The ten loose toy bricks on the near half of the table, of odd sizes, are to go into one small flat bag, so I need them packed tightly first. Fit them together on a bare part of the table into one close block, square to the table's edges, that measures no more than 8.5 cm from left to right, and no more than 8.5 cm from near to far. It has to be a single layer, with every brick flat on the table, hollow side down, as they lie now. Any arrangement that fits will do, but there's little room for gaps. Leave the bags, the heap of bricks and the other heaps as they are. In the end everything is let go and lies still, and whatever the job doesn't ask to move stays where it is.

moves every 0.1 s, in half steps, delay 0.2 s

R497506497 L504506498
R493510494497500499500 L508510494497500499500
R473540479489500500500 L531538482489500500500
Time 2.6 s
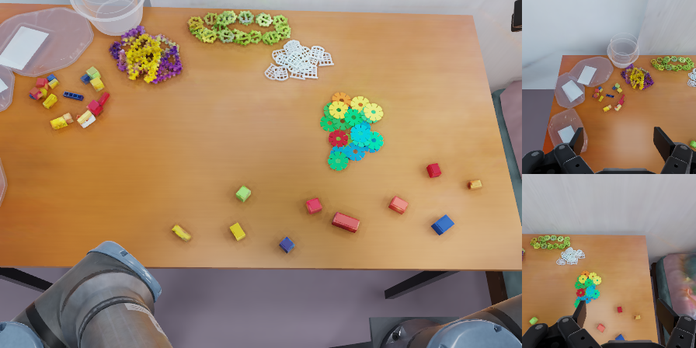C567 R587605344498586551600501503088 L408608340500588547600500501088

R456566465482500499500 L551562468482500499500
R429606444471502498500 L583600450473500499500
R408634427462502498500 L606628434465500500500
R393658414457502497500 L623648422461500500500
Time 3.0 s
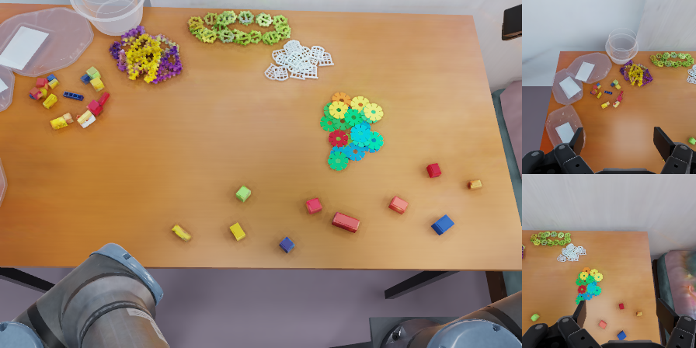C567 R584609342498588547600501503088 L411612338500590544600500501088

R384670408453502497500 L635662415457500502500
R379678403453502497500 L640668411454500501500
R378680399451502498500 L641670408454500501500
R380676400451502498500 L637666410454500501500
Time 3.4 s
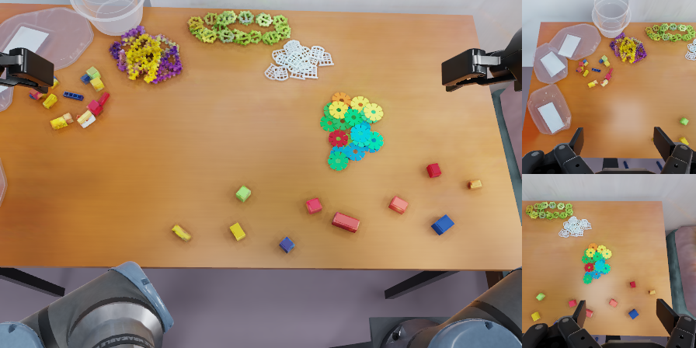C567 R572626333498595532600501502088 L425628330500596529600499501088

R384672403453502497500 L633662411457500502500
R403646417459502497500 L611636426463500501500
R419620433466502498500 L591610439470500502500
R446582454478502499500 L560574458480500500500
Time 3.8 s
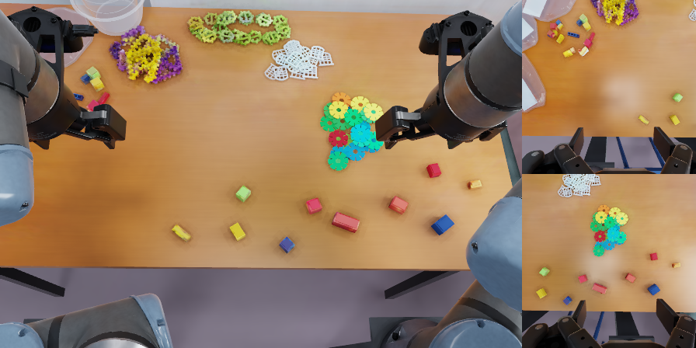C567 R558647321499599512600501501088 L442648320501599511600499501088

R467552471487500499500 L537546475487500501500
R482528484493500499500 L519526485494500501500
R490514492 L510514493
R496508495 L505508496
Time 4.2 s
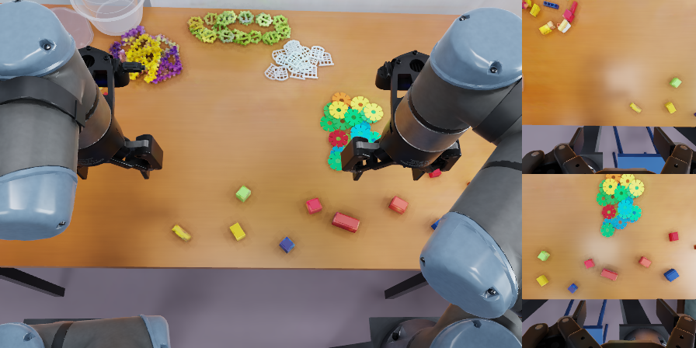C567 R550659315500600501600500501088 L451659314500600501600500501088

R497504497 L504504498
L502502499
hold
hold
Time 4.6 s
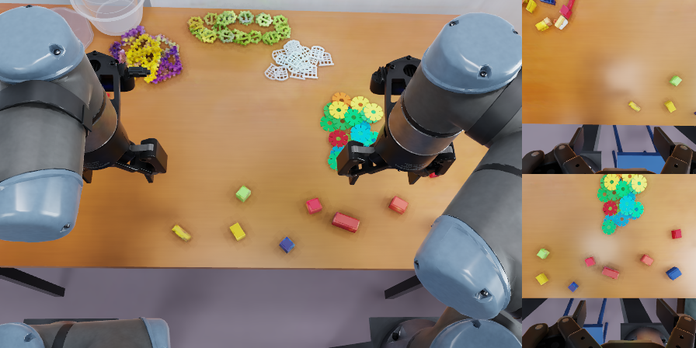C567 R549660314500600500600500501088 L452660313500600500600500501088

hold
hold
R508502503500504500460 L504504500500500500460
R512506503500508500460 L512506501500498500460
R543526512500526500460 L544524504500494500460
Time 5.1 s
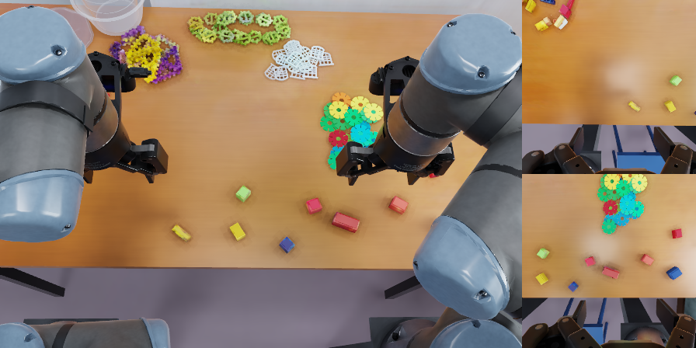C567 R549660314500600500600500501088 L452660313500600500600500501088

R571546521500544500490 L575540506500492500490
R611574531500570500460 L620564509500486500468
R643594540500592500466 L654584511500482500482
R669612544500608500482 L681598512500478500493
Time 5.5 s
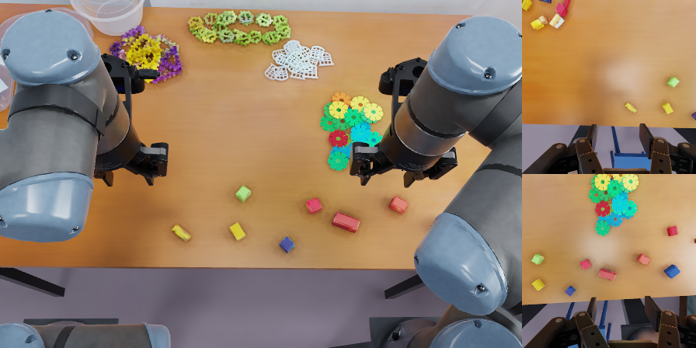C567 R553663315500600500600500492056 L456662314500600500600500503053

R684620548500618500483 L698606511500476500493
R693626549500622500486 L707612512500476500500
R698628549500624500495 L712614512500476500500
R698630549500624500500 L715612515500474500500
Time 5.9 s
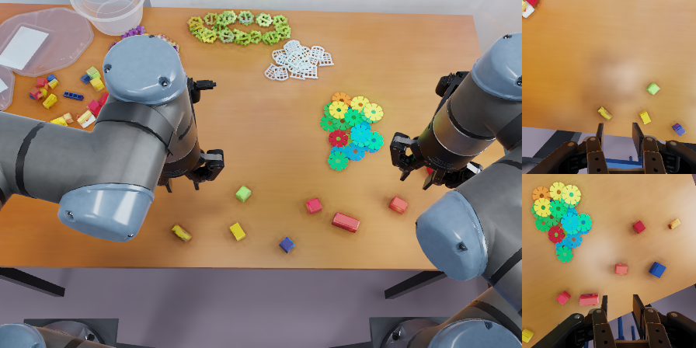C567 R571675321500600500588500452033 L476673316500600500599500511040

R700630548500624500500 L717614514500474500500
R682618543500614500500 L714612513500474500500
R667608539500604500500 L712612512500476500500
R626582526500578500500 L687600510500478500500
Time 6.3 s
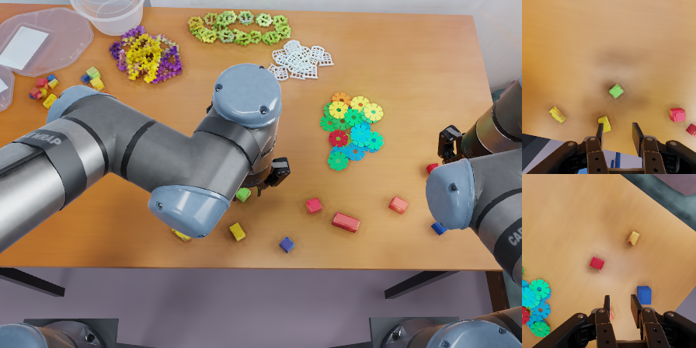C567 R595690328500600500553500415030 L501687318500600500598500522040

R591558521501556502500 L663588510499482498500
R556534512501534502500 L619564506499486498500
R530518508500520500500 L581542505499490498500
R515508504500510500500 L547524503
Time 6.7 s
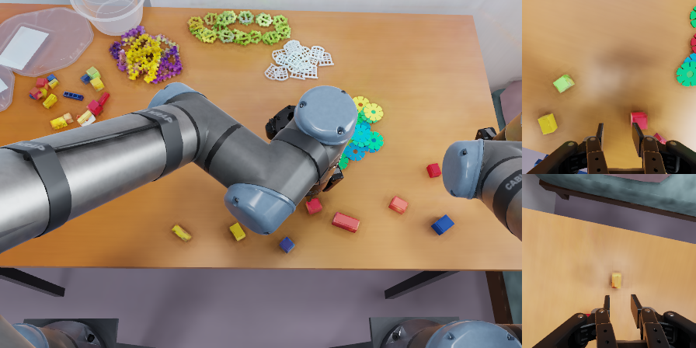C567 R611701331500600500520500402030 L524699319499600500595501531040

R508504503 L528512503
R505502502 L514504502
R503500503 L507500501
L505500502
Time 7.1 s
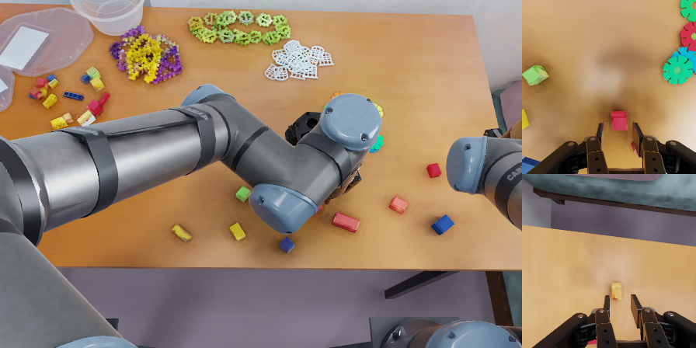C567 R613703332500600499514499401030 L531703320500600499594500534040

L503498501
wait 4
L500504500
L500508500
L498522501
L497536499
L497544499
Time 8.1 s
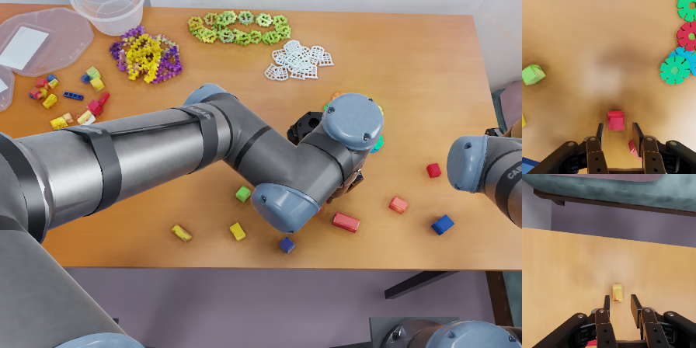C567 R614703332500600500513500401030 L532703320500600500594500534040

L497546497
L497538497
L497526497
L497518497
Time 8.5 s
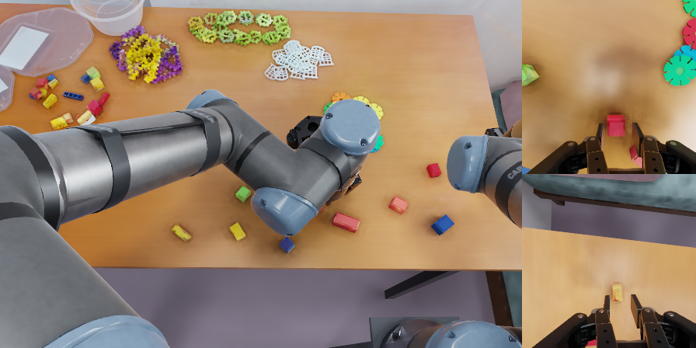C567 R614703332500600500513500401030 L532707320500600500594500534040

L497510499
L497506499501500502460
L497504499501500502460
L497494499501500502460
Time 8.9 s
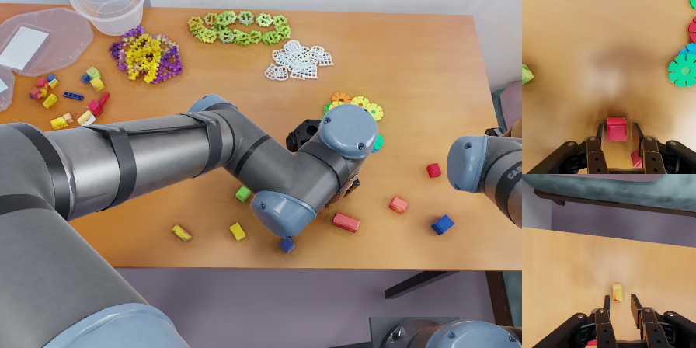C567 R614703332500600500513500401030 L532709320500600500594500534040

L497486499
L497460499500500500475
L498436501500500500477
L495432522500506500477
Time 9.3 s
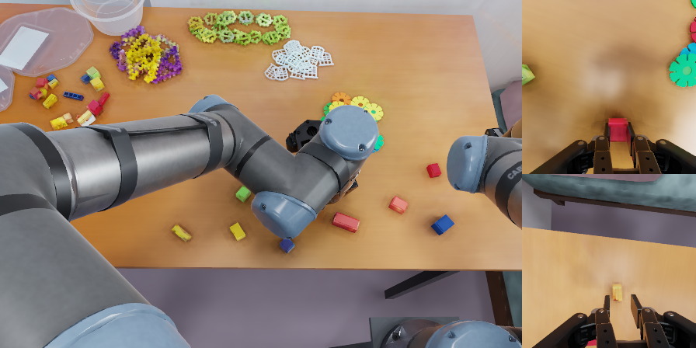C567 R614703332500600500513500401030 L531709320500600500594500534023

L491436544500510500477
L480456592500520500490
L469472635502530499490
L458488675502538499490
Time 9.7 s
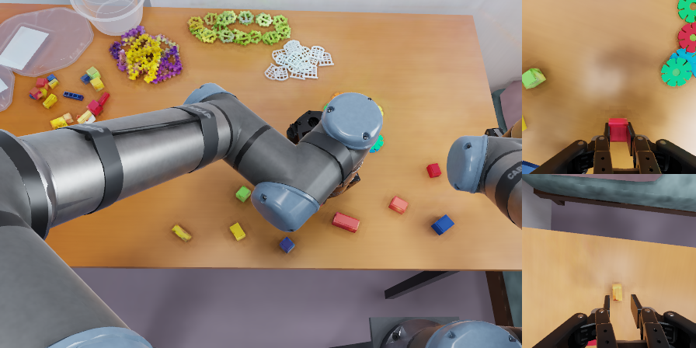C567 R614703332500600500513500401030 L531703322499600500595501532023

L451502702500546500490
L450508705500546500490
L451514698500544500490
L460512659500536500490
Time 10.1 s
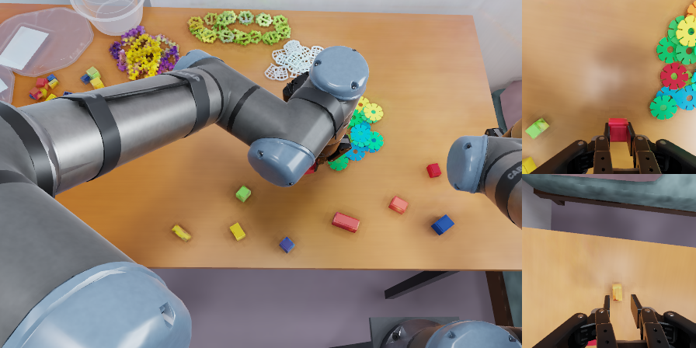C567 R614703332500600500513500401030 L527701340500600500598500518023

L468510620500526500490
L478506578500516500490
L488502545500510500490
L494500525
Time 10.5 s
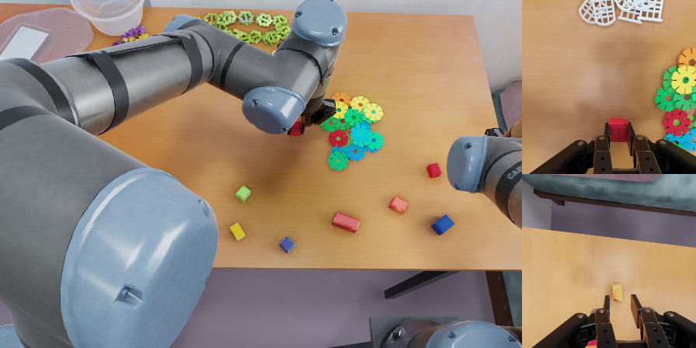C567 R614703332500600500513500401030 L522702360500600500600500502024

L497498512
L497498508
L498498505
L498498505
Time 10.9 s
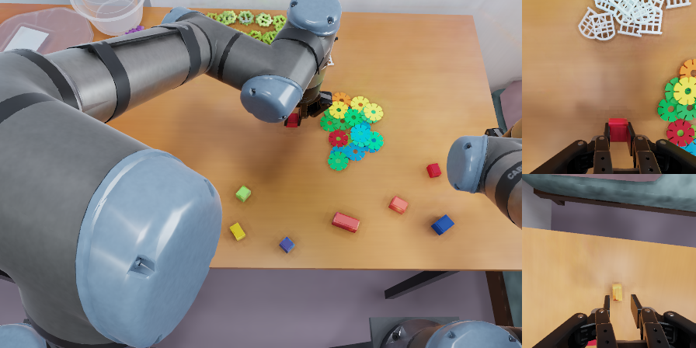C567 R614703332500600500513500401030 L521703364500600500600500499024

hold
hold
hold
hold
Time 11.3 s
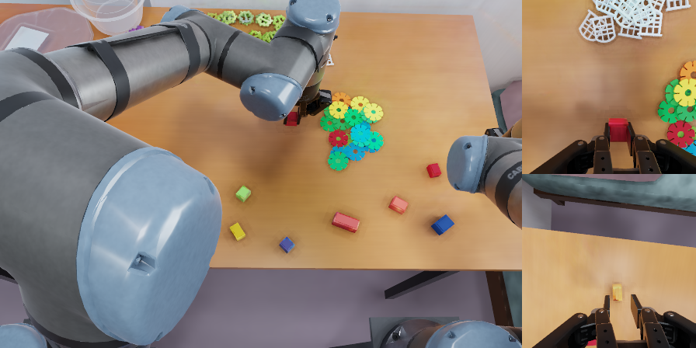C567 R614703332500600500513500401030 L521703364500600500600500499023

hold
R500504500 L502504499
R500508500500498500500 L501508502
R498524501500494500500 L502520504
R496538502500492500500 L501532508
R496546502500492500500 L501538508
R496548502 L501540506
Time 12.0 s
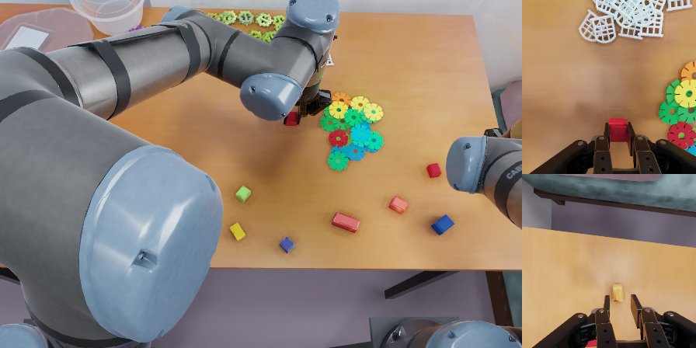C567 R614704332500600500514500401030 L521704365500600500600500499024

R498538501 L499532503
R498526501 L500524500
R500516500 L499514498
R499508498 L499508498
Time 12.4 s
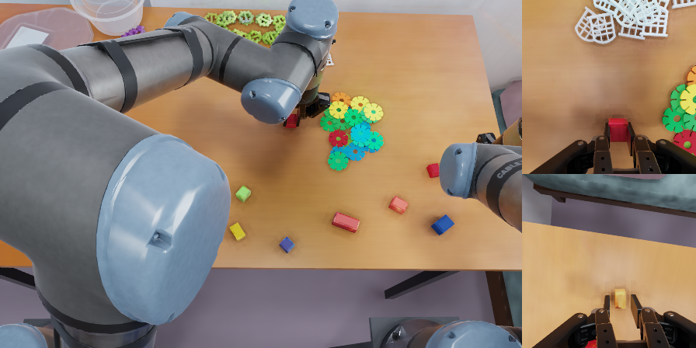C567 R613709333500600500517500401030 L521708366500600500600500499024

R499504498500500500470 L499504498500500500514
R499502498500500500470 L499504498500500500507
R500492500500500500470 L500496500500500500507
R500484500 L500486500500500500507
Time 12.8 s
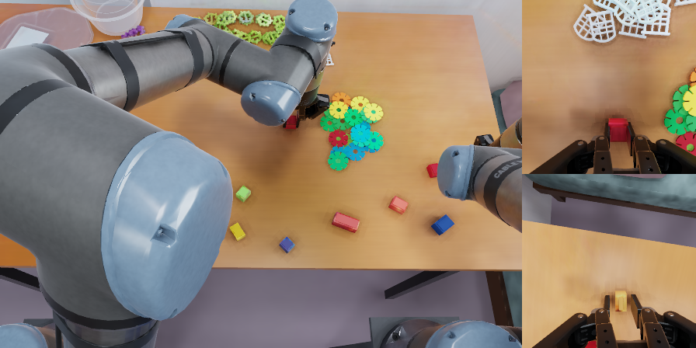C567 R613710333500600500517500401030 L521709366500600500600500499024

R498458501500500500478 L500462500
R499434503500500500487 L500440500
R477432508500492500487 L498434501
R460438514500484500487 L497438497
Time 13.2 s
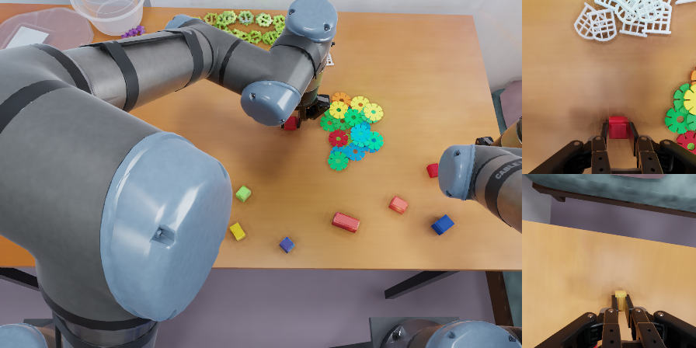C567 R613709332500600500517500401013 L521708365499600500600501499030

R411456527502466499490 L478456475500508500523
R370472539502450499490 L460470455500514500523
R330484551502434499490 L425482416500526500523
R303490559500422500490 L394490383500536500522
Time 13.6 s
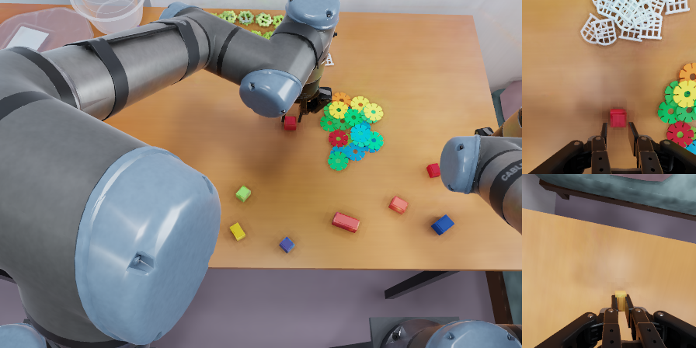C567 R608702334500600500523500403013 L520701365500600500600500498030

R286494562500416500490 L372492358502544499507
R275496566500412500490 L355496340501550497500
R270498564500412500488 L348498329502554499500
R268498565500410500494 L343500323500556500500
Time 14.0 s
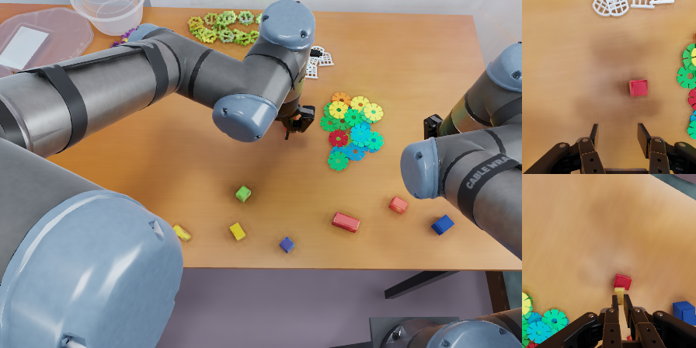C567 R587701341500600500551500414009 L509700352499600500599500485053

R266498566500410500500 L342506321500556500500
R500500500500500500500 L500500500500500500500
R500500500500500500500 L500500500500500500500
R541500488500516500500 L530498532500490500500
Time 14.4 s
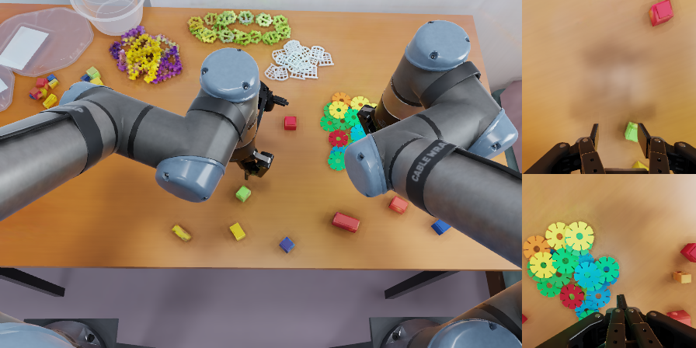C567 R560701349500600500578500438000 L491700332500600500593500463053

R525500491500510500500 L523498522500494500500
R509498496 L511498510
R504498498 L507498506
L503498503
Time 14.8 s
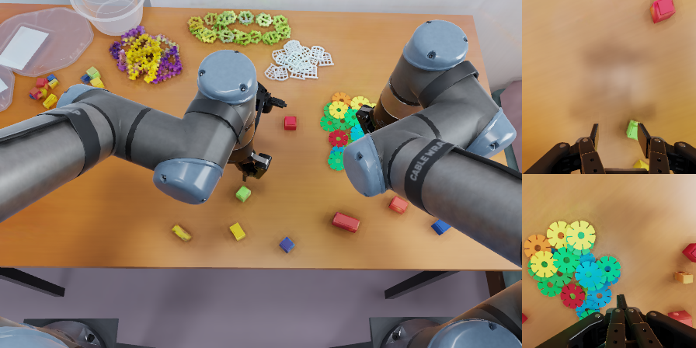C567 R562701348500600500576499435000 L492700334500600500594500465053

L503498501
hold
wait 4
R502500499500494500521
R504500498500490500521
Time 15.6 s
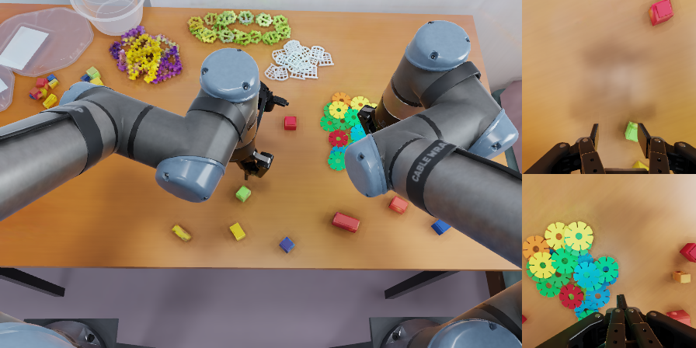C567 R563701348500600500576499435000 L492700334500600500594500465053

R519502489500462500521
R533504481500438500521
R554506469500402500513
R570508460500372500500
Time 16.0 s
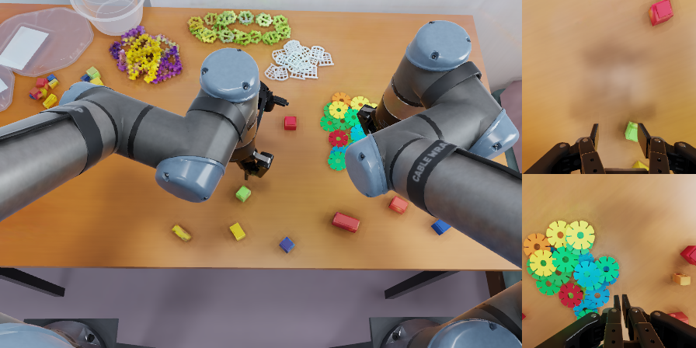C567 R564701347500600500580499440014 L492700334500600500594500465053

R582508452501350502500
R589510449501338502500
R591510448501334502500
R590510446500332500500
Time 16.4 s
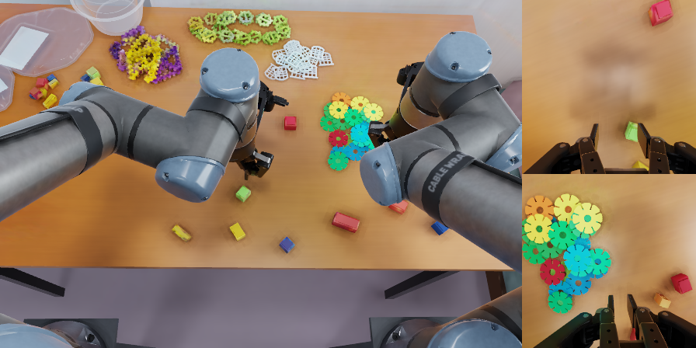C567 R571701343500600500598500482021 L492700334500600500594500465053

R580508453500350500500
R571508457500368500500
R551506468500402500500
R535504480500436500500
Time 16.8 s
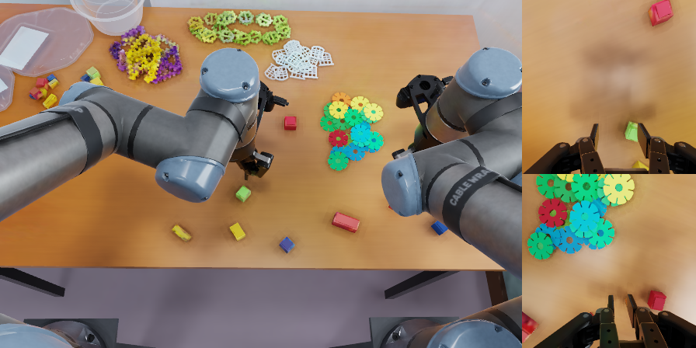C567 R580702338500600500591500542021 L492700334500600500594500465053

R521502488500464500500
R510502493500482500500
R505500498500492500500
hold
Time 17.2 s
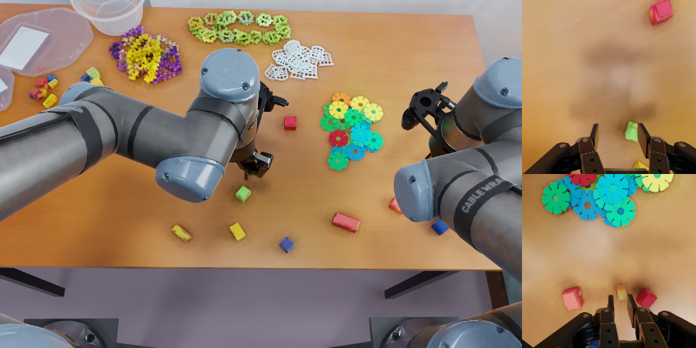C567 R585703335500600500572500569021 L492700334500600500594500465053

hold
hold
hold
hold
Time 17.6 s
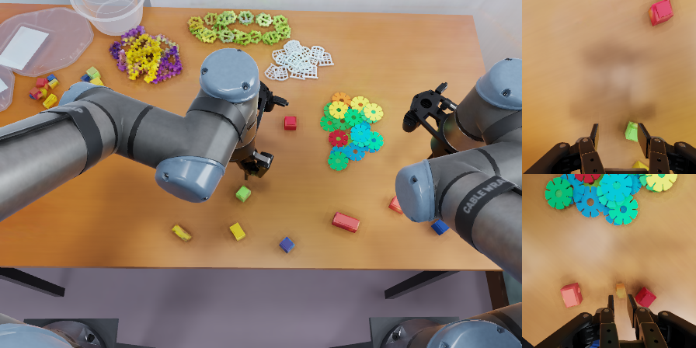C567 R586703335500600500570500571021 L492700334500600500594500465053

R499500498499496498508 L496500495
R499500498499492498508 L491500491500502500500
R499500498493466490508 L467504462500512500500
R497500499489442485508 L445506437500520500500
R497498499485406472505 L410510398500532500500
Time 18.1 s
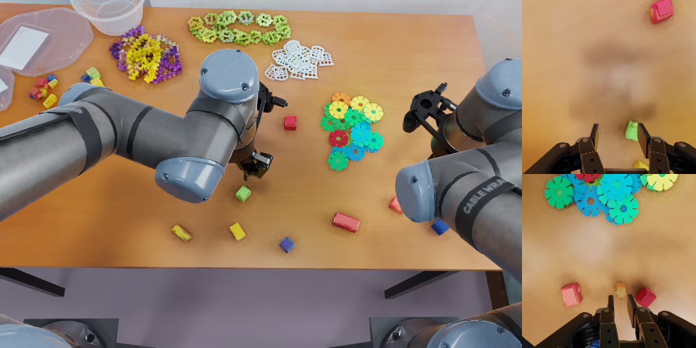C567 R586703334500600500569500572022 L492700334500600500594500465053

R496498502484378464500 L383512368500540500500
R496496502486358454500 L374514357500544500500
R497494503490346449500 L373514355502544499500
R495494504498340446500 L398514381502536499500
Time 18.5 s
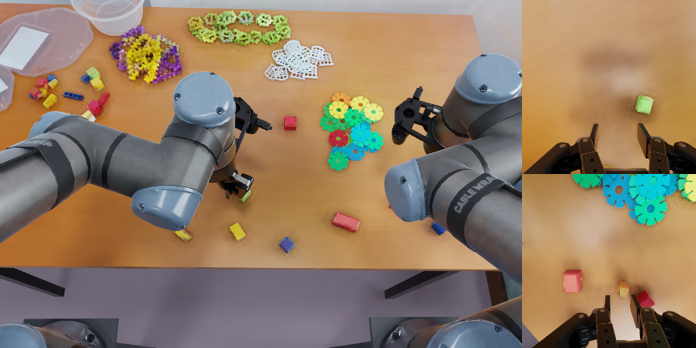C567 R586703334511599496541499591029 L482701323500600500589500455053

R495494504506336445500 L423512407500528500500
R494494507514342448500 L453510440500518500500
R493494508521348453500 L474506466500510500500
R493494508520376462500 L487504482
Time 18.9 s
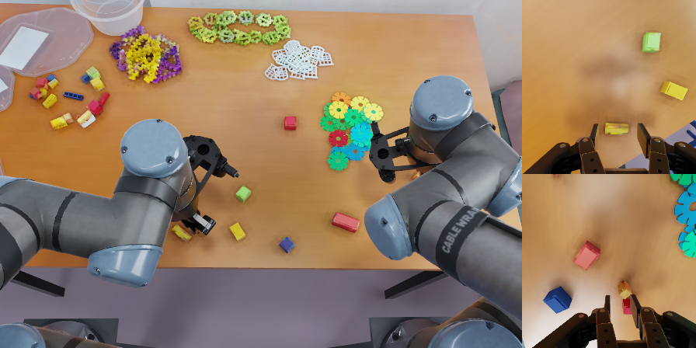C567 R586702334531595509477498597029 L469702309500600500581500441053

R494496507520400471500 L494502492
R495496504514434483500 L498500495
R497498503510460489500
R496498502506478495500
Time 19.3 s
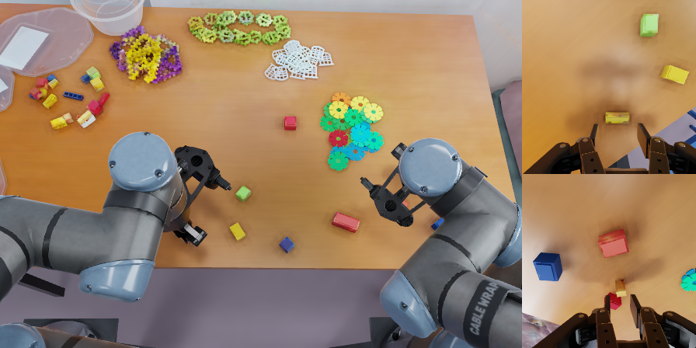C567 R585702335534587535429499571029 L467702305500600501579500439053

R498500501503490497500
hold
hold
hold
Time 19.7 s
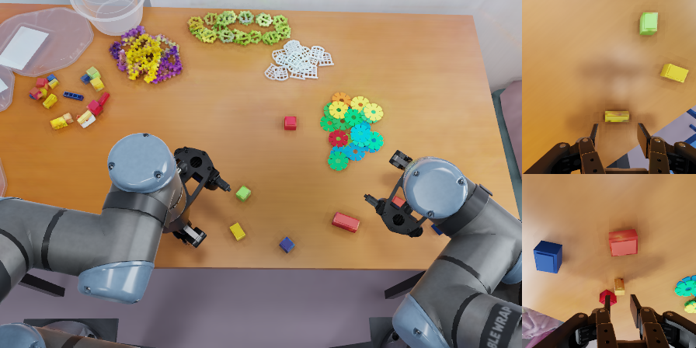C567 R585702335532585542421500561029 L467702305500600501579500438053

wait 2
R500504500
R500506500
R500522500
R500536500
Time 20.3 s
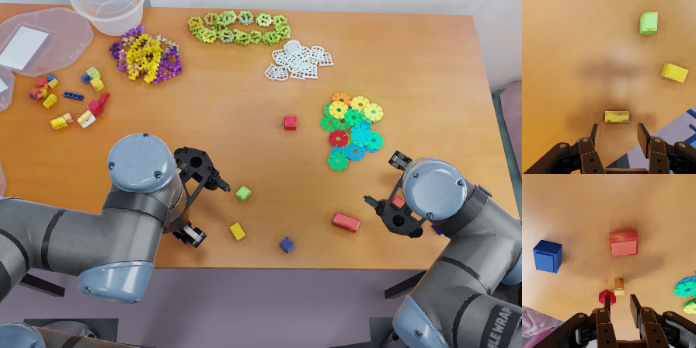C567 R585702335532585542420500560029 L467702305500600500579500439053

R500544500
R500546500
R502536499
R502524499
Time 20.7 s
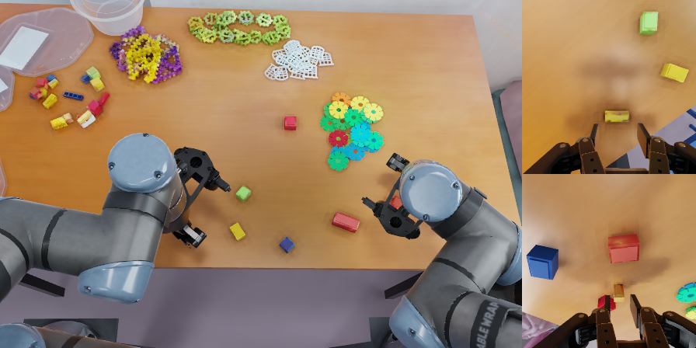C567 R584705335532585542420500560029 L467702305500600500579500439053

R502514499
R502508499
R502504499501500502471
R502502499501500502471
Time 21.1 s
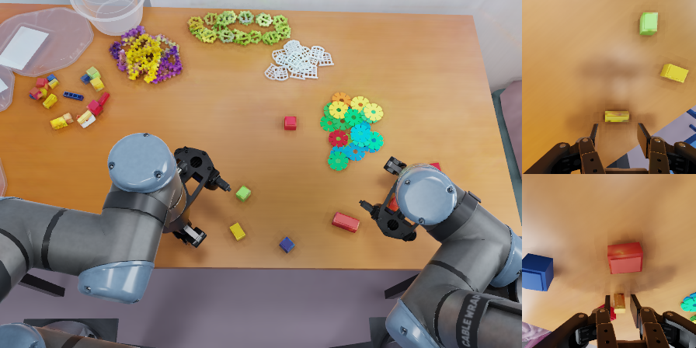C567 R584709335532585542420500560029 L467702305500600500579500439053

R502492499500500500471
R500482500
R500452500498500501479
R496426502498500501487
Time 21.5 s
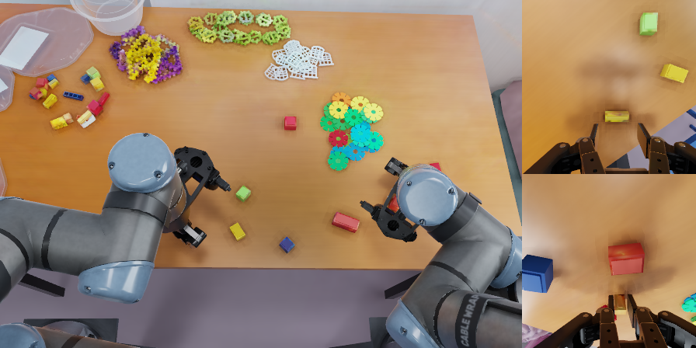C567 R585709335532585543420500560017 L467702305500600501579500439053

R485424505493514508487
R473430508488526512487
R443450519477556526490
R416468527467582539490
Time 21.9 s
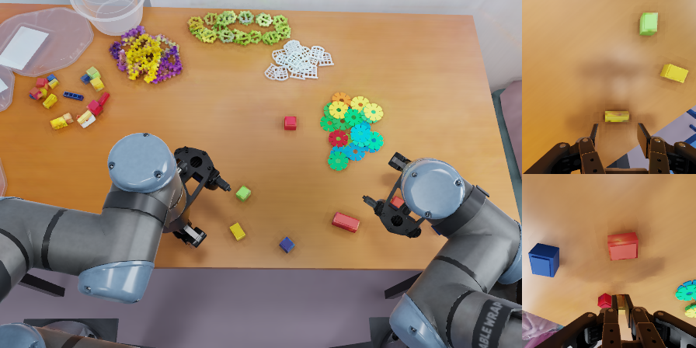C567 R584702335532585541421500561013 L467702305500600501579500438053

R388482538462608557490
R367490547459626569490
R355494553466636581490
R346496558474642589490
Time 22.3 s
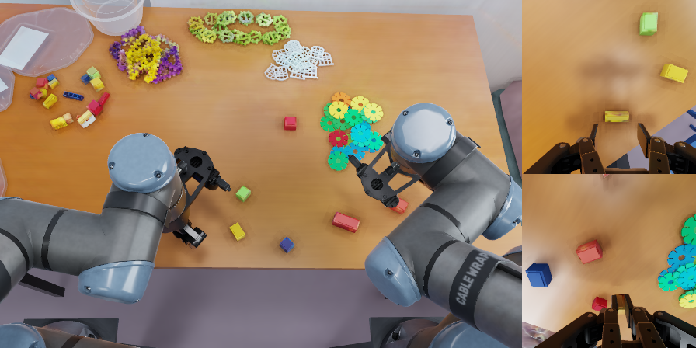C567 R575698338528594521443498582013 L467702305500600501579500438053

R344494564489644593490
R342494567501644594490
R342492569517644591490
R344490568530644590490
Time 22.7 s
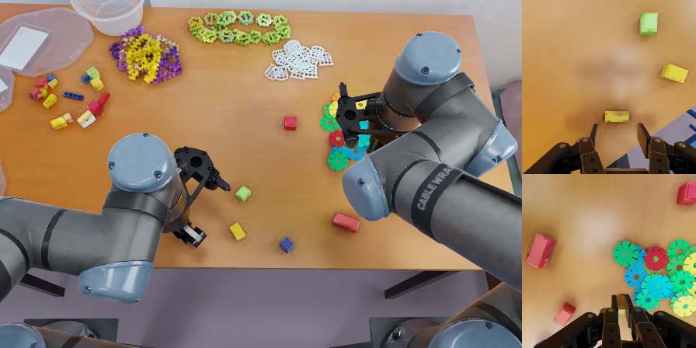C567 R557698344499600503498497600013 L467702305500600501579500438053

R347494565542644584490
R348494562555644578490
R349500564569646570490
R347504565579650563490
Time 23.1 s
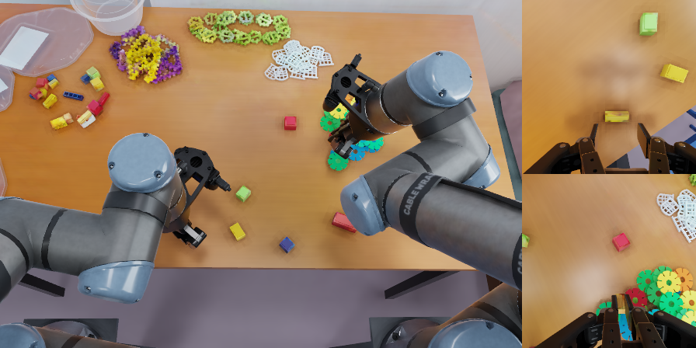C567 R539698353471593523555496583013 L467702305500600501579500438053

R354506560583644552490
R359506557589640546490
R381500543577616535490
R402496531567592527490
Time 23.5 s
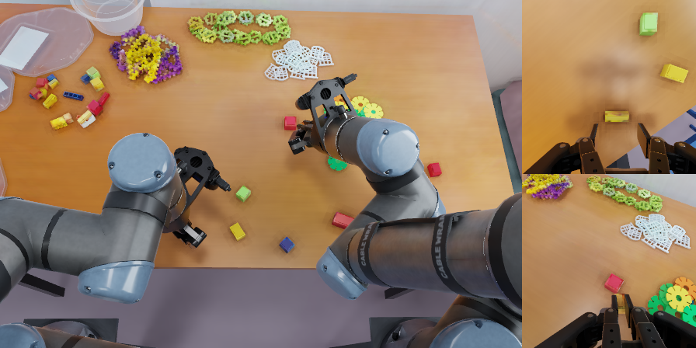C567 R525701360476578557589494545013 L467702305500600501579500438053

R423490519553564520490
R447488509537538514490
R469492503521520508490
R483494501511508504490
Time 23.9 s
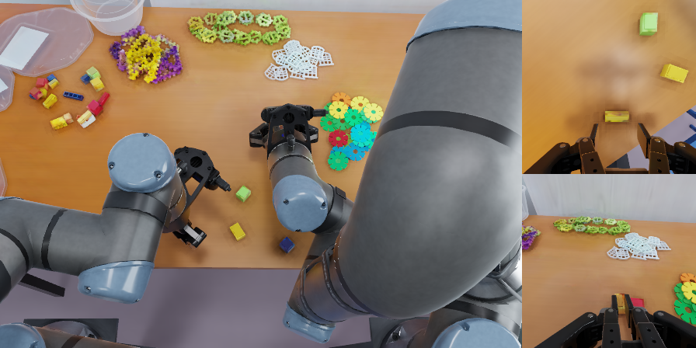C567 R514702365497559581600498505013 L467702305500600501579500438053

R491496500505504502490
R493498499
R496498500
hold
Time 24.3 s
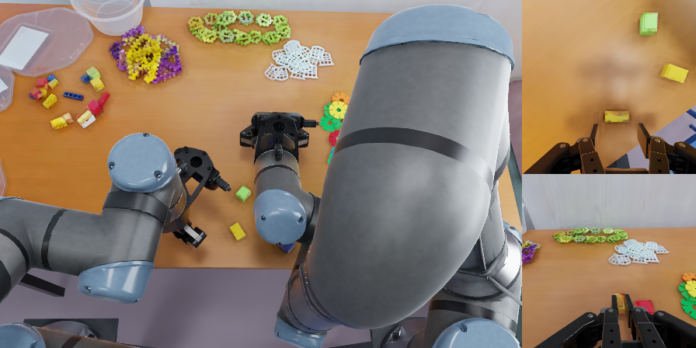C567 R511701365501553585600500499013 L467702305500600501579500438053

hold
hold
hold
hold
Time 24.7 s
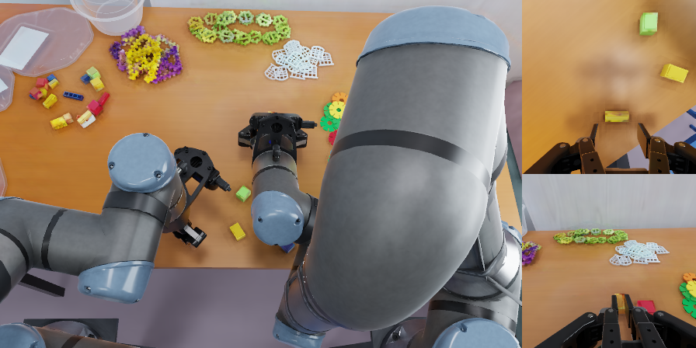C567 R511701365501553585600500499013 L467702305500600501579500438053

R502504499
R502508499
R501522497
R503538497
R503544497 L498506501
R501548497 L498510501
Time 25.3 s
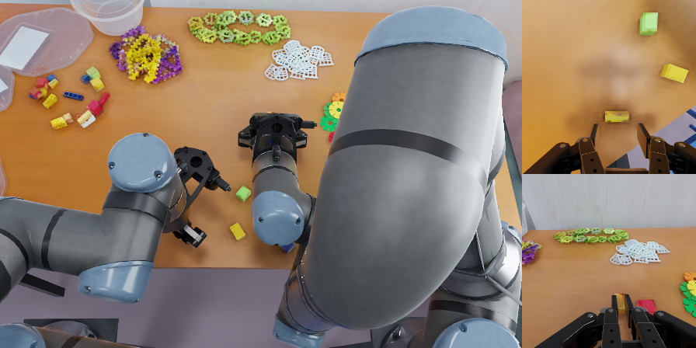C567 R511702365501553585600500499013 L467702305500600501579500438053

R499536498 L498526501
R499526498 L497542499
R499516498 L499548498
R499508498 L499552498
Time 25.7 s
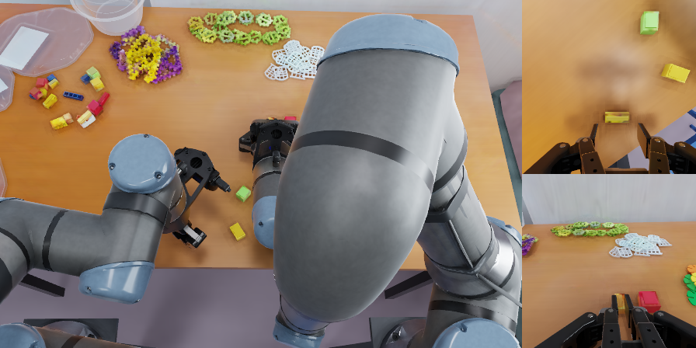C567 R511707365501553585600500499013 L467704305500600501579500438053

R500504500500500500514 L500540500
R500502500500500500509 L500528500
R500494500500500500509 L500516500
R500486500500500500509 L500508500
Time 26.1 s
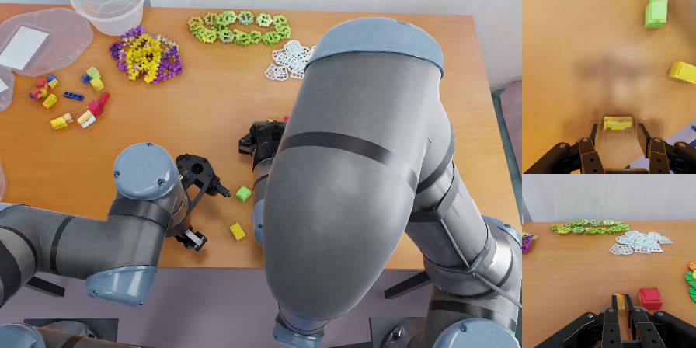C567 R511708365501553585600500499013 L467709305500600500579500438053

R500462500500500500508 L500504500500502500460
R500440500 L500502500500502500460
R504438500 L500492500500500500460
R508444499497502499500 L500482500
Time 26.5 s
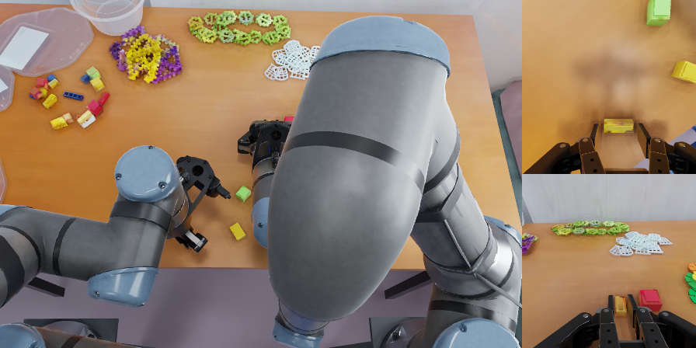C567 R511706365501553585600500499021 L467711305500600500579500438052

R537462490487516501519 L501458502500500500463
R564478482478530501519 L502434504500500500464
R617490467461554507519 L512432521500508500464
R659496454448574510519 L524438538500516500464
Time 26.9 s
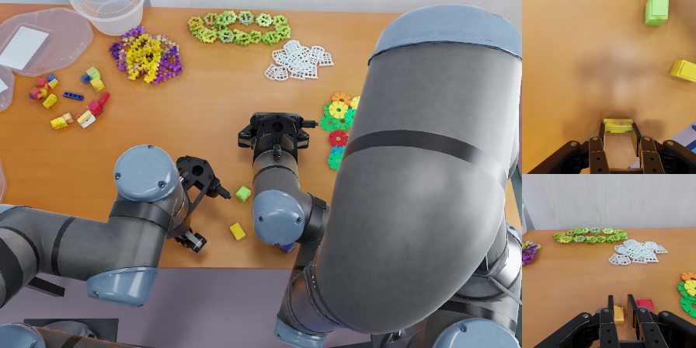C567 R512700365502554584600500497021 L467709305500600500579500438036

R696500442437592520511 L549456579500534500490
R720500433431604527500 L572470615500550500490
R737500426429612537500 L596484650500566500490
R741498422430616545500 L612492675499576498490
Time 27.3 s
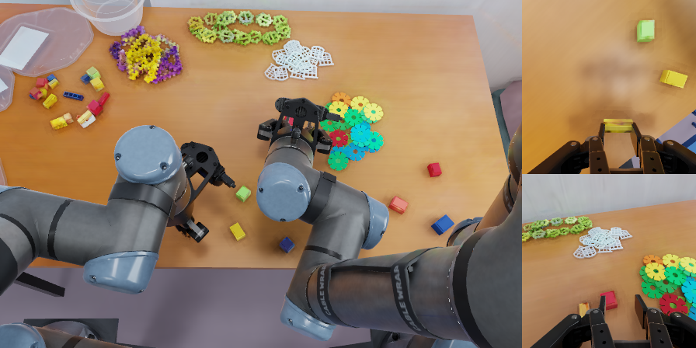C567 R527700361520569569596501472041 L469702309500600500574500433036

R739500421436616553500 L623500690499584498490
R734504420441616559500 L629504698499588498490
R724508423453612565500 L630510700500588500490
R717512426461610568500 L630514700500588500490
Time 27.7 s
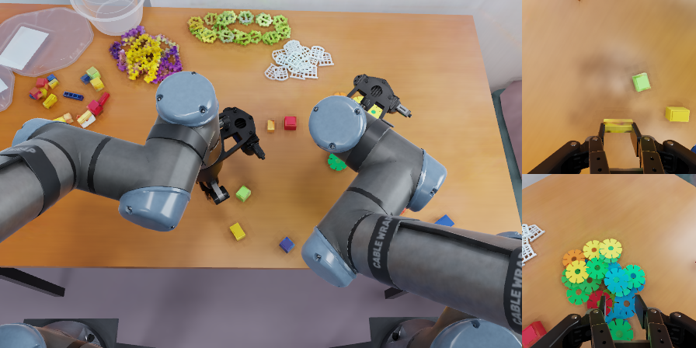C567 R556701352531589533572501431041 L481701329500600500552500414036

R685512438472596563500 L616516678500578500490
R655510450481580555500 L602516658500570500490
R607506465489556540500 L576512615500550500490
R569504478494536527500 L553508579500536500490
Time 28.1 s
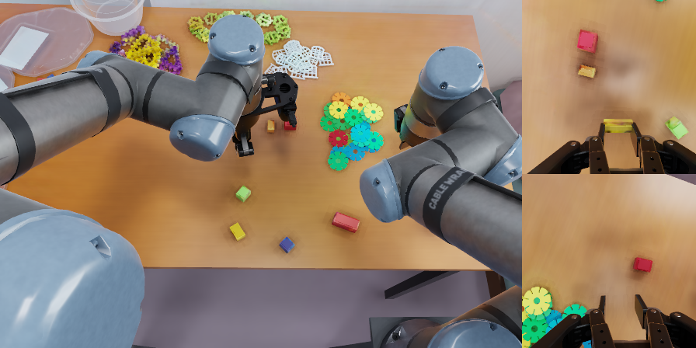C567 R582702344514599505534500406041 L496702352500600500518500402036

R540500486498520514500 L532504547500520500490
R521500493499510507500 L518500525500512500490
R510500498499506503500 L508498514
R504500498 L505496506
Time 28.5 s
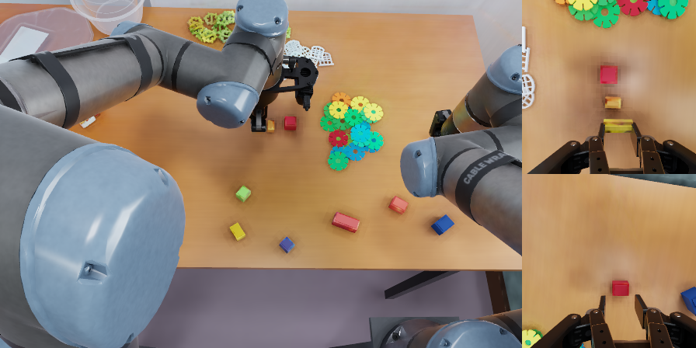C567 R592703341501600500516500401041 L503704363500600500501500400036

R502500499 L502496504
L501496502
L501496502
hold
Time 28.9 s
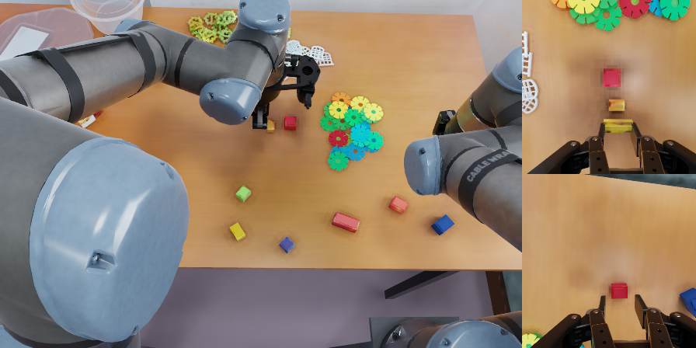C567 R593703340500600500514500401041 L504704364500600500499500400036

hold
hold
hold
hold
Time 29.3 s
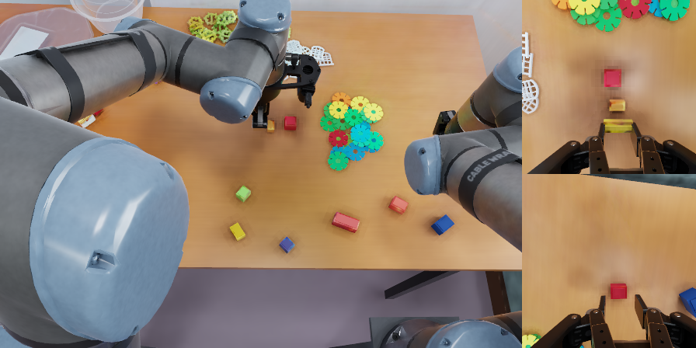C567 R593703340500600500514500401041 L504704365500600499499499400036

L500502500
L500506500
L502520499
L502534499
R500504500 L501542497
R500508500 L498546496
R500522500500498500500 L501536497
R502538499 L503526497
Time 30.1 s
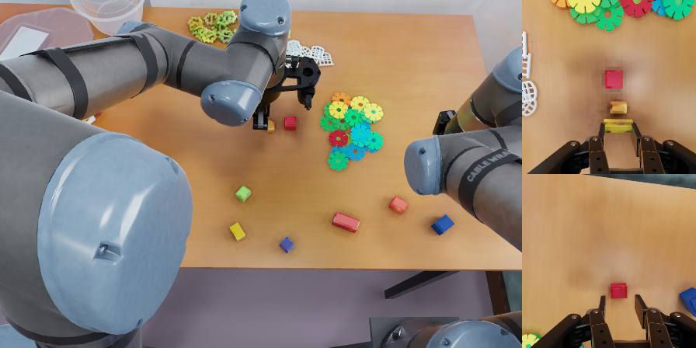C567 R593703340500600500514500401041 L505706365500600500499500400036

R501546497 L505518498
R501548497 L507512497
R501538497 L505508498
R501528497 L505506498
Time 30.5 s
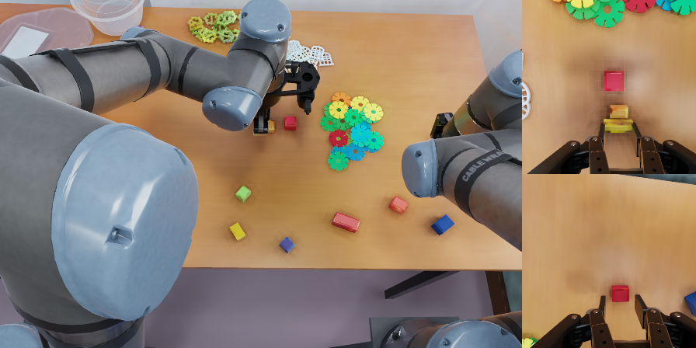C567 R593706341500600500515500401041 L505709365500600500499500400036

R501518497 L504504498
R501510497
R501506497500500500460 L502502499500498500514
R501502497500500500460 L501502502500498500507
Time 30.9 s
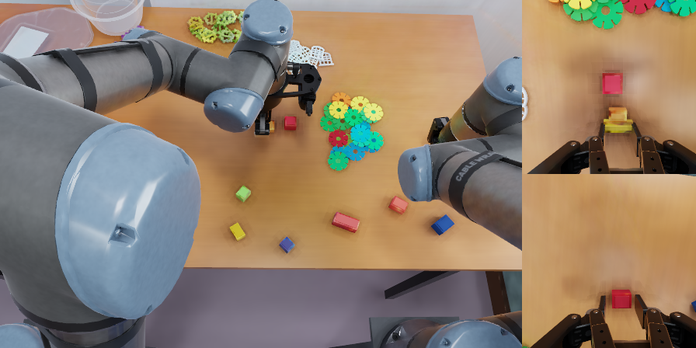C567 R593710341500600500515500401041 L505710364500600500499500400036

R501494497500500500460 L501494502500498500507
R500486500 L501486502500500500507
R500460500500498500468 L500460500
R498436501500498500477 L499434498
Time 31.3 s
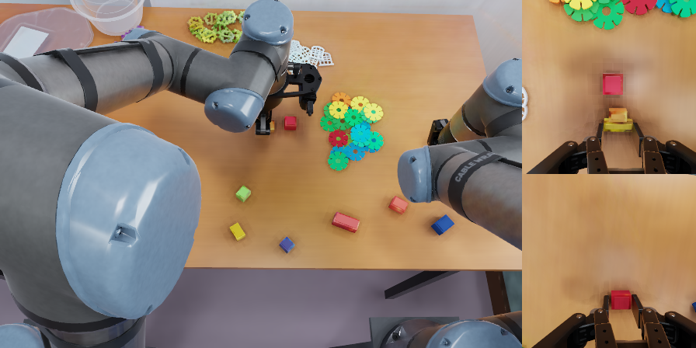C567 R593710340500600500515500401028 L506710364500600500500500400041

R477434508500488500477 L498430496
R457438513500476500477 L498436495500498500500
R410456525500450500490 L485454467500492500500
R369470535500426500490 L472470443500484500500
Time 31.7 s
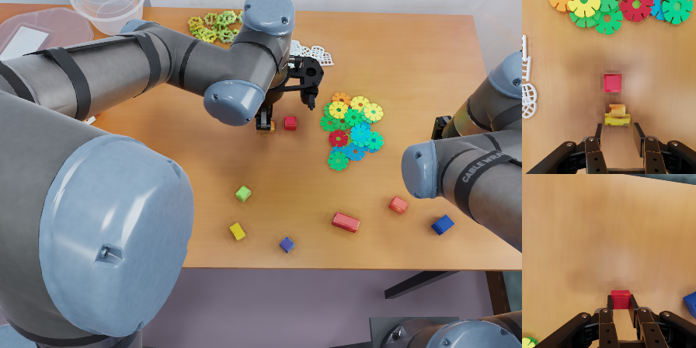C567 R593705340500600500516500401023 L506704364500600500499500400042

R329482544501404502490 L450484395500470500500
R299490551501388502490 L430492356500460500500
R281496555500378500490 L416496325500450500500
R271500557500374500490 L407500303500444500500
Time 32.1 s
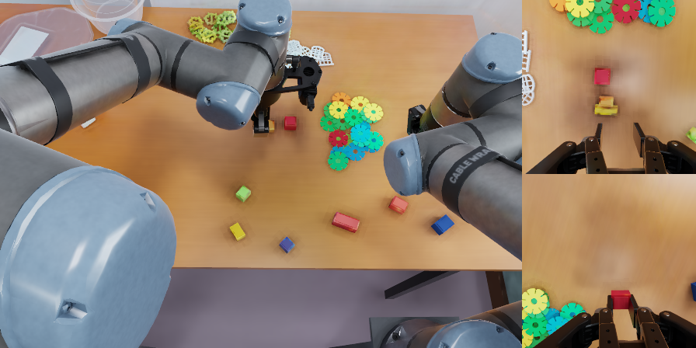C567 R579701344500600500542500409023 L503700358500600500506500400042

R267506557500372500490 L401502290500440500500
R265510558500370500490 L398504285500438500500
R279512554500378500490 L402504294500442500500
R294514549500386500490 L408506307500446500500
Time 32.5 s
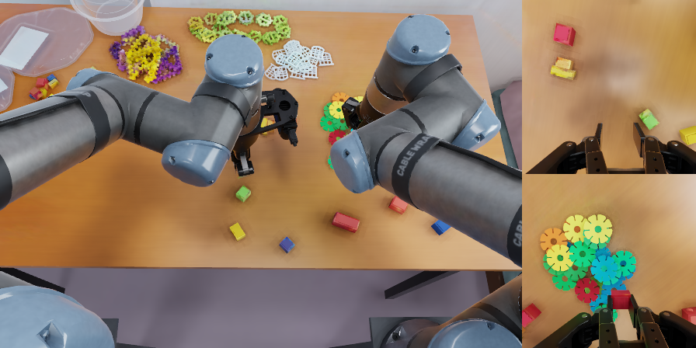C567 R553701351500600500581500442023 L493699336500600500527500404042

R337512538500412500490 L427506349500458500500
R379510528500434500490 L445506382500468500500
R424506517500458500490 L464506424500480500500
R456502509500476500490 L478504455500488500500
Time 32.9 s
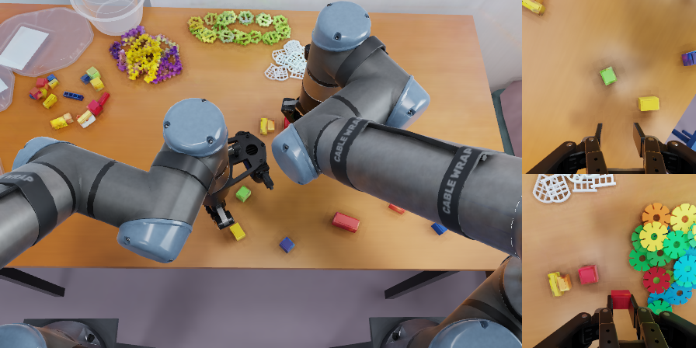C567 R529702357500600500599500485023 L482699313500600500548500412042

R476500506500488500490 L487504475500494500500
R488500503 L492502488
R495498502 L497502493
R496498502 L498502496
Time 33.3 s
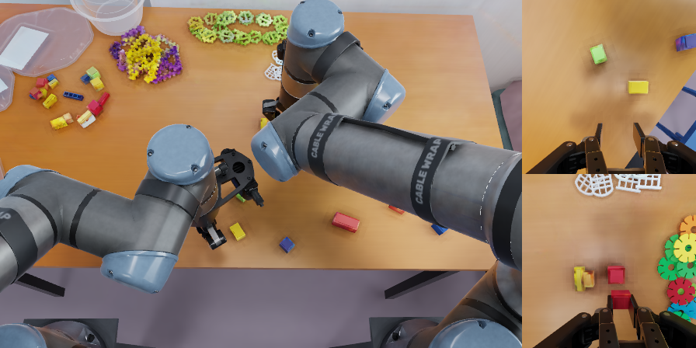C567 R522703359500600500600500499023 L479700307501600500554500416042

hold
hold
hold
hold
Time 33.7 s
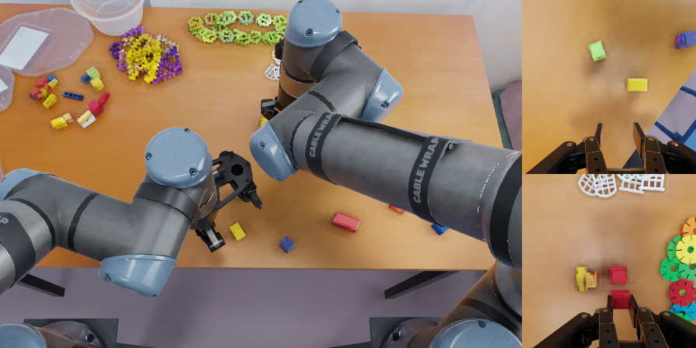C567 R521703359500600500600500499023 L478700306500600500554500416042

hold
R500504500
R500508500
R499520498
R501534497
R501540497
R501542497
R501532502
R502524504
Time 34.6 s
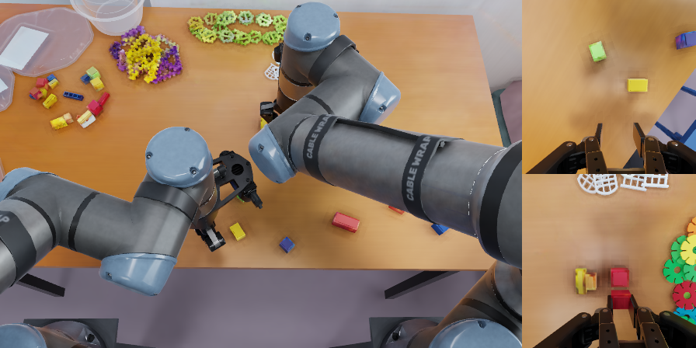C567 R521706359500600500600500499023 L479700306500600500554500416042

R501514506
R501508508
R502504505
R501502506
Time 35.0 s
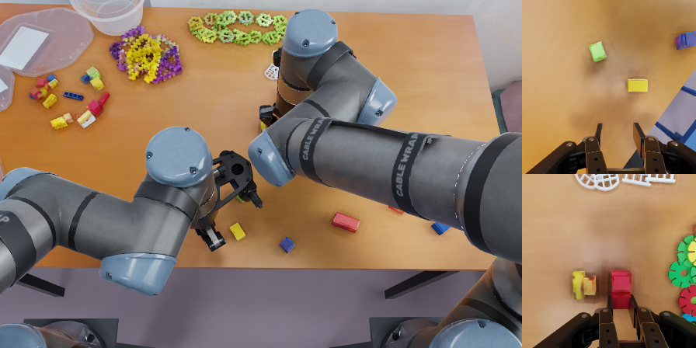C567 R521709359500600500600500499023 L479700306500600500554500416042

hold
hold
R501500502500500500514
R501500502500500500507
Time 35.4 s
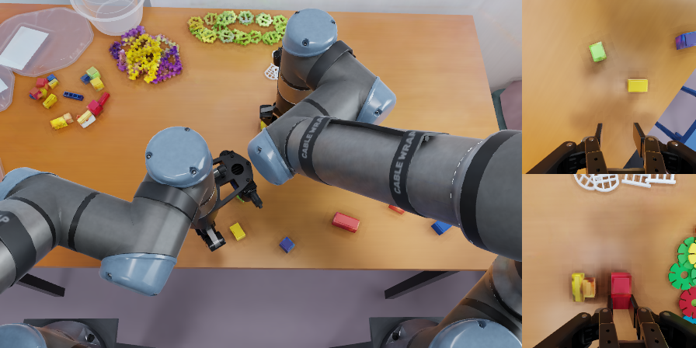C567 R521709360500600500600500499023 L479700306500600500554500416042

R501492502500500500507
R501486502500500500507
R500462500500500500507
R500440500
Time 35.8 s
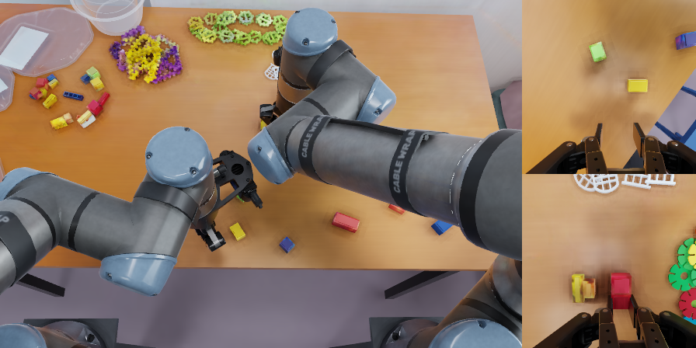C567 R521709360500600500600500499029 L479700306500600500554500416042

R503438497 L506502499
R505442496 L515502500
R530458478500508500516 L544508500
R551474462500514500516 L572512503
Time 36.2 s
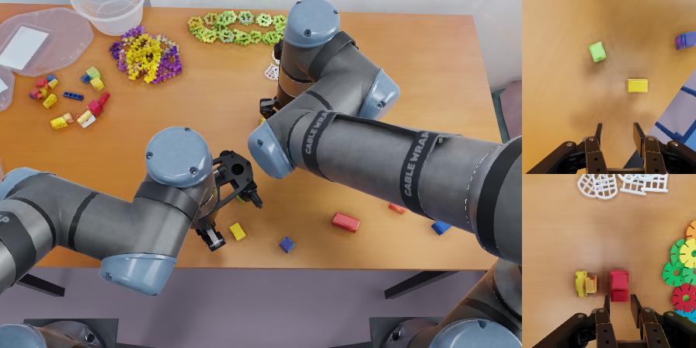C567 R521704360500600500600500499030 L479700306500600500554500416042

R591486430500528500516 L588512504
R627494403500538500516 L594514504
R655498382500546500509 L573510502
R673502369500550500500 L554508502
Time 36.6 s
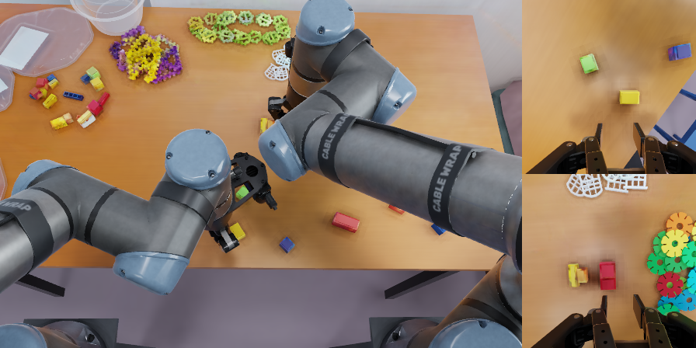C567 R527700356500600500600500494041 L485701306500600500554500416042

R684508359500554500500 L532504503
R689514355500554500500 L517502503
R681518361500552500500 L510500502
R671520368500550500500 L505500502
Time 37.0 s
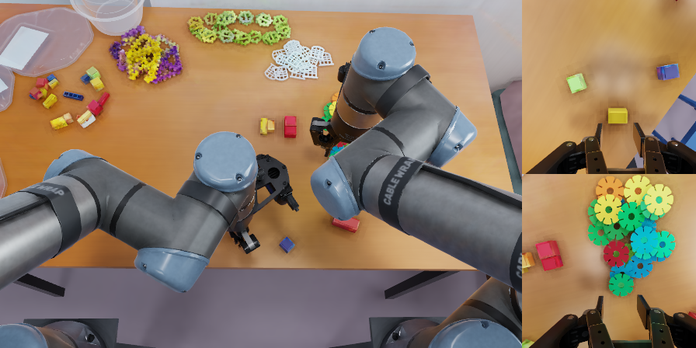C567 R546700342500600500597500474046 L493703306500600500554500416042

R638518392500540500500
R604516415500532500500
R567512444500520500500
R539508465500512500500
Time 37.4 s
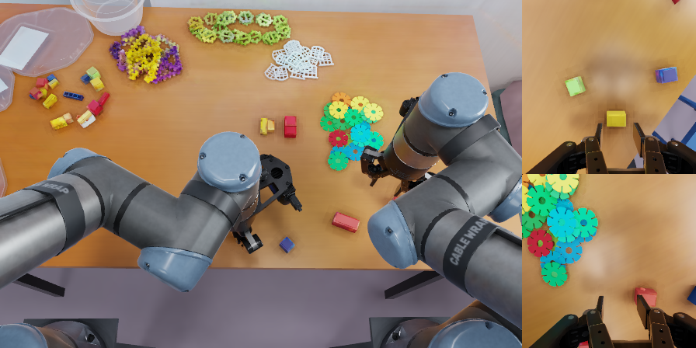C567 R567702326500600500589500455046 L494703306500600500554500416042

R522504481500506500500
R510502489
R506502493
R503502497
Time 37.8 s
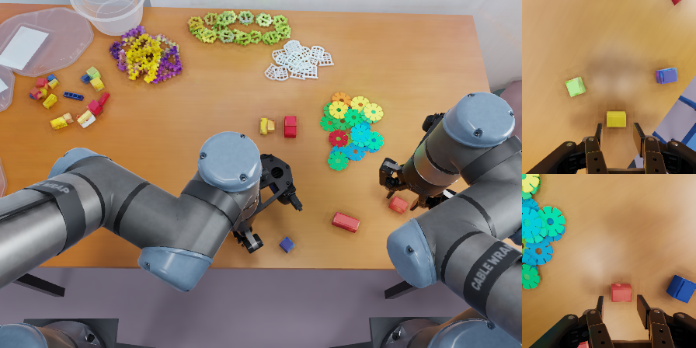C567 R573703321500600500586500449046 L494703306500600500554500416042

hold
hold
hold
hold
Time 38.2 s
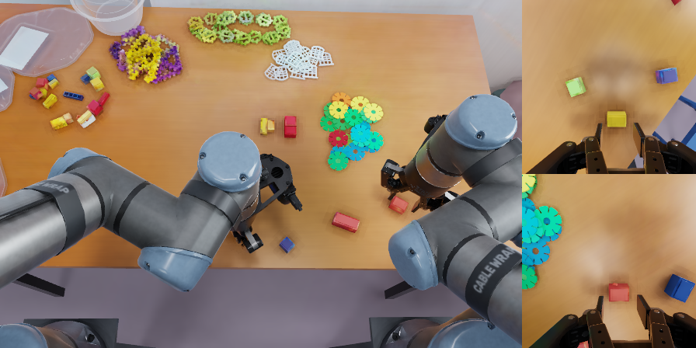C567 R573703321500600500586500449046 L494703306500600500554500416042

hold
L499504498
L500508500
L500522500
L500536500
L500544500
L500546500
L501536502
L501524502
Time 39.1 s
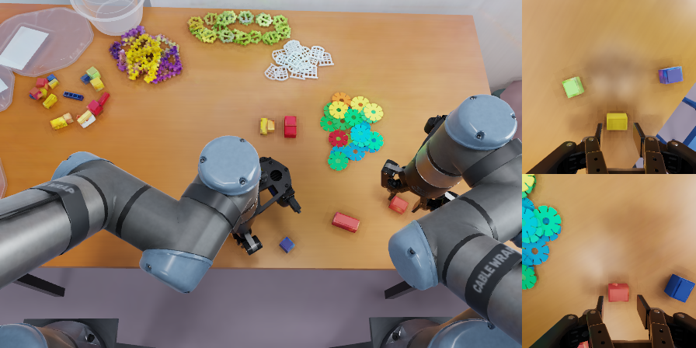C567 R573703321500600500586500449046 L493706306500600500554500416042

L501514502
L501508502
L501504502500500500460
L500502500500500500460
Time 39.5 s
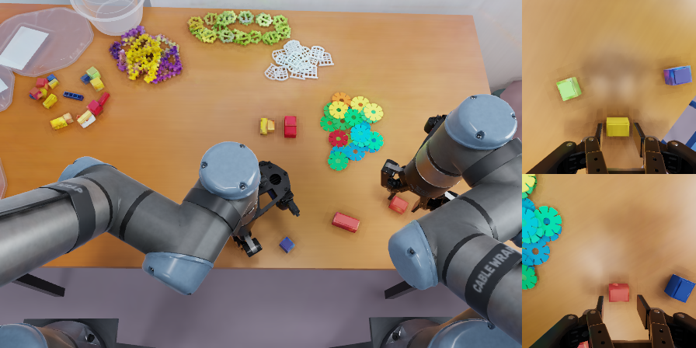C567 R573703321500600500586500449046 L493710306500600500554500416042

L500492500500500500460
L500482500
L501458502500500500473
L502434504500498500473
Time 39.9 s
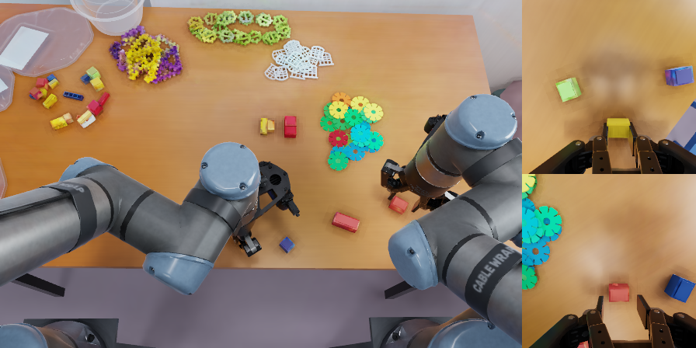C567 R573703321500600500586500449046 L493710306500600500554500416028

L509432525500488500473
L513438543500476500490
L527456589500448500490
L541472629500424500490
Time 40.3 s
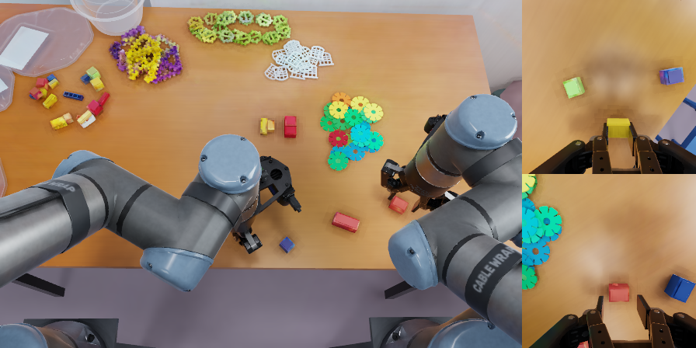C567 R573703321500600500586500449046 L494704307500600500555500417027

L552488669500402500490
L563500698500386500490
L566508709500380500490
L565514712500378500490
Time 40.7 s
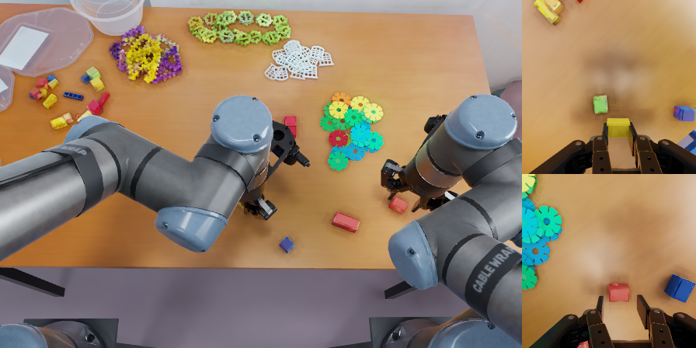C567 R573703321500600500586500449046 L498701320500600500576500435027

L556514683500394500490
L547514652500412500490
L532510604500440500490
L521506565500462500490
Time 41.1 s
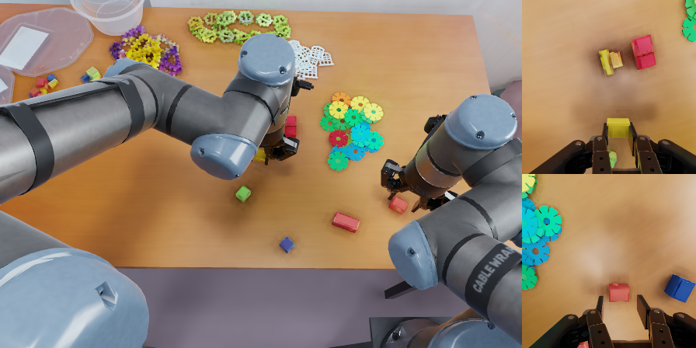C567 R573703321500600500586500449046 L505702344500600500598500478027

L512502536500478500490
L506498519500488500490
L502498510
L502496504
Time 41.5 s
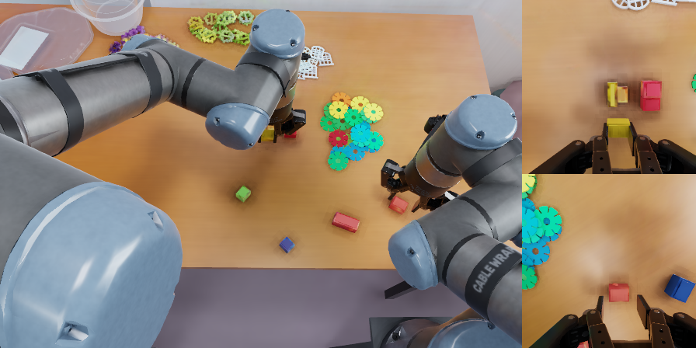C567 R573703321500600500586500449046 L508703354500600500600500498027

L501496502
hold
hold
hold
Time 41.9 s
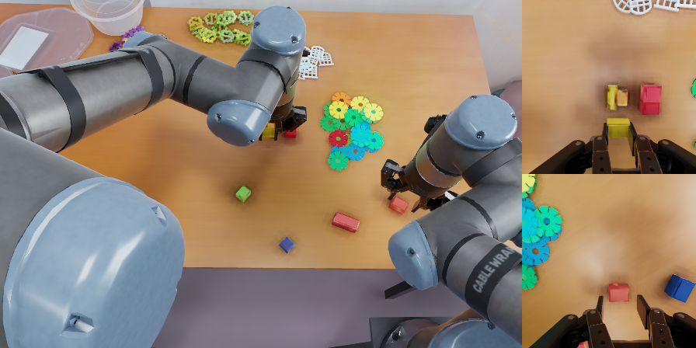C567 R573703321500600500586500449046 L509703355500600500600500500027

hold
L500502500
L500506500
L500520500
L500534500
R500504500 L499544498
R500508500 L499546498
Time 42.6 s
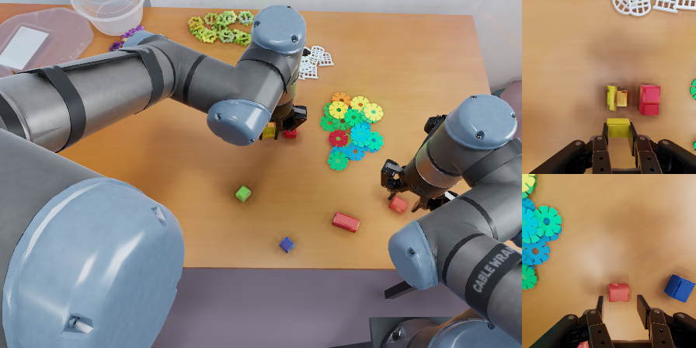C567 R573703321500600500586500449046 L509703355500600500600500500027

R500522500 L498538501
R500536500 L499528503
R499544498 L498518505
R499546498 L499512507
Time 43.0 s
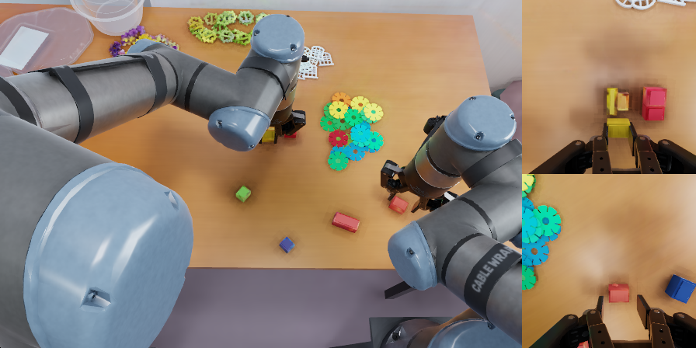C567 R573704321500600500586500449046 L509708356500600500600500500027

R500536500 L498508505
R500524500 L500504504
R500514500 L500504504
R500508500
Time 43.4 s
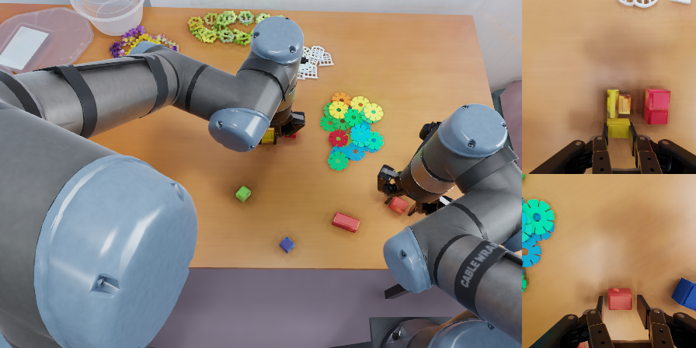C567 R573709321500600500586500449046 L509709356500600500600500500027

R500504500500500500460 L499502503498502501514
R500502500500500500460 L499502503500502500507
R500492500500500500460 L501494502500502500507
R500484500 L500486500500500500507
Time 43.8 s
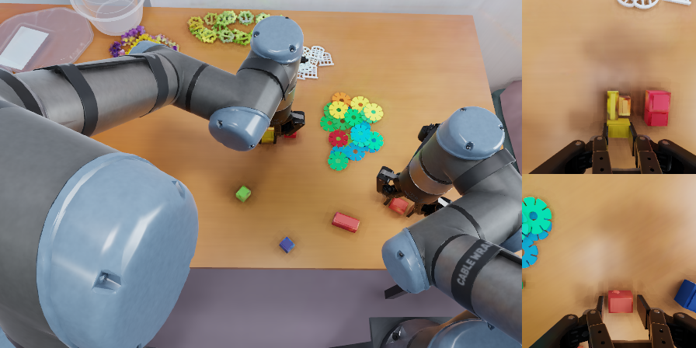C567 R573710321500600500586500449046 L509709356500600500600500500027

R498458501500500500462 L499462498
R497436503500500500471 L500438500
R479434512500496500471 L497434497
R461438520500492500471 L496438495500496500500
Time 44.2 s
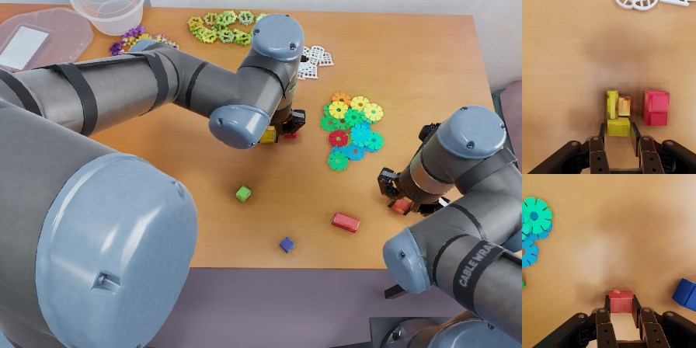C567 R573709321500600500586500449029 L509708357500600500600500499034

R417456540500480500490 L472456477500482500505
R376472556500472500490 L450472461500468500505
R338484573500462500490 L409484429500442500505
R310492586500456500490 L374492401500422500500
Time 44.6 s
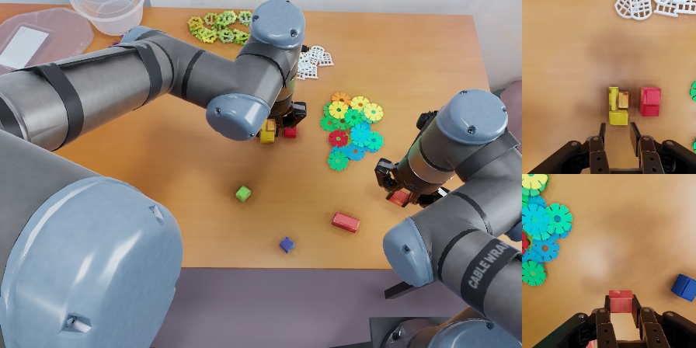C567 R569702323500600500588500452029 L508701356500600500600500501034

R294498593501452502490 L347496380500402500500
R285502597501450502490 L330500366500392500500
R281508597501450502490 L329502364500390500500
R281512597500450500490 L332504365500392500500
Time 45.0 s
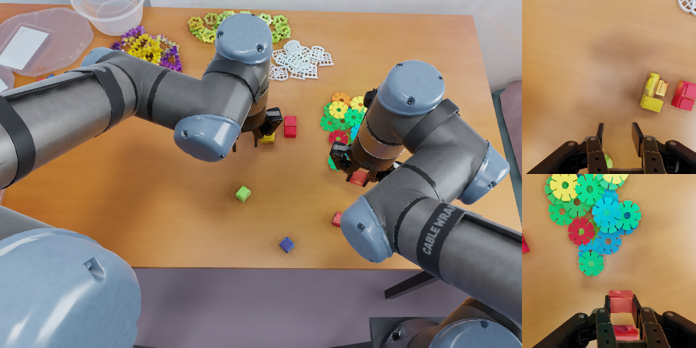C567 R548700333500600500595500468029 L494700346500600500595500530039

R301516588500454500490 L364504388500412500500
R322516578500458500490 L394504412500430500500
R370512557500470500490 L432504441500454500500
R408508539500478500490 L459502464500472500500
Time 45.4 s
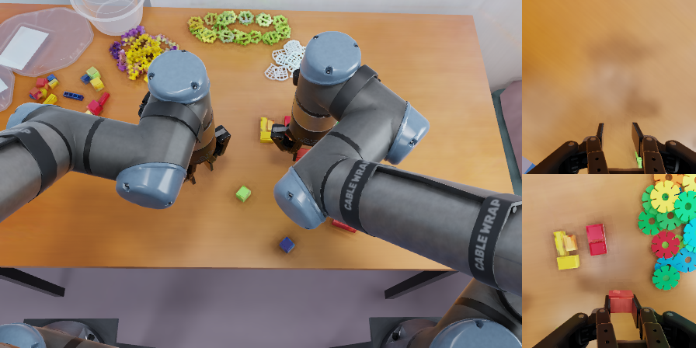C567 R523702344500600500599500488029 L474700331500600500574500567039

R445504525500488500490 L479502479500486500500
R471502513500492500490 L490502487500494500500
R485500507 L494502492
R493500503 L498502495
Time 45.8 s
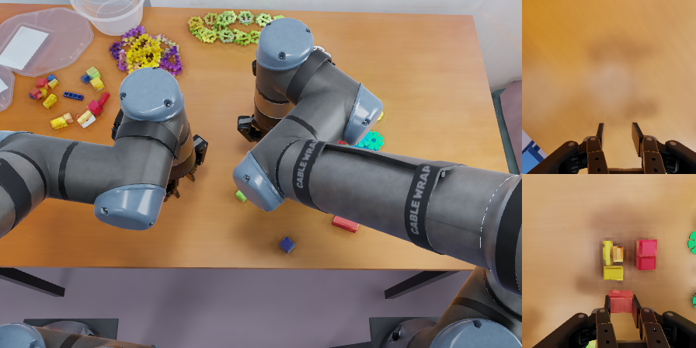C567 R510703350500600500600500498029 L468700326500600500563500578039

R496498502
hold
hold
hold
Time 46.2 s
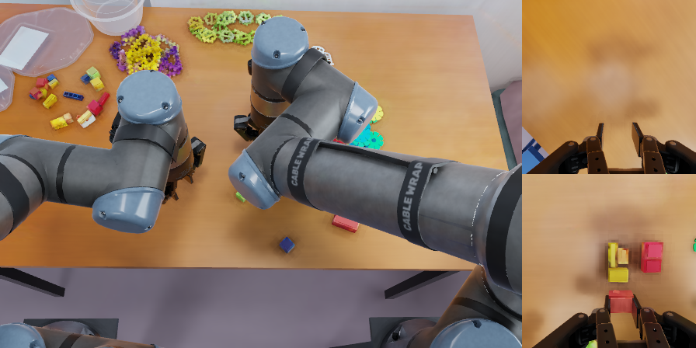C567 R509703350500600500600500499029 L467700325500600500563500578039

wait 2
R500504500
R499506498
R501520497
R500534496
R502542495
R503546497
R502536499
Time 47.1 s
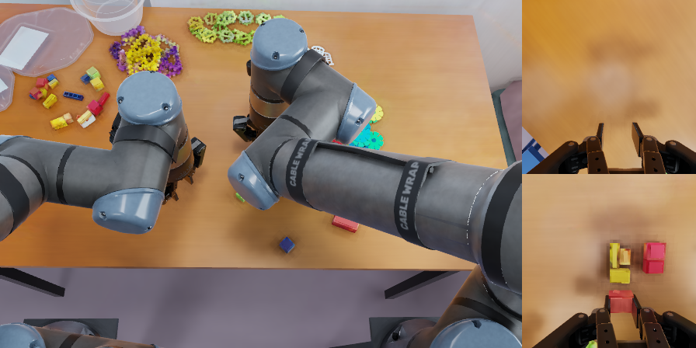C567 R509705350500600500600500500029 L467700325500600500563500578039

R502526504
R502516505
R503510507
R503506507
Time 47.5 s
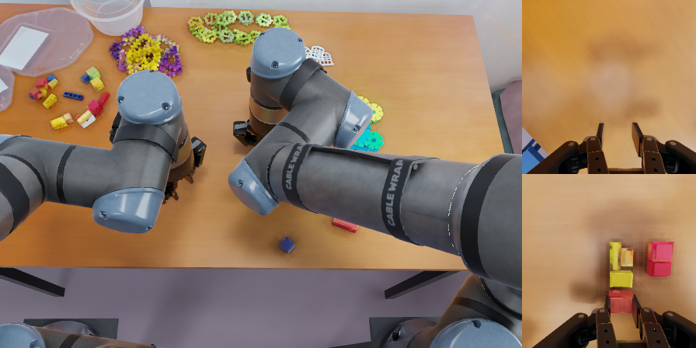C567 R509709350500600500600500500029 L467700325500600500563500578039

R501504506
R502502504
hold
R501502502500502500514
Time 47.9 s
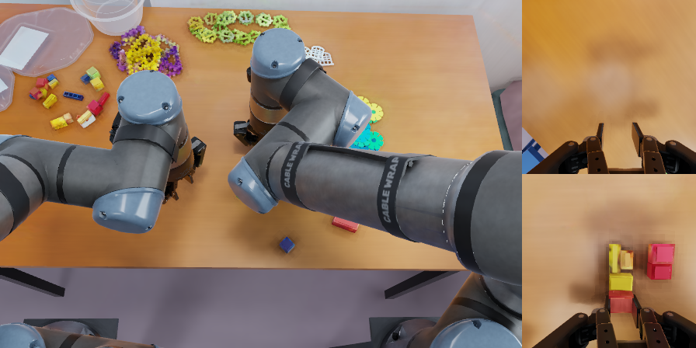C567 R509710351500600500600500500029 L467700325500600500563500578039

R501502502500502500507
R501494502500502500507
R501484502500502500507
R501460502500500500507
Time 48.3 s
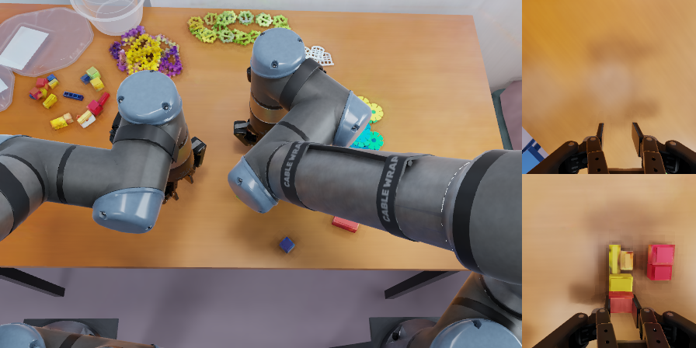C567 R509710351500600500600500499029 L467700325500600500563500578039

R500436500
R502434499
R505440496
R523458474500506500528
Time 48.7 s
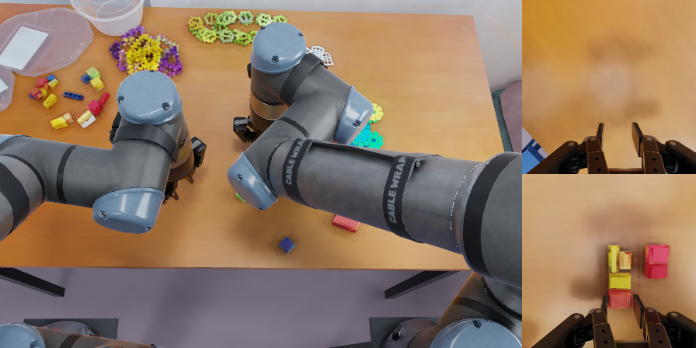C567 R509706351500600500600500499036 L467700325500600500563500578039

R543474454500512500528
R578486414500522500528 L506500499
R609494383500530500528 L515500500
R633502357500536500520 L553504500
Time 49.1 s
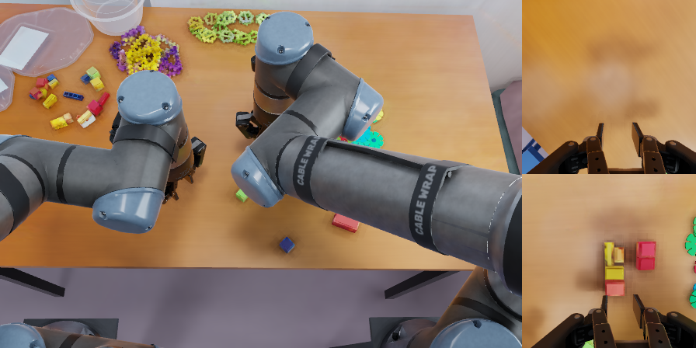C567 R511701349500600500600500497040 L467700325500600500563500578039

R649508338500540500500 L589506502
R653514334500542500500 L631510502
R651520335500542500500 L662512504
R630520360500534500500 L659514503
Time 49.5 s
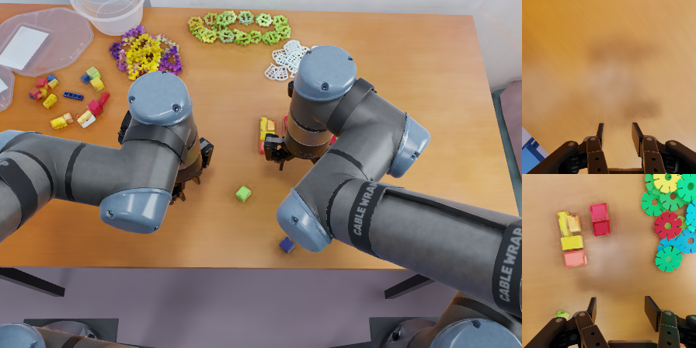C567 R526700333500600500599500483064 L472701325500600500563500578039

R608520385500528500500 L646512502
R575516422500518500500 L607510500
R548510450500512500500 L572506500
R527506472500506500500 L542504501
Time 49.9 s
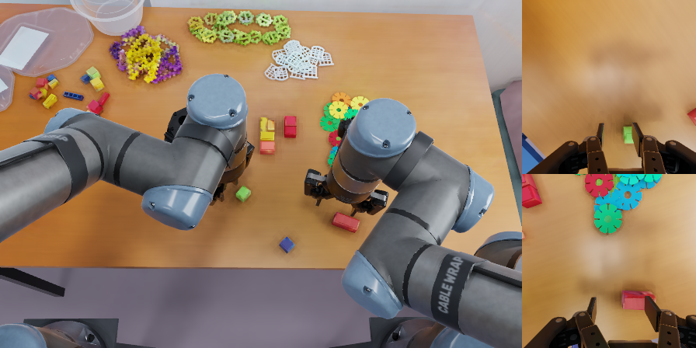C567 R542702316500600500595500468064 L490702325500600500563500578039

R513504485 L522502501
R507502492 L512500501
R504502494 L507500501
R503502497 L503500503
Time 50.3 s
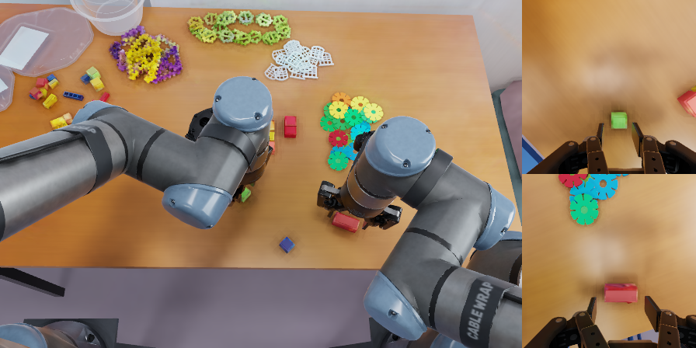C567 R546703312500600500594500465064 L497703325500600500563500578039

hold
hold
hold
hold
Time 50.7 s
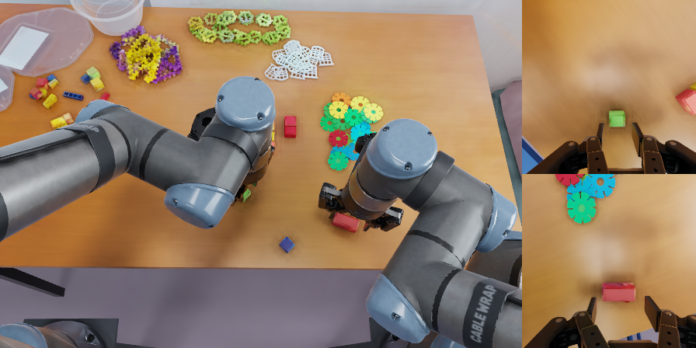C567 R546703311500600500594500465064 L498703326500600500563500578039

hold
L497504499
L497508499
L499522498
L498538496
L498546496
L498548496
L498538496
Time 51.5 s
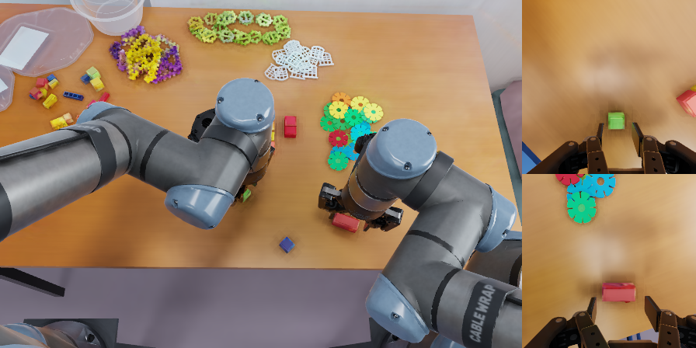C567 R546703311500600500594500465064 L497705326500600500563500578039

L498526496
L498516496
L499510498
L499506498500498500461
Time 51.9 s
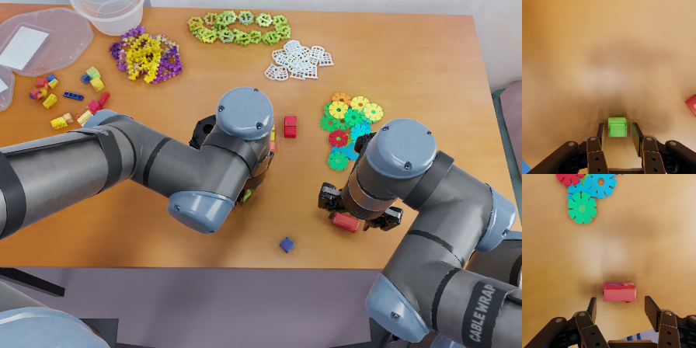C567 R546703311500600500594500465064 L497709326500600500563500578039

L499502498500498500461
L499492498500498500461
L499482498
L500458500500500500476
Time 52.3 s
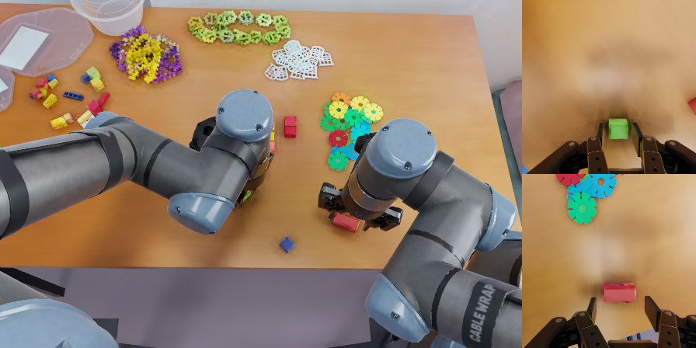C567 R546703311500600500594500465064 L497710326500600500562500578031

L501434502500502500478
L515432519500516500478
L529436535500530500478
L560456574500566500490
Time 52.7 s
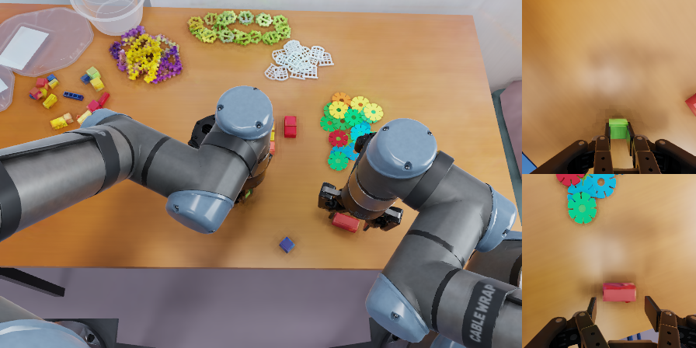C567 R546703311500600500594500465064 L497707325500600500562500578022

L587472605500596500490
L610492632500620500490
L625506650500636500490
L615512637500624500490
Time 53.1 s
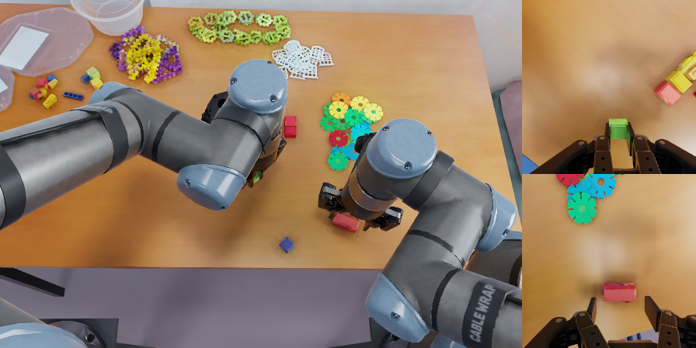C567 R546703311500600500594500465064 L503701333500600500578500562022

L599516618500608500490
L570512582500576500490
L545508552500548500490
L525504531500528500490
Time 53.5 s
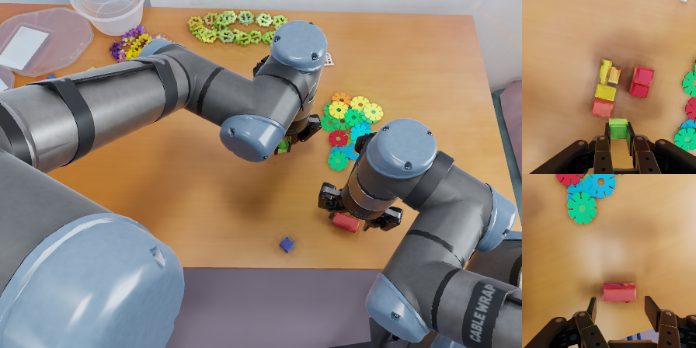C567 R546703311500600500594500465064 L516702349500600500599500516022

L514500516500514500490
L508498507500508500490
L504496505
L503496501
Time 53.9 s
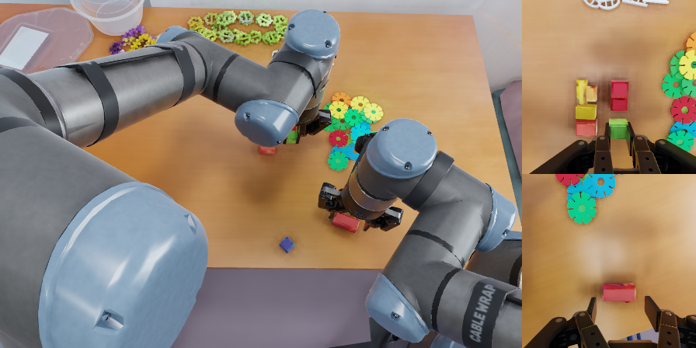C567 R546703311500600500594500465064 L520703354500600500600500501022

L503496501
hold
hold
hold
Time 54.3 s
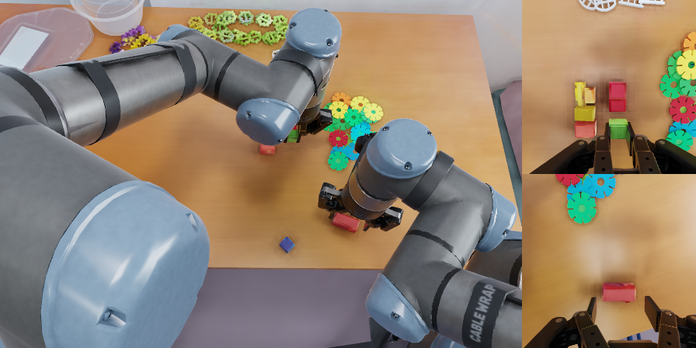C567 R546703311500600500594500465064 L521703354500600499600500499022

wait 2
L498504501
L498508501
L498520501
L498534501
L497544499
L497546499
L496536502
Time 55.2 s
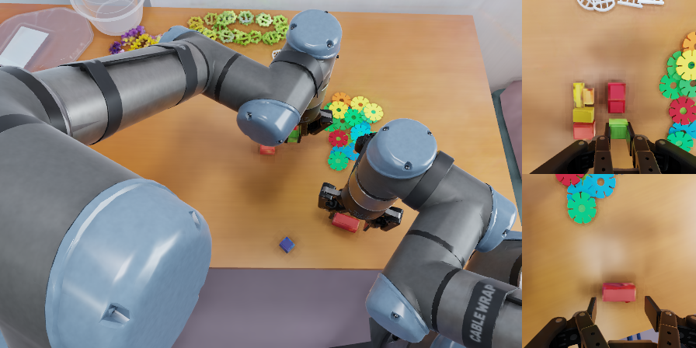C567 R546703311500600500594500465064 L521704354500600500600500499022

L497526503
L498516505
L497510508
R500504500 L497508508
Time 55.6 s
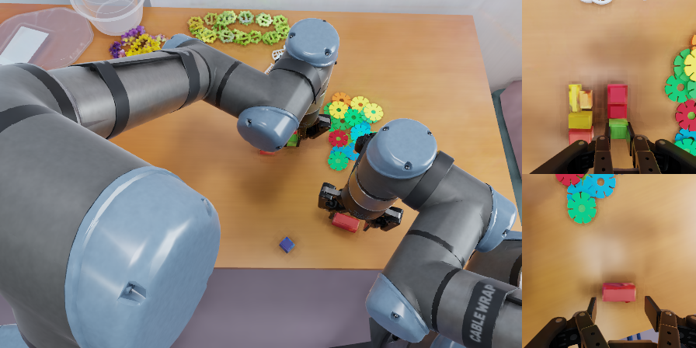C567 R546703311500600500594500465064 L521708354500600500600500499022

R500508500 L499504507
R500524500 L498502505
R500540500500502500500 L500502504
R500546500 L499502503500498500514
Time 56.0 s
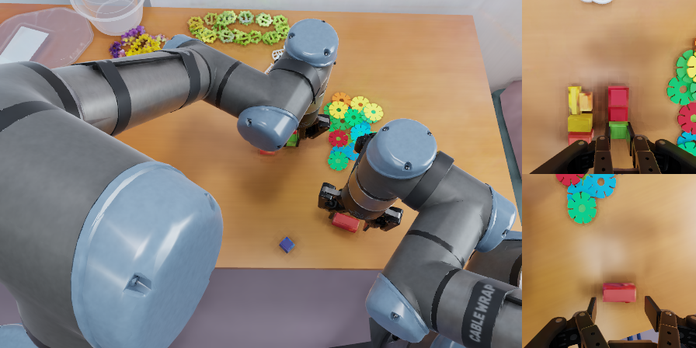C567 R546703311500600500594500465064 L521709355500600500600500499022

R500550500 L497502503500498500507
R500538500 L497494503500498500507
R500528500 L499486503500500500507
R500516500 L499462503
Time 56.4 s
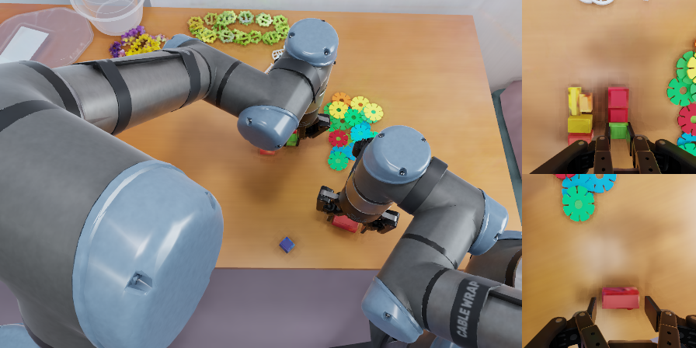C567 R546708311500600500593500464064 L521709355500600500600500499026

R500508500 L500438500
R500504500500500500460 L499436498
R500502500500500500460 L496440495
R500492500500500500460 L475456474500510500509
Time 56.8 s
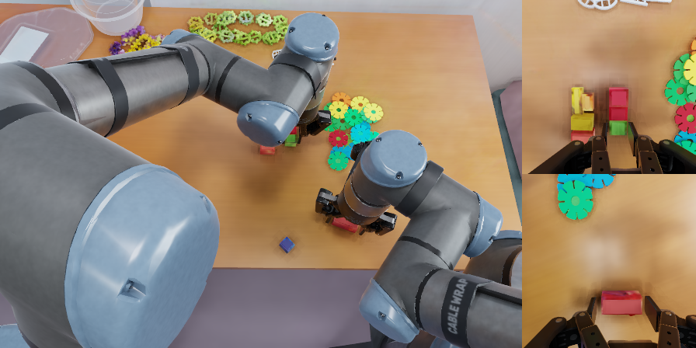C567 R546711311500600500593500464064 L521706356500600499600500499029

R500484500 L455472454500518500509
R500458500500502500460 L419484418500534500509
R498436501500502500460 L387492386500546500508
R483434516500512500460 L363496362502556499500
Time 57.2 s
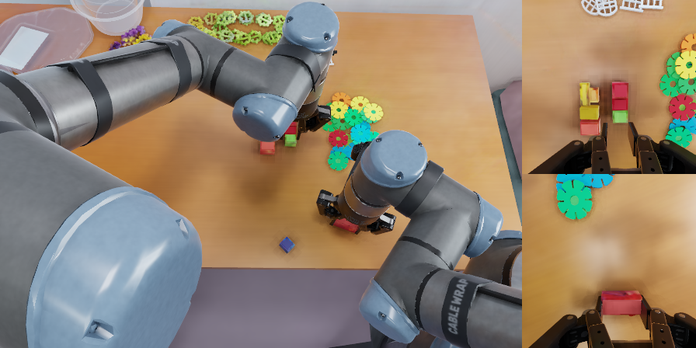C567 R546710311500600500593500464047 L518700353500600500600500496034

R470438531500520500460 L346498344502562499500
R436456566500544500490 L337500334500566500500
R406472597500564500490 L333502330500568500500
R378484628500584500490 L331504326500570500500
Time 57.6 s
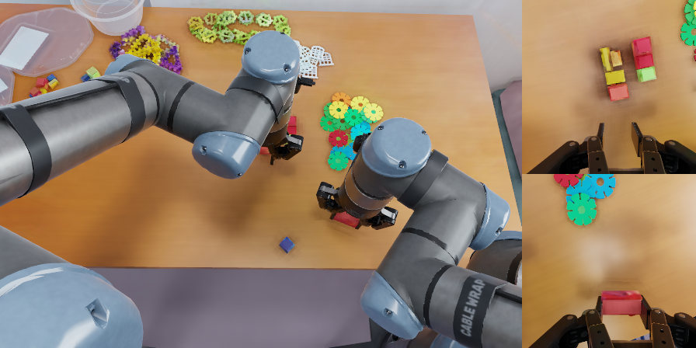C567 R545703313500600500592500460047 L503699339500600500597500475038

R355492649500598500490 L331506326500570500500
R343500663500606500490 L340506335500566500500
R335504669500612500490 L350508344500562500500
R332510672500614500490 L381508374500550500500
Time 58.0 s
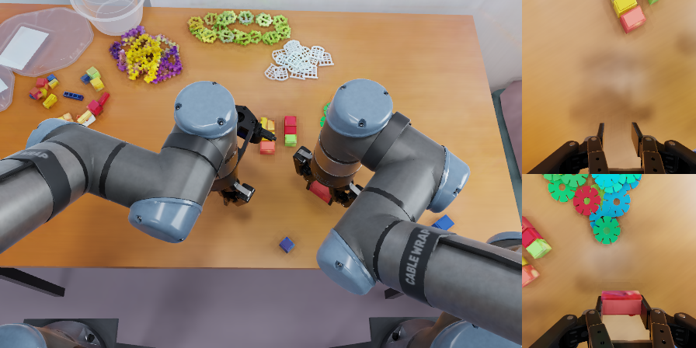C567 R531701326500600500575500434047 L483699319500600500586500449038

R332516672500614500490 L410508403500538500500
R346518660500604500490 L444508435500524500500
R361518644500596500490 L467506460500514500500
R396514611500572500490 L483504477500508500500
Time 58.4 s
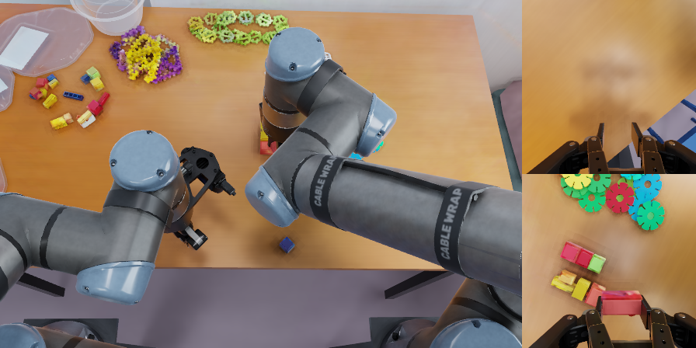C567 R512701346500600500537500407047 L468699303500600500573500431038

R426510579500552500490 L492504488
R456506548500532500490 L497502493
R475502527500518500490 L498502495
R487500515500508500490 L498502496
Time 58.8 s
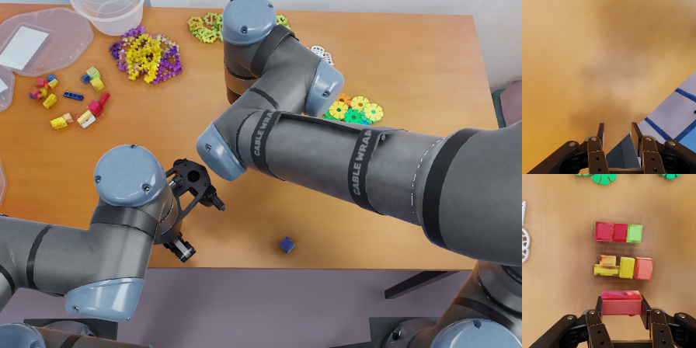C567 R498704361500600500505500400047 L465700300500600501570500428038

R494498507
R497498503
hold
hold
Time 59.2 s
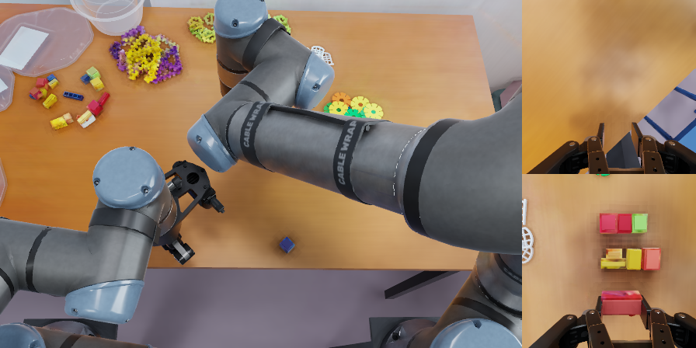C567 R495704363500600500499500400047 L464700299500600500569500428038

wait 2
R502504499
R504506498
R506520499
R508534499
R508542499
R506544499
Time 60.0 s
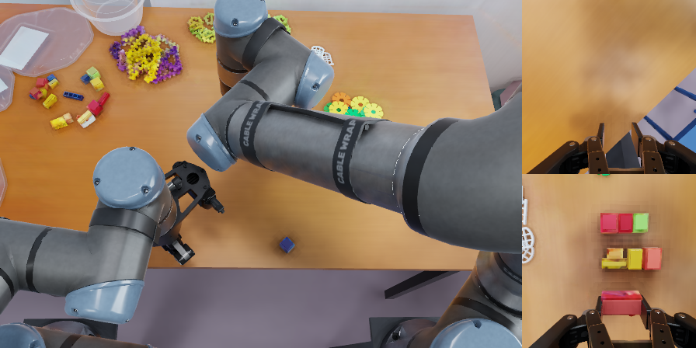C567 R496704363500600500499500400047 L464700299500600500569500428038

R504536500
R502526499
R502516499
R502510499
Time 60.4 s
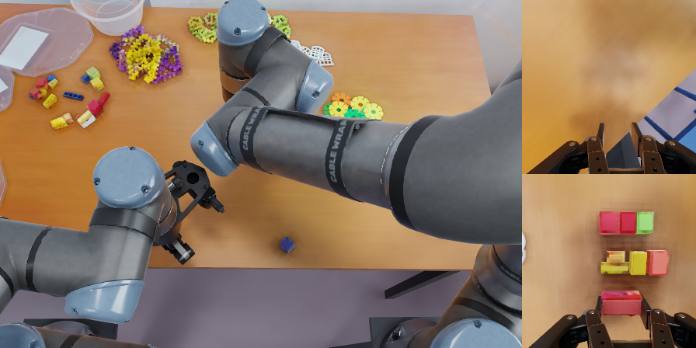C567 R496709363500600500499500400047 L464700299500600500569500428038

R502506499500500500514
R502504499500500500507
R502494499500500500507
R502484499500500500507
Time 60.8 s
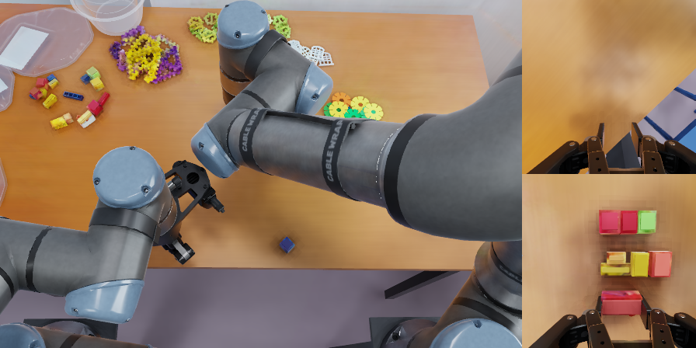C567 R496710363500600500499500400047 L464700299500600500569500428038

R502458499500500500507
R500432500
R502430499
R504434498
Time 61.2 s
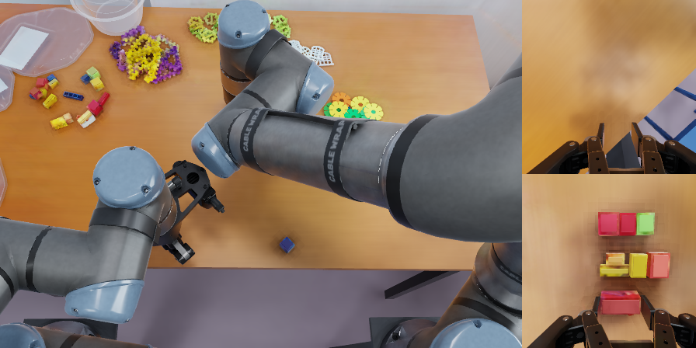C567 R497709363500600500499500400054 L464700299500600500569500428038

R530452484500494500486
R553468472500490500486
R599480447500482500486 L508500499
R637490425500474500490 L515500500
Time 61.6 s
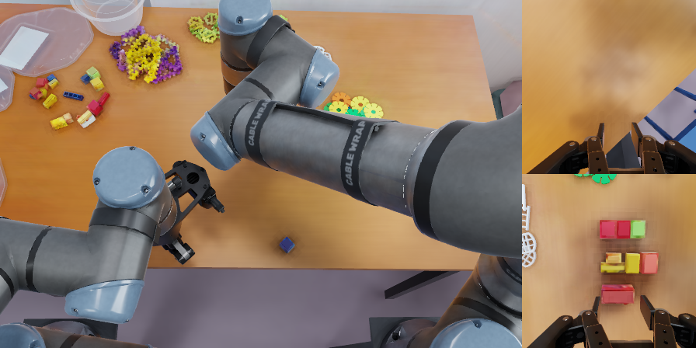C567 R498702363500600500500500400054 L464700299500600500569500428038

R669494408500468500492 L551502501
R690496396501464502500 L587504502
R701498391501462502500 L637506502
R708498388501462502500 L676508501
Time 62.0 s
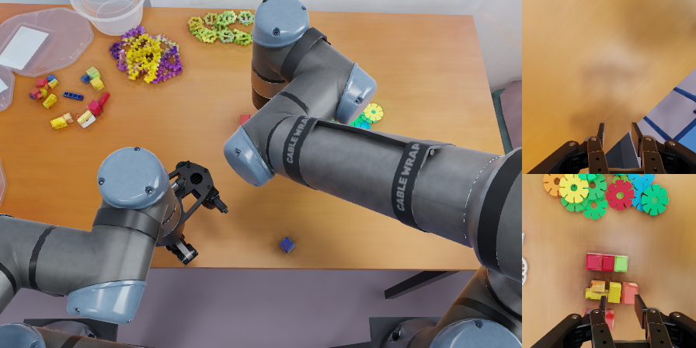C567 R513700355500600500509500400040 L467700299500600500569500428038

R709498386500460500500 L707510501
R711500385500460500500 L725512502
R710500383500460500500 L719514500
R710502383500460500500 L708514498
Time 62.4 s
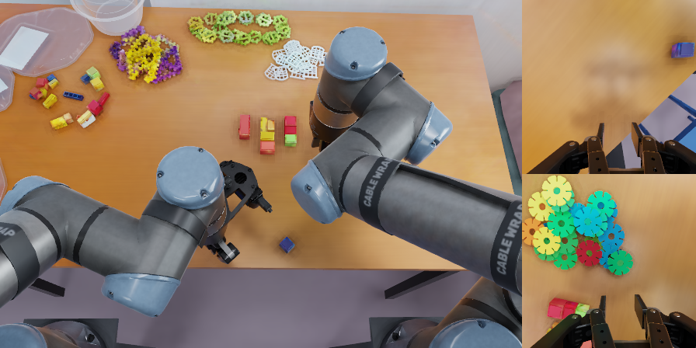C567 R537700342500600500525500403040 L485701300500600500569500428038

R710508383500460500500 L663512496
R710512383500460500500 L622510498
R701516387500462500500 L576506498
R693518393500464500500 L544504500
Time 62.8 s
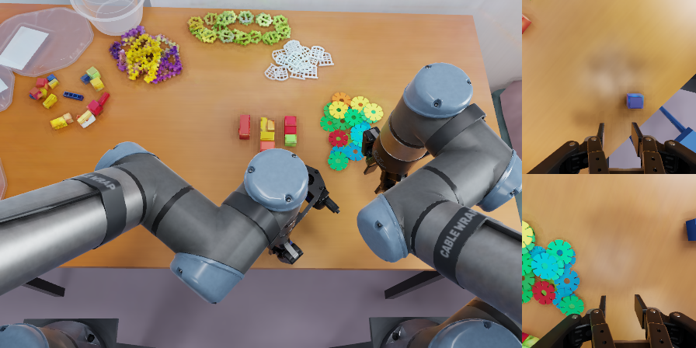C567 R563700328500600500541500409040 L509702300500600500569500428038

R656516412500470500500 L522502501
R624514429500476500500 L512502501
R580510453500484500500 L504502500
R548506470500490500500 L503500501
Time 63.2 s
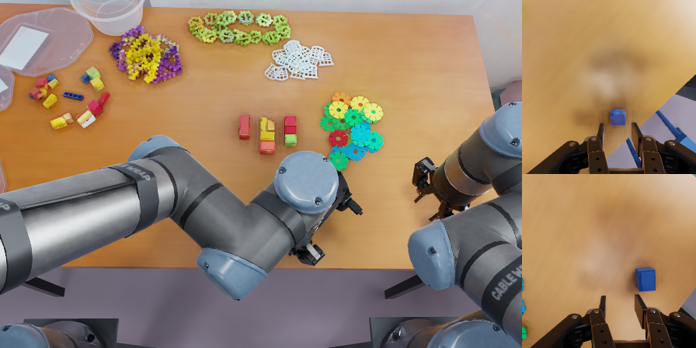C567 R586702316500600500554500416040 L516702300500600500569500428038

R526502484
R512500492
R505500496
hold
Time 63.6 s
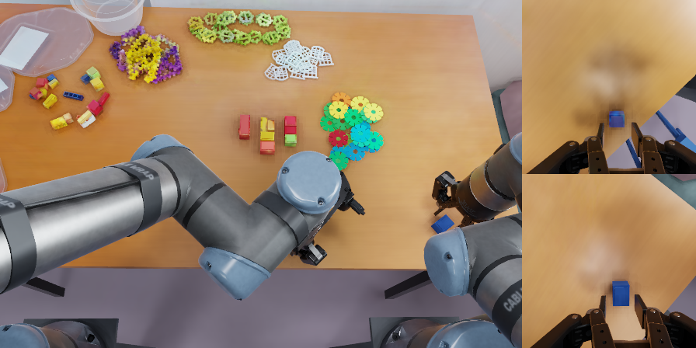C567 R593703312500600500559500419040 L517703300500600500569500428038

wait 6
L499506498
L499510498
L500524500
L500538500
L500544500500498500500
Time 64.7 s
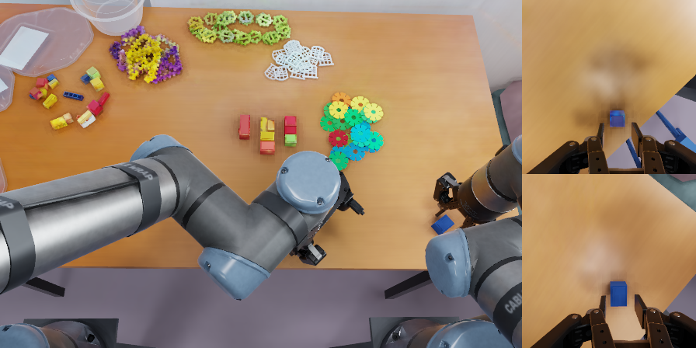C567 R594703311500600500559500419040 L517703300500600500569500428038

L500548500
L500536500
L500526500
L501516502
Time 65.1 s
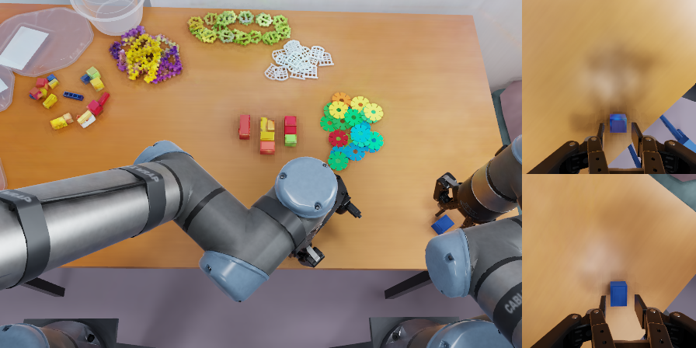C567 R594703311500600500559500419040 L517707300500600500569500428038

L501510502
L501504502500500500462
L500502500500500500462
L502494499500500500462
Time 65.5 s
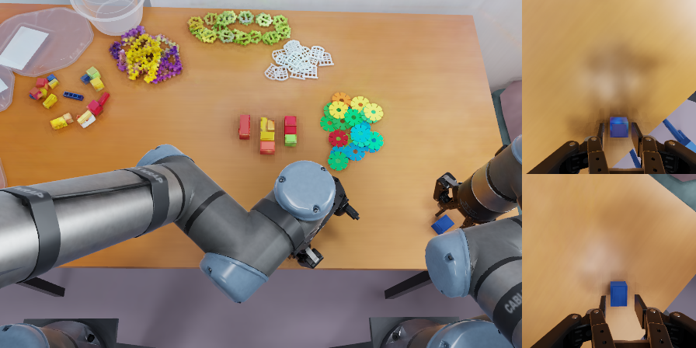C567 R594703311500600500559500419040 L517710300500600500570500428038

L502484499
L501460502500500500478
L501436502500500500478
L504432524500490500479
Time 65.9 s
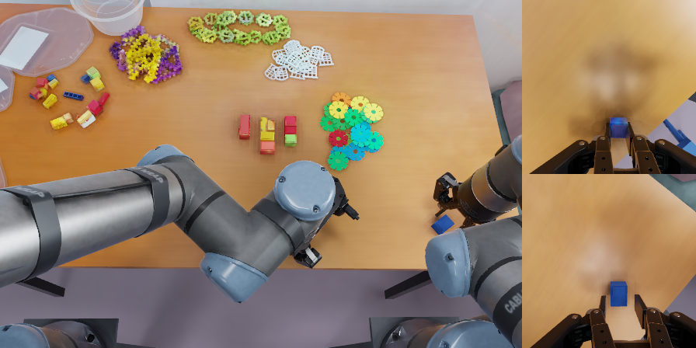C567 R594703311500600500559500419040 L517709300500600500570500428022

L506438543500480500490
L509456593500458500490
L513472635500438500490
L515488678500418500490
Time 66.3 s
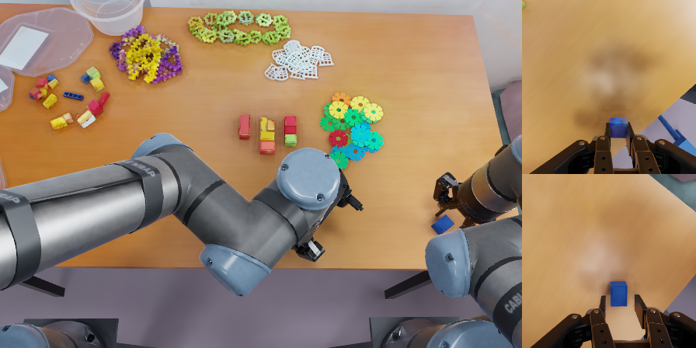C567 R594703311500600500559500419040 L517703302500600500572500431022

L517500707500404500490
L517508716500400500490
L517514716500400500490
L514514680500418500490
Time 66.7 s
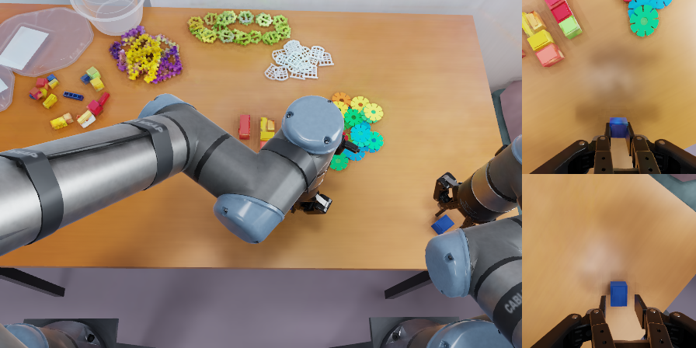C567 R594703311500600500559500419040 L519701321500600500590500456022

L510514645500434500490
L506510596500456500490
L504506557500474500490
L503502531500486500490
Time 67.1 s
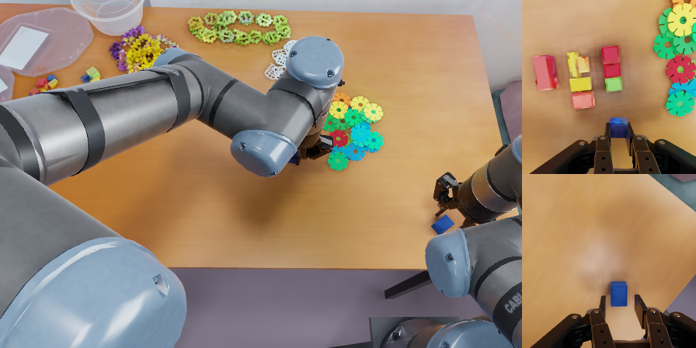C567 R594703311500600500559500419040 L520702343500600500600500490022

L503500516500492500490
L501498508
L502498504
hold
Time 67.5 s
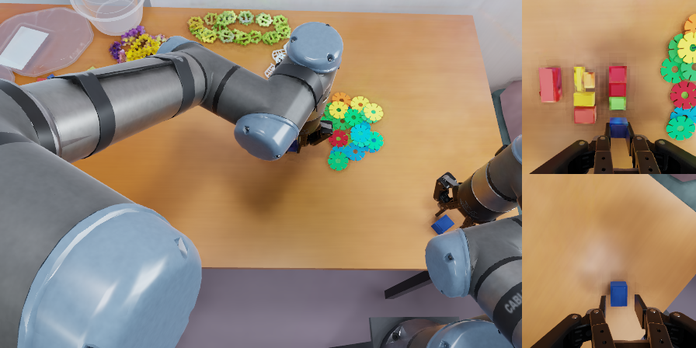C567 R594703311500600500559500419040 L521703349500600500600500499022

hold
hold
hold
hold
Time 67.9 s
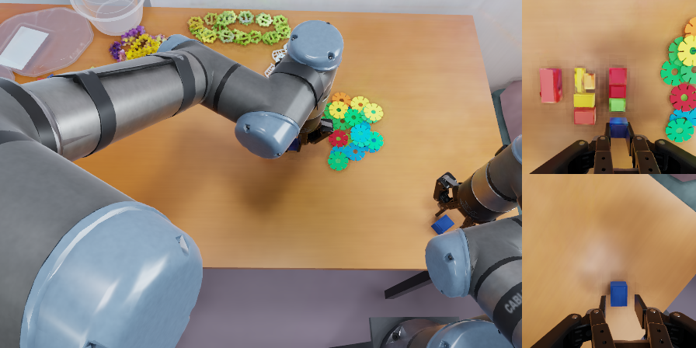C567 R594703311500600500559500419040 L521703349500600500600500500022

L500502500
L499506498
R500504500 L499520498
R500508500 L499534498
R500522500 L498542496
R500536500 L499544498
R502544499 L498534501
R502548499 L499524503
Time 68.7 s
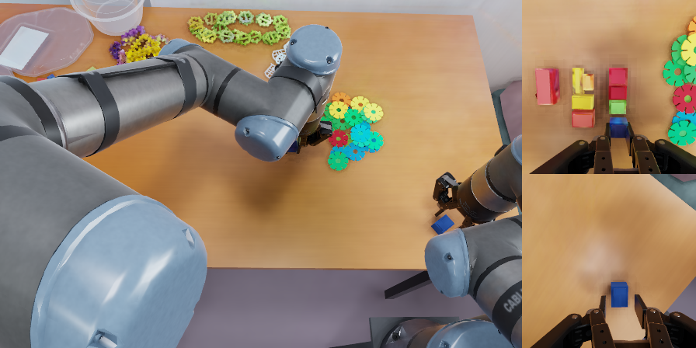C567 R594704311500600500559500419040 L521706349500600500600500500022

R502538499 L498516505
R501526497 L499510507
R499516498 L499506507
R499508498 L498504505
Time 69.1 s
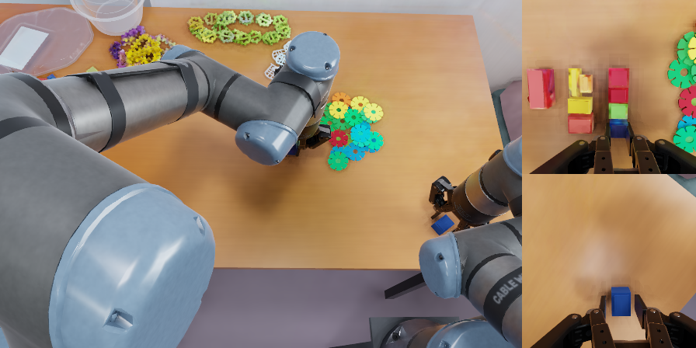C567 R594709311500600500559500419040 L521709349500600500600500500022

R499504498500500500460 L500500504
R499502498500500500460
R499494498500500500460 L499500503500500500514
R500484500 L499500503500500500507
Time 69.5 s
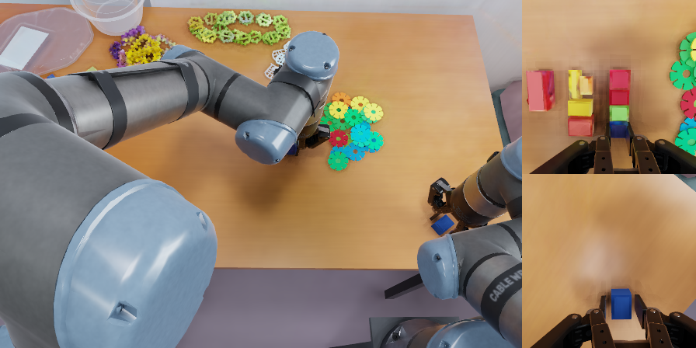C567 R594710311500600500559500419040 L521710350500600500600500500022

R500460500500500500468 L501492502500500500507
R499436503500500500476 L501486502500500500507
R481434511500494500476 L500462500
R460438518500488500476 L500438500
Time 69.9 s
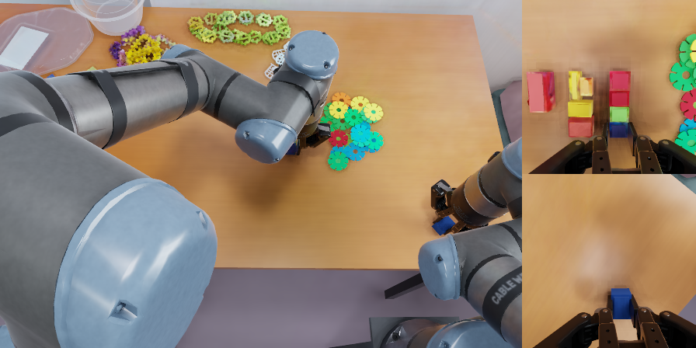C567 R594709311500600500559500419023 L520709350500600500600500500028

R415456536500476500490 L497434499
R375472554500466500490 L495440498
R336484570500456500490 L464452494500500500540
R310492579500448500490 L439462490500500500540
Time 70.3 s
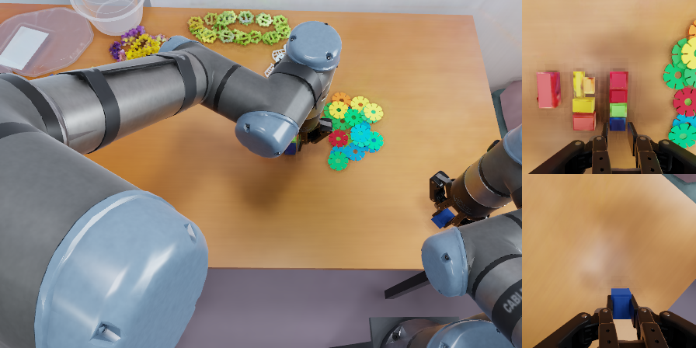C567 R589702313500600500563500422023 L520704350500600500600500500028

R292494588501444502490 L387460483500500500540
R282496590501440502490 L343458474500500500540
R278498592501440502490 L307452471500500500540
R274498591500438500490 L285446466500500500529
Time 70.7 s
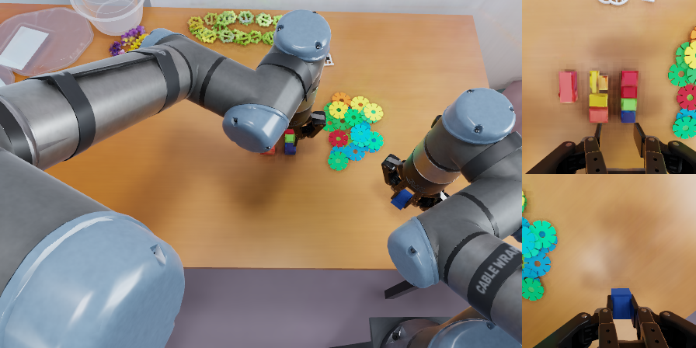C567 R568700322500600500577500436023 L514699350500600500600500500051

R274500591500438500490 L272444462500500500519
R274502591500438500490 L265442461500500500519
R274506593500438500490 L263442460500500500505
R274512593500440500490 L263442460
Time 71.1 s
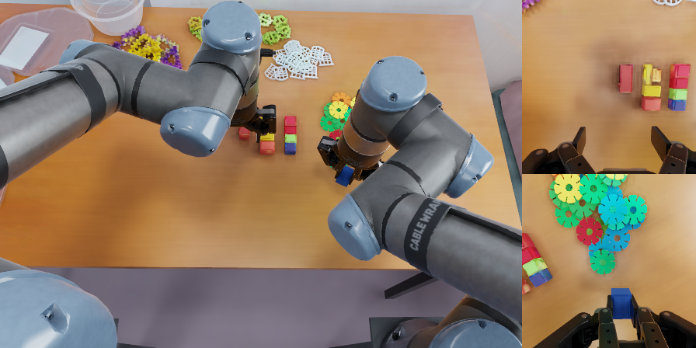C567 R542700334500600500590500457024 L489692347500600500600500500085

R286514590500442500490 L276444461
R297518585501446502490 L290448463
R335516568501456502490 L332460468
R374514552500466500490 L372470474
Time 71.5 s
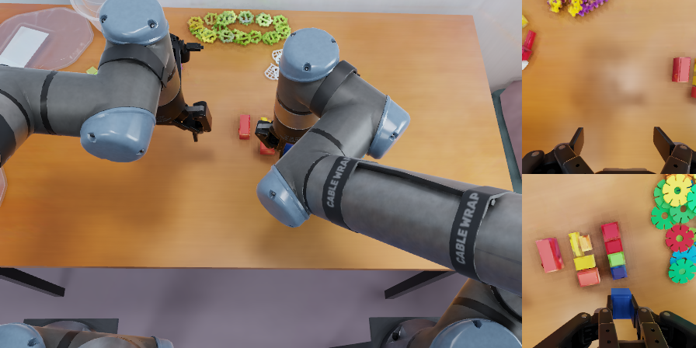C567 R516701345500600500598500481024 L461685343500600500600500500087

R418508533500478500490 L417482481
R452504520500486500490 L452490487
R474502510500492500490 L474494492
R487500506 L489498494
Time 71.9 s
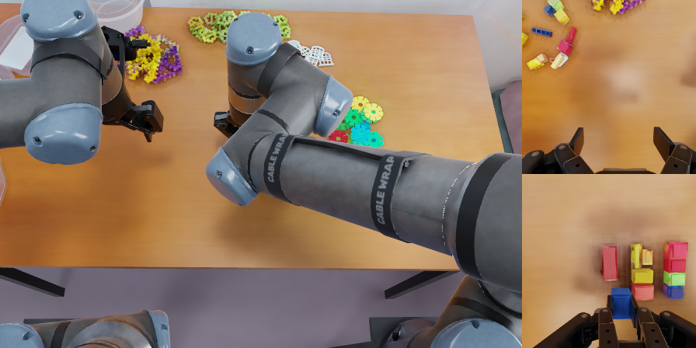C567 R499703351500600500600500496024 L444681340500600500600500500087

R493498503 L496500495
R496498502 L498500496
L500502496
hold
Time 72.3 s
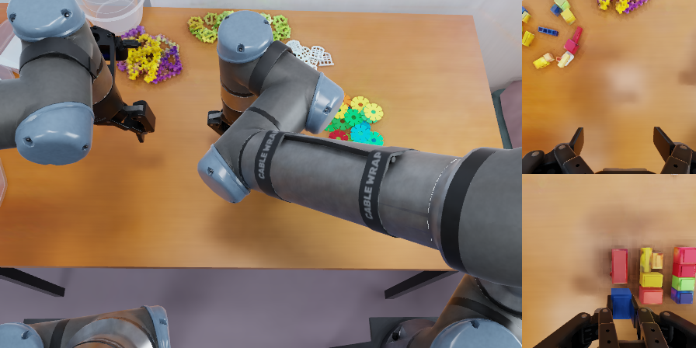C567 R497703352500600500600500499024 L441680340500600500600500500087

hold
hold
hold
hold
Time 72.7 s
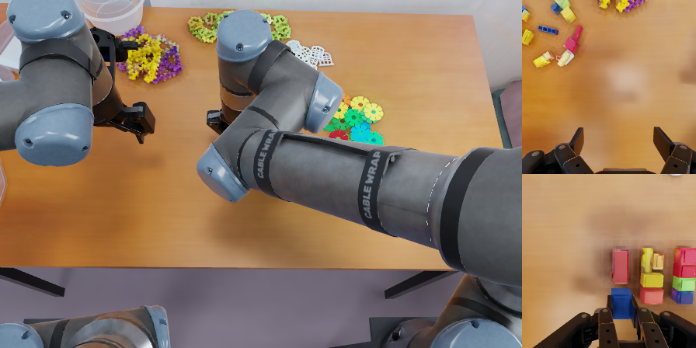C567 R497703352500600500600500499024 L441680339500600500600500500087

hold
R500504500
R502506499
R501520497
R501534497
R501542497
R501544497
R500536500
R502526504
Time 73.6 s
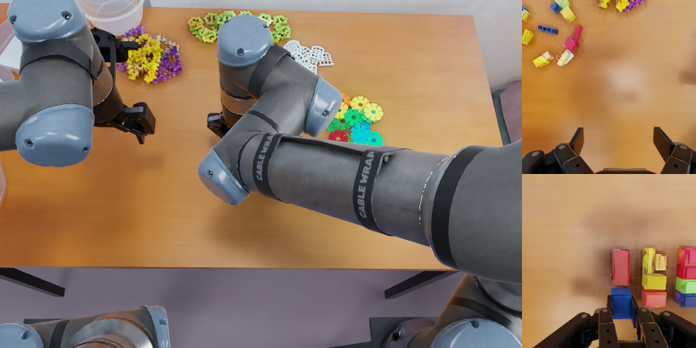C567 R497706352500600500600500499024 L441680339500600500600500500087

R501516506
R501510508
R501506508
R501502506
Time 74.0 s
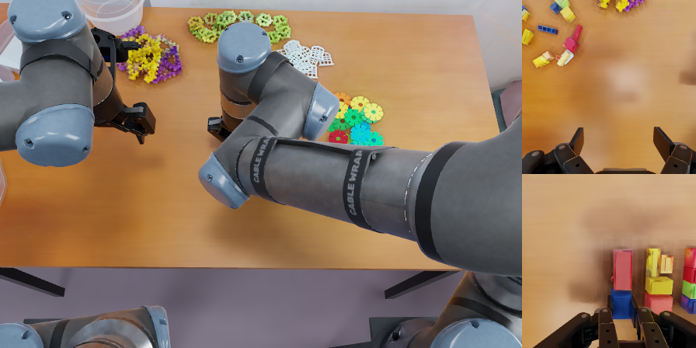C567 R497709352500600500600500499024 L441680339500600500600500500087

R500500504
hold
R501500502500500500514
R501502502500500500507
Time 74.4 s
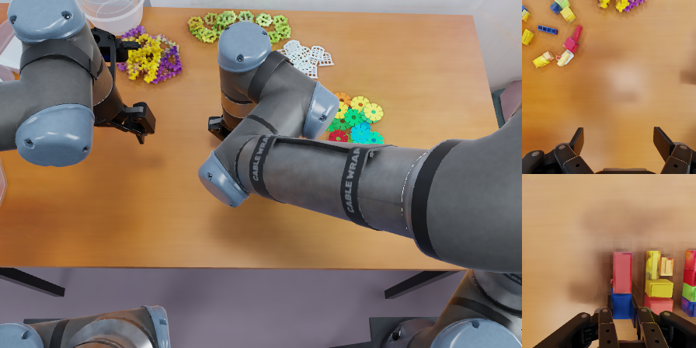C567 R497710353500600500600500499024 L441680339500600500600500500087

R501498502500500500507
R501494502500500500507
R500482500500500500507
R500472500500500500495
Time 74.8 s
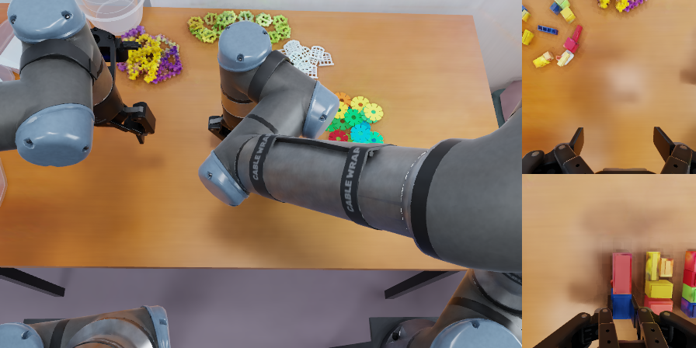C567 R497710353500600500600500499035 L441680339500600500600500500087

R500470500500502500500
R500472500500506500500
R499480503500526500540
R498486505500546500540
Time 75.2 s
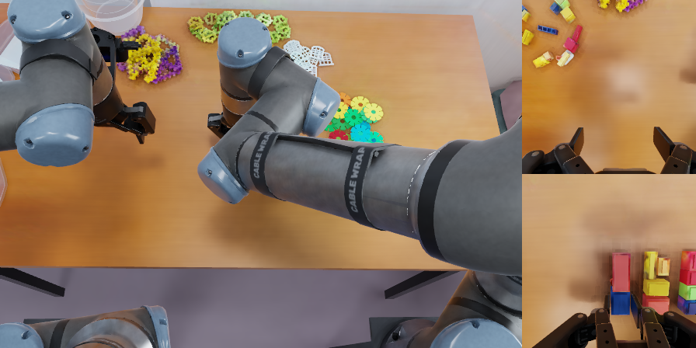C567 R497708353500600500600500499030 L441680339500600500600500500087

R499490512500584500540
R498494516500614500540
R497496519500640500540
R498500521500656500534
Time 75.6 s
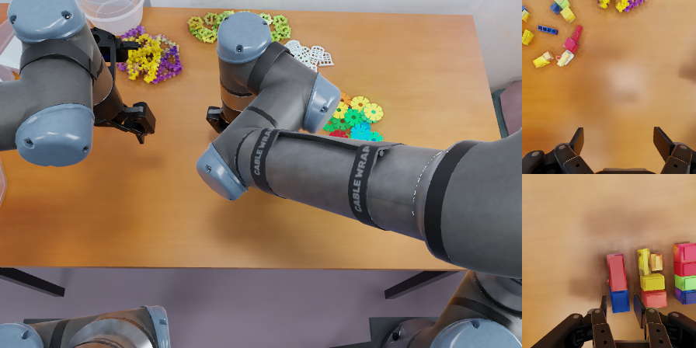C567 R497706354500600500598500481045 L441680339500600500600500500087

R499504522500666500519
R499506522500670500518
R498508521500658500515
R498508521500646500505
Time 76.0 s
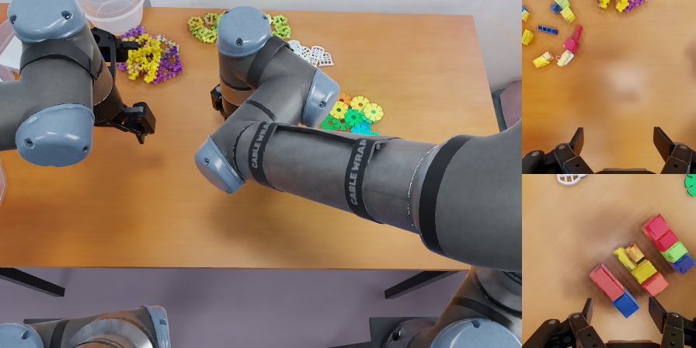C567 R497706357500600500569500428077 L441680339500600500600500500087

R498506516500612500500
R499504512500580500500
R499502507500550500500
R499500503500528500500
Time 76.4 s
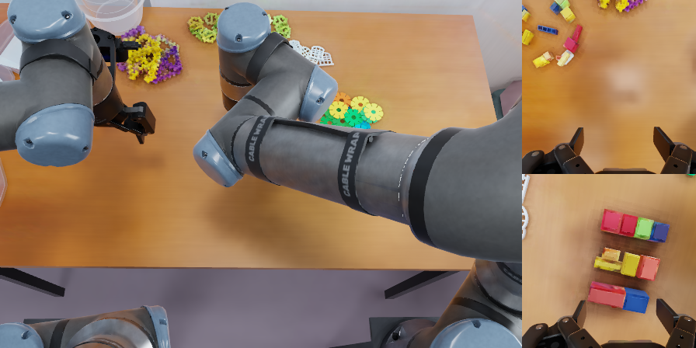C567 R497707359500600500516500401087 L441680339500600500600500500087

R501500502500514500500
R500500500500506500500
hold
hold
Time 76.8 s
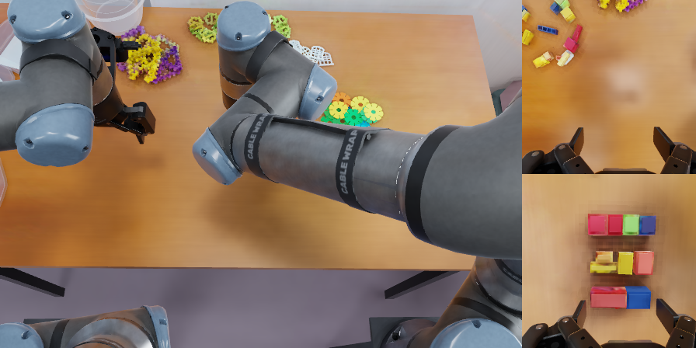C567 R496707360500600500500500400087 L441680339500600500600500500087

hold
hold
hold
R500510500
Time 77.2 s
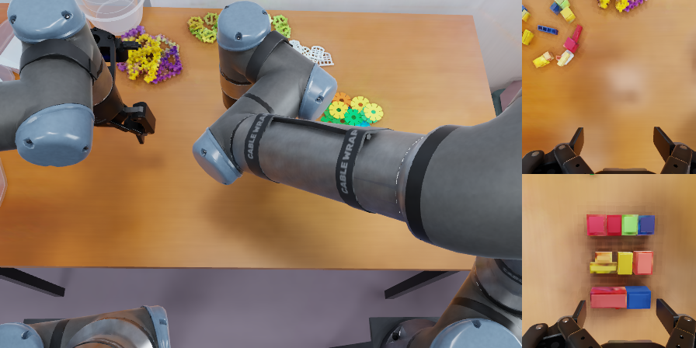C567 R496707360500600500499500400087 L441680339500600500600500500087

R500518500
R500530500
R502540499
R502536499
R502532499
R502522499
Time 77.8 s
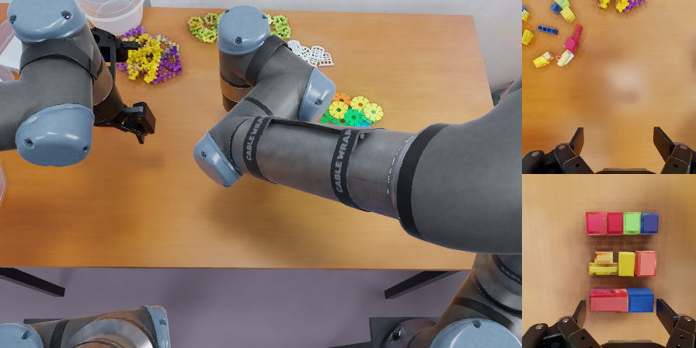C567 R496710360500600500499500400087 L441680339500600500600500500087

R500514500
R500508500500500500460
R500504500500500500460
R502498499500500500460
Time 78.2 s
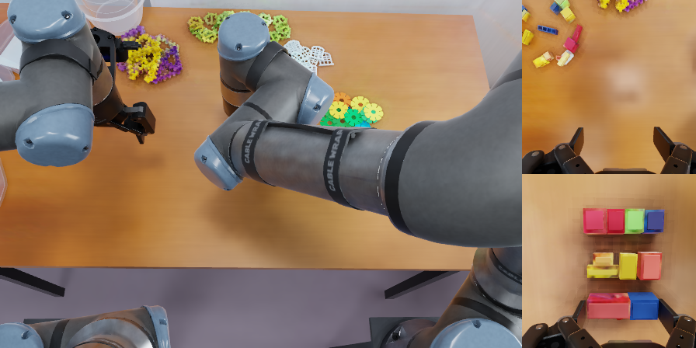C567 R496712360500600500499500400087 L441680339500600500600500500087

R502494499
R508492499500500500460
R514490496500500500460
R523490496500500500460
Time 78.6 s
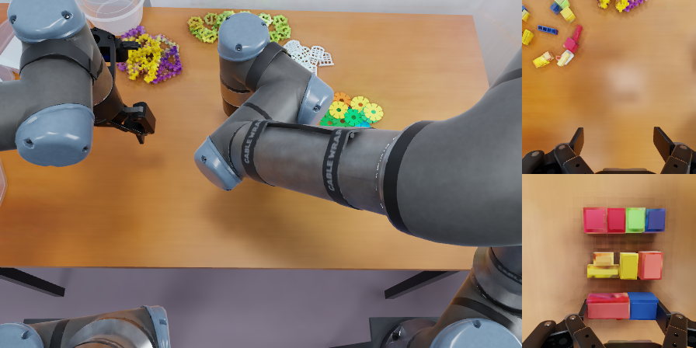C567 R496713360500600500499500400078 L441680339500600500600500500087

R531494497500500500460
R533498496
R532502499
R523502498
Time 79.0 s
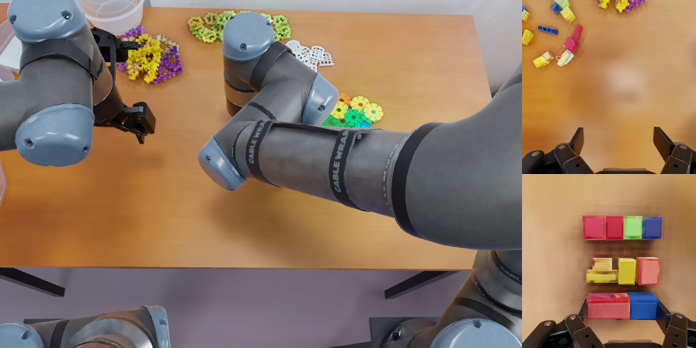C567 R499712359500600500499500400078 L441680339500600500600500500087

R515502500
R509500500
R504500500
R503498501502500499514
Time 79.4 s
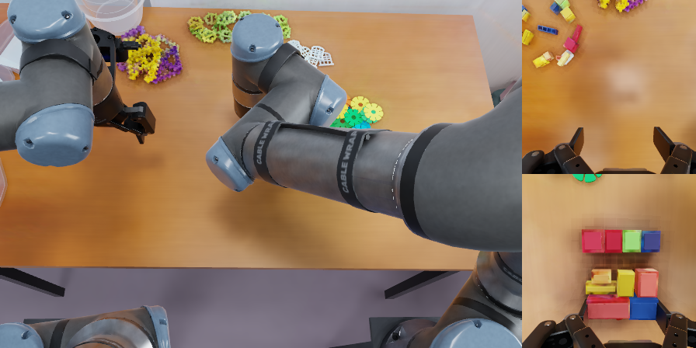C567 R502712359500600500499500400078 L441680339500600500600500500087

hold
hold
hold
hold
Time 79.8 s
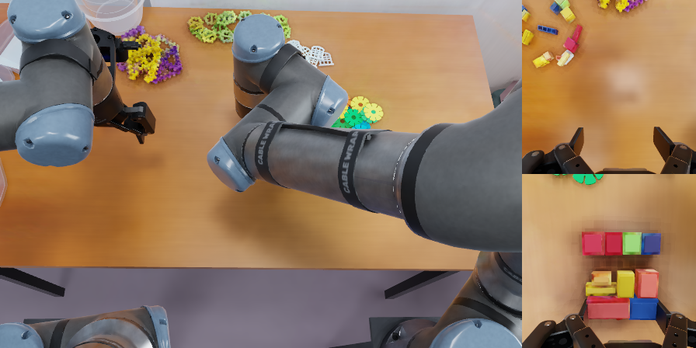C567 R502712359500600500499500400078 L441680339500600500600500500087

R499500498500500500492
R499500498500500500492
R500502500498500501492
hold
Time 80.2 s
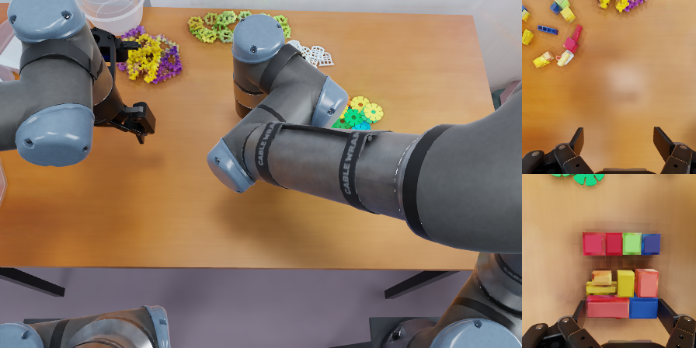C567 R502712359500600500499500400087 L441680339500600500600500500087

hold
hold
hold
hold
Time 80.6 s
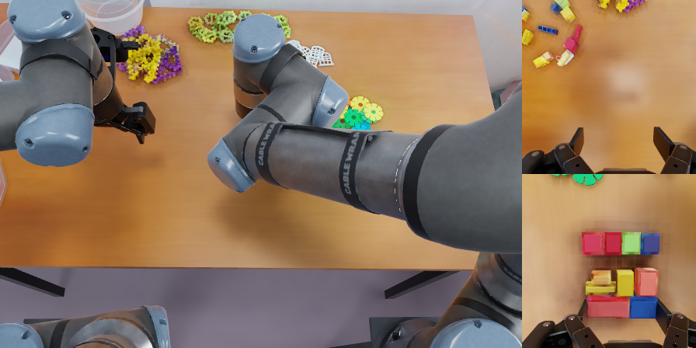C567 R502712359500600500499500400079 L441680339500600500600500500087

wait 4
R500498500502500499508
R499496498502500499508
R499482498502500499508
R499466498500500500508
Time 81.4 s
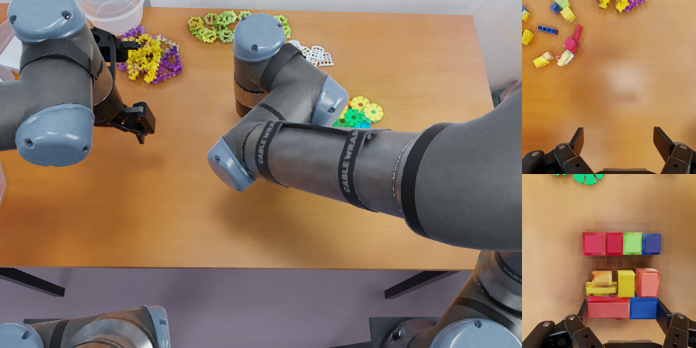C567 R502712359500600500499500400080 L441680339500600500600500500087

R499454498500500500505
R500444500
R512454501
R527466501
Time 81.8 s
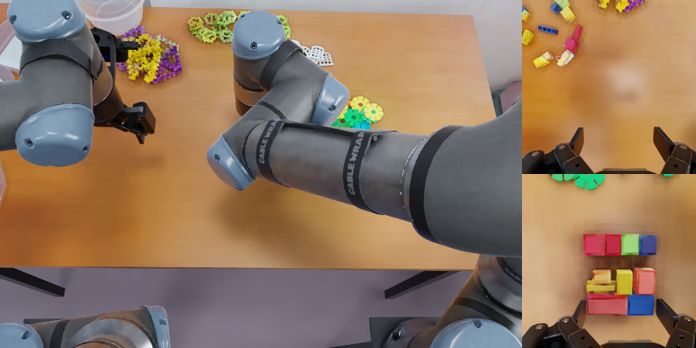C567 R502710359500600500499500400087 L441680339500600500600500500087

R564482500
R597496500
R611506498
R614512499
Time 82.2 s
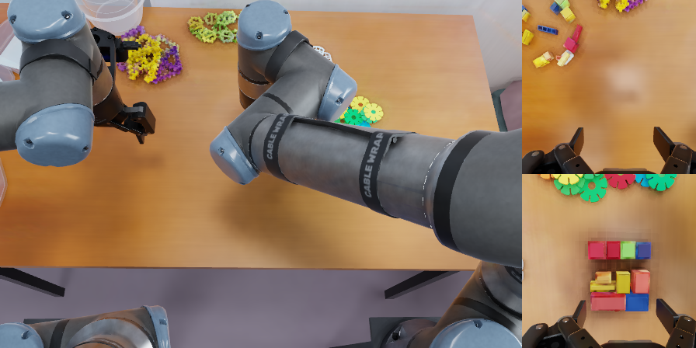C567 R506705359500600500499500400087 L441680339500600500600500500087

R588510500
R559508500
R535504500
R518502501
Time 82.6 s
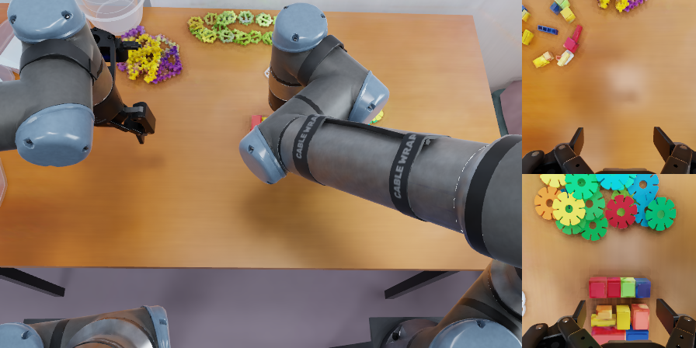C567 R518706359500600500499500400087 L441680339500600500600500500087

R509500500
hold
hold
hold
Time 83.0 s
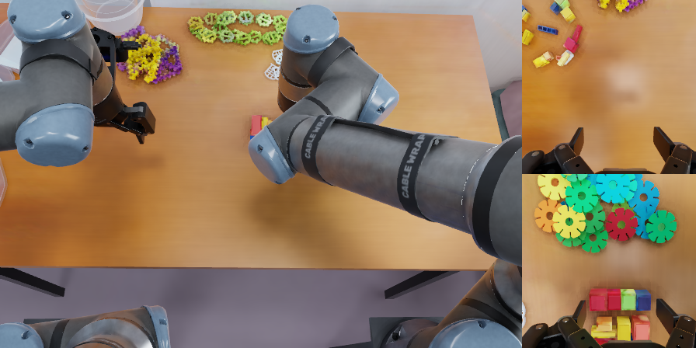C567 R521707359500600500499500400087 L441680339500600500600500500087

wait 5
R497510499
R497518499
R497530499
R499542498
R500538500
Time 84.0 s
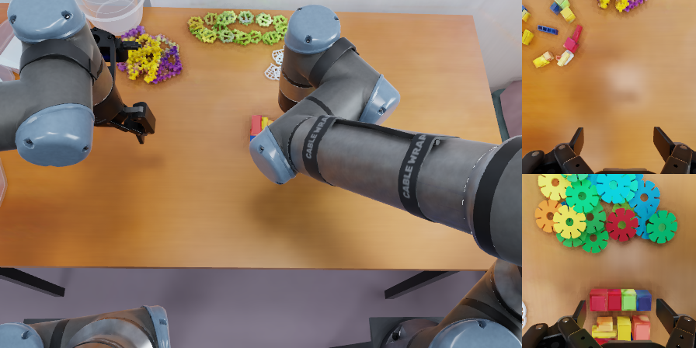C567 R521707359500600500499500400087 L441680339500600500600500500087

R500532500
R500522500
R502514499
R502508499500500500460
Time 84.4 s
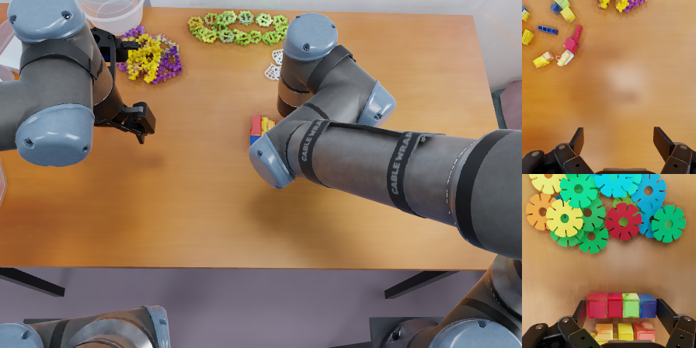C567 R521711359500600500499500400087 L441680339500600500600500500087

R502506499500500500460
R502500499500500500460
R500494500
R496492500500500500460
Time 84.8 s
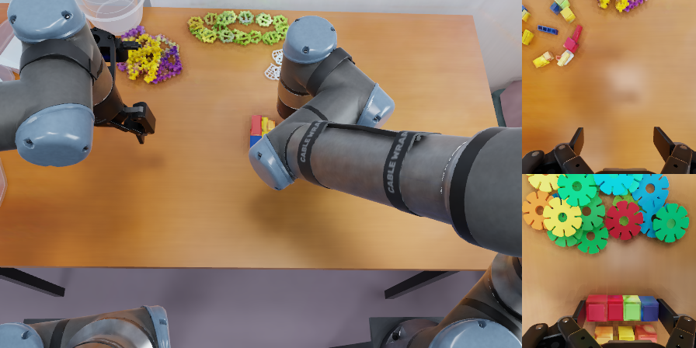C567 R521713359500600500499500400084 L441680339500600500600500500087

R492486497500500500460
R482488499500500500460
R473488499500500500460
R470494501
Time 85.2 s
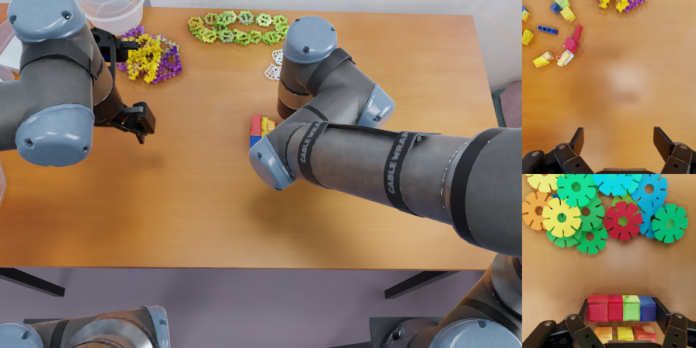C567 R521712359500600500499500400078 L441680339500600500600500500087

R471498500
R478500501
R485502500
R492500501
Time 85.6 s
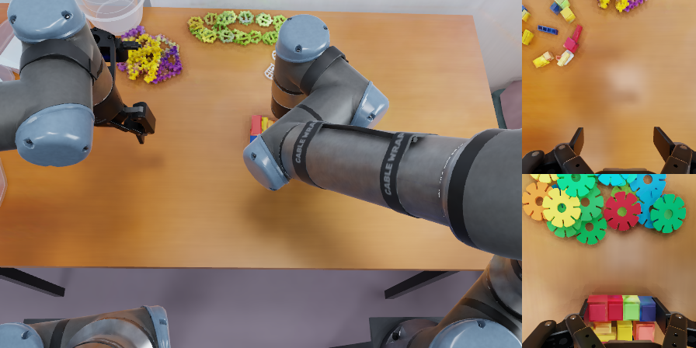C567 R518712359500600500499500400078 L441680339500600500600500500087

R494500501
R496498502500500500514
R496498502
R498498501
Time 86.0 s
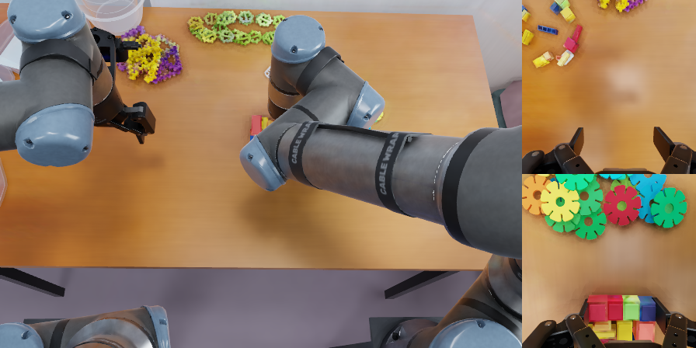C567 R517712359500600500499500400077 L441680339500600500600500500087

hold
hold
R500498500500500500492
R500498500500500500492
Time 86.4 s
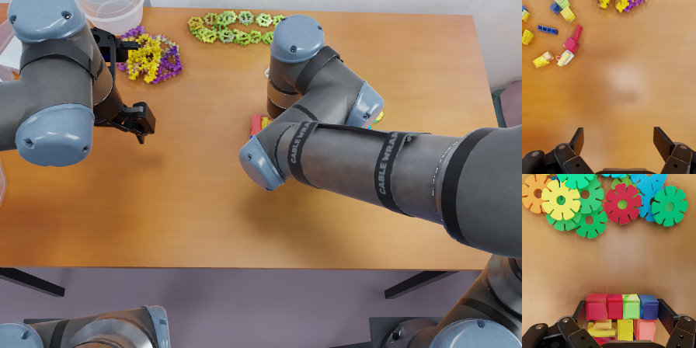C567 R517712359500600500499500400087 L441680339500600500600500500087

R500498500500500500492
hold
hold
hold
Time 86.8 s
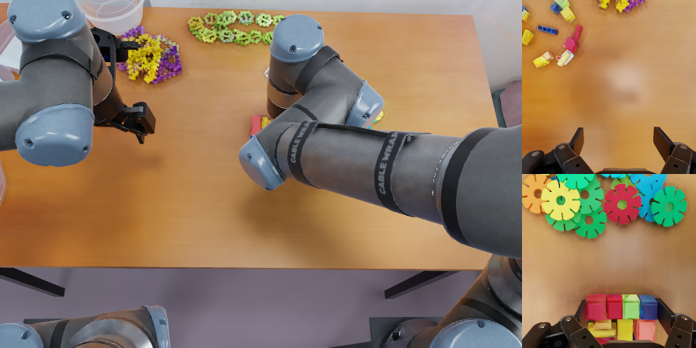C567 R517712359500600500499500400082 L441680339500600500600500500087

hold
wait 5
R500500500500500500508
R500498500500500500508
R500476500500500500508
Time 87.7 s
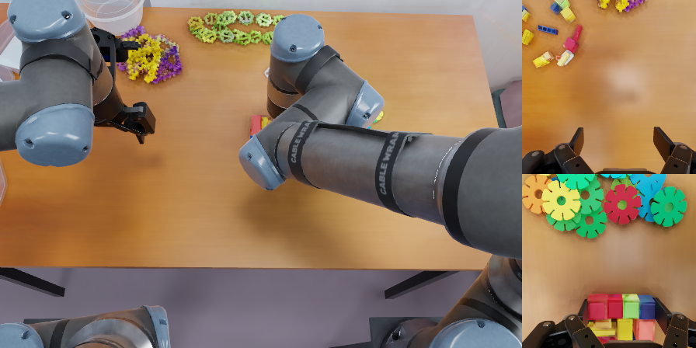C567 R517712359500600500499500400079 L441680339500600500600500500087

R500456500500500500508
R500436500500500500505
R500424500
R485434500
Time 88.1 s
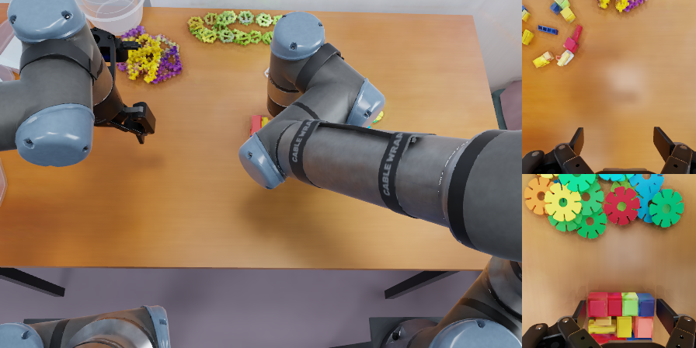C567 R517709359500600500499500400087 L441680339500600500600500500087

R472446502
R431450503
R396448503
R372444503
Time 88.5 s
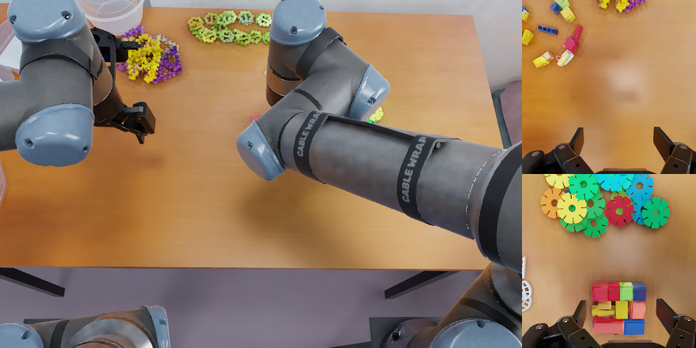C567 R515701359500600500499500400087 L441680339500600500600500500087

R361442504
R387452503
R415464501
R447478500
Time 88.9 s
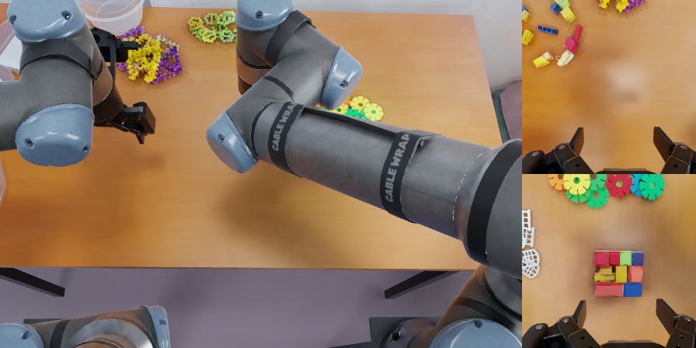C567 R502695360500600500499500400087 L441680339500600500600500500087

R470488501
R485496500
R493500499
hold
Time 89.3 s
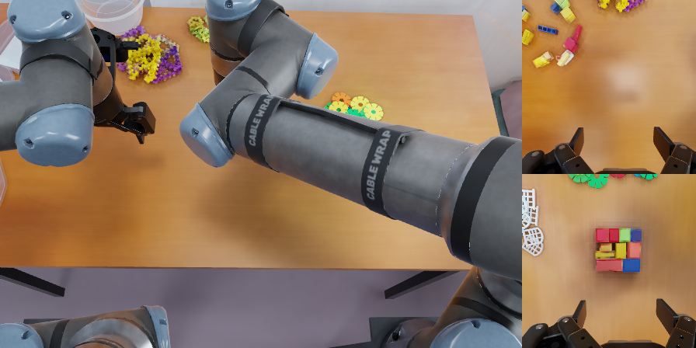C567 R494691360500600500499500400087 L441680339500600500600500500087

hold
hold
hold
hold
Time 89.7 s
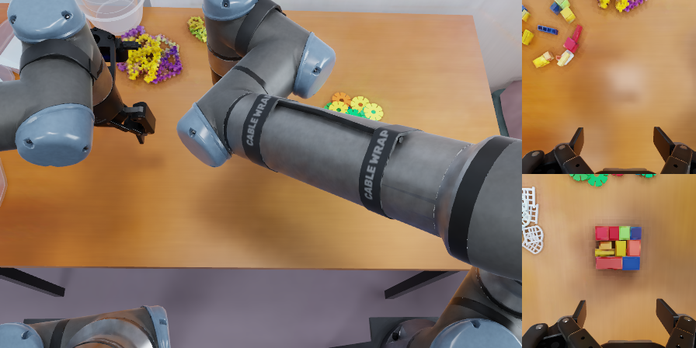C567 R493691360500600500499500400087 L441680339500600500600500500087

hold
hold
hold
hold
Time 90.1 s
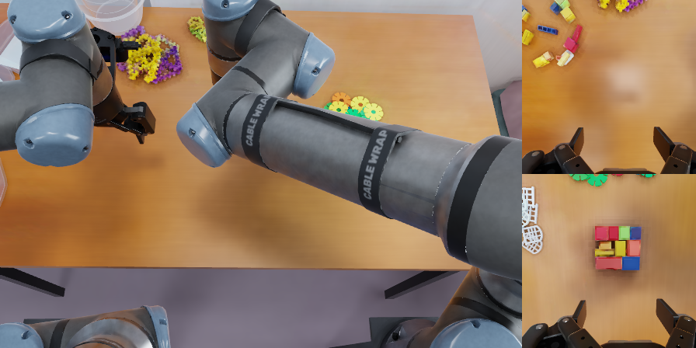C567 R493691360500600500499500400087 L441680339500600500600500500087

hold
hold
hold
hold
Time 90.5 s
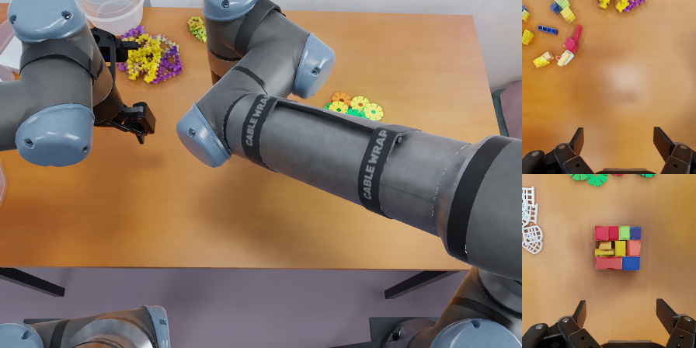C567 R493691360500600500499500400087 L441680339500600500600500500087

hold
hold
hold
hold
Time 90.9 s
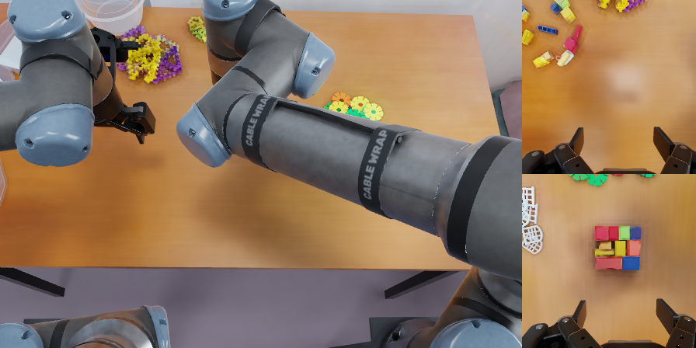C567 R493691360500600500499500400087 L441680339500600500600500500087

done
